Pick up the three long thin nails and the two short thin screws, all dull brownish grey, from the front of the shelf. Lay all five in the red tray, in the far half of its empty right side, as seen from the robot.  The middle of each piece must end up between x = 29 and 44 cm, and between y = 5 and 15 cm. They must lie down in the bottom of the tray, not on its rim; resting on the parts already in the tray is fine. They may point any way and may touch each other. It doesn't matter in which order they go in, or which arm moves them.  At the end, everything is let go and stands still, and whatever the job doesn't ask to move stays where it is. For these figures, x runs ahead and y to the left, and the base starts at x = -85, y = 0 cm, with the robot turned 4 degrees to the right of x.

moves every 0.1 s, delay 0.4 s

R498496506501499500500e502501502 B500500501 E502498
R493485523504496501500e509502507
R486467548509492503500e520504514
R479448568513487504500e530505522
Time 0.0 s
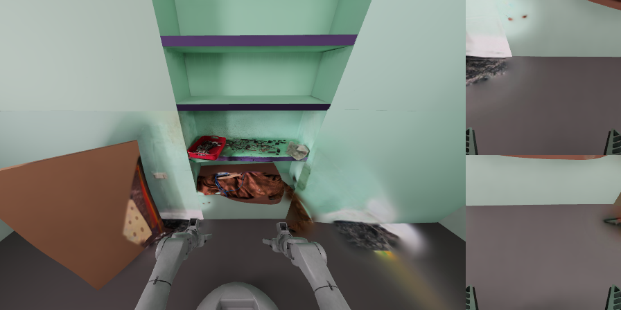C533 R558715347498584554600501502119e547607230 L451713350498586552600503499119e434607231 E500533

R473431579516483503500e539504530
R468419579517479503500e547501536
R465412572517477502500e554495541
R464410559516475501500e558488544
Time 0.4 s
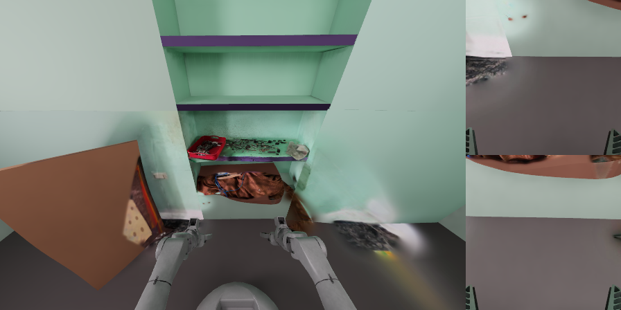C533 R552707358491580559599504510119e552608233 L451713350498586552600503499119e434607231 E500533

R466413542513474499500e561480545
R474421525510474498500e562472544
R483431510507475496500e561464540
R495443498504478495500e558458534
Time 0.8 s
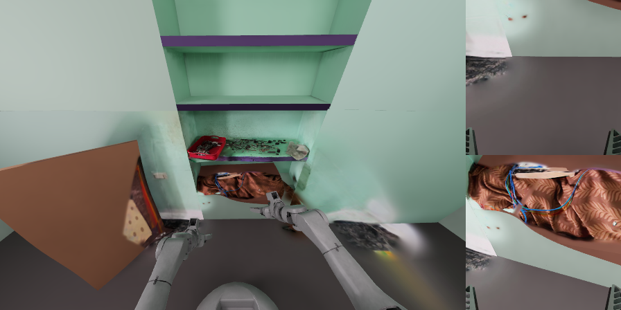C533 R537681382470567568593506535119e567608244 L451713350498586552600503499119e434607231 E500533

R505452489502481495500e554453527
R515460485500485494500e549452519
R522468483498488494500e541453513
R524472483497491495500e534456508
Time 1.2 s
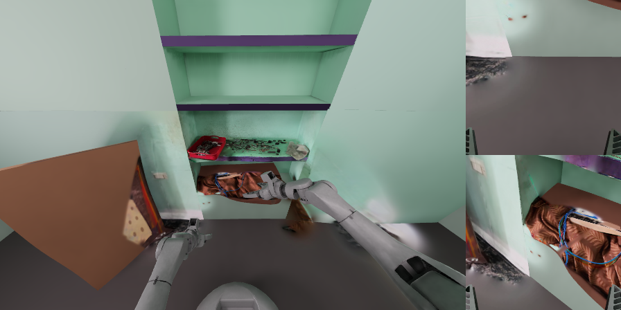C533 R521651390445558560574500567119e591598261 L451713350498586552600503499119e434607231 E500533

R523477486498494496500e527463503
R519482490498496498500e519472500
R512489494e511483499
R506494499e505492499
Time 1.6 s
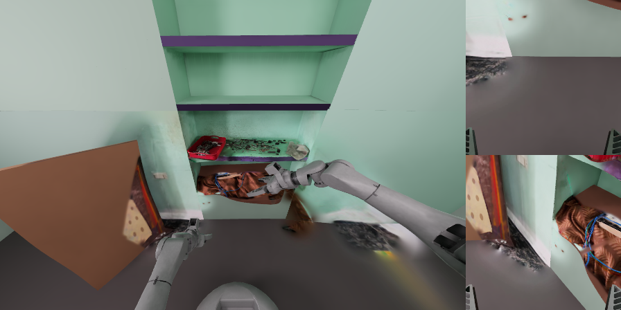C533 R524636381436564543555499584119e610579269 L451713350498586552600503499119e434607231 E500533

R502498499
hold
hold
hold
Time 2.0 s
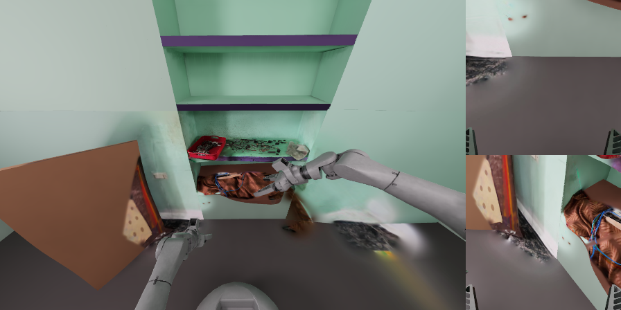C533 R529630377436566538551500586119e617570270 L451713350498586552600503499119e434607231 E500533

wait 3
B505500502
B510499503
B515498504
B519498505
B521497505
B521496505
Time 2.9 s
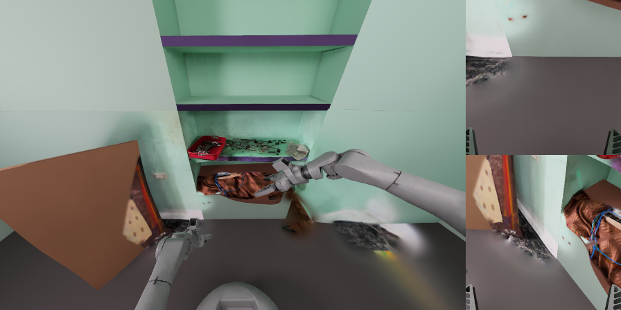C533 R530630377435566538550500586119e618569270 L451713350498586552600503499119e434607232 E500533

B521496505
B521496504
B521496504
B522496505
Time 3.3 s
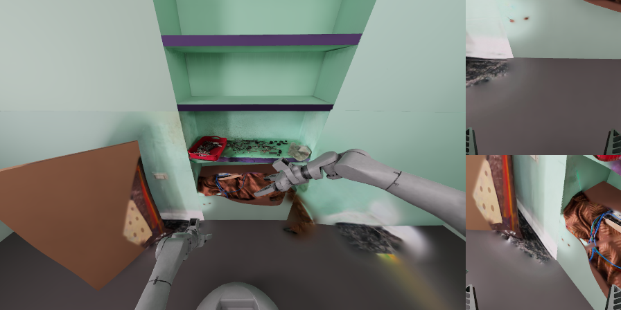C533 R532630380435566538551500586119e620569273 L453713353498586552600503499119e437607234 E500533

B522495505
B522495505
B522495505
B521495505
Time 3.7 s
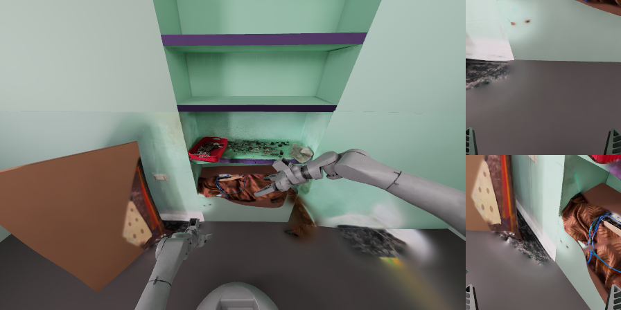C534 R539630378436566538551500586119e626568271 L460713353498586552600503498119e443607234 E500533

B521496505
B521496505
B521496504
B521496504
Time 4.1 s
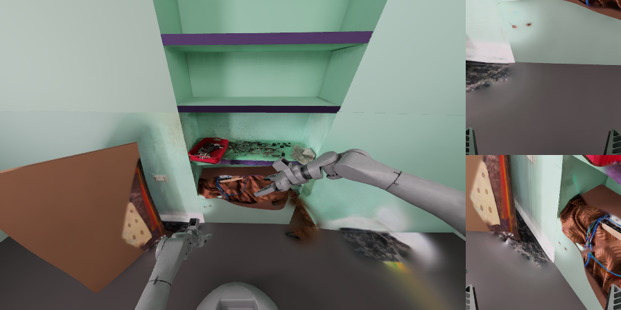C534 R540630377436566538551500586119e628569269 L461713351498586552600503498119e444607232 E500533

B521496505
B522496505
B522495505
B522495505
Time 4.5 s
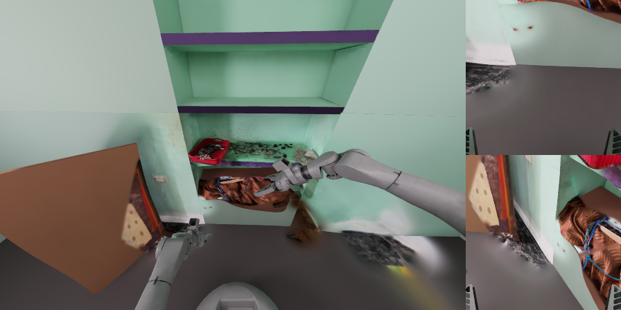C534 R534632375436566538551500586119e622570268 L455715349498586552600503498119e438609231 E500533

B522495505
B521495505
B521496505
B521496505
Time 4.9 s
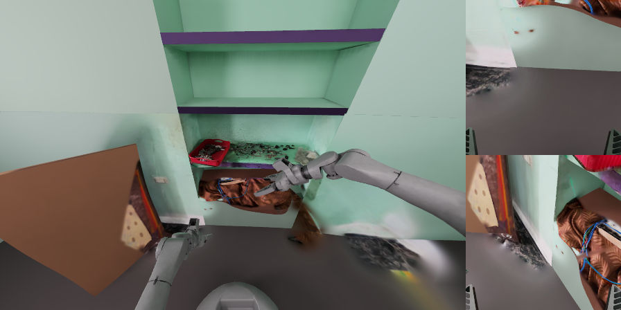C533 R536628379436566539552500585119e622567270 L456711354499586552600503497119e437605236 E500533

B521496504
B521496505
B521496505
B521496505
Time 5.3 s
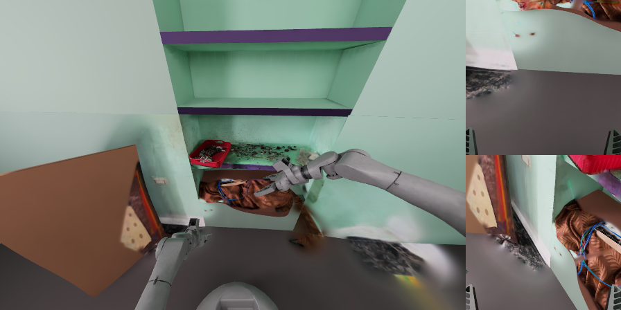C533 R531630377435566538550500587119e620569270 L453713350498586552600503499119e437607232 E500533

B521495505
B521495505
B522495504
B522495505
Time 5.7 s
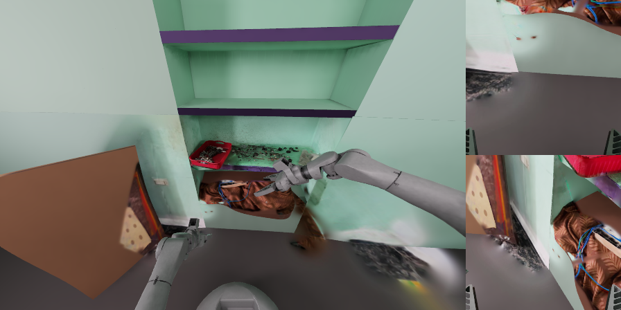C532 R537631377435566538550500587119e626570271 L458714350498586552600503499119e442609231 E500533

B522496505
B522496505
B521496505
B521496505
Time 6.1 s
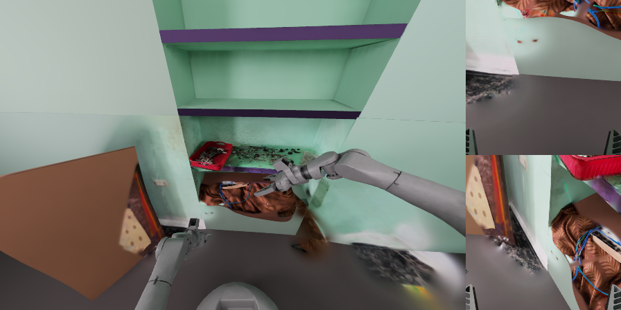C533 R535632377435566538550500586119e623571270 L456715351498586552600503499119e440610232 E500533

B521496504
B521495504
B521495505
B521495505
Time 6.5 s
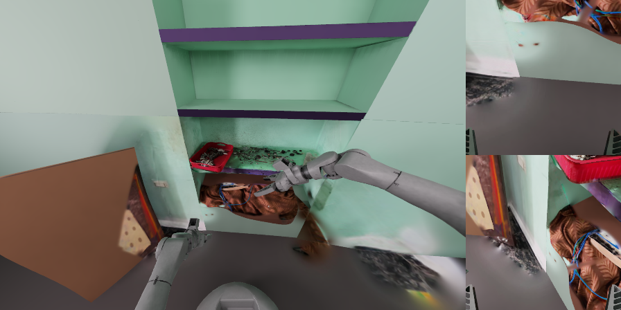C533 R536632376435566538550500586119e624571270 L457715350498586552600503499119e441609231 E500533

B521495505
B521496505
B521496505
B521496505
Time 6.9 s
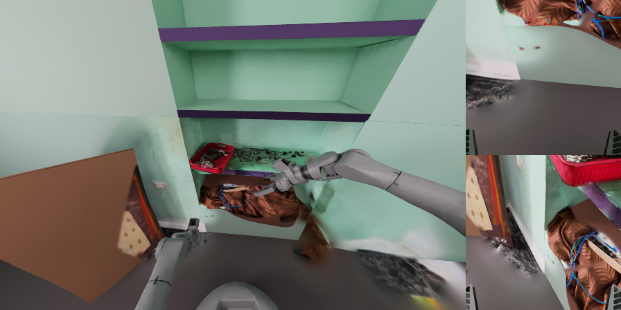C534 R534633376435566538551500586119e623571269 L455716350498586552600503499119e439610231 E500533

B521496505
B522495505
B522495504
B522495505
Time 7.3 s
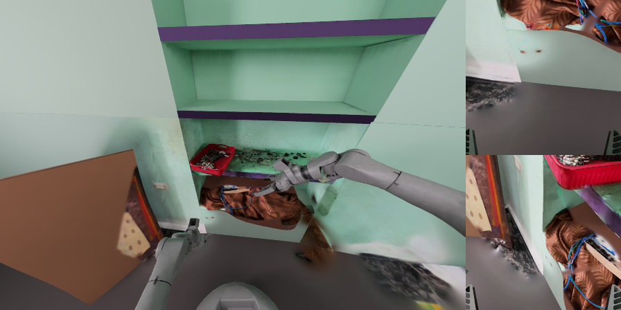C534 R533629373436566539551500586119e620568265 L454712347499586552600503498119e437607228 E500533

B522495505
B521496505
B521496505
B521496505
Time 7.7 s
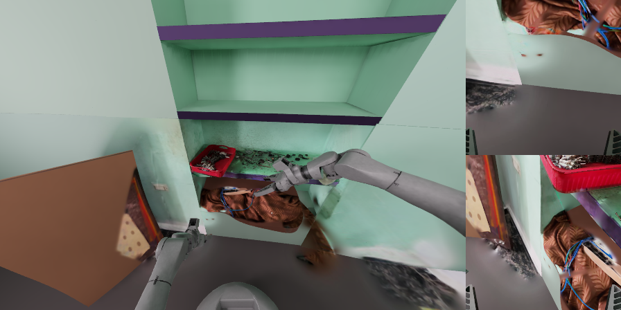C533 R534632375436566538551500586119e622570268 L455715349498586552600503498119e438609230 E500533

B521496504
B521496504
B521496505
B521495505
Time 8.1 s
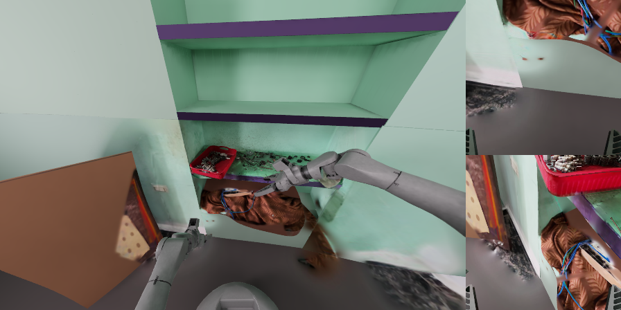C533 R536631378435566537550500587119e625570272 L457714351498586552600503500119e442608232 E500533

B521495505
B521495505
B521495505
B521496505
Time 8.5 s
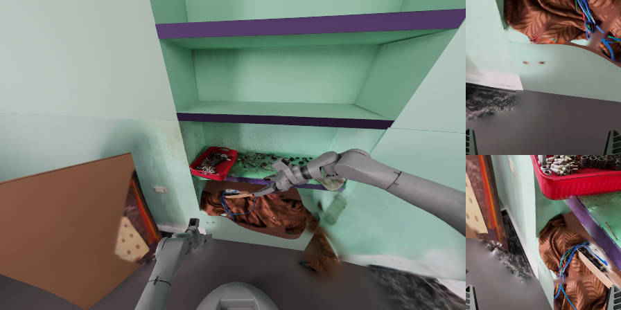C534 R536633377435566538550500586119e625572271 L457716351498586552600503499119e442611232 E500533

B521496505
B521496505
B521496505
B521496504
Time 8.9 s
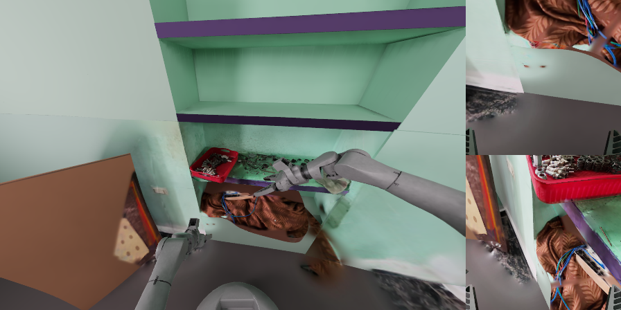C534 R533632378435566538550500587119e622570272 L454715352498586552600503499119e439609233 E500533

B521496504
B522496505
B522496505
B522496505
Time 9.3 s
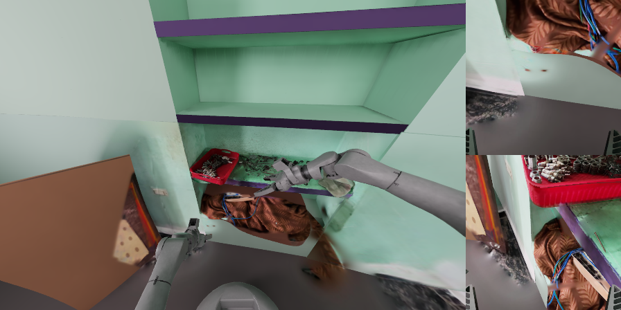C533 R536633379435566538550500587119e624572272 L457716352498586552600503499119e441611233 E500533

B522496505
B521496505
B521496505
B521496505
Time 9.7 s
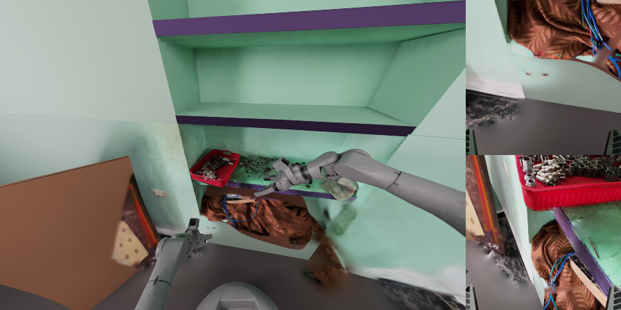C533 R534630374435566538550500587119e623568268 L455713348498586552600503499119e440607229 E500533

B521497505
B521497504
B521497504
B521497505
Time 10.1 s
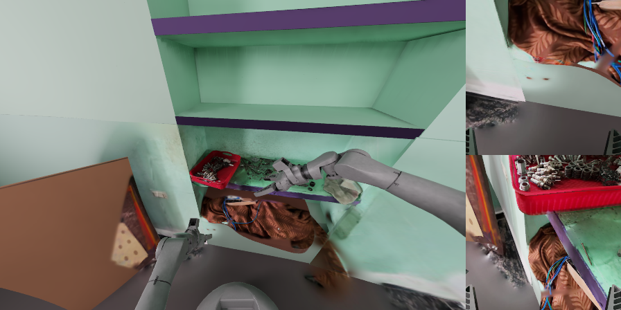C533 R537629378436566538551500586119e624568270 L457712352498586552600503498119e440607233 E500533

B521497505
B522497505
B522497505
B522497505
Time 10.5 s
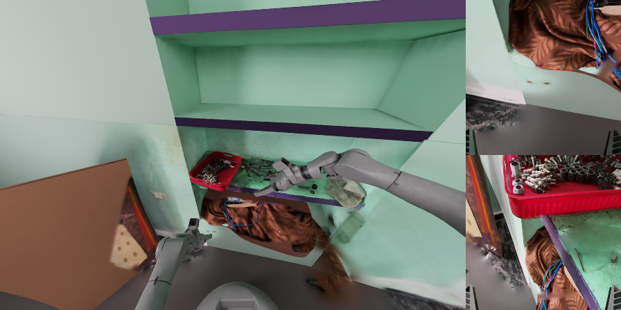C534 R534635377435566538550500586119e622573270 L455718350498586552600503499119e439612231 E500533

B522498505
B522498505
B521498505
B521498504
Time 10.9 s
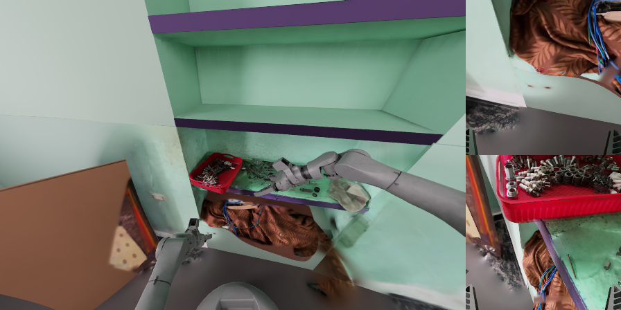C534 R534630372436566539552500585119e621569264 L455713348499586552600503497119e437607229 E500533

B521498505
B522498505
B517499503
B512500502
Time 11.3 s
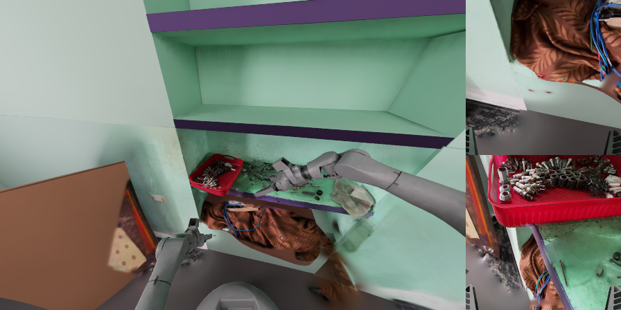C533 R535628381435566538550500586119e623567274 L456711354498586552600503499119e439606235 E500533

B507501501
hold
hold
hold
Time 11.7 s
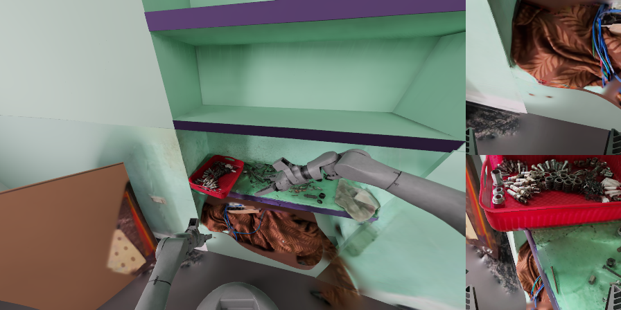C533 R536635375436566538551500586119e624574268 L457718349498586552600503498119e440612230 E500533

hold
R497502502e498501503
R492507508500499502500e495503508
R485512516500498504500e490505515
R481515523501496505500e486506521
R477516526502494504500e484504526
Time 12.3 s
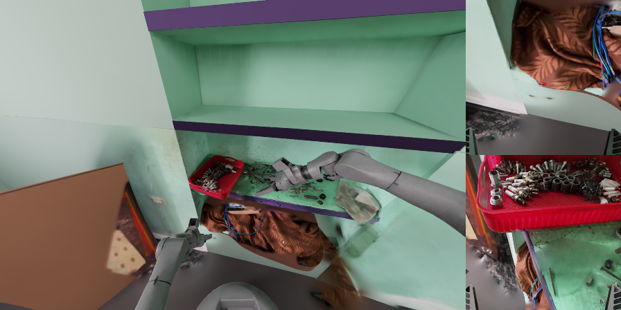C533 R536635375436566538551500586119e624574268 L457718349498586552600503498119e440612230 E500533

R478518526503493502500e483501529
R482516525503492500500e483497529
R488513522504492499500e485495527
R493508518504494498500e488494521
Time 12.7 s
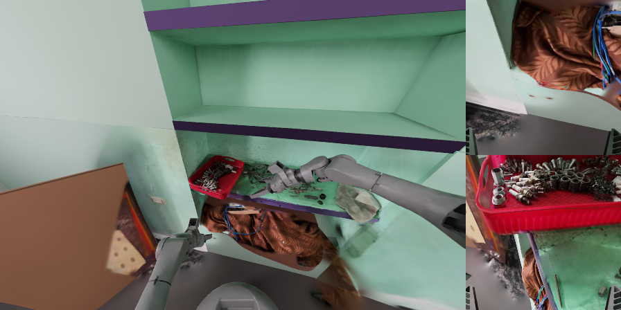C533 R530644378431564534547504588119e620576273 L457718349498586552600503498119e440612230 E500533

R497503513503496498500e493495513
R498499508e496498507
R499498504
hold
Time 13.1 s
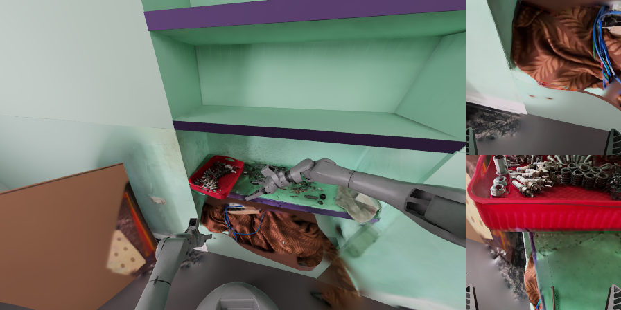C533 R524653384428564527537502593119e614575283 L457718349498586552600503498119e440612230 E500533

hold
hold
R500500501500500500460
R499501502500500500460
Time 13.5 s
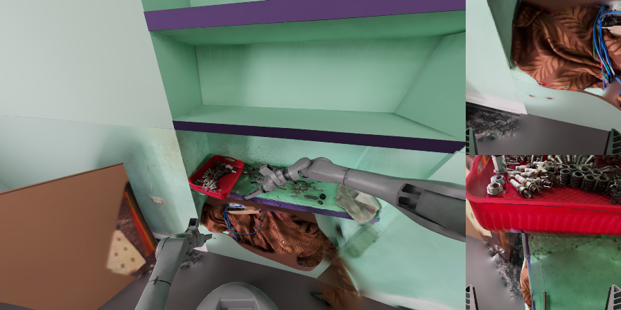C533 R523653386428564527535500594119e613574286 L457718349498586552600503498119e440612230 E500533

R498501502500499500460
R498501502500499500460
R498501502501500500461
R498501502500500500486
R498502501
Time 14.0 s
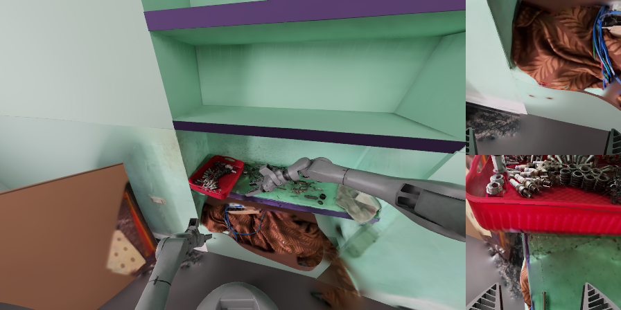C533 R523654386428564527535500594074e612575286 L457718349498586552600503498119e440612230 E500533

R498503501
R498503500
R498503500
R499503500500499500500
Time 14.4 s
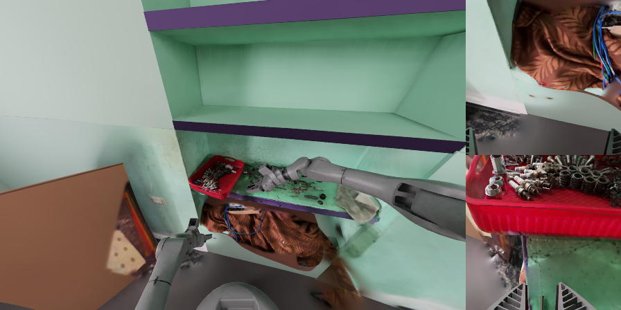C533 R522654387428564526534500594026e611575287 L457718349498586552600503498119e440612230 E500533

R500503500
R499503500500499500495
R499503500500500500495
R499503500
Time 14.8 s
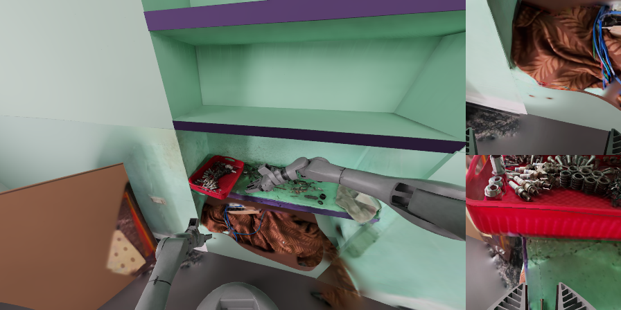C533 R521654388427564526534500594026e611575287 L457718349498586552600503498119e440612230 E500533

R499504500
R499504500
R500504500
R500505499
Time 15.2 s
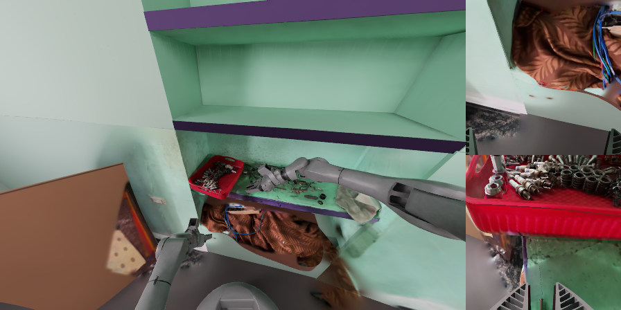C533 R521655388427564526533500594021e610576288 L457718349498586552600503498119e440612230 E500533

R500506499
R500506499
R500506498
R499506498
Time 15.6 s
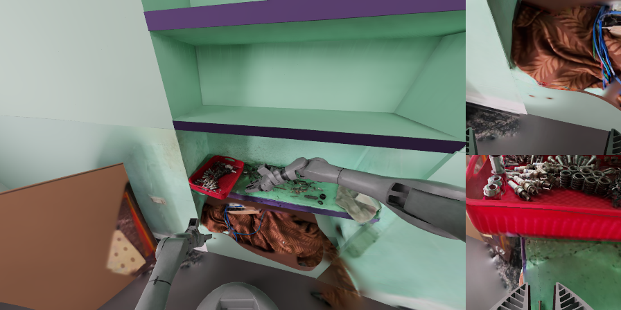C533 R520655388427563526533499594021e609576288 L457718349498586552600503498119e440612230 E500533

R499507498
R500507498
R500507498
R500507498
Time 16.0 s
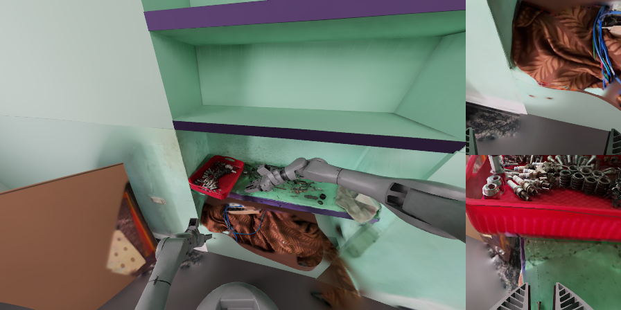C533 R520655389427563526533499594021e609576288 L457718349498586552600503498119e440612230 E500533

R500507498
R500507498
R500507498
R500507498
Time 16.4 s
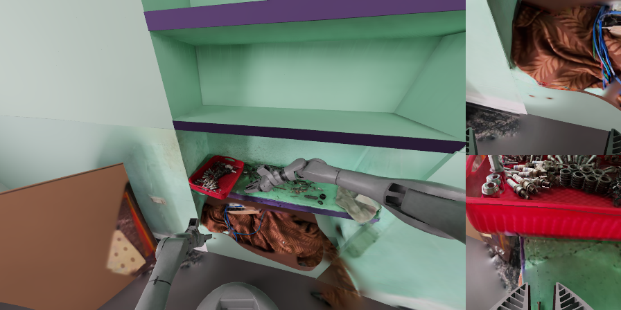C533 R520656389427563526533499594021e609576288 L457718349498586552600503498119e440612230 E500533

R500506499
R499506499
R499507498
R500507498
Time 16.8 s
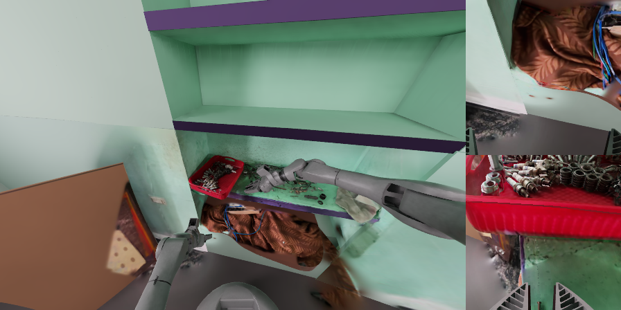C533 R520657389427563526533499594021e608577288 L457718349498586552600503498119e440612230 E500533

R500507498
R500507498
R499506498
R500507498
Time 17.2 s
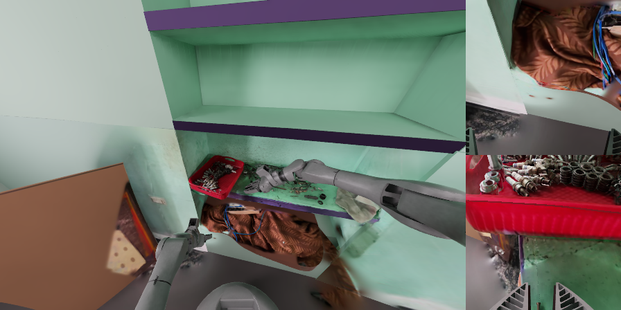C533 R519658389427563526533499594021e607577289 L457718349498586552600503498119e440612230 E500533

R500507498
R500507498
R499506498
R499507498
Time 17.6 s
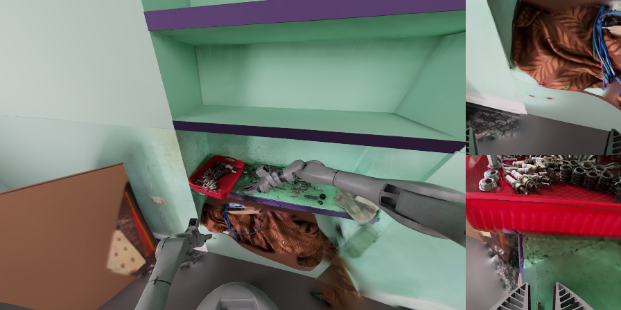C533 R519659389427563526533499594021e607578289 L457718349498586552600503498119e440612230 E500533

R500507498
R500507498
R500507498
R500506497
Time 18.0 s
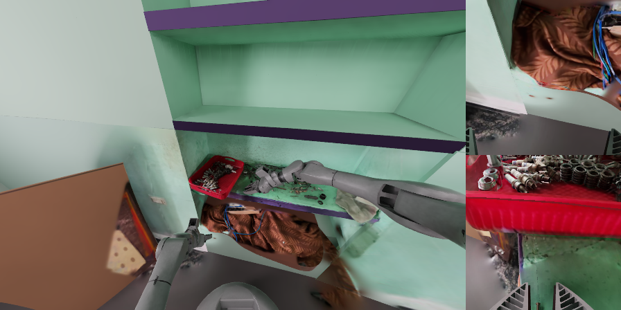C533 R518660389427563526533499594021e606578289 L457718349498586552600503498119e440612230 E500533

R500507498
R500507498
R499507498
R499506497
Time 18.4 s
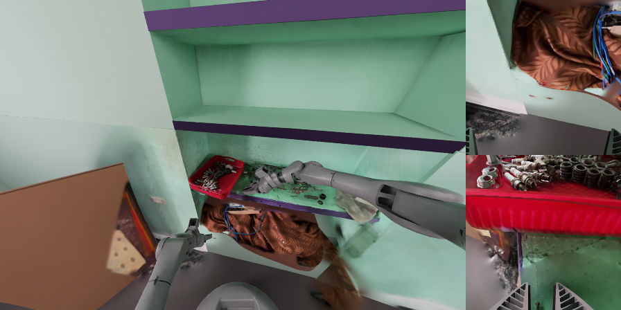C533 R518660390427563526533499594021e606579289 L457718349498586552600503498119e440612230 E500533

R500507497
R500500500
hold
hold
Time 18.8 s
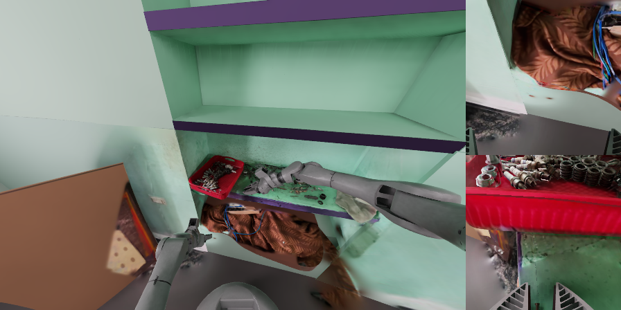C533 R518661390427563526533499594021e605579289 L457718349498586552600503498119e440612230 E500533

hold
R500502499
R500503499
R500503499
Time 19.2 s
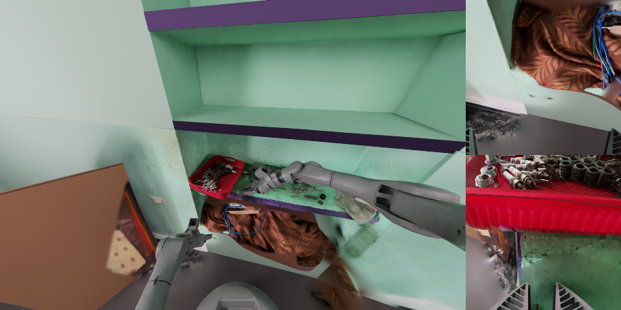C533 R518661390427563526533499594021e605579290 L457718349498586552600503498119e440612230 E500533

R500502499
R500502499
R501502499
R501502499
R500502499
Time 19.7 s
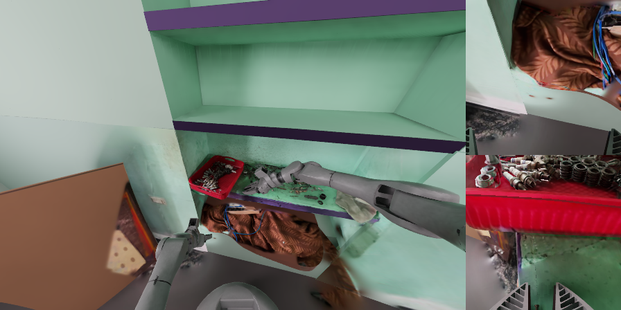C533 R518661390427563526533499594021e605579290 L457718349498586552600503498119e440612230 E500533

R500502499
R501502499
R501501499500500500492
R500499499500500500492
R501499499
R503500499
R504500499
R503500499
hold
R500501499
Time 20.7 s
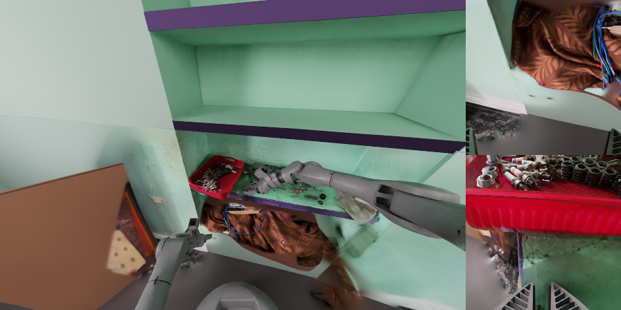C533 R517661390427563526533499594013e605579290 L457718349498586552600503498119e440612230 E500533

hold
hold
hold
hold
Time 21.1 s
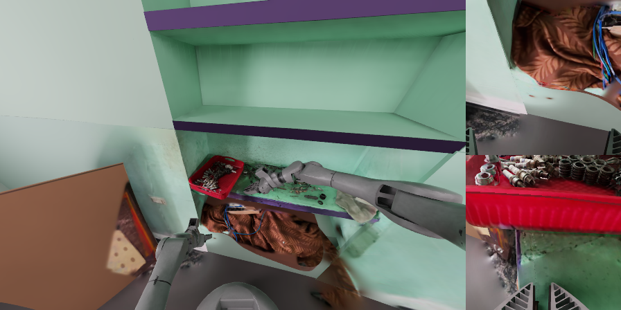C533 R519661390427564526533499594013e606579289 L457718349498586552600503498119e440612230 E500533

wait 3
R500499500
R500497500
R500497499
R499498498
R499498498
R499499498
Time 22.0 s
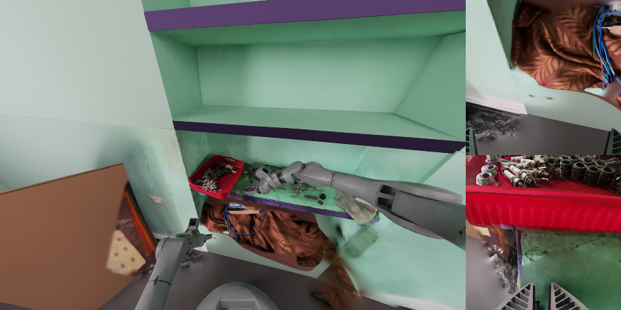C533 R519661390427563526533499594013e606579289 L457718349498586552600503498119e440612230 E500533

hold
R499501501
R499502501
hold
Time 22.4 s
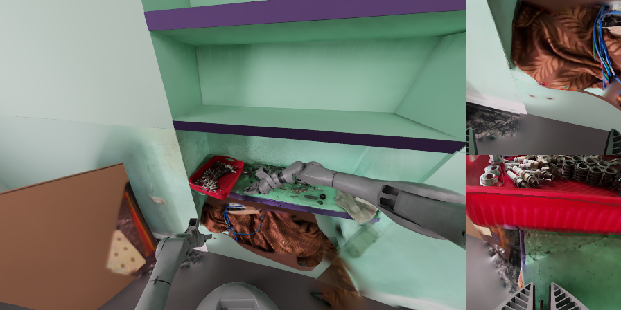C533 R519661389427563526533499595013e606578289 L457718349498586552600503498119e440612230 E500533

hold
hold
hold
hold
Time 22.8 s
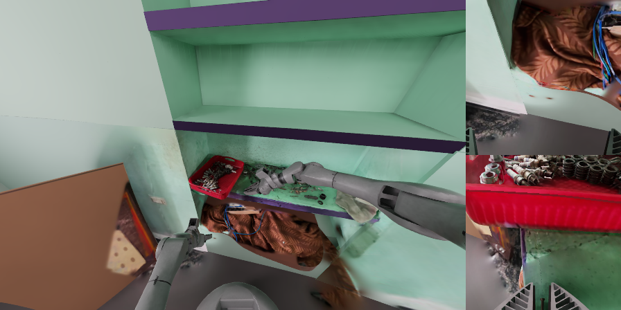C533 R519661388427564526533499594013e606579288 L457718349498586552600503498119e440612230 E500533

hold
hold
R500499500
R500497500
R499497500
R499498501
R500498501
R500499501
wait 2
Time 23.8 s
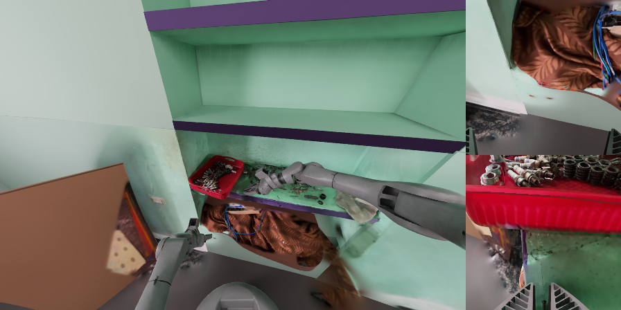C533 R518661388427564526533499594013e606579288 L457718349498586552600503498119e440612230 E500533

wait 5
R500500501
hold
R500501500
R500501500500499500495
R500501500500499500495
R500501500500500500491
R500501500501500500495
hold
hold
R500502498
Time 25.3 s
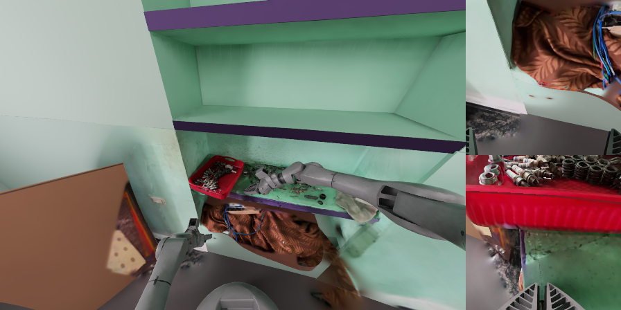C533 R518661389427563526533500594002e606579289 L457718349498586552600503498119e440612230 E500533

R500502499
hold
hold
hold
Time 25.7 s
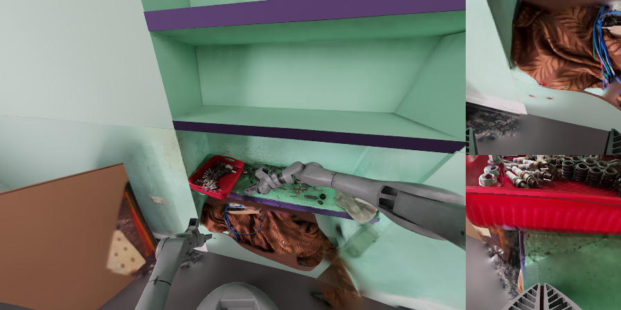C533 R518661389427563526533499594000e606579289 L457718349498586552600503498119e440612230 E500533

R501498500
R500495500
R500490500
R499486502
R497475507501505503500
R495468509502509504500
R494465508502511505500
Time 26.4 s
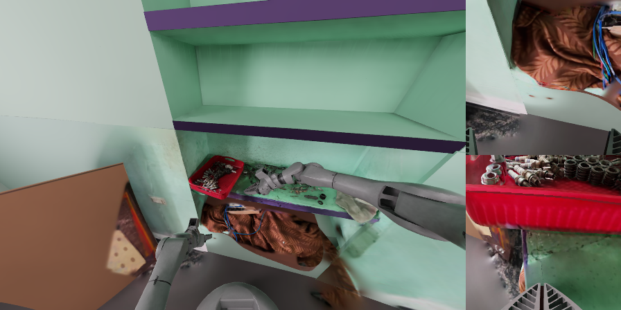C533 R518661388427563526533499594000e607579288 L457718349498586552600503498119e440612230 E500533

R492465507502511506500
R492470507502510504500
R493477505501508503500
R495488502500504502500
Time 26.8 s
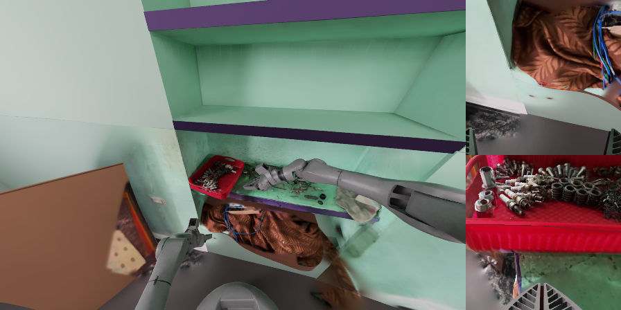C533 R517653390427561532539498592000e610577287 L457718349498586552600503498119e440612230 E500533

R498497499
hold
hold
hold
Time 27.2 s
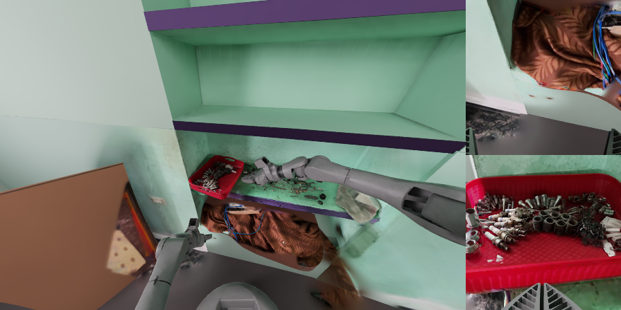C533 R514640394429555544552498586000e614575284 L457718349498586552600503498119e440612230 E500533

hold
hold
hold
hold
R497498502e499500502
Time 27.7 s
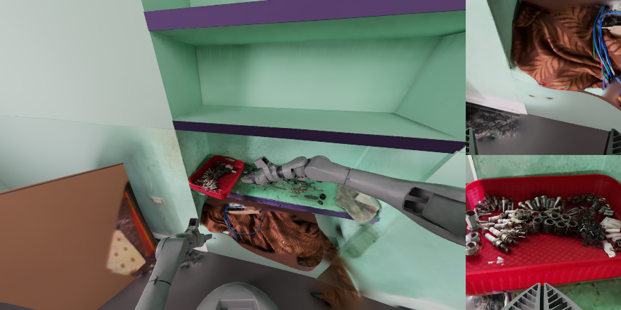C533 R514640394429555544552499585000e614575283 L457718349498586552600503498119e440612230 E500533

R488496508500503503500e494501506
R474491516499505506500e488502512
R462487524499507508500e481502520
R454483531499510509500e475500525
R449483533497512509500e470498529
R448484535496514508500e465495532
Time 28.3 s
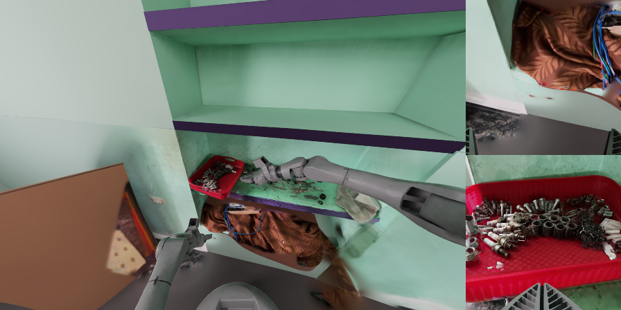C533 R511639395429553546555502583000e612576285 L457718349498586552600503498119e440612230 E500533

R450487534496515506500e461491533
R455491532495516503500e458487533
R462494529494517499500e455483532
R471497525494517496500e454480530
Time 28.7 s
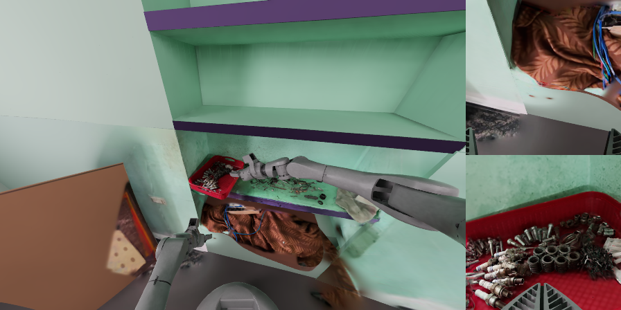C533 R498637404430549553565512575000e604576292 L457718349498586552600503498119e440612230 E500533

R480498520495517493500e455477526
R491497517496517490500e457475522
R499494513497516489500e460474518
R506491510499515489500e464475514
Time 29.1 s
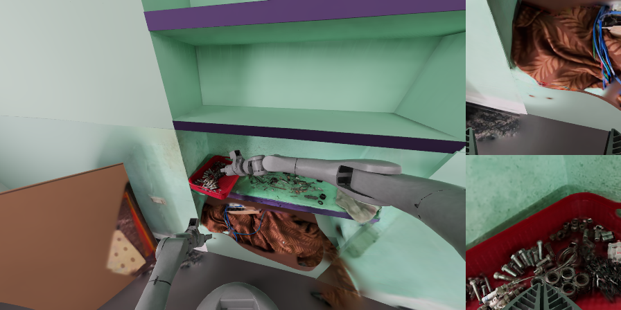C533 R482640416446554564583521552000e587572305 L457718349498586552600503498119e440612230 E500533

R511488508500514489500e469477510
R511485507500511491500e474481507
R509486506501508493500e481485505
R506489505502505496500e489490503
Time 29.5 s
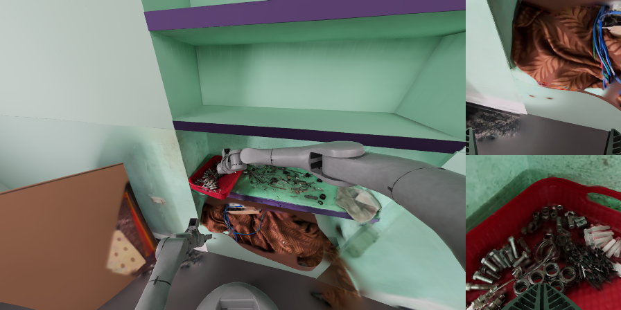C533 R482644420471566569595512528000e571563313 L457718349498586552600503498119e440612230 E500533

R501491505e495495502
R500494504
R500496503
R500496503
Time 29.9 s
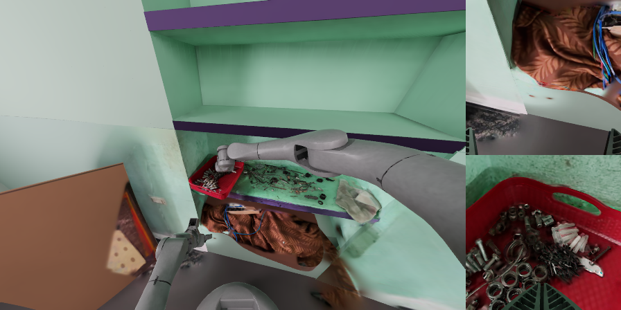C533 R488641420490570571599501514000e562557316 L457718349498586552600503498119e440612230 E500533

R500496503
R500496503
R500497503
R501499502
hold
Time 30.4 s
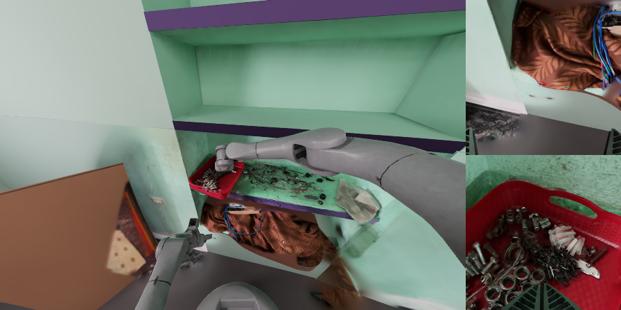C533 R488640421491569572599500513000e561556316 L457718349498586552600503498119e440612230 E500533

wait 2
R503509502e498502499
R510529507499500500500e494507497
R517545514e490513495
R520547520501498500500e489517493
R517535521503497501500e490516493
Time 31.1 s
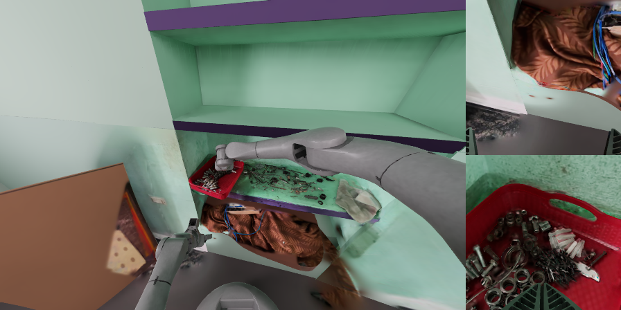C533 R488640421491569572599500512000e561556316 L457718349498586552600503498119e440612230 E500533

R510520515503498501500e493511495
R502509506e495506497
R497504499
R497504497
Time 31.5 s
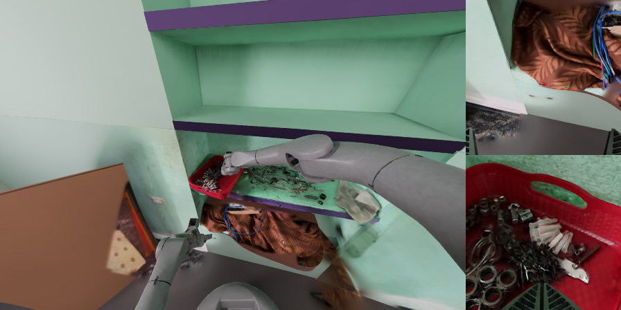C533 R496655429490568573599499514000e559560314 L457718349498586552600503498119e440612230 E500533

R498504497
R498504496
R498504496
R498504497
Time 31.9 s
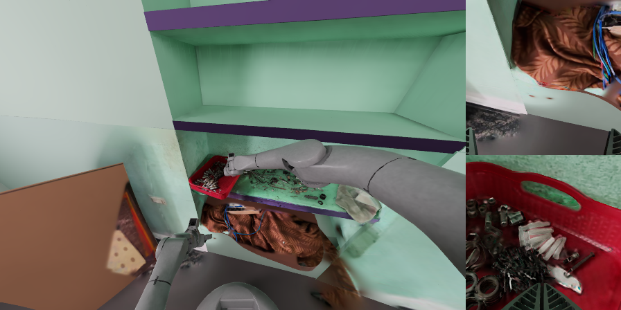C533 R498657432489566575599499515000e557562313 L457718349498586552600503498119e440612230 E500533

R499503498
hold
hold
hold
R501500500499500500514
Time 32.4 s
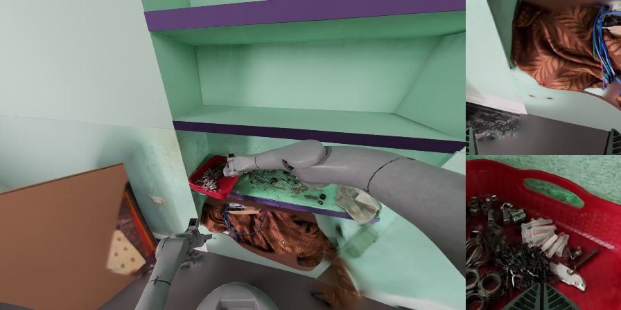C533 R497658432489566574599499516000e557562313 L457718349498586552600503498119e440612230 E500533

R501500500499500500514
R500499500500500500513
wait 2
R501499502
hold
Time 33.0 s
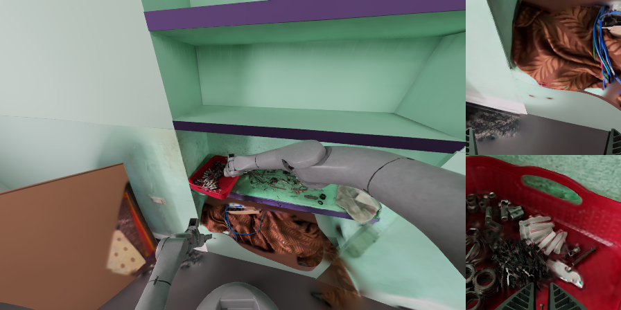C533 R498659431489567574599499515012e557563313 L457718349498586552600503498119e440612230 E500533

R501493500
R500487498
R502482500503495501500
R504481501506490501500
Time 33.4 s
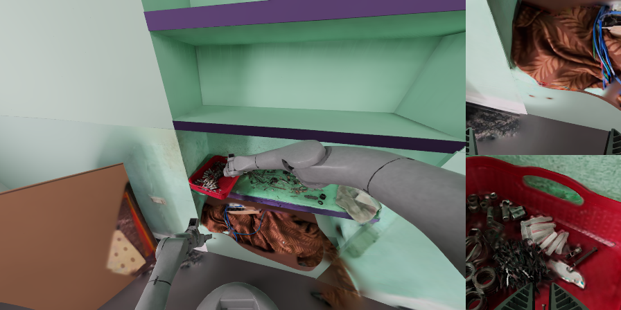C533 R497659431489567574599499515013e557563313 L457718349498586552600503498119e440612230 E500533

R509481500507486501500
R509478499508484502500
R512478498508484503517
R513479496508484504517
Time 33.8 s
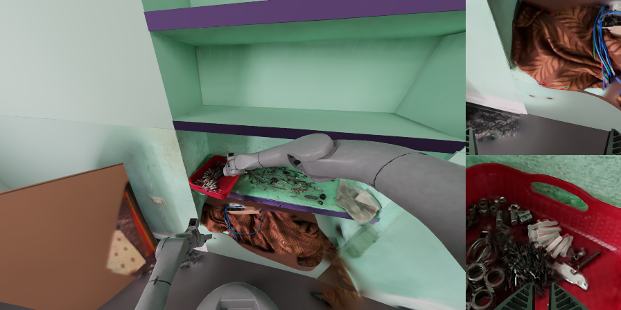C533 R496655430485565574598500521013e563558315 L457718349498586552600503498119e440612230 E500533

R514480496508484504509
R514481495508484504500
R515482494507484505500
R516484493507484505500
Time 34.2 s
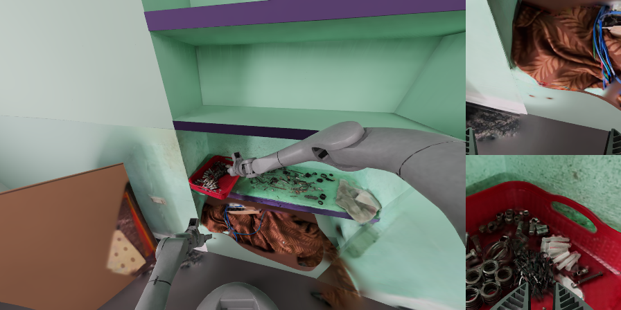C533 R498648428465557575590499543025e580551316 L457718349498586552600503498119e440612230 E500533

R515487496506487504500
R514490498504489504500
R509497498502494502500
R507503500
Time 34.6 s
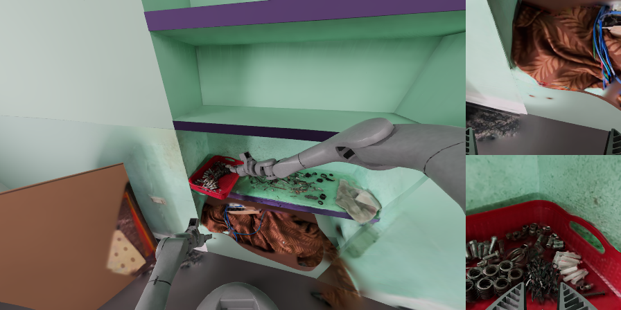C533 R501642424447548570579499561029e592548313 L457718349498586552600503498119e440612230 E500533

R502503499
R502503499
R502503499
R502503499
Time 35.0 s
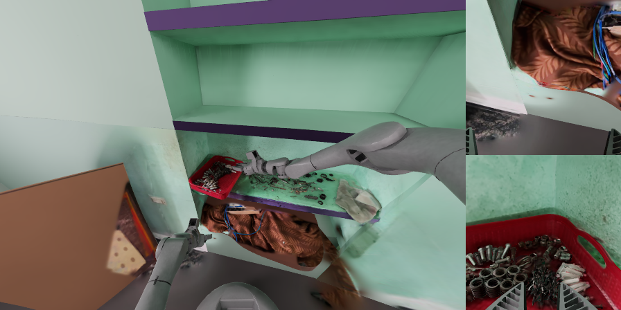C533 R505637423434540563569499573029e598549310 L457718349498586552600503498119e440612230 E500533

R502502499
hold
hold
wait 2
R497499499500499500500e500501500
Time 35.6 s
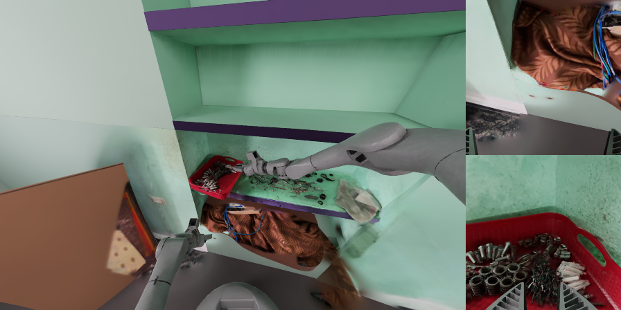C533 R505637422434540563569499573029e598549309 L457718349498586552600503498119e440612230 E500533

R490495498501495500500e499505499
R482491495502490500500e498510498
R483491492503487500500e498514497
R488494490503485498500e498517496
R499500489503484495500e498520495
R515509489502485493500e499521493
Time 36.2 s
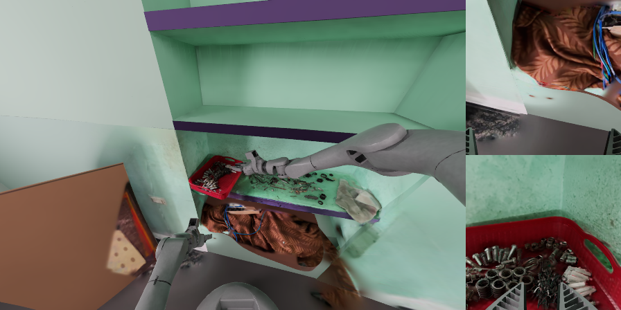C533 R503636422432540561566498575029e598550309 L457718349498586552600503498119e440612230 E500533

R534521489499487490500e499522492
R551530489497490488500e499521492
R566538488494493487500e500520491
R575542484491496487500e500518491
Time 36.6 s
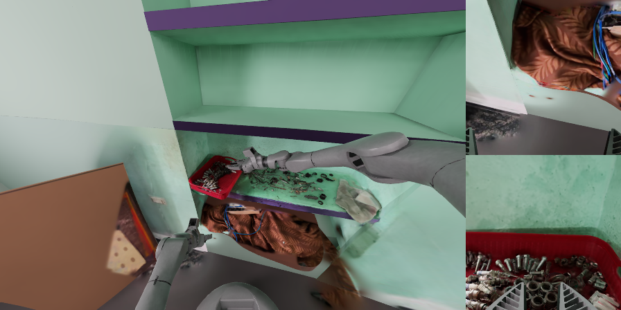C533 R496631417420539545545490589029e597557308 L457718349498586552600503498119e440612230 E500533

R579542481489499487500e501516491
R577540477489501488500e503514492
R568534476489502490500e503511492
R553527478491502493500e502508494
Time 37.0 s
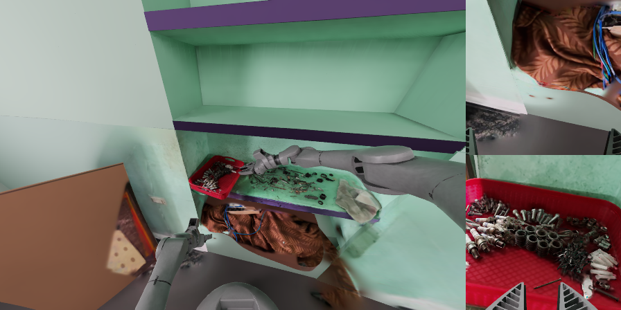C533 R515641412421554530528488595029e597564305 L457718349498586552600503498119e440612230 E500533

R532516486494502496500e501505497
R514507494497501499500e501502498
R504501498
R498495503
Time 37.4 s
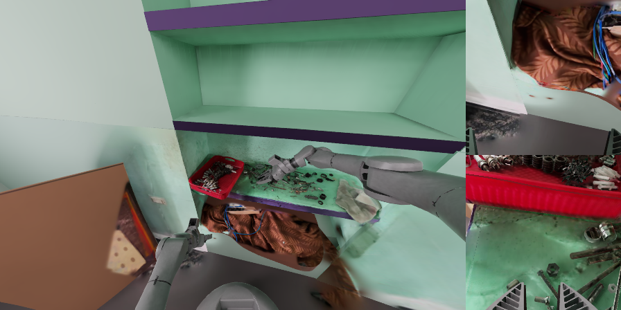C533 R543655404431569522526496596029e597569302 L457718349498586552600503498119e440612230 E500533

R497494504
R497496503
R497496503
R498497501
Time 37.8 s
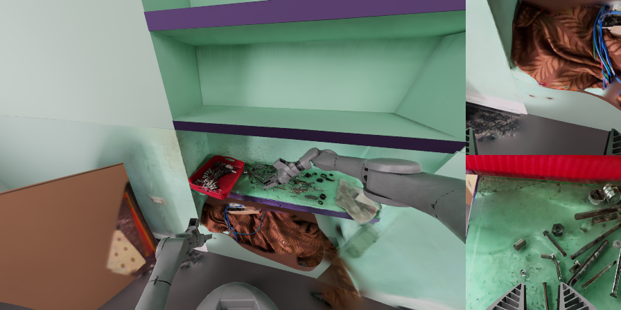C533 R550660401433572519528500596029e597570302 L457718349498586552600503498119e440612230 E500533

R499498501
hold
hold
hold
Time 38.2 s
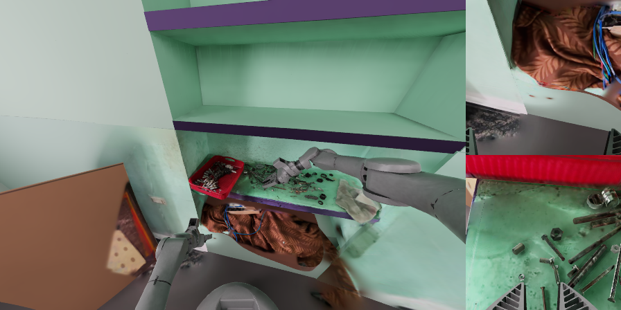C533 R549659401433572519528500596029e597570302 L457718349498586552600503498119e440612230 E500533

hold
R498500501500502501495
R496501501500503501495
R497502501501503501500
R497502501
R498503500500502501500
R498504500500502501495
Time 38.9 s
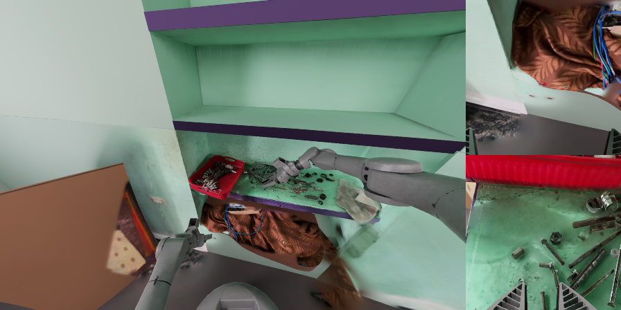C533 R548658402433571520528500596028e597570302 L457718349498586552600503498119e440612230 E500533

R498505499500502501495
R498505499
R499505498500501501500
R499504499
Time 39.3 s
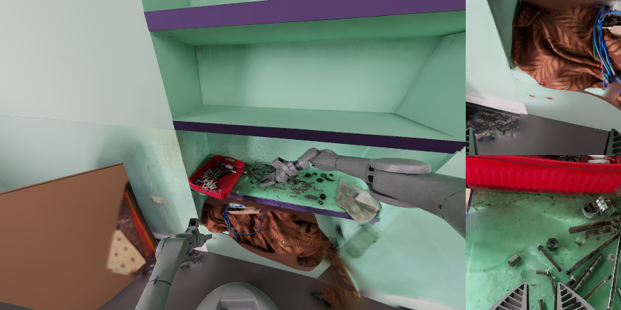C533 R547658403432570523531499595024e600569301 L457718349498586552600503498119e440612230 E500533

R498504499500502501500
R498504500500502501494
R499506498499501501494
R499506499
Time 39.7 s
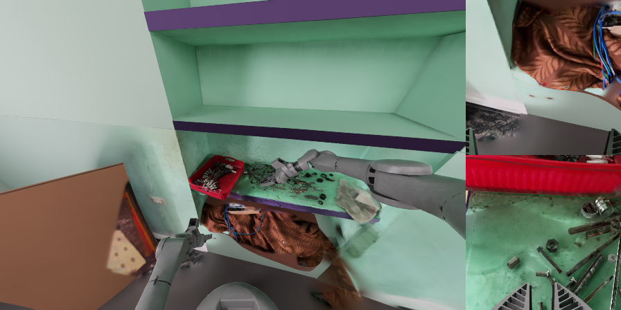C533 R546659403432569524533499595019e600570300 L457718349498586552600503498119e440612230 E500533

R498505498
R498504498
R499504498
R499505498
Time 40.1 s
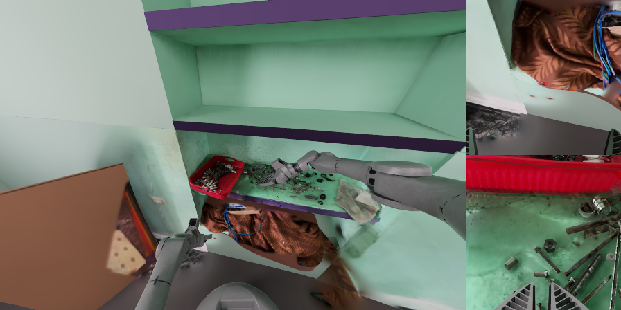C533 R546659404432568526534499594013e600571299 L457718349498586552600503498119e440612230 E500533

R499505498
R499504498e503501497
R499503498e504501497
Re504500497
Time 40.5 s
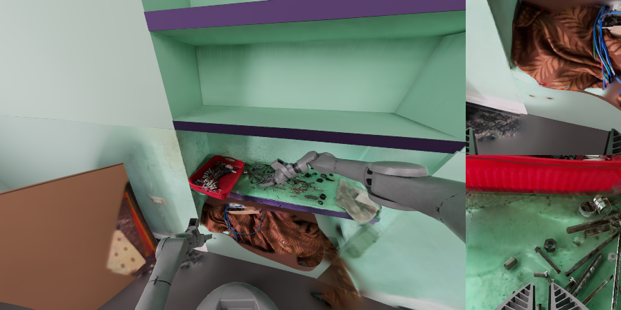C533 R545660404431568526534499594013e599571300 L457718349498586552600503498119e440612230 E500533

Re504501497
Re504501497
Re504501497
Re505501497
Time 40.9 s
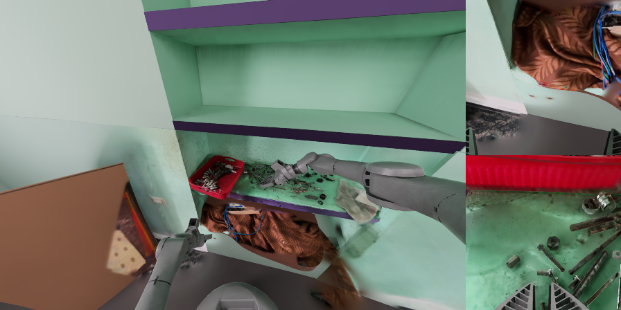C533 R545661403431568525534500594013e599572300 L457718349498586552600503498119e440612230 E500533

Re505501497
Re504501497
Re504501497
Re504501497
Re504501497
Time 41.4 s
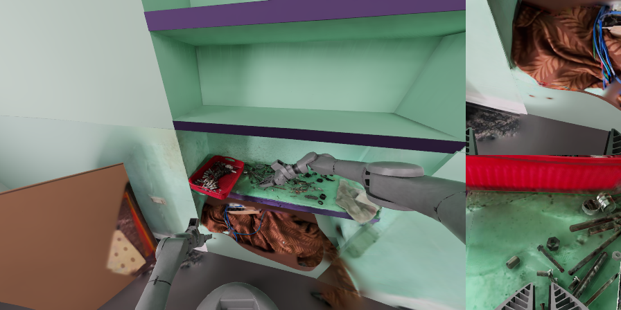C533 R545661403431568525534500594013e599572300 L457718349498586552600503498119e440612230 E500533

Re504501497
R500499499e506499497
Re507498497
R501499499
R502498500
R502498500
R502498499
R501499499e504500497
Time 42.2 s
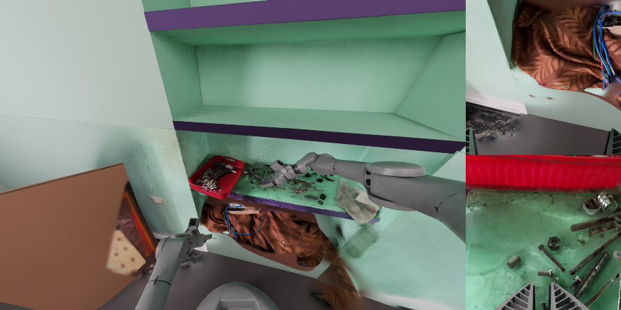C533 R545661403431568525534500594013e599571300 L457718349498586552600503498119e440612230 E500533

R500500499
hold
hold
hold
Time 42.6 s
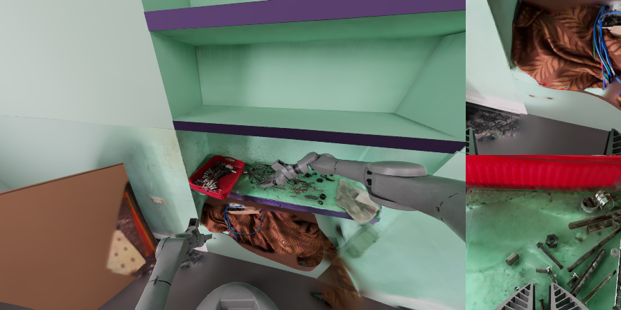C533 R546661403431568525534500594013e600571300 L457718349498586552600503498119e440612230 E500533

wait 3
R500499499
R499499499e506498497
R498499499
R498498502
R499498502
R500500502e504500498
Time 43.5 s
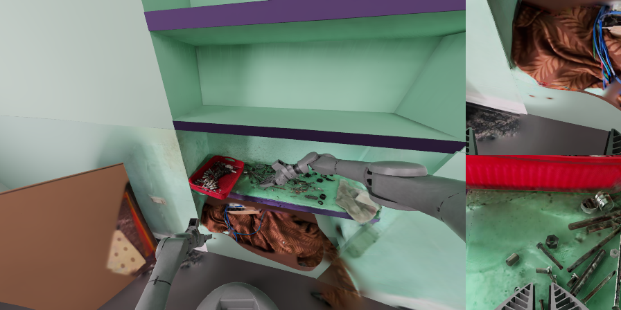C533 R546661403431568525534500594013e600571300 L457718349498586552600503498119e440612230 E500533

R501500502
R502500503
R502500502
R501499501e504500497
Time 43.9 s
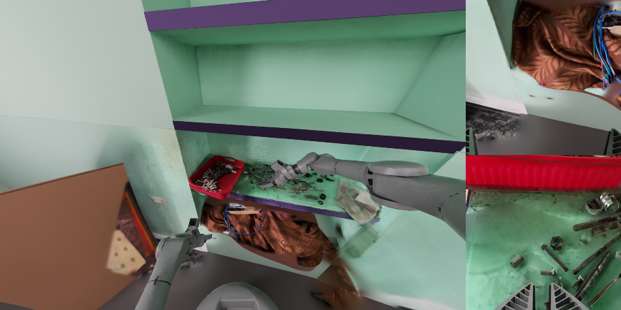C533 R545661402431568525534500594013e600571299 L457718349498586552600503498119e440612230 E500533

hold
hold
R501502500
R501501500
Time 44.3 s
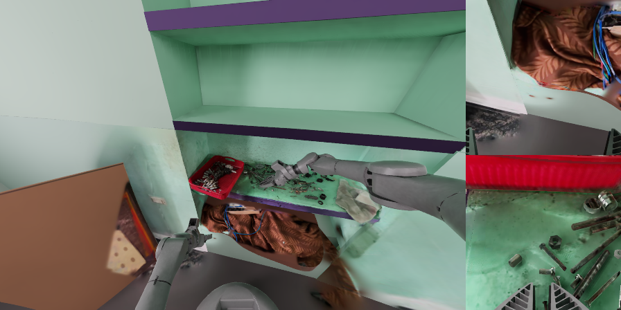C533 R545661402431568525534500594013e600571300 L457718349498586552600503498119e440612230 E500533

hold
hold
hold
hold
R500499500
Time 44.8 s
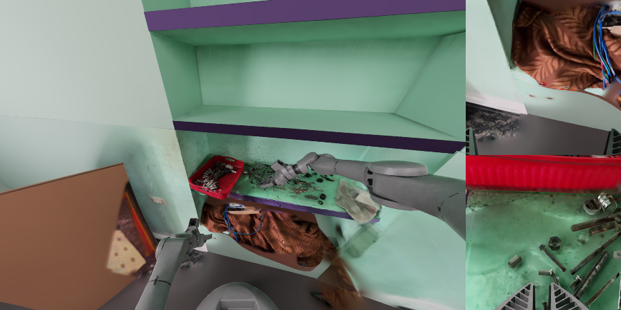C533 R545661403431568525534500594013e600571299 L457718349498586552600503498119e440612230 E500533

R500498500
R501498501
R502498503
R501499503
R499500501e501500499
R498501499e502500498
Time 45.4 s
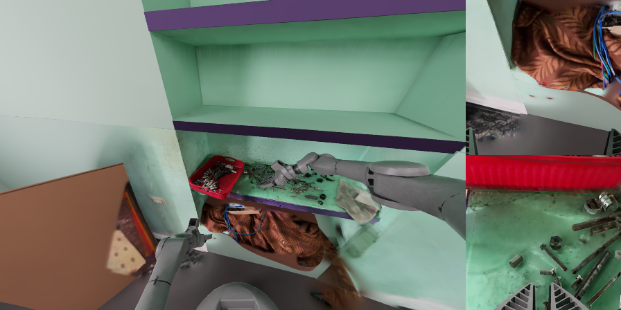C533 R545661402431568525534500594013e600570299 L457718349498586552600503498119e440612230 E500533

hold
hold
hold
hold
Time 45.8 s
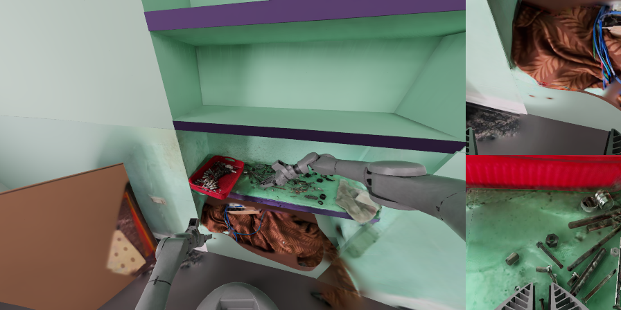C533 R546661403431568526535500594013e600571300 L457718349498586552600503498119e440612230 E500533

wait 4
R499498500
R499497500
R498497500
R499497500
R501498501
R502499502
R501499502
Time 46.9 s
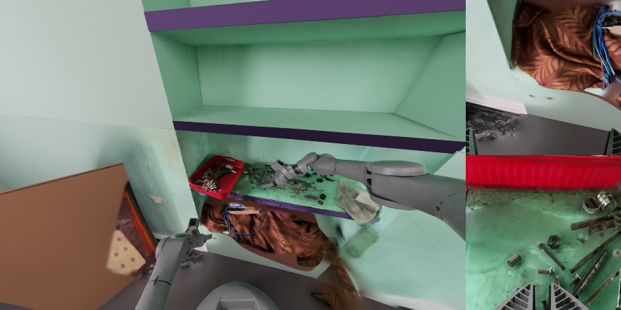C533 R545661403431568525534500594013e600570300 L457718349498586552600503498119e440612230 E500533

Re504499498
hold
R499498502
hold
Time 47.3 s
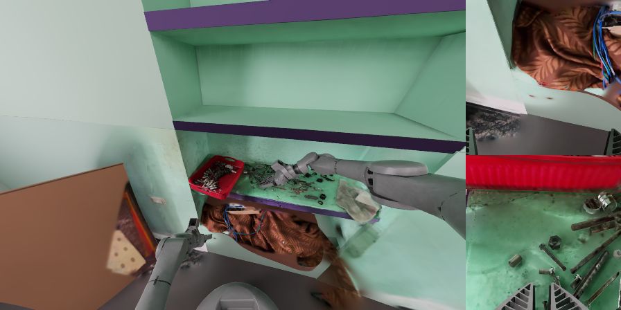C533 R545661402431568525534500594013e600570300 L457718349498586552600503498119e440612230 E500533

Re504500498
Re504500497
Re504500497
Re504500497
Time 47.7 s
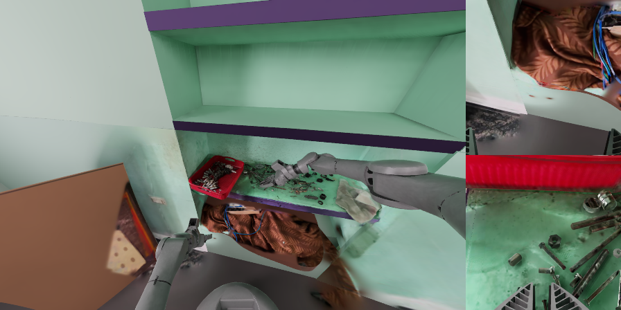C533 R545661402431568525534500594013e600570300 L457718349498586552600503498119e440612230 E500533

R501500500e504499498
R501501500e504500498
hold
R499501499
R499502499
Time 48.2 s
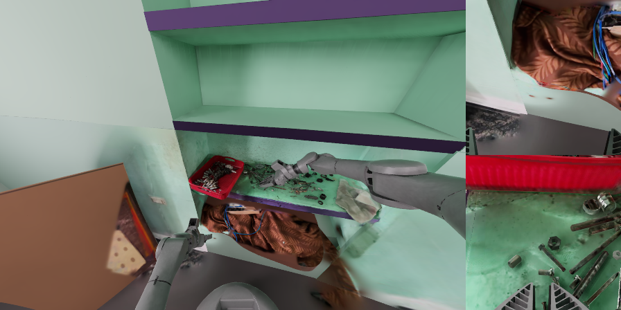C533 R545661403431568525534500594013e600570300 L457718349498586552600503498119e440612230 E500533

R500502499
R501502499500501500495e503501497
R500502498500501500495
R502505497500500500491
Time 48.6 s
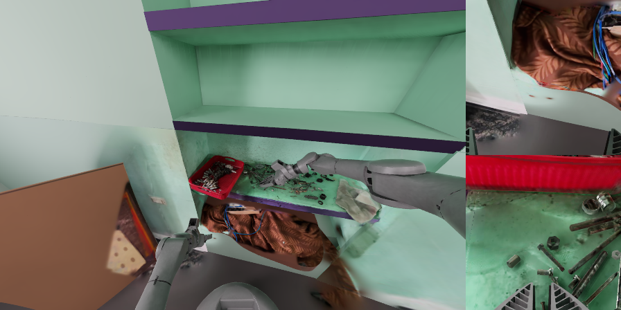C533 R545661403431568525534500594013e600570300 L457718349498586552600503498119e440612230 E500533

R502506497499500500495
R501505497
R499503497
R500503497
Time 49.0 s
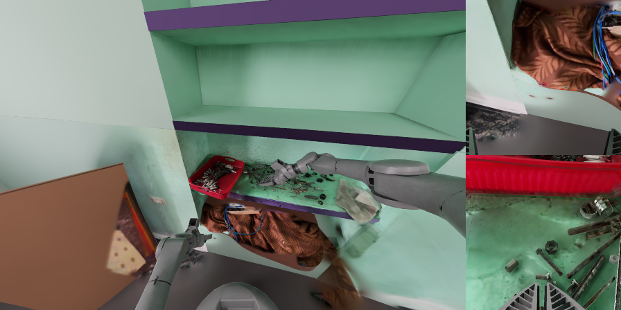C533 R545660404431567527535499594003e601570300 L457718349498586552600503498119e440612230 E500533

R501502498
hold
hold
hold
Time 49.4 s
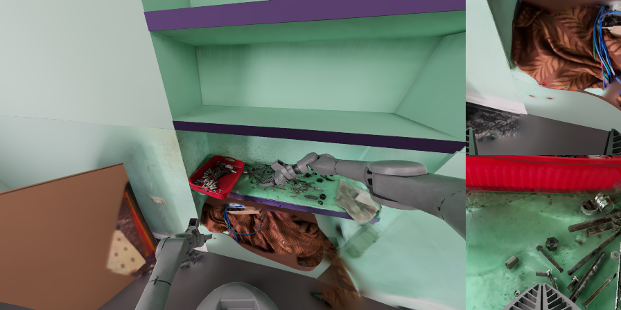C533 R545661403431568526535499594000e600570300 L457718349498586552600503498119e440612230 E500533

R500499500
R500498500
R500498500500500500514
R500497501501500500513
R500498502501500500512
R500500500500500500500 B500500500
hold
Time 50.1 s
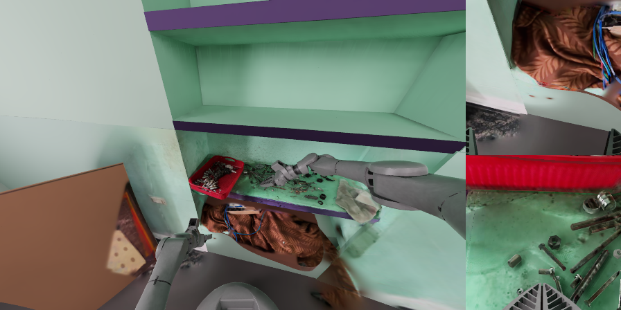C533 R545662403431568526535500594000e601570299 L457718349498586552600503498119e440612230 E500533

hold
hold
R500498500
R500496500501500500500
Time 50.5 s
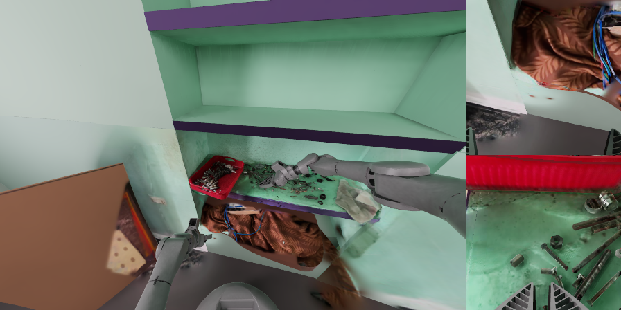C533 R545661402431567525535500594012e601570299 L457718349498586552600503498119e440612230 E500533

R501496501
R502497501
R503497502
R502497502
R501498502
R500498502
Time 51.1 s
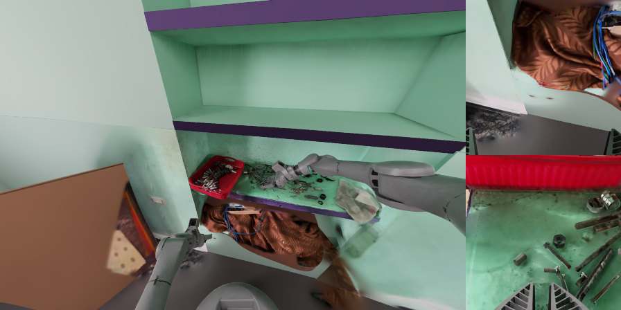C533 R545661401430567525535500594013e603570298 L457718349498586552600503498119e440612230 E500533

R500498502
R500498502
R500498502
R500499502
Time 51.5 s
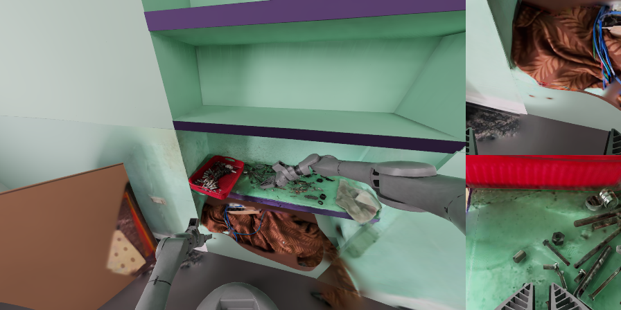C533 R546661401431567526535500594013e603570298 L457718349498586552600503498119e440612230 E500533

R500499502
hold
hold
hold
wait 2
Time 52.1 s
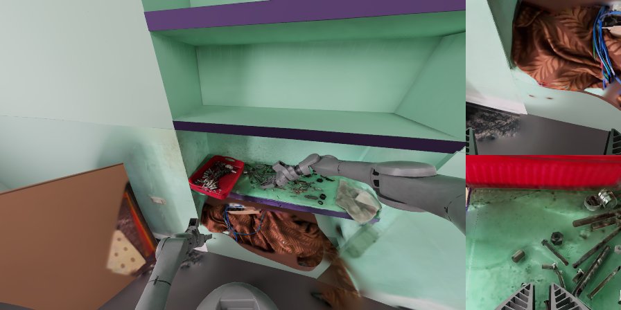C533 R546661401431567526535500594013e603570298 L457718349498586552600503498119e440612230 E500533

R500499500
R500498500
R500499501
R501500502
R502500502
R500500501
R499501500
R498502499
R499502498
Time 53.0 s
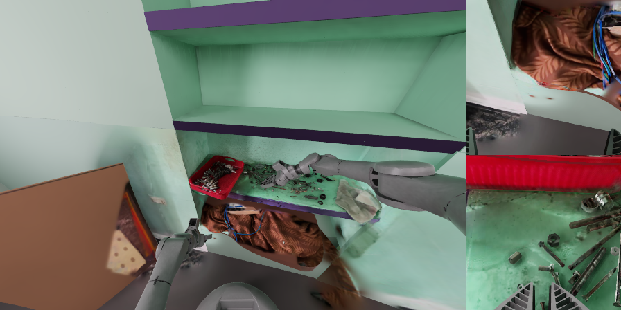C533 R547661402431567526535499594013e602570298 L457718349498586552600503498119e440612230 E500533

R499502498
R499502497
R498502497
R499502497
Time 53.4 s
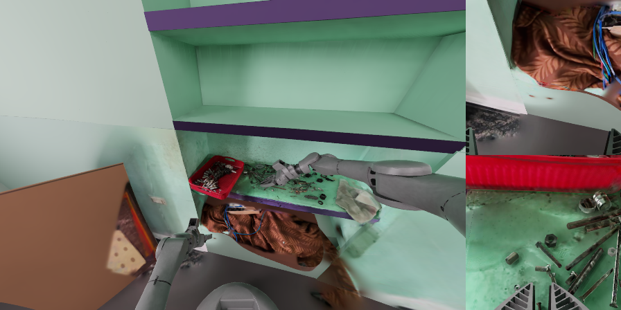C533 R547661403431567526535499594013e602570299 L457718349498586552600503498119e440612230 E500533

R500501498
hold
hold
hold
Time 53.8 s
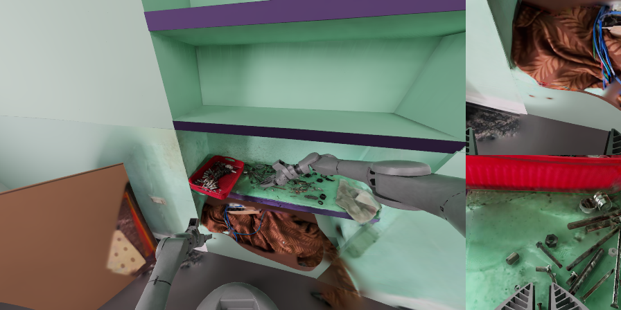C533 R546661403431567526535499594013e601570299 L457718349498586552600503498119e440612230 E500533

hold
R500501500
R500502500
R500502500
hold
R499501501
hold
R499502501500500499494
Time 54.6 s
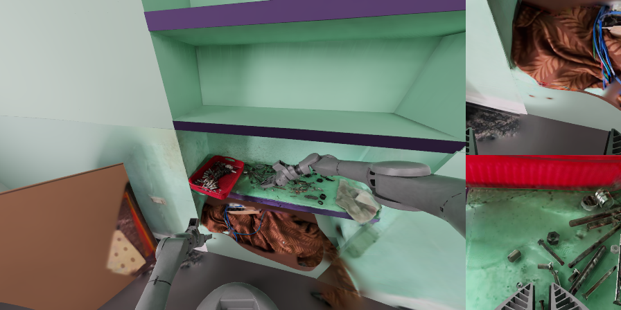C533 R547661402431567526535500594013e601570299 L457718349498586552600503498119e440612230 E500533

R499502500500500499494
R500502500500500499491
hold
R502501501
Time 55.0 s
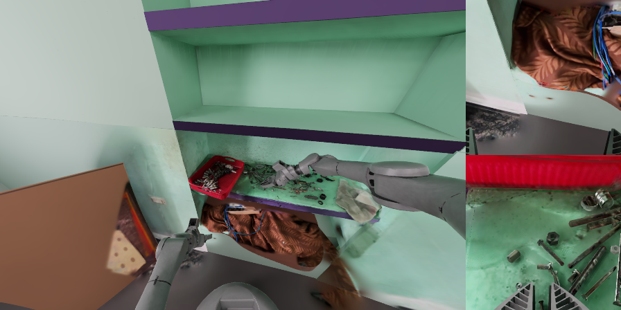C533 R547661402431567526535500594011e601571299 L457718349498586552600503498119e440612230 E500533

R502501501
R502501501
R502501501
R502501501
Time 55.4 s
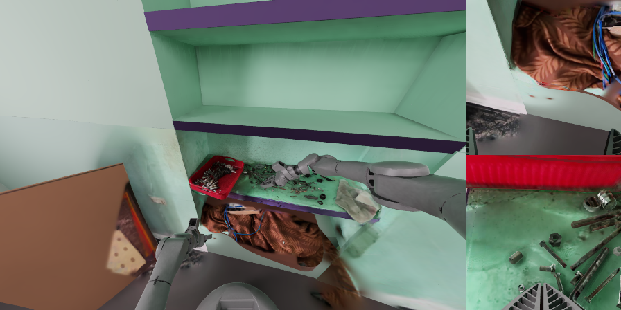C533 R546662402431567526535500594000e601570299 L457718349498586552600503498119e440612230 E500533

R502501501
R502501501
R502501501
R502498501
R502495501
R500491501501501501500
R499487502
R493481500503505505500
R487475500504508509500
R480471495504512509500
R473470491504515508500
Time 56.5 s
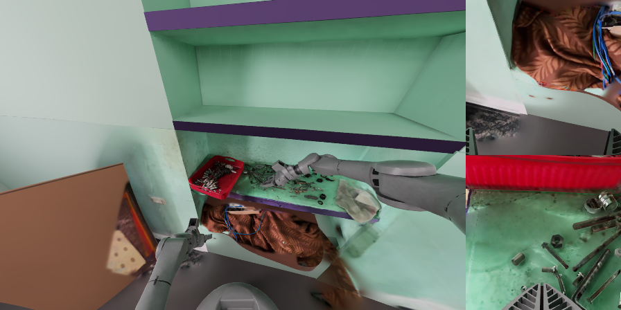C533 R545660401431567526535500594000e604569297 L457718349498586552600503498119e440612230 E500533

R472473488502513505500
R477478490500510502500
R487487496500505500500
R495491501
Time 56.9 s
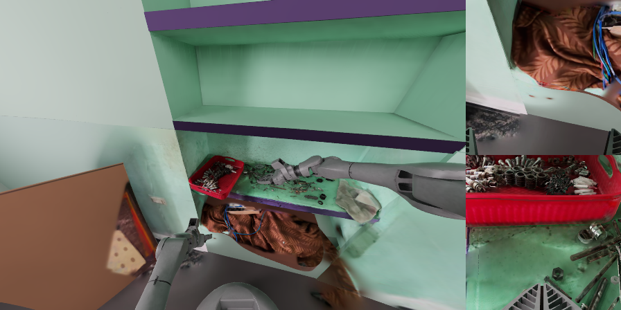C533 R540652402428559537544498590000e613566291 L457718349498586552600503498119e440612230 E500533

R501496503
R501496503
R501496503
R500496503
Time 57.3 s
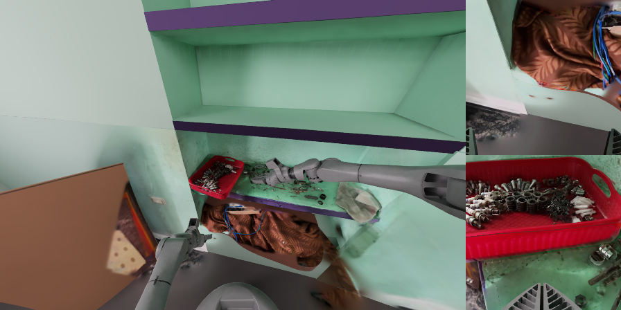C533 R531644398432556547556499583000e620562284 L457718349498586552600503498119e440612230 E500533

R500497502
hold
hold
hold
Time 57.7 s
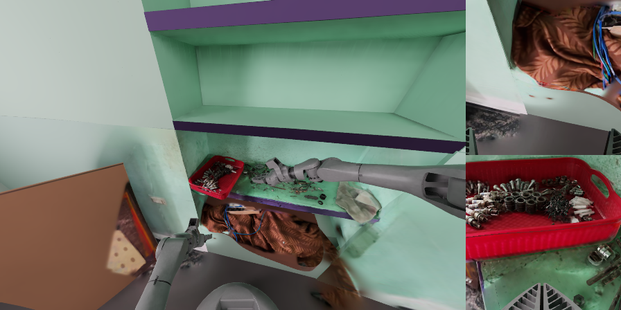C533 R531644398432556547557499582000e621562284 L457718349498586552600503498119e440612230 E500533

hold
R496499503500501501500e498501502
R483495510500503503500e494501508
R465490520501505506500e486501518
R450486527501507507500e479500526
R441482533501510507500e472498532
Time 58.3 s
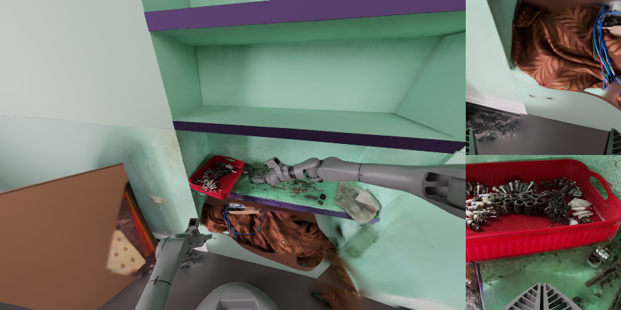C533 R531643399432556548557499582000e620562285 L457718349498586552600503498119e440612230 E500533

R437483533501512506500e467496535
R439486531500513504500e462493536
R445490527499514502500e458489536
R454494523498515499500e455486534
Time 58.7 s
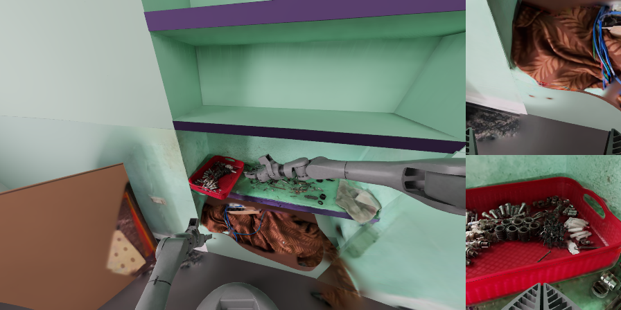C533 R518639407433550555565504576000e614562292 L457718349498586552600503498119e440612230 E500533

R463497518498515497500e455484530
R474499512499514494500e457483525
R484500508499513493500e460483520
R490498505500511493500e466485515
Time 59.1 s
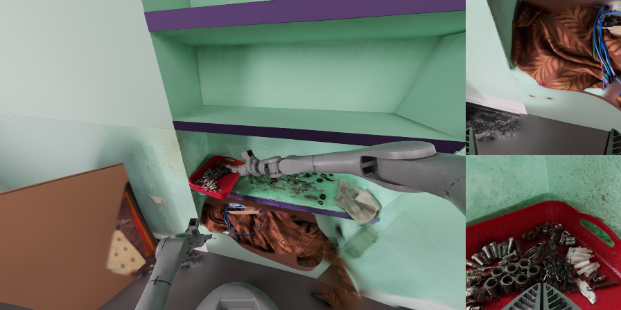C533 R499637419445550567580509559000e600559305 L457718349498586552600503498119e440612230 E500533

R495497503500508494500e474489510
R497498501500505496500e484493506
R499498502e492497502
R499499502
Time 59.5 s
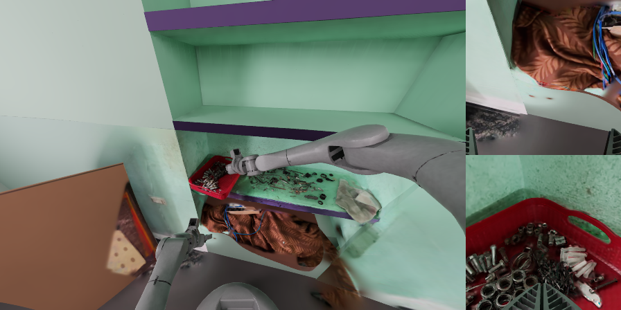C533 R493639423465556575591504540000e585553314 L457718349498586552600503498119e440612230 E500533

hold
hold
hold
R501503502e498502500
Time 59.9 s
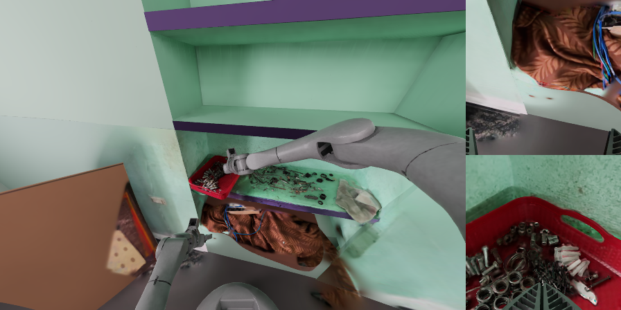C533 R492639423472558576594499535000e579550316 L457718349498586552600503498119e440612230 E500533

R504512506499502499500e491506500
R506524510498505498500e482512500
R505534510496506498500e473518499
R503536509495507498500e468521497
R501534508496507499500e466522494
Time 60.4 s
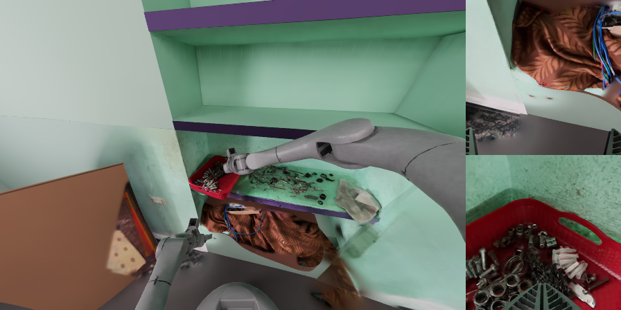C533 R493639425473558577594499533000e577551316 L457718349498586552600503498119e440612230 E500533

R497530505497506500500e467522492
R494524503497506501500e470520491
R494517501498505501500e475516492
R494512498e484510494
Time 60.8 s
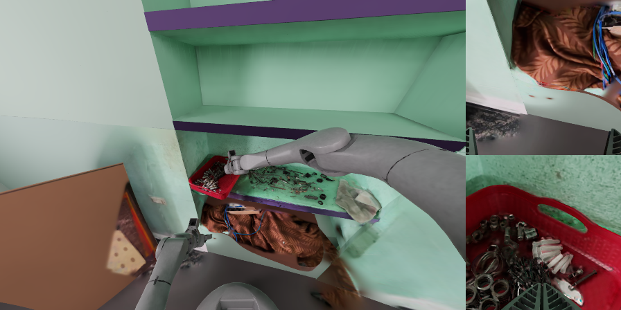C533 R496648430482561577597498525000e569556316 L457718349498586552600503498119e440612230 E500533

R495508496e493505497
R497506496
R499505496
R499505497
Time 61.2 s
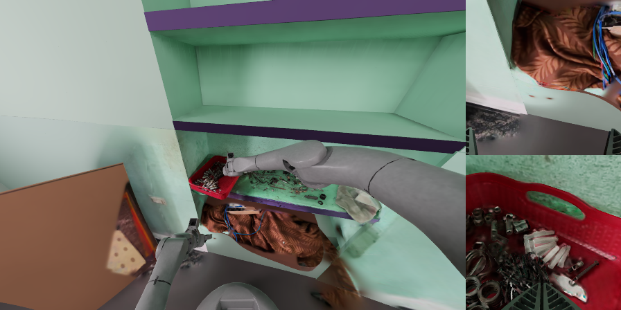C533 R496656433489563577599499515000e558563313 L457718349498586552600503498119e440612230 E500533

R499504497
R499504497
R499503497
R499503498
R500502499
hold
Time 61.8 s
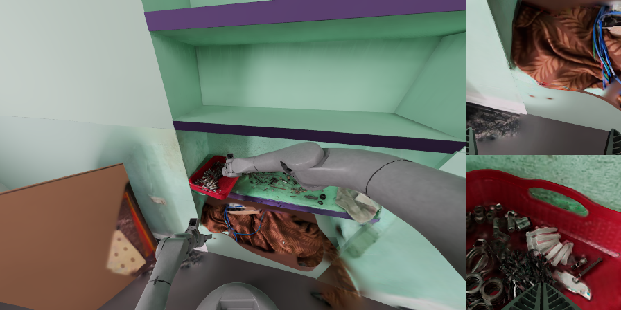C533 R495657433489563577599499515000e556564313 L457718349498586552600503498119e440612230 E500533

hold
hold
R500500500499500500514
R500500500499500500514
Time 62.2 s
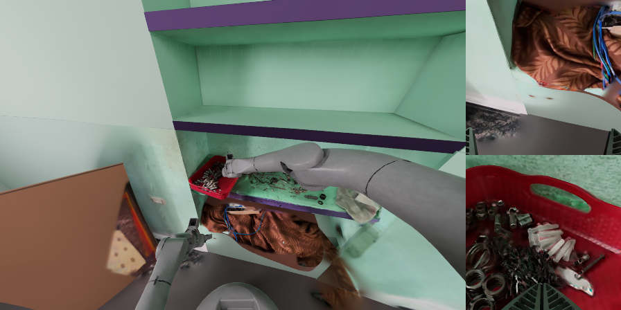C533 R495657432488563576599499516000e556564313 L457718349498586552600503498119e440612230 E500533

R500499501500500500512
R498499500
hold
hold
hold
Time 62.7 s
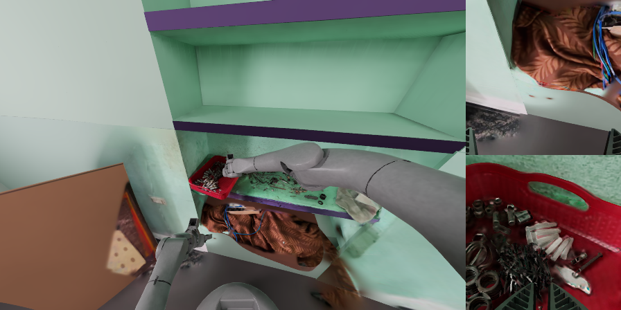C533 R496658432489564576599499516012e556564312 L457718349498586552600503498119e440612230 E500533

R501493499
R502487499501498500500
R511474496504494501500
R519466493506491501500
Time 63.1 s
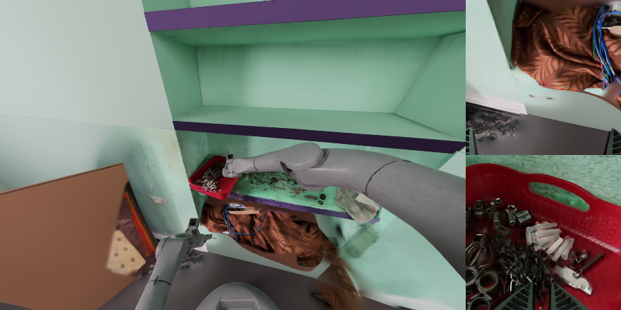C533 R495658432488564576599499516013e557563313 L457718349498586552600503498119e440612230 E500533

R531460487507488501517
R535457484508486502517
R532463485507489503509
R528468488506492503500
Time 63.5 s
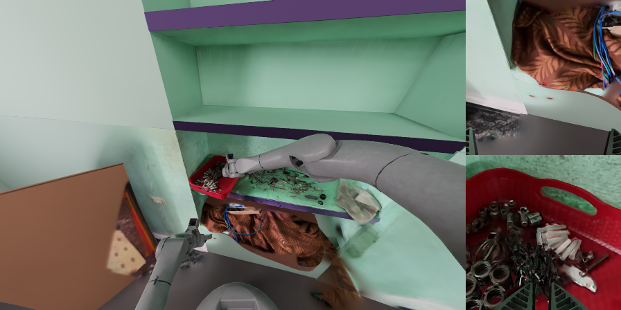C533 R494654429484563576598500521013e563559315 L457718349498586552600503498119e440612230 E500533

R516481495503496501500
R508490502
R502496502
R501498501
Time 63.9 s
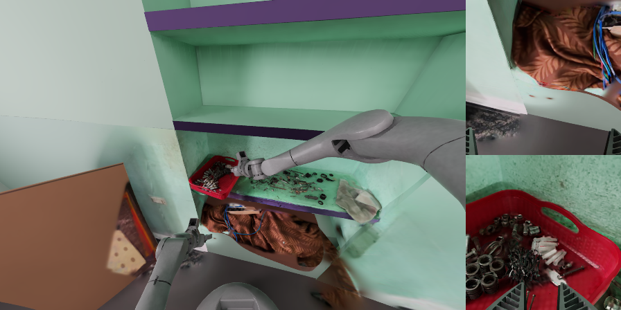C533 R505640421467555577592499540029e589544315 L457718349498586552600503498119e440612230 E500533

R501498501
R501499501
hold
hold
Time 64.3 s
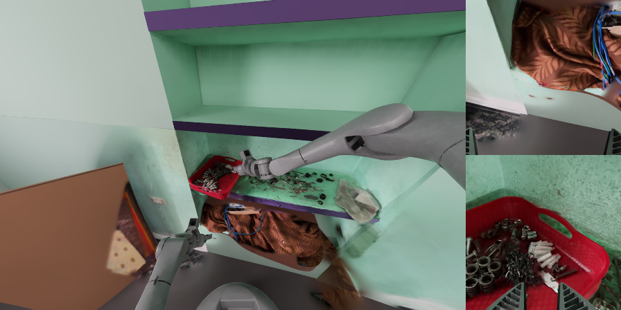C533 R508637420465553577591499542029e594541313 L457718349498586552600503498119e440612230 E500533

R511502499e507499497
R539509495498501497500e521496490
R573519485496502494500e539493479
R598526472494503493500e552491467
R607529457492505494500e557492455
R600528444491505496500e556495446
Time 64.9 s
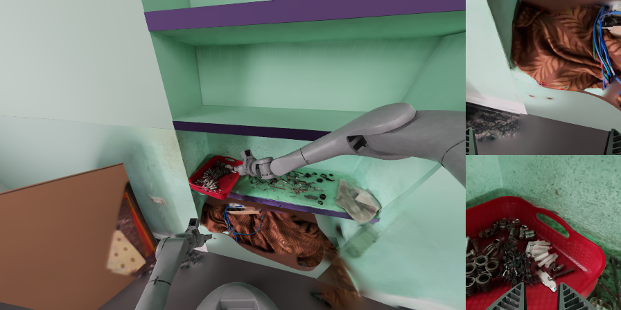C533 R511638420466554577591498542029e597540311 L457718349498586552600503498119e440612230 E500533

R582526435490505499500e549499441
R559522436491505502500e539502443
R536515447494504503500e526504453
R518508466496503503500e515503469
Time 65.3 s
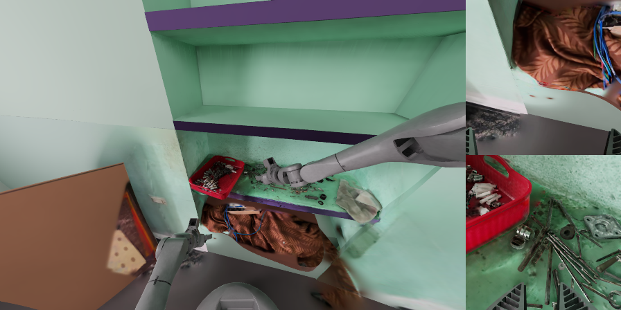C533 R548649406474564572592493539029e615538298 L457718349498586552600503498119e440612230 E500533

R506502487e506502487
R501500498
hold
hold
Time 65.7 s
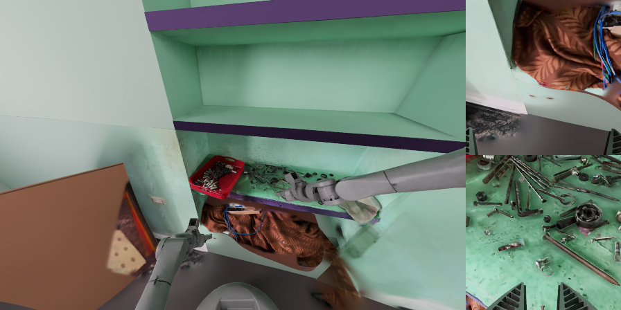C533 R569658383477571566594498535029e629538279 L457718349498586552600503498119e440612230 E500533

hold
R499501501500499500495
R498502503500499500495
R499502504
R498503503
R499503502
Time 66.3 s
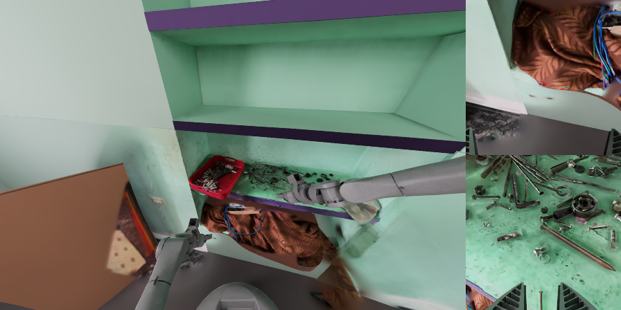C533 R570658381476572566594500534028e630538277 L457718349498586552600503498119e440612230 E500533

R499503501500499500495
R499503502500499500495
R499503503
R499503502
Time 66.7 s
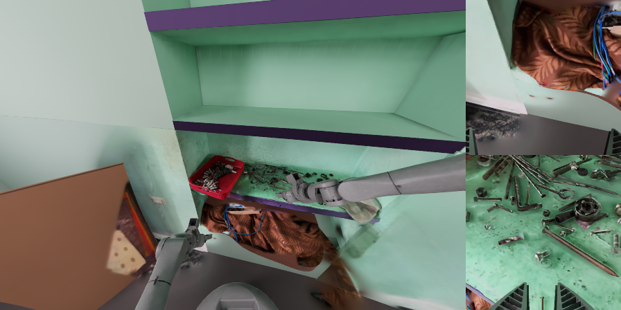C533 R569658382476572566594499535024e629538278 L457718349498586552600503498119e440612230 E500533

R499503502
R499503502
R499503501500500500494
R500503500500500500494
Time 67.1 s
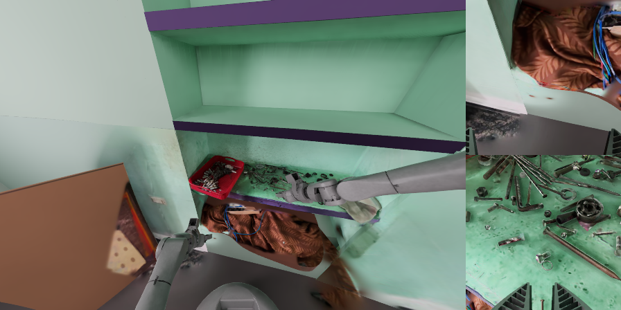C533 R569659383475572565593499536019e629539279 L457718349498586552600503498119e440612230 E500533

R500503501
R499504502
R499503501
R500504500
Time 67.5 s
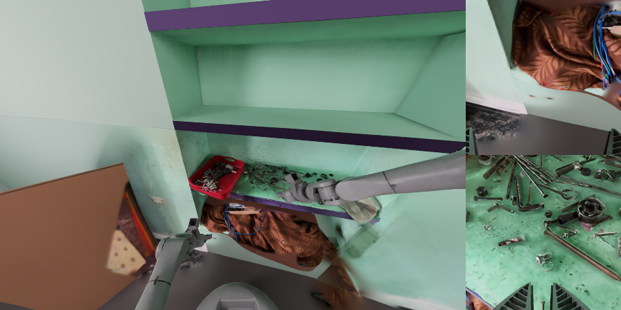C533 R569660384475572565593499536014e629539280 L457718349498586552600503498119e440612230 E500533

R500504500
R500503500
R500502500
hold
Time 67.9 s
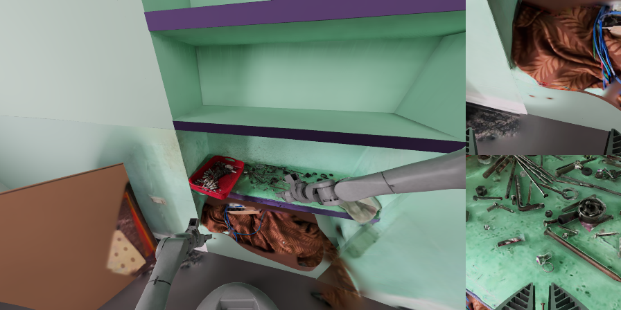C533 R569661384475571565593499537013e628539280 L457718349498586552600503498119e440612230 E500533

hold
hold
hold
hold
R500501500
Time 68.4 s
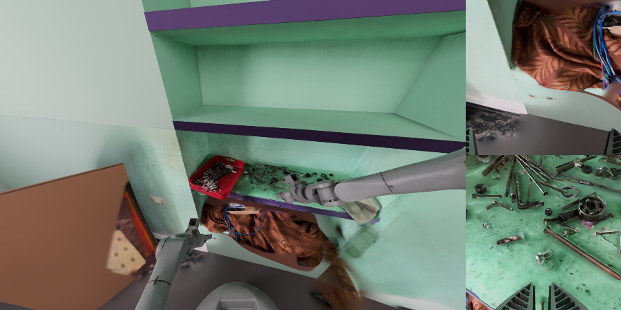C533 R569661384475571565593499537013e628540281 L457718349498586552600503498119e440612230 E500533

hold
R500501500
R500501500
hold
R500502499
R500502499500500500495
R500502499499500500495
R501502499499500500491
R502502500
R502502500
R501502499
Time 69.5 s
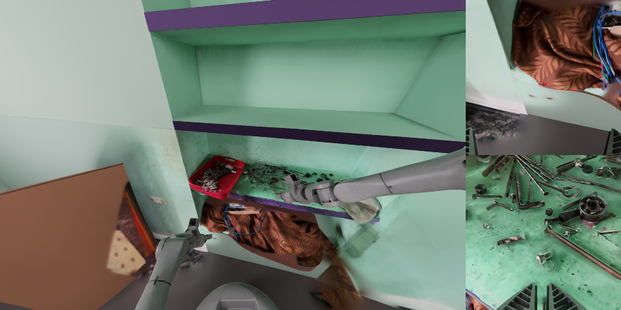C533 R568662384475571566593499536009e628540281 L457718349498586552600503498119e440612230 E500533

R501502499
R501502499
R501502499
R501502499
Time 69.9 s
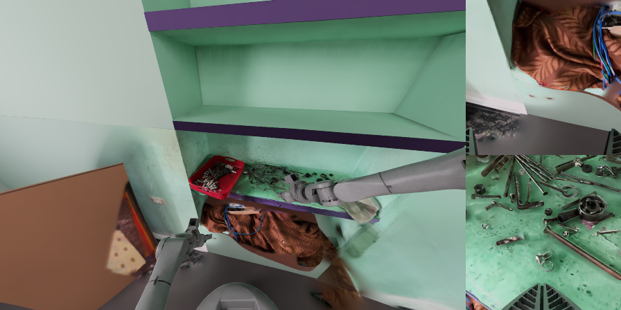C533 R568662385475571565593500536000e628540281 L457718349498586552600503498119e440612230 E500533

R501502499
R501502499
R501499499
R501496499
R499491500
R498486501499501500500
R491479506496505498500
R484473511494508497500
R476472513495506498500
R478478511495506498500
R488488507497503498500
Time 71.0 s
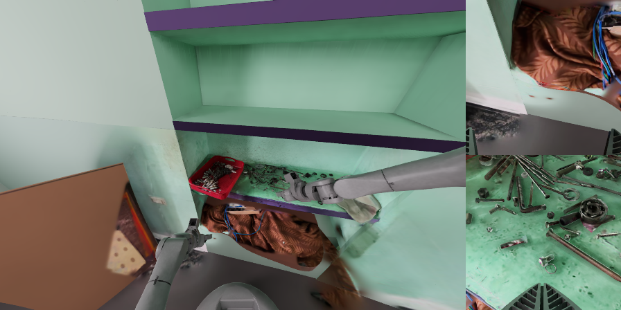C533 R568659384477573564594500534000e627538282 L457718349498586552600503498119e440612230 E500533

R496495504
R502499501
R502498501
R502498501
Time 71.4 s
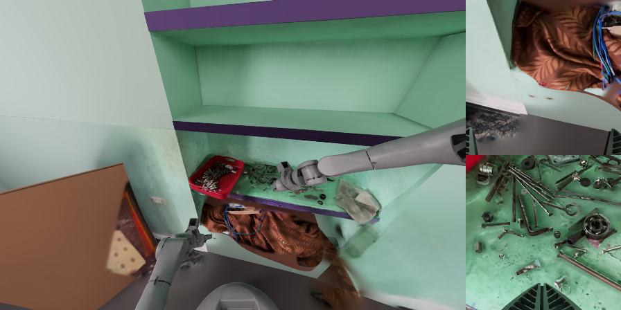C533 R560651388484578560597501525000e623533290 L457718349498586552600503498119e440612230 E500533

hold
hold
hold
hold
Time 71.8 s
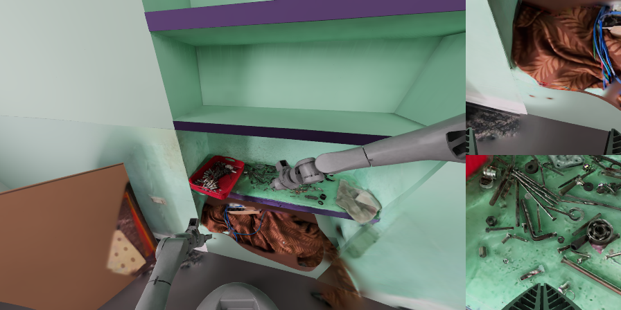C533 R560650389485579560597500525000e622533291 L457718349498586552600503498119e440612230 E500533

hold
R495499506501500500500e497501504
R481493522504499498500e486501518
R458487539507497498500e471502534
R431484546508495498500e455505544
R406482542508495500500e443510547
R388484529506495503500e436515543
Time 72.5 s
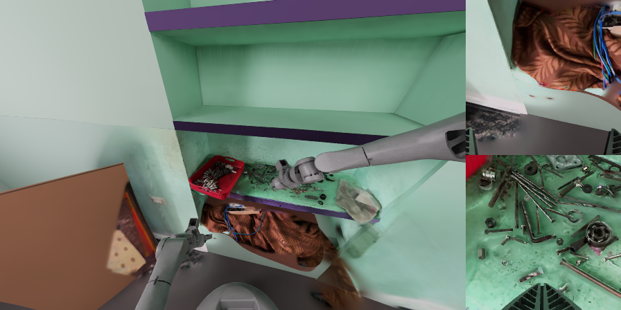C533 R559648391486578561597499525000e620533293 L457718349498586552600503498119e440612230 E500533

R386489513504495505500e436518533
R402493501503496505500e446517523
R434498495501497504500e464512512
R470502495e484507505
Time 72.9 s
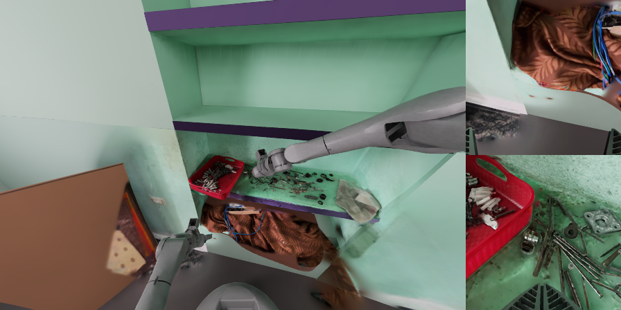C533 R536640407484571568596494528000e606534307 L457718349498586552600503498119e440612230 E500533

R492502498
R498502500
R498501500
R498501500
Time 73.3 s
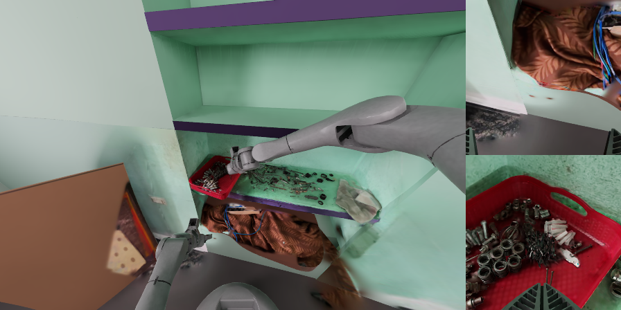C533 R498635410476567570594499533000e586539316 L457718349498586552600503498119e440612230 E500533

R498501500
hold
hold
hold
hold
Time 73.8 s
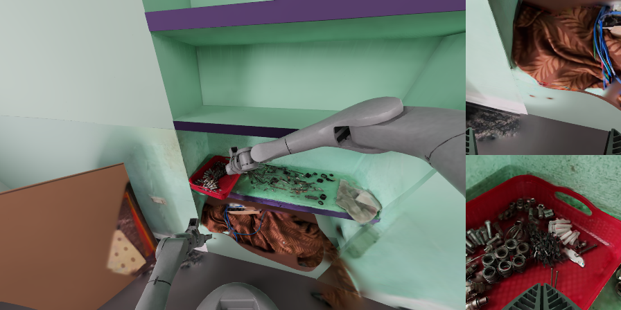C533 R498635410476567570595499533000e585539317 L457718349498586552600503498119e440612230 E500533

R500501502e498502501
R499506509500501499500e492506502
R498514516500502498500e484512503
R497522520500503498500e477519503
R496527522499504499500e473524501
R494529522499504499500e469527500
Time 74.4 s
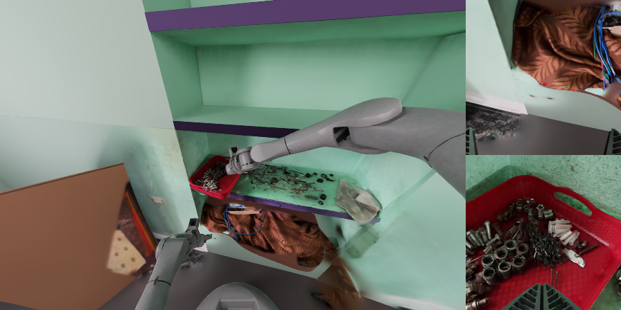C533 R498636411476567570595500532000e585540317 L457718349498586552600503498119e440612230 E500533

R493530520498504499500e466529497
R492530516498505500500e464530494
R493529512498505500500e466529492
R493527506498504501500e469526490
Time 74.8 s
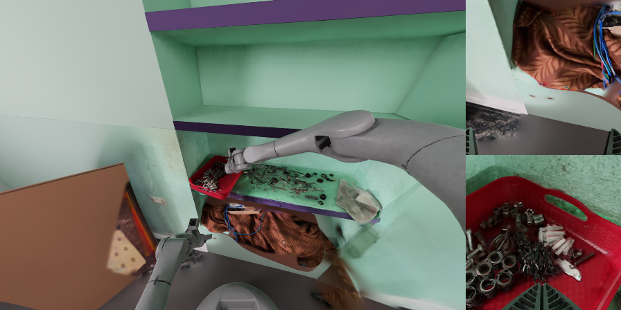C533 R497643421482567572596498527000e575547317 L457718349498586552600503498119e440612230 E500533

R494523502498504501500e473522490
R496518499498503501500e479517491
R495512498e486510494
R498507498e493504497
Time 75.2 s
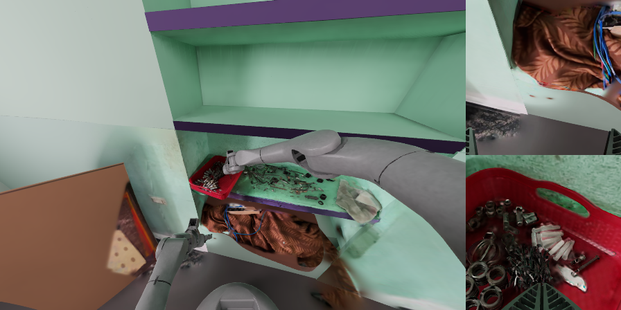C533 R496652429487567573598498520000e562558315 L457718349498586552600503498119e440612230 E500533

R499503498
R500502498
R501502498
R501502498
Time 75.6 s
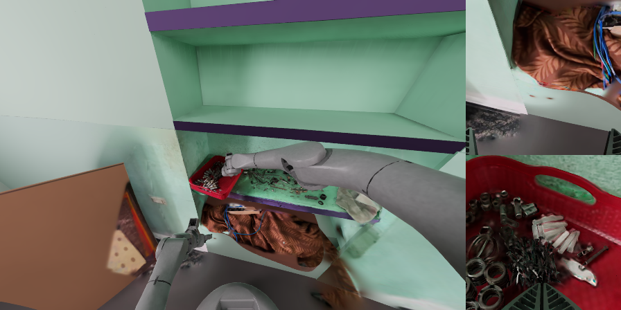C533 R494657430488568572599500516000e555564313 L457718349498586552600503498119e440612230 E500533

R500502499
hold
hold
hold
hold
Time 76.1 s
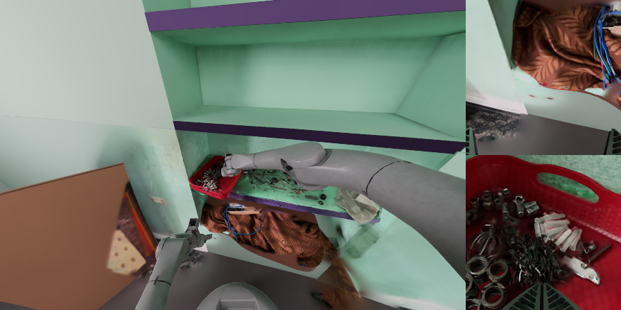C533 R494658430488569572599500517000e555564312 L457718349498586552600503498119e440612230 E500533

R500501499499501500514
R500500499499501500514
R500499500500500500512
hold
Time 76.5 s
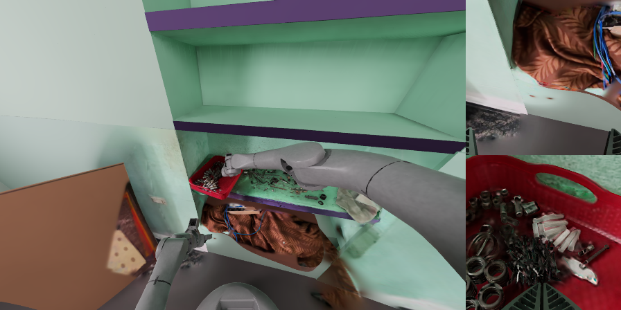C533 R494658430488569572599499517000e555564312 L457718349498586552600503498119e440612230 E500533

R501498502
R501498502
R501498502
R501494501
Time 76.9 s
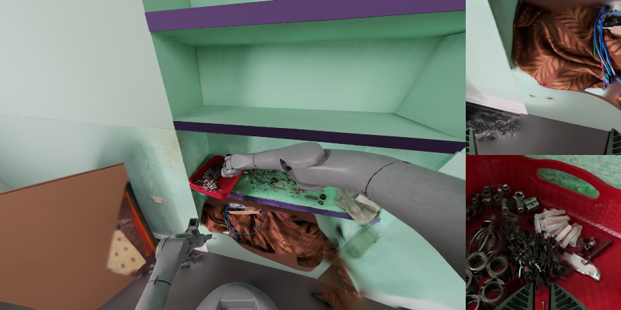C533 R494659429488569571599500517013e555564312 L457718349498586552600503498119e440612230 E500533

R501489501501499500500
R507479500504496501500
R513473500507493501500
R524469499509491501517
R530467498509490502517
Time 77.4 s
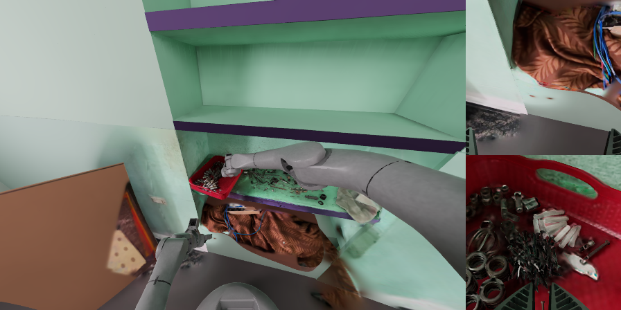C533 R494658429488569571599500517013e557563313 L457718349498586552600503498119e440612230 E500533

R533467497509489503509
R535468497509489504500
R530474497507492504500
R526479498506494503500
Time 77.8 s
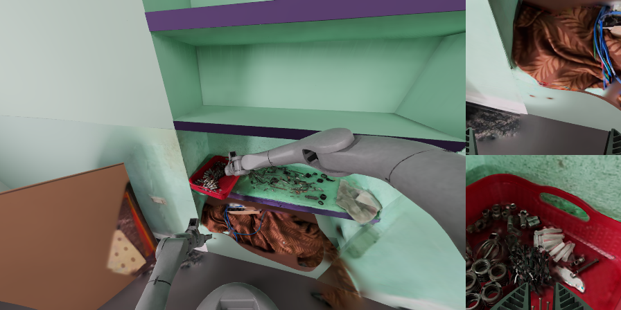C533 R498648427479562575596499527025e574555315 L457718349498586552600503498119e440612230 E500533

R514488499503496501500
R506495500
hold
hold
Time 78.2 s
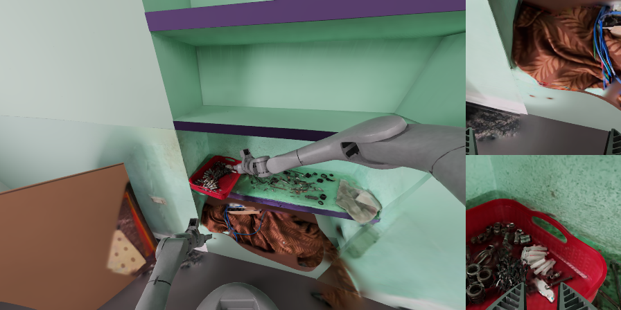C533 R509638425466552578591499541029e593547312 L457718349498586552600503498119e440612230 E500533

hold
hold
hold
hold
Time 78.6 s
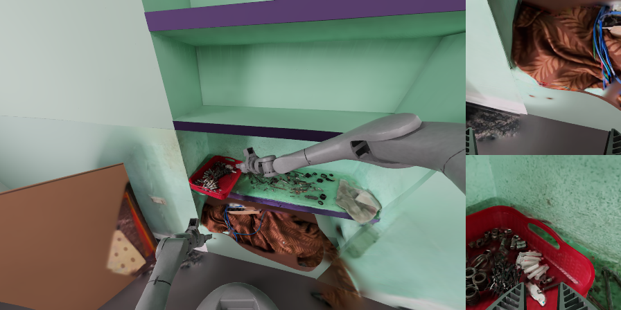C533 R512635425464551578591499542029e597546311 L457718349498586552600503498119e440612230 E500533

R501500502501500501500e501502499
R504498506502499501500e504503497
R510496511503497502500e508505495
R518496514503495503500e513507491
R526495516504493503500e516509488
R534497514505492502500e519510486
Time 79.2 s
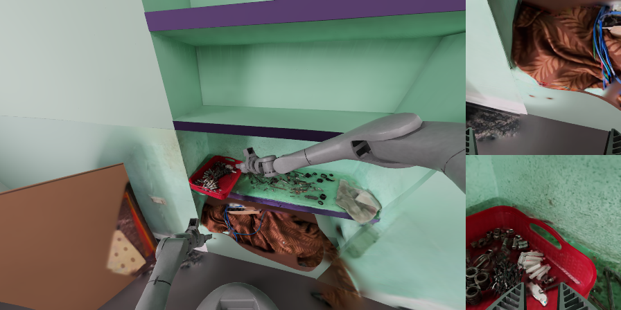C533 R512635425463550578590499543029e598546310 L457718349498586552600503498119e440612230 E500533

R543501510504491501500e520511483
R551506503503490499500e522512481
R561512494502490497500e523511478
R568521483500490495500e523511477
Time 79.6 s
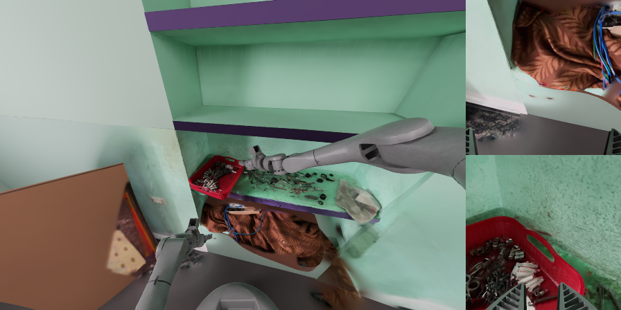C533 R517632430453545576585499552029e603548307 L457718349498586552600503498119e440612230 E500533

R573526474498489494500e522510476
R577530465495489493500e520509475
R578533457493490492500e519508475
R577535450492492491500e518507475
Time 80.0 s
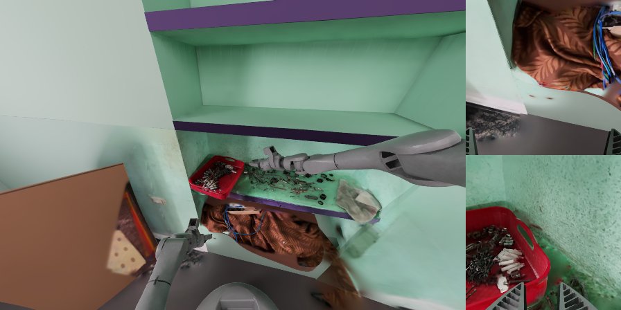C533 R536634429442543569575495566029e611552300 L457718349498586552600503498119e440612230 E500533

R574534446491493492500e516505476
R567529447490494493500e513504480
R556524453492496494500e510503483
R542517464494498496500e507502487
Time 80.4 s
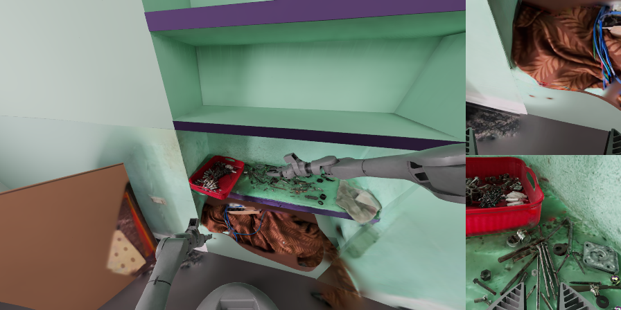C533 R563645413436554555562493578029e619555291 L457718349498586552600503498119e440612230 E500533

R526511477496498498500e504502492
R512506490e501502497
R503504496
R499503498
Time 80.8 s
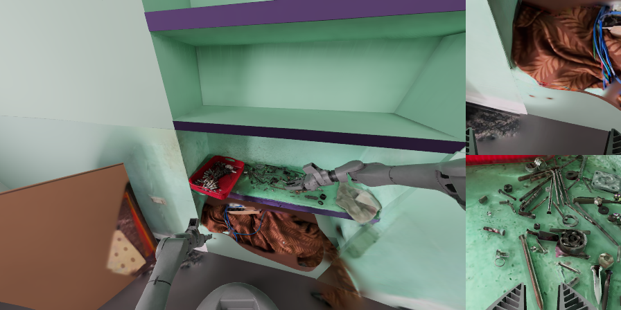C533 R586656394437565542554498584029e623556283 L457718349498586552600503498119e440612230 E500533

R499502499
hold
R499502499
hold
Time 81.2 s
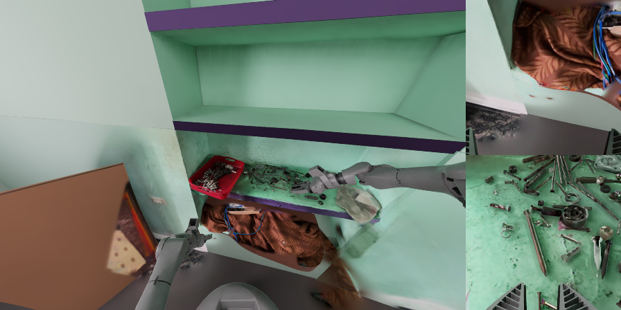C533 R591658390438567540553499585029e624556282 L457718349498586552600503498119e440612230 E500533

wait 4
R498501501499500499495
R497501502499499498495
R496500504
R497498506500499499500
R498499504
R499499503499499499495
R499499503499499499495
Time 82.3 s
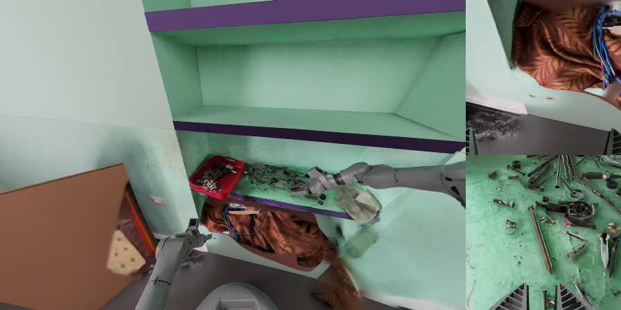C533 R590659389438569538553500585024e624556282 L457718349498586552600503498119e440612230 E500533

R499499504
R499499504500499499500
R499499503
R499499502499499499500
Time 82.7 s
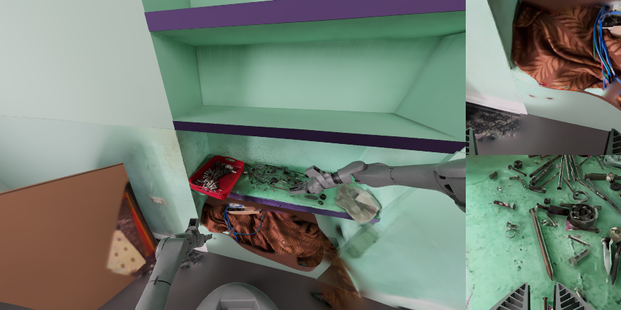C533 R588660390438570537551500586020e623556284 L457718349498586552600503498119e440612230 E500533

R500499502499500499494
R501500503500500499494
R500499503
R500500503
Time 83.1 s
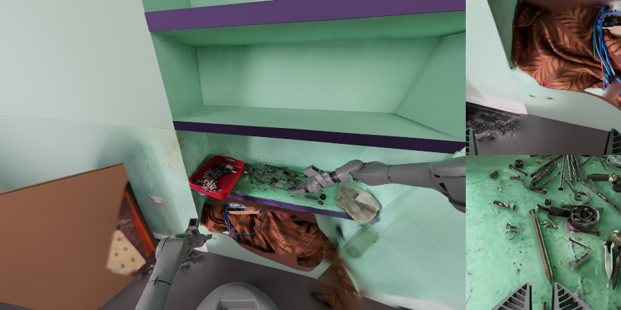C533 R587660391439570536550499587019e622557285 L457718349498586552600503498119e440612230 E500533

R500500503
R500501502
R501502502
R501501502
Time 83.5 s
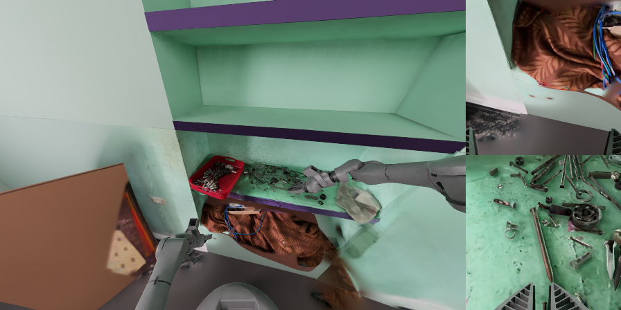C533 R587661391439571535550500587013e621557286 L457718349498586552600503498119e440612230 E500533

R501499502
hold
hold
hold
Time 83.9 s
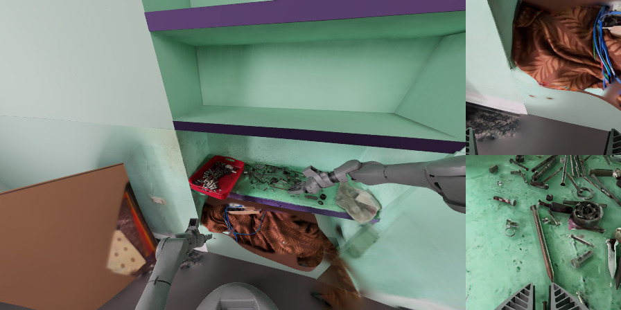C533 R587662391439572535549499587013e621557286 L457718349498586552600503498119e440612230 E500533

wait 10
R501500502500500500495
R501500502500500500495
R501500502500501500491
R501500502500501500495
hold
hold
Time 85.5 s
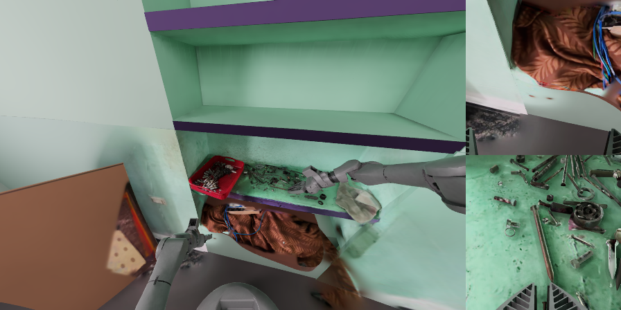C533 R587662391439571535549499587008e621558287 L457718349498586552600503498119e440612230 E500533

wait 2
R500497499
R498495497
R499491498
R501488501
R500486504501501500500
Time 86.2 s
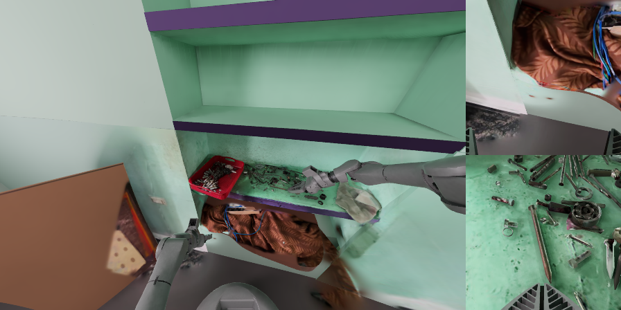C533 R587662391439571535549499587000e621558287 L457718349498586552600503498119e440612230 E500533

R499486506501502500500
R493482506501506501500
R487479505502510502500
R480474506503514503500
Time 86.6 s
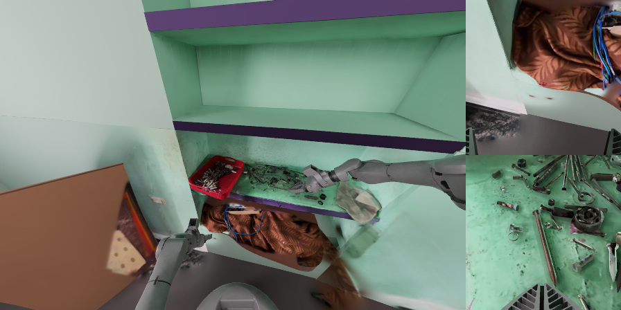C533 R586659390439571535550500587000e623555285 L457718349498586552600503498119e440612230 E500533

R477471507503516503500
R473470506503517503500
R473471506502517502500
R472472505501516501500
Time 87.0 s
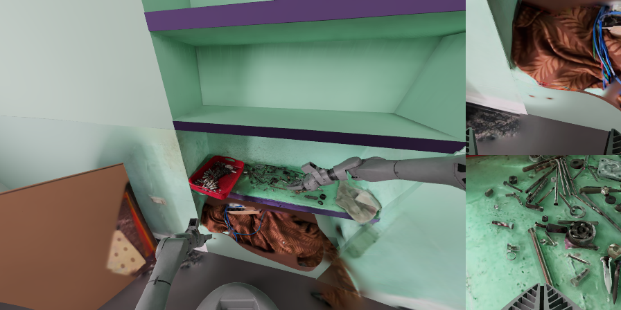C533 R584655392441570540556500583000e626550282 L457718349498586552600503498119e440612230 E500533

R471472506501516501500
R474476506502513501500
R478481504501510500500
R487488503501505500500e499491506
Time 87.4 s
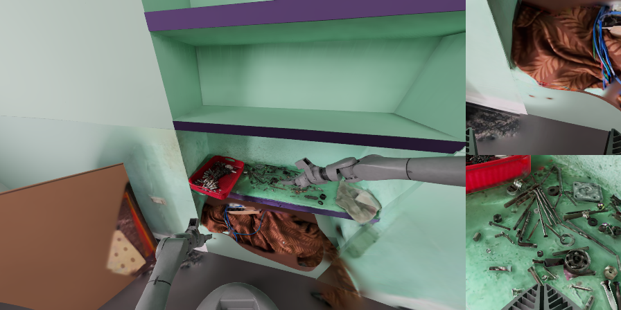C533 R574644395453567557577500564000e631545273 L457718349498586552600503498119e440612230 E500533

R492493502e499492504
R497491506
R498492505
R499496502
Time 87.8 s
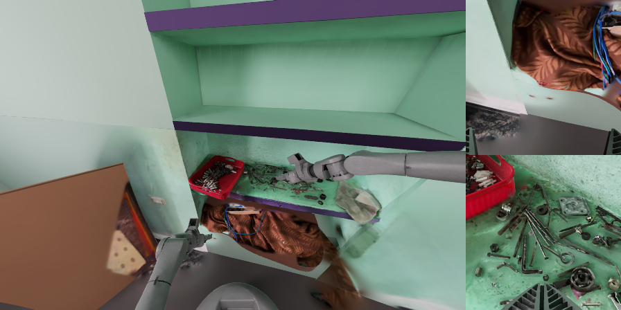C533 R566638396464567565587500549000e631543273 L457718349498586552600503498119e440612230 E500533

R499497502
R499498501
hold
hold
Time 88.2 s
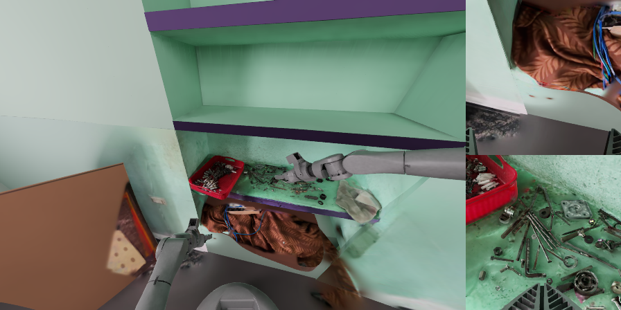C533 R565636396464566566587499549000e631541274 L457718349498586552600503498119e440612230 E500533

hold
hold
R494500503e498499506
R477500510501497500500e493498518
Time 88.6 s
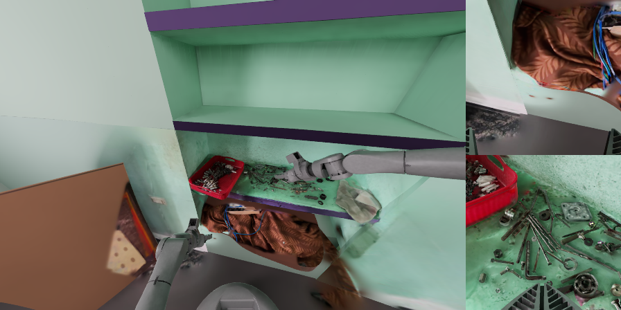C533 R565635397464566566587499549000e631541275 L457718349498586552600503498119e440612230 E500533

R453501518503492500500e484497534
R429503522504489501500e475498547
R407504519504487502500e465500554
R393505513504486503500e457504555
R387505504505486504500e452507550
R393505495504487504500e452509541
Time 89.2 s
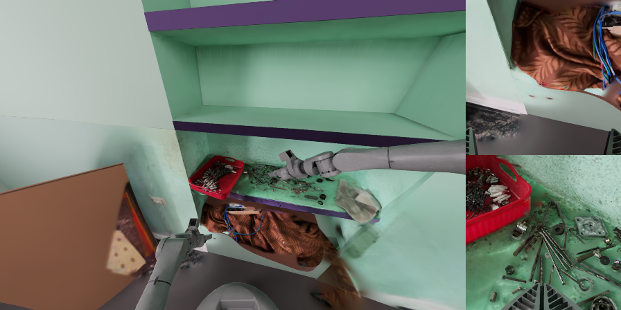C533 R553634402459564566584498554000e626540283 L457718349498586552600503498119e440612230 E500533

R411504490502489504500e459509530
R442503491501493503500e473507518
R474503494501497502500e488504507
R493503497
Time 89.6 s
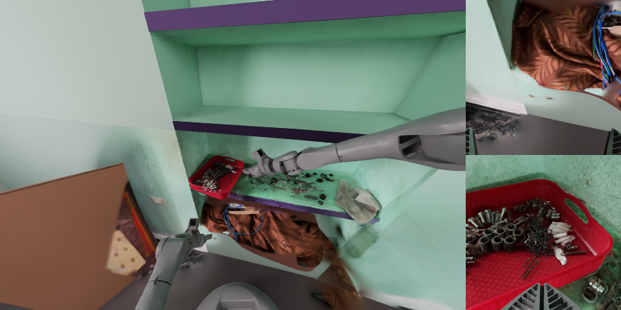C533 R512634407445557562574498567000e612541302 L457718349498586552600503498119e440612230 E500533

R500504499
R500503499
R500503499
R500503499
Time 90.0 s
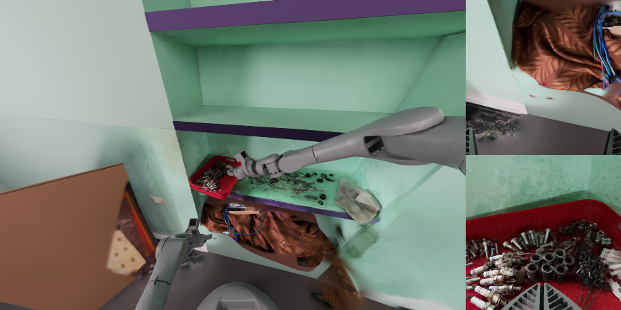C533 R493634405439553558568499573000e602542309 L457718349498586552600503498119e440612230 E500533

R500502499
hold
hold
hold
R501503505500502499500e496501502
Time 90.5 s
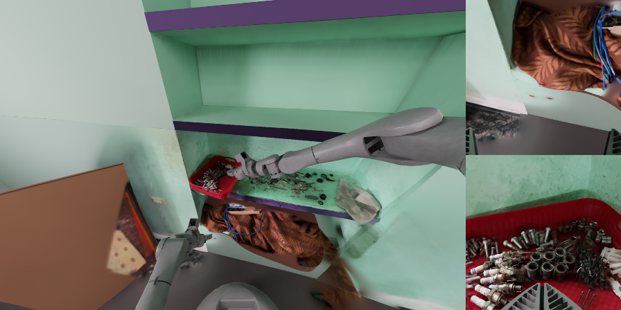C533 R493634404438553558568499573000e602543309 L457718349498586552600503498119e440612230 E500533

R502509518500506499500e487506507
R502518532500512498500e474512512
R500523542500517498500e462520514
R496526544501520498500e452526514
R494528540500523498500e444530510
R489527529499524500500e440532505
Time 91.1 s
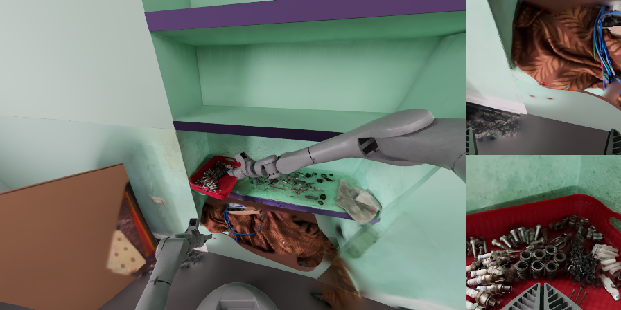C533 R495637410444554562573498568000e598545310 L457718349498586552600503498119e440612230 E500533

R486525516499523501500e440532499
R485524503498522501500e443529493
R485520493497519502500e450525490
R485515489497514502500e462519489
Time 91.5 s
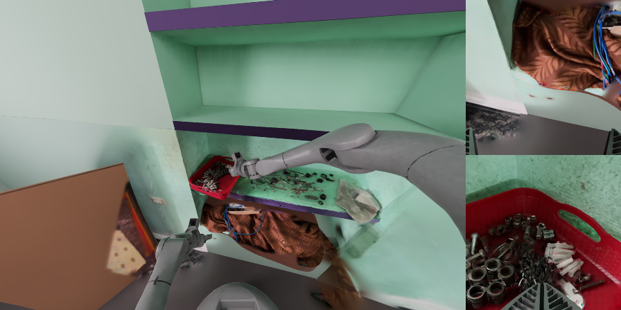C533 R497646427464555575589495546000e582553315 L457718349498586552600503498119e440612230 E500533

R490510490498509502500e476512492
R494505494499504501500e489505496
R497501498
hold
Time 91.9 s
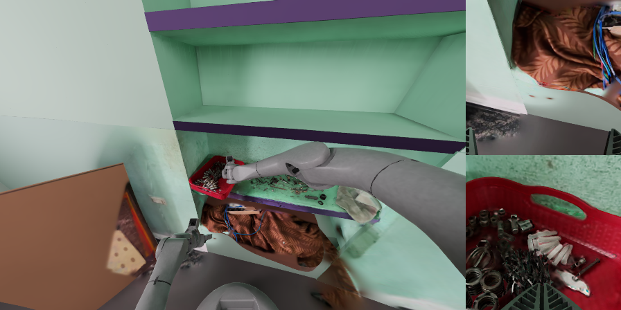C533 R495655430491557581599498513000e560564313 L457718349498586552600503498119e440612230 E500533

hold
hold
hold
R500500500500500500514
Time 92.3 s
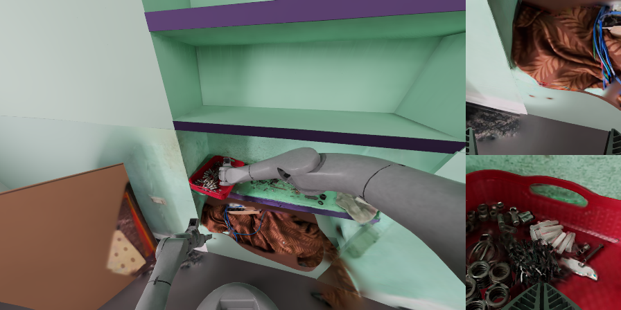C533 R493657428495558581600499507000e555567311 L457718349498586552600503498119e440612230 E500533

R500500500500500500514
R500500500500500500512
hold
hold
hold
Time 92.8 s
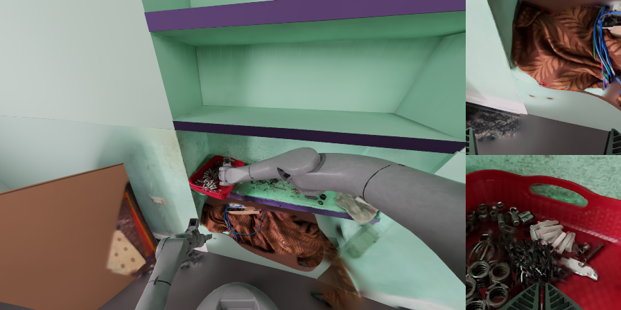C533 R493657428495558581600499507007e555567311 L457718349498586552600503498119e440612230 E500533

hold
R501495500501499500500
R502490500501498500500
R510479502503494500500
R516471504506490500500
R524466504507488501516
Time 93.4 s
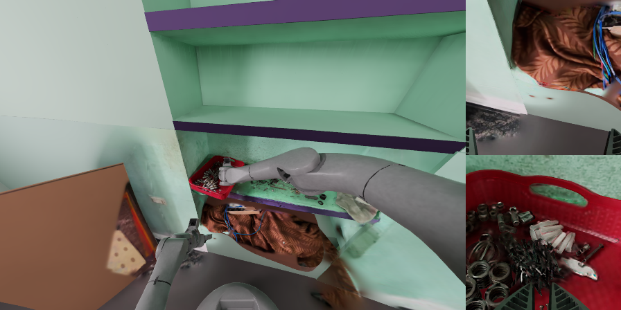C533 R493657428495559581600499507014e556566311 L457718349498586552600503498119e440612230 E500533

R528464503507486502516
R533464503507486502509
R535464503507486503500
R535465503507486503500
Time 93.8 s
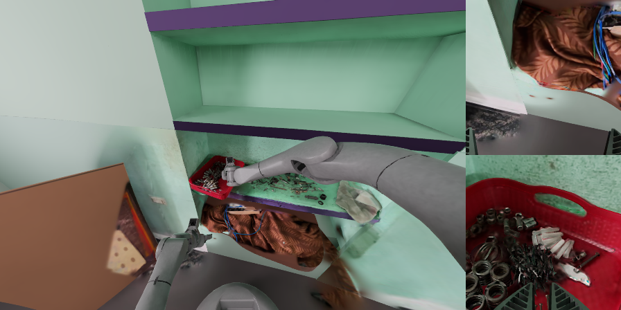C533 R496651426486555582598499517017e567559315 L457718349498586552600503498119e440612230 E500533

R536466503507486503500
R531471503506489503500
R526475503505491503500
R513484502503495502500
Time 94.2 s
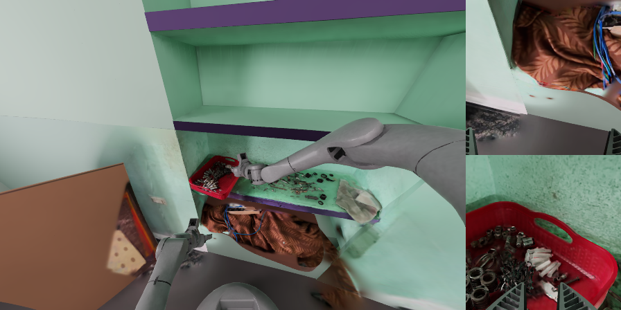C533 R507640425467548582593499538029e589548314 L457718349498586552600503498119e440612230 E500533

R506491503
R499495501
R498496500
R498496500
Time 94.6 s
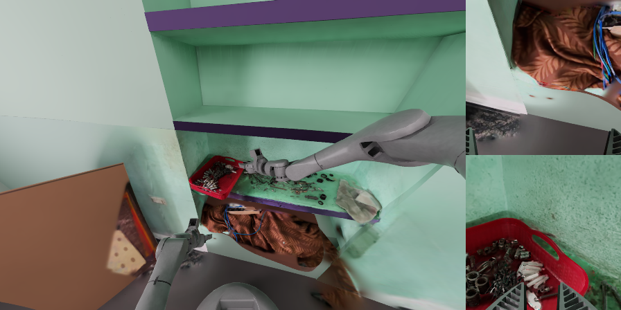C533 R517631425454541579586499551029e602542308 L457718349498586552600503498119e440612230 E500533

R499498500
hold
hold
hold
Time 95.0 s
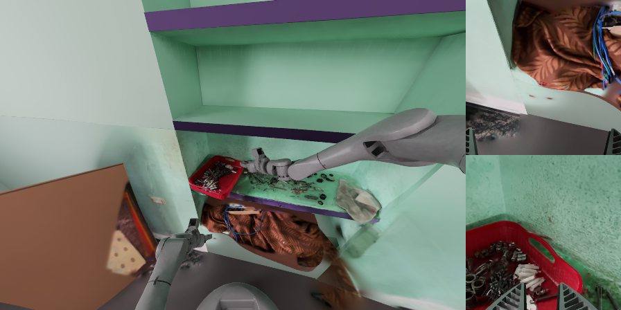C533 R518630425453540579586499551029e603542308 L457718349498586552600503498119e440612230 E500533

R501499501e501500500
R503498502501497500500e503502498
R506496504502494501500e507505495
R514497506503493500500e510509491
R521501504503492500500e513512488
R530506499502490499500e516514485
R540511494502489497500e518515482
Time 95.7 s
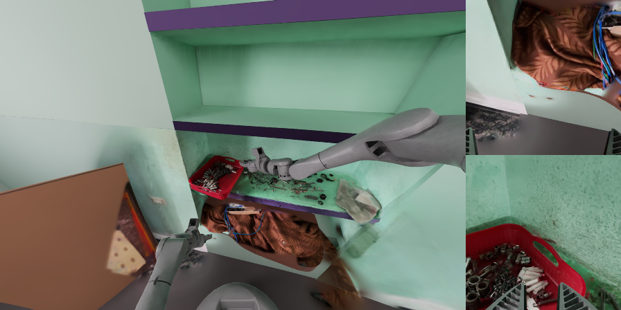C533 R517628425450539577584499555029e605542307 L457718349498586552600503498119e440612230 E500533

R551519487500489495500e519515480
R560528479498489493500e519515478
R569534471496489491500e518514477
R576540462494489490500e518513476
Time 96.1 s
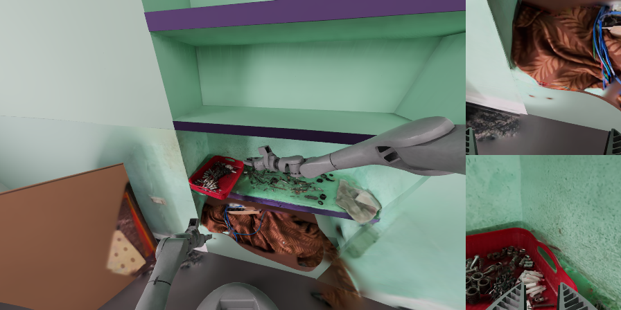C533 R524627425438535570574495567029e610546302 L457718349498586552600503498119e440612230 E500533

R580542454492491490500e516512476
R581541449490492490500e515510476
R577537447489494490500e513508478
R572534448489496491500e511507480
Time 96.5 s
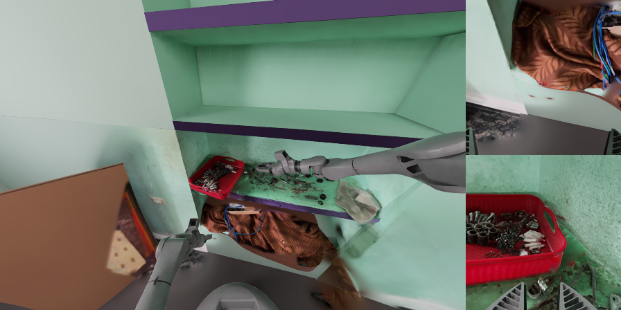C533 R541634417431542559561490579029e616550295 L457718349498586552600503498119e440612230 E500533

R561528452490497493500e509506483
R547521463492498494500e506505488
R529513477495499496500e504503492
R513507490e502501497
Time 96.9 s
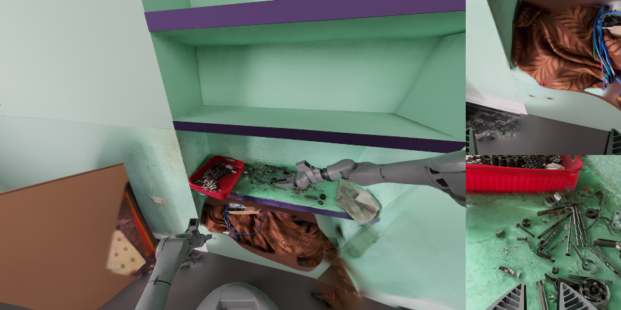C533 R573651395431560541547494588029e622554286 L457718349498586552600503498119e440612230 E500533

R505504497
R502502499
hold
hold
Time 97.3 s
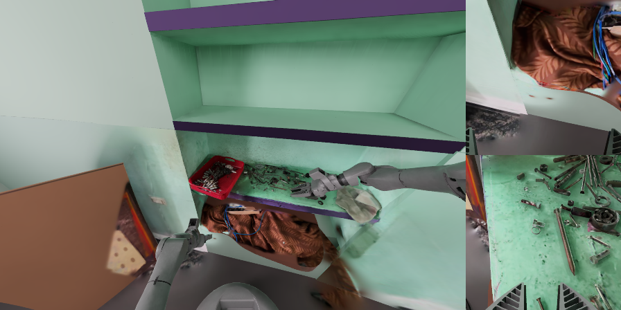C533 R588657383434567533543499590029e625555281 L457718349498586552600503498119e440612230 E500533

hold
R498501502500501501495
R497502502500501501495
R496503501
R496502502
R496502502
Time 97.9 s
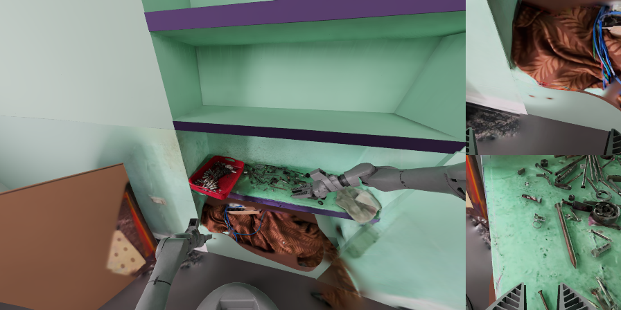C533 R589658382434568532544499590028e625555281 L457718349498586552600503498119e440612230 E500533

R496502501500500500495
R496503501500500500495
R496503501
R496503501
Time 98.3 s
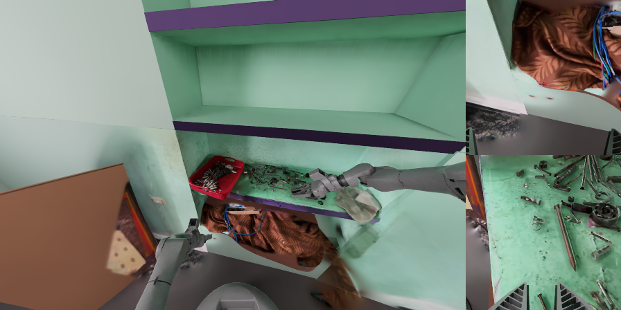C533 R589658382434568533544499590024e625555281 L457718349498586552600503498119e440612230 E500533

R497503501
R497503500
R497503500500500500494
R498504501500500500494
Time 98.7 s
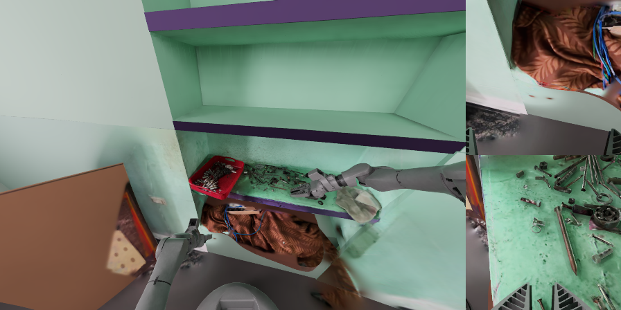C533 R587659383434568533544499590019e624555282 L457718349498586552600503498119e440612230 E500533

R497504500
R498504500
R498503500
R499503501
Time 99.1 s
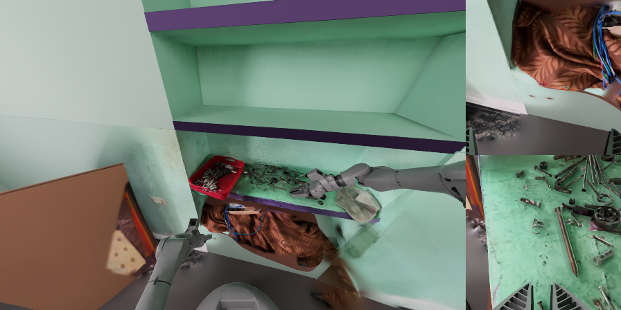C533 R586659383434568533544499590014e624556282 L457718349498586552600503498119e440612230 E500533

R500503502
R500503501
R499502499
hold
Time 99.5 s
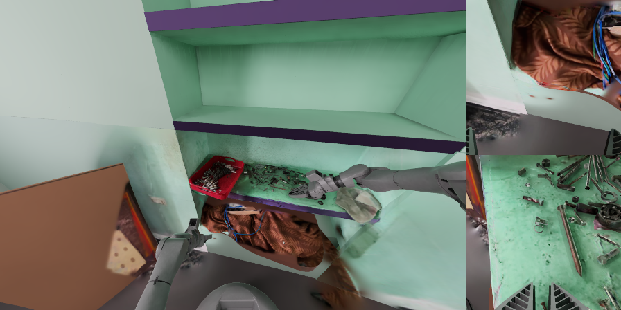C533 R586661383434568532543500590012e624556283 L457718349498586552600503498119e440612230 E500533

hold
hold
hold
R499501500
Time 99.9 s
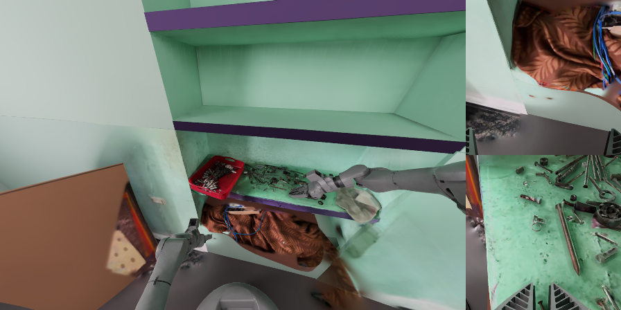C533 R586661383434568532544499590012e623557283 L457718349498586552600503498119e440612230 E500533

R500502500
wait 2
R500501501
hold
R500502500500500500495
R500502500500500500495
R501502500500500500491
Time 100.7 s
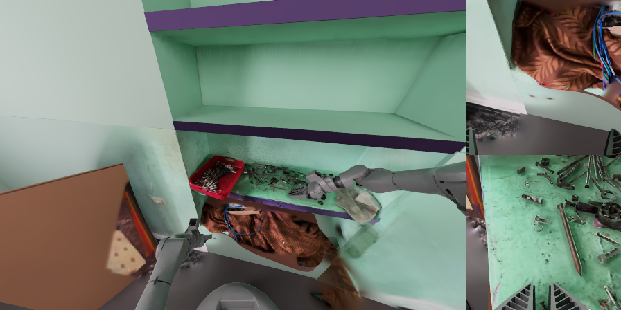C533 R586661383434568532544499590012e623557283 L457718349498586552600503498119e440612230 E500533

R501501500
R501500499
hold
hold
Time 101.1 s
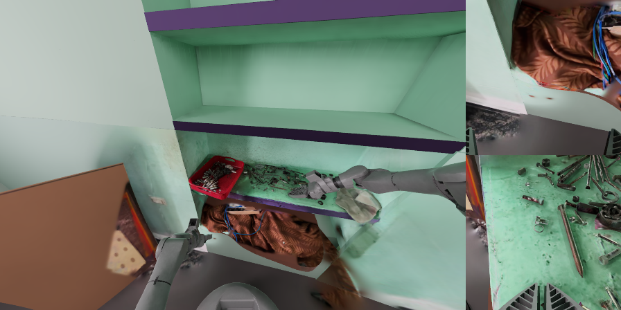C533 R585662383434567533543499590002e623558283 L457718349498586552600503498119e440612230 E500533

hold
hold
hold
hold
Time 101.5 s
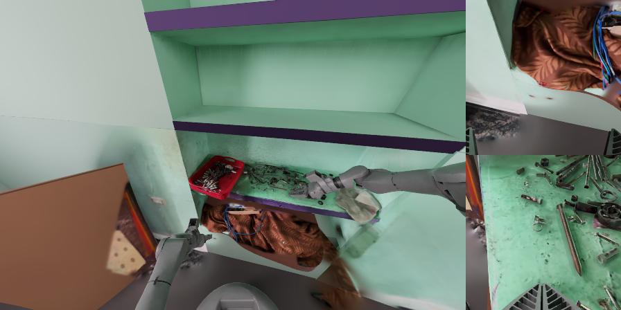C533 R586662383434567533544499590000e623558283 L457718349498586552600503498119e440612230 E500533

R500499500
hold
R500498500500500500514
R500499500500500500513
R500499501500500500511
R500500501
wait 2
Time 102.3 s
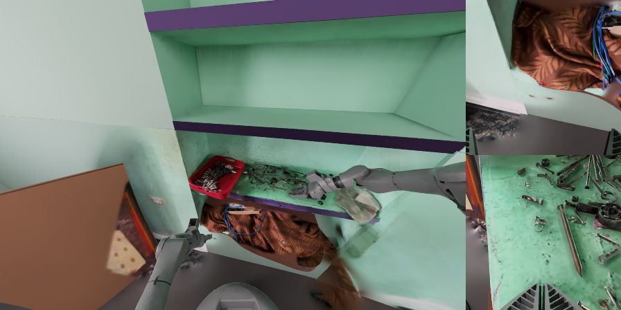C533 R586661383434567533543499590007e623557283 L457718349498586552600503498119e440612230 E500533

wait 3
R500499500
R501499499
R502499499
R502499499
R502499499
hold
R501501500
hold
hold
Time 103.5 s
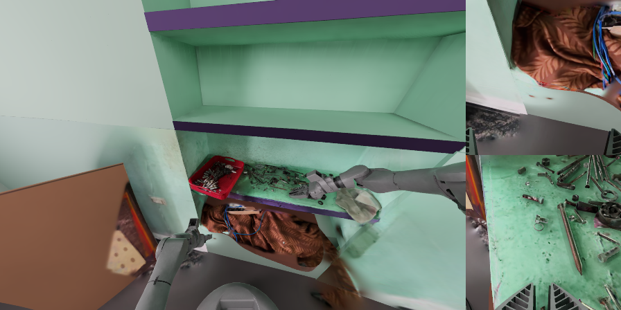C533 R586661383434568532543500590012e623557283 L457718349498586552600503498119e440612230 E500533

hold
hold
hold
hold
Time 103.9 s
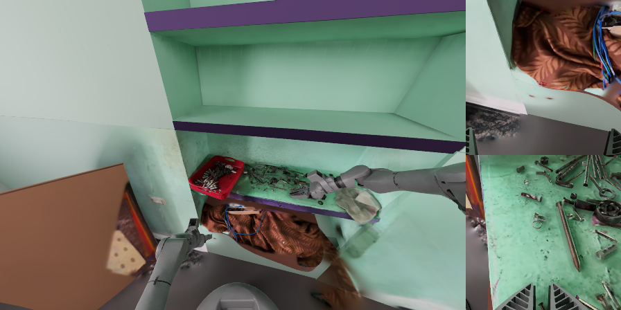C533 R587661383434568533544499590012e623557282 L457718349498586552600503498119e440612230 E500533

hold
R500498500
R500497500
R500497500
R501497501
R501496501
R501494500
R504493499500500499518
R508492498500501499518
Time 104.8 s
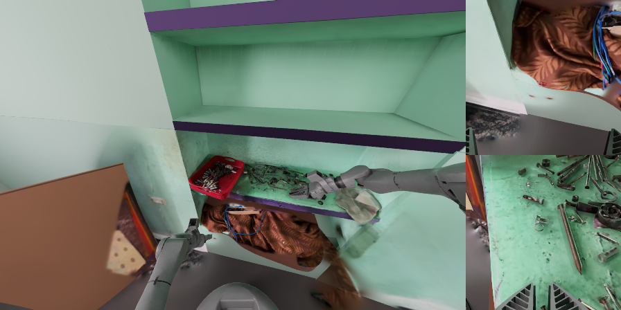C533 R586661382433567533543499590012e624557282 L457718349498586552600503498119e440612230 E500533

R507495499500501499510
R504498501
R502500501
hold
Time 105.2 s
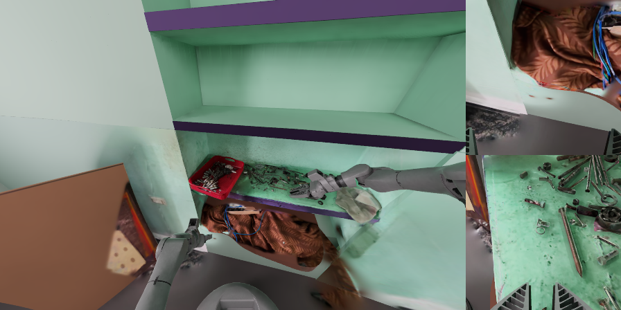C533 R586659382433567532543500590020e624556282 L457718349498586552600503498119e440612230 E500533

R502500501
hold
hold
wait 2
R502501500499497499500e496503506
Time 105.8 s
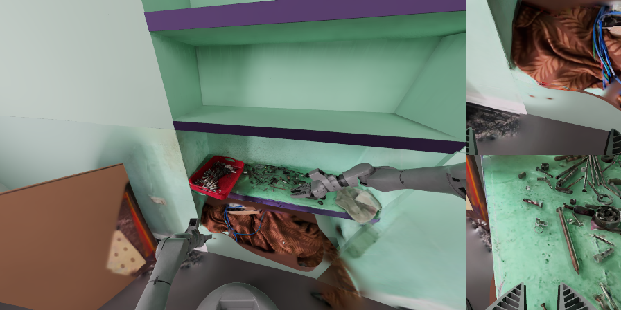C533 R588658382434567533544499590029e625554281 L457718349498586552600503498119e440612230 E500533

R504502499498491496500e488507516
R502502499498489495500e486509519
R498502500499494498500e491506511
R498502499
R498502498
R498501498
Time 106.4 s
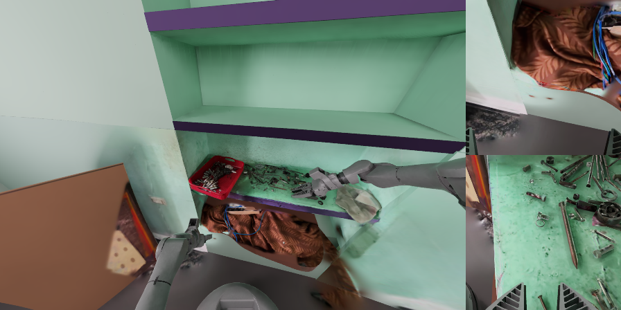C533 R589658382435571527538499593029e623555284 L457718349498586552600503498119e440612230 E500533

R499501498
R499501498
hold
hold
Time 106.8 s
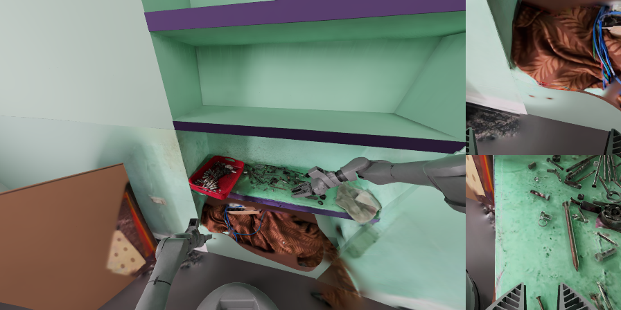C533 R589658382435571525534499594029e621557286 L457718349498586552600503498119e440612230 E500533

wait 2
R498501500500500500495
R497502501500500500495
R497502501
R498502501
R498502501500500499495
R499502501500500499495
R499501502
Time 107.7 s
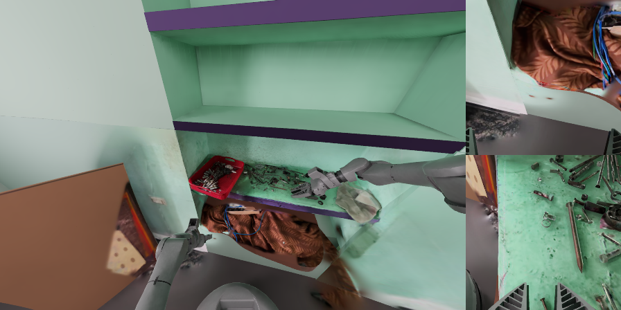C533 R588659381434571524534500594024e621557286 L457718349498586552600503498119e440612230 E500533

R499501503
R499501503
R500501502500500500494
R501503502500500500494
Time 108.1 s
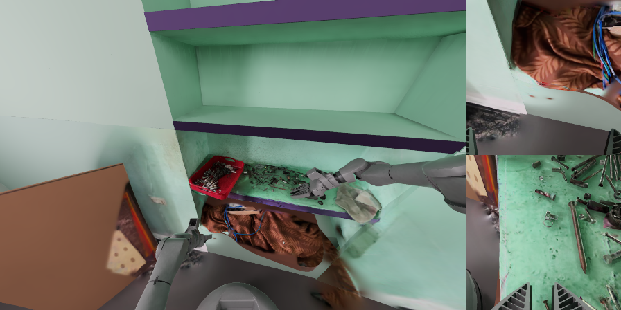C533 R587660381434571524534500594019e621557286 L457718349498586552600503498119e440612230 E500533

R500503501
R498503501
R499501501
R499500502
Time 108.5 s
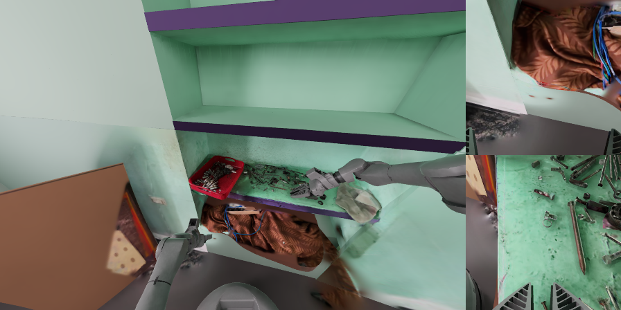C533 R587660382434572524534500594014e621557287 L457718349498586552600503498119e440612230 E500533

R500501502
R500501502
hold
R499499502
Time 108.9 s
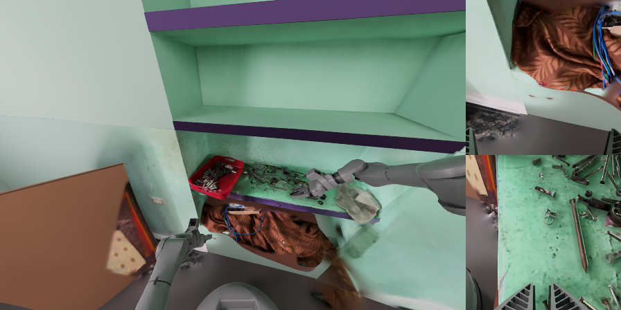C533 R587661381434572523534500594012e620558287 L457718349498586552600503498119e440612230 E500533

R499499502
hold
hold
hold
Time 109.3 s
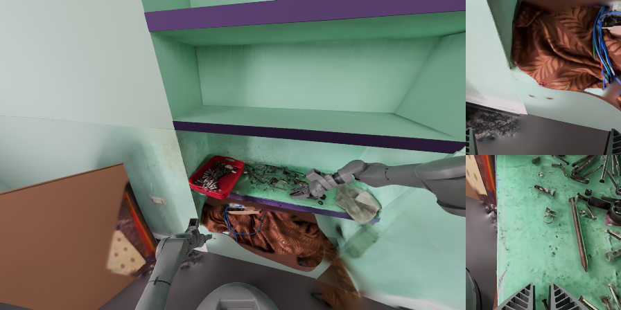C533 R587662381434572524534500594012e620559287 L457718349498586552600503498119e440612230 E500533

R500501501
hold
hold
R500501499
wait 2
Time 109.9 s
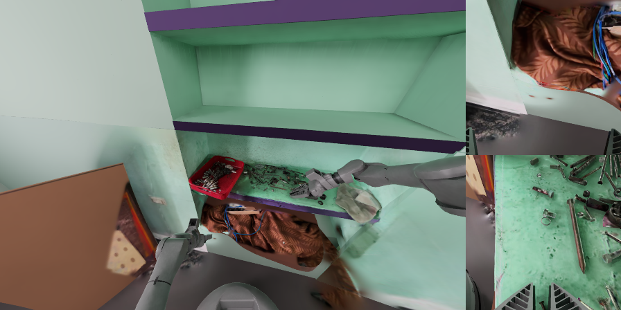C533 R587662382434572524534500594012e619559287 L457718349498586552600503498119e440612230 E500533

R500502500500500500495
R500502500500500500495
R501502500500500500491
R501502500500500500495
R501502501
hold
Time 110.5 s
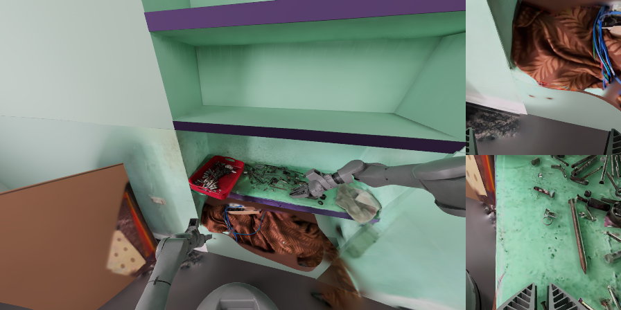C533 R587662382434571524534500594007e619559287 L457718349498586552600503498119e440612230 E500533

hold
hold
hold
R501498500
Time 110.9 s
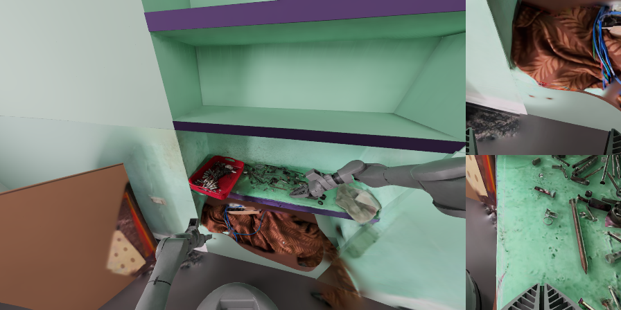C533 R586662382434571524533500594000e619560288 L457718349498586552600503498119e440612230 E500533

R501495500
R499491501500501499500
R498488504501503500500
R493481508502507501500
R490479509502510502500
R483473512502514503500
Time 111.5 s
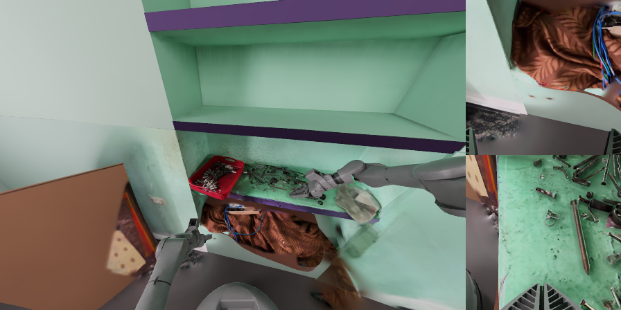C533 R586661381434571524534500594000e620558287 L457718349498586552600503498119e440612230 E500533

R481472513502516503500
R478470513502516503500
R478470514502516503500
R477472514502516502500
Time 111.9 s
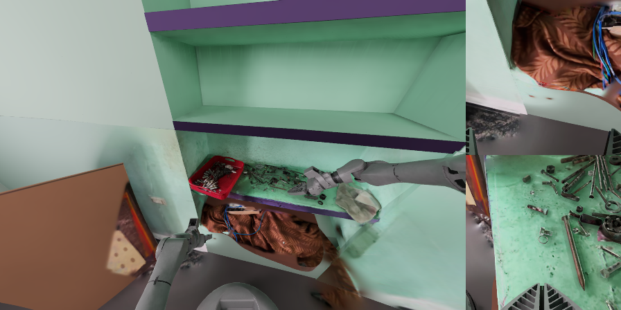C533 R582656384436570532544500590000e625550282 L457718349498586552600503498119e440612230 E500533

R476474513502516501500
R475475512501516501500
R474475512501516501500
R478478511501513501500
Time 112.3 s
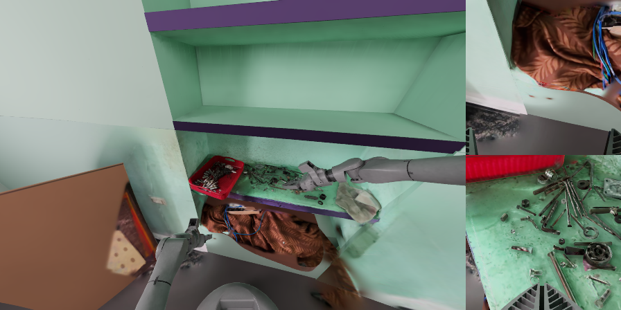C533 R574646389443567548564500577000e630543275 L457718349498586552600503498119e440612230 E500533

R481482507501510500500e498487508
R490489505501505500500e498489507
R493488507
R499494505
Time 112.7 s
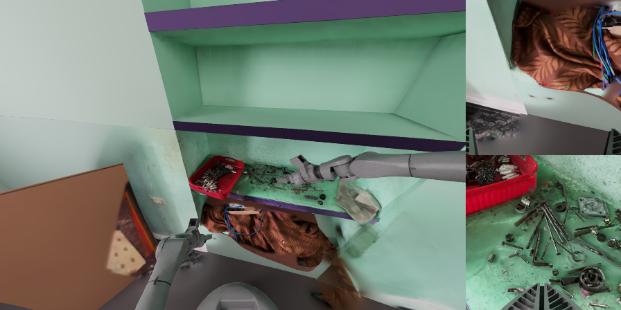C533 R566638394455566560580500560000e631540273 L457718349498586552600503498119e440612230 E500533

R500498502
R500498502
R500498501
hold
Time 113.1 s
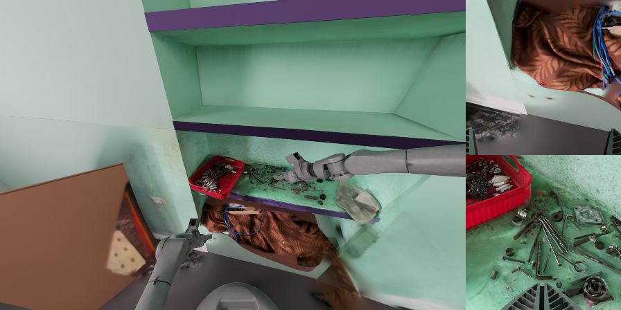C533 R562635395459565564584499555000e631538274 L457718349498586552600503498119e440612230 E500533

hold
hold
hold
R497500503e499499504
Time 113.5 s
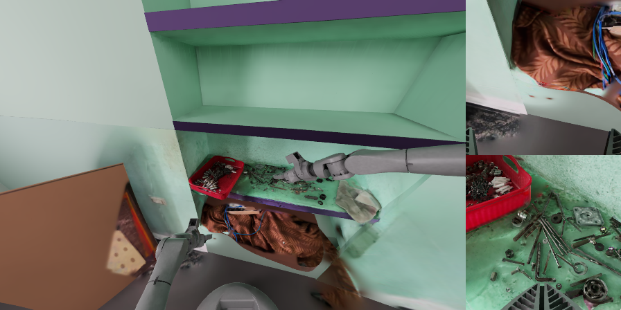C533 R562634395459565564584499555000e631538274 L457718349498586552600503498119e440612230 E500533

R490499510501500499500e495497512
R480497519503501499500e490496523
R467497525504500499500e485496532
R454498529505500499500e477497541
R441500529505500499500e470499546
R429502525504500500500e463502549
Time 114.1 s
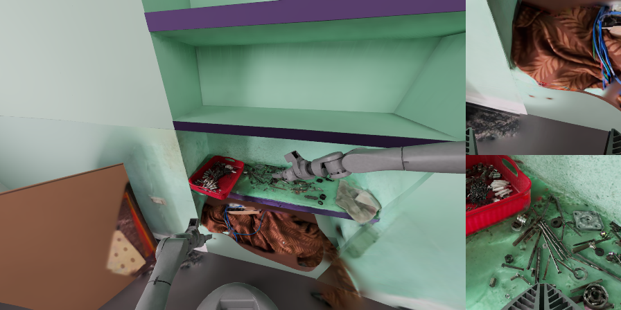C533 R561634397459565564584499555000e630537276 L457718349498586552600503498119e440612230 E500533

R421504519504501501500e456505547
R416507511503501502500e451508544
R414509502502501503500e449512538
R418511495502502504500e449514531
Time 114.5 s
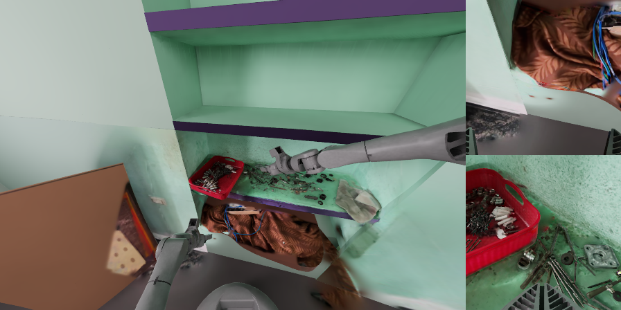C533 R545631409461560570585494552000e622535291 L457718349498586552600503498119e440612230 E500533

R425513488500502504500e452514524
R436511484499501503500e458513518
R451509485499501503500e467511511
R470508489e479508506
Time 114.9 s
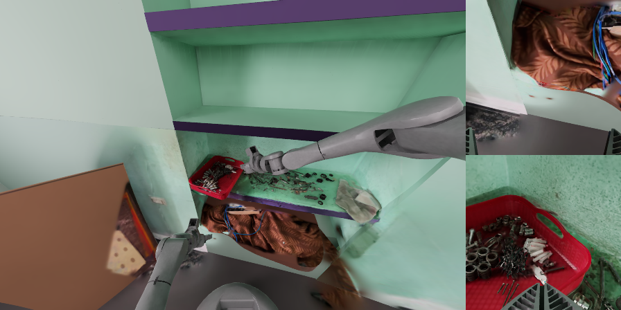C533 R515631416462555574587494549000e604537308 L457718349498586552600503498119e440612230 E500533

R486504494e490505503
R496502498
R499502499
R500502499
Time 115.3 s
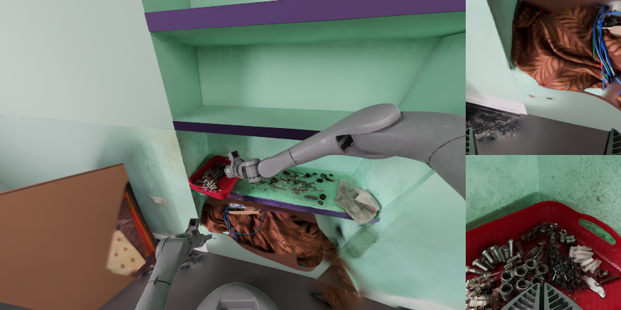C533 R490634411462553575589499546000e588542315 L457718349498586552600503498119e440612230 E500533

R500502499
R500502499
R500502499
hold
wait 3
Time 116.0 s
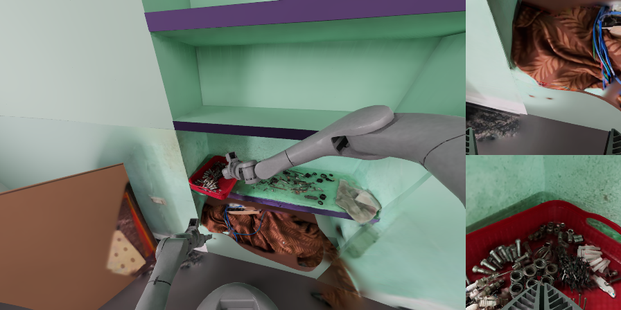C533 R488635411461553575589499546000e586543316 L457718349498586552600503498119e440612230 E500533

R501502503500501500500e497502501
R503508511500503499500e491507502
R504516520500505498500e483514503
R505523525499507497500e476520502
R505528527498509497500e471524501
R504529527498510498500e467527499
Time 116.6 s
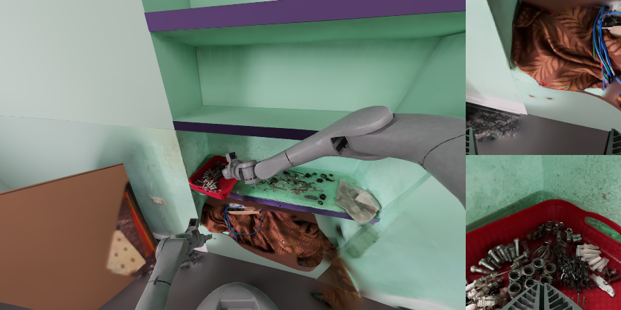C533 R489635412463553576589499545000e585544316 L457718349498586552600503498119e440612230 E500533

R503529523498510499500e466529496
R501527518498510500500e466528494
R500525512497509501500e468526492
R497521508497508501500e472522491
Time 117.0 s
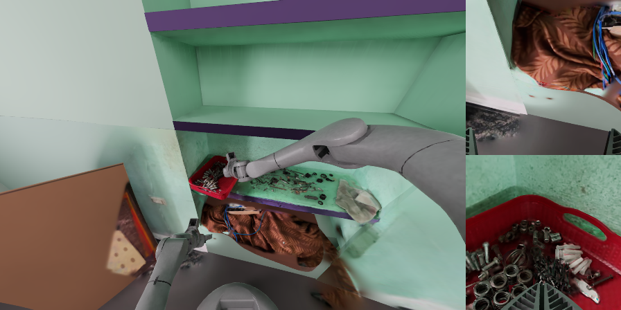C533 R492643423473555579594497534000e576551316 L457718349498586552600503498119e440612230 E500533

R497517503498506501500e477517492
R496511500499503501500e487511495
R497506499e495505498
R497502499
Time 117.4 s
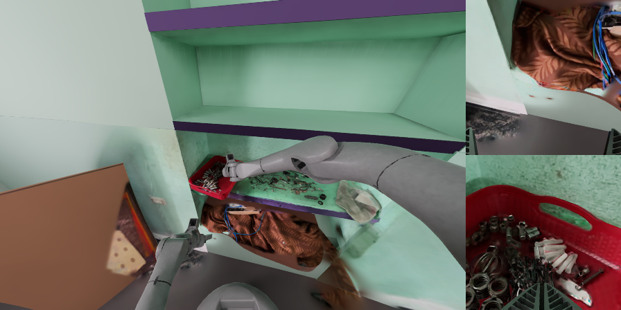C533 R494651431484557581598497521000e565560315 L457718349498586552600503498119e440612230 E500533

R497501498
R499501499
hold
R499501499
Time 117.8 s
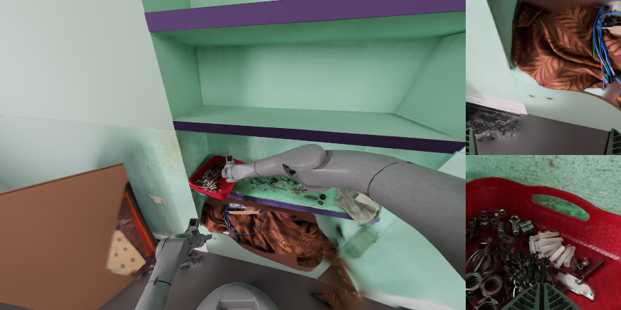C533 R494655432489558581599499515000e558565312 L457718349498586552600503498119e440612230 E500533

hold
hold
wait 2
R500500500500500500514
R500500500500500500514
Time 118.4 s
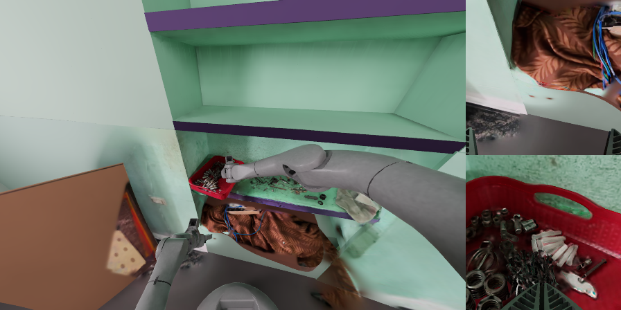C533 R494656432488558581599499515000e558565312 L457718349498586552600503498119e440612230 E500533

R500500501500500500512
hold
hold
hold
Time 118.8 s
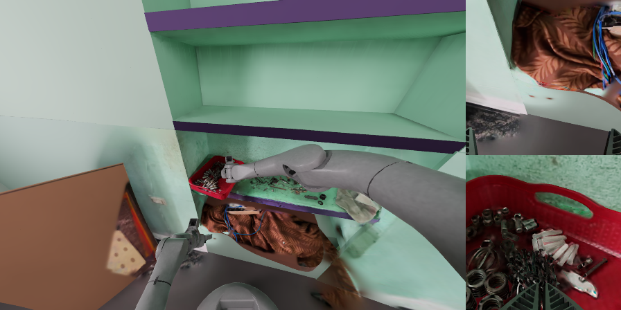C533 R493656432488558581599499515003e558565312 L457718349498586552600503498119e440612230 E500533

hold
R500494498
R500488496
R504476490499498500500
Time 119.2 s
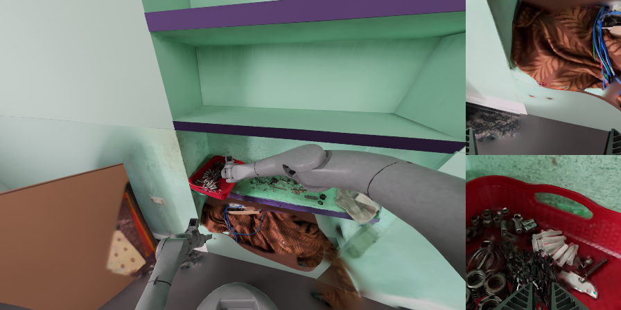C533 R494656432488558581599499515014e558565312 L457718349498586552600503498119e440612230 E500533

R506468484497496500500
R509461477496494500516
R511458471495493499516
R511464473496493499539
R510469479497494499532
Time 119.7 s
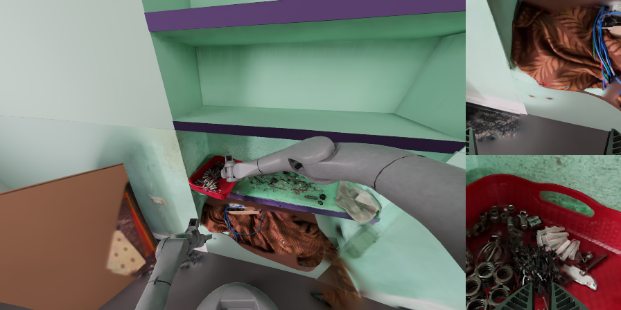C533 R493653428487560579598499518014e562561314 L457718349498586552600503498119e440612230 E500533

R506483490498497499517
R503491499
R501497501
R500497502
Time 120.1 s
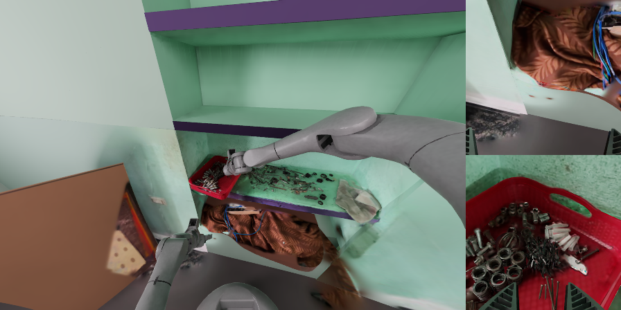C533 R496640415479566572596500528050e578543318 L457718349498586552600503498119e440612230 E500533

R500497502
R500498501
R500498501
hold
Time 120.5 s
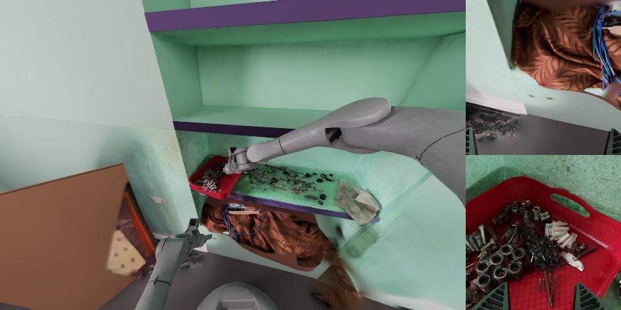C533 R497637414478567571596500530059e581539318 L457718349498586552600503498119e440612230 E500533

hold
hold
hold
hold
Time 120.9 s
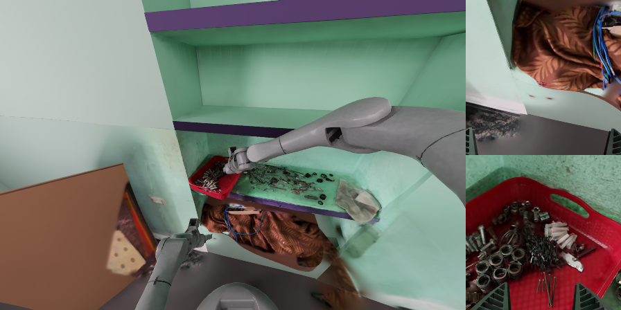C533 R497637414478567571596499530059e581539318 L457718349498586552600503498119e440612230 E500533

hold
hold
hold
hold
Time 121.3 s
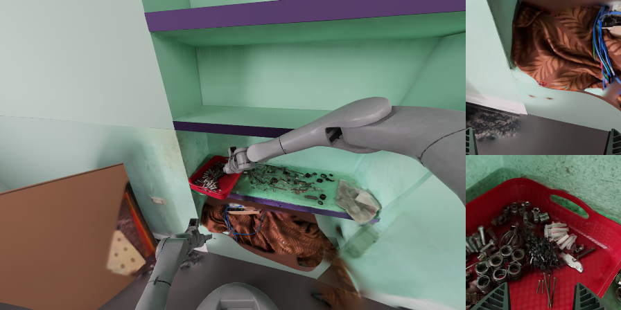C533 R497636414478567571596499530059e581539318 L457718349498586552600503498119e440612230 E500533

hold
hold
hold
hold
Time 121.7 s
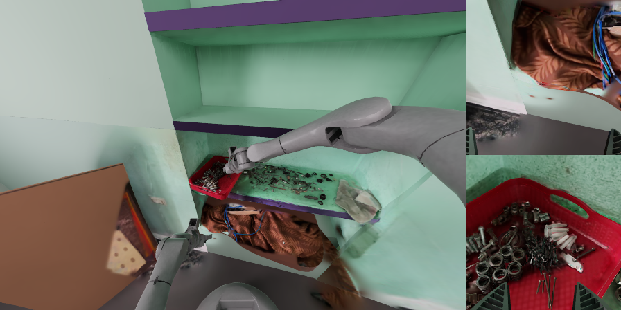C533 R497636414478567571596500530059e581539318 L457718349498586552600503498119e440612230 E500533

done
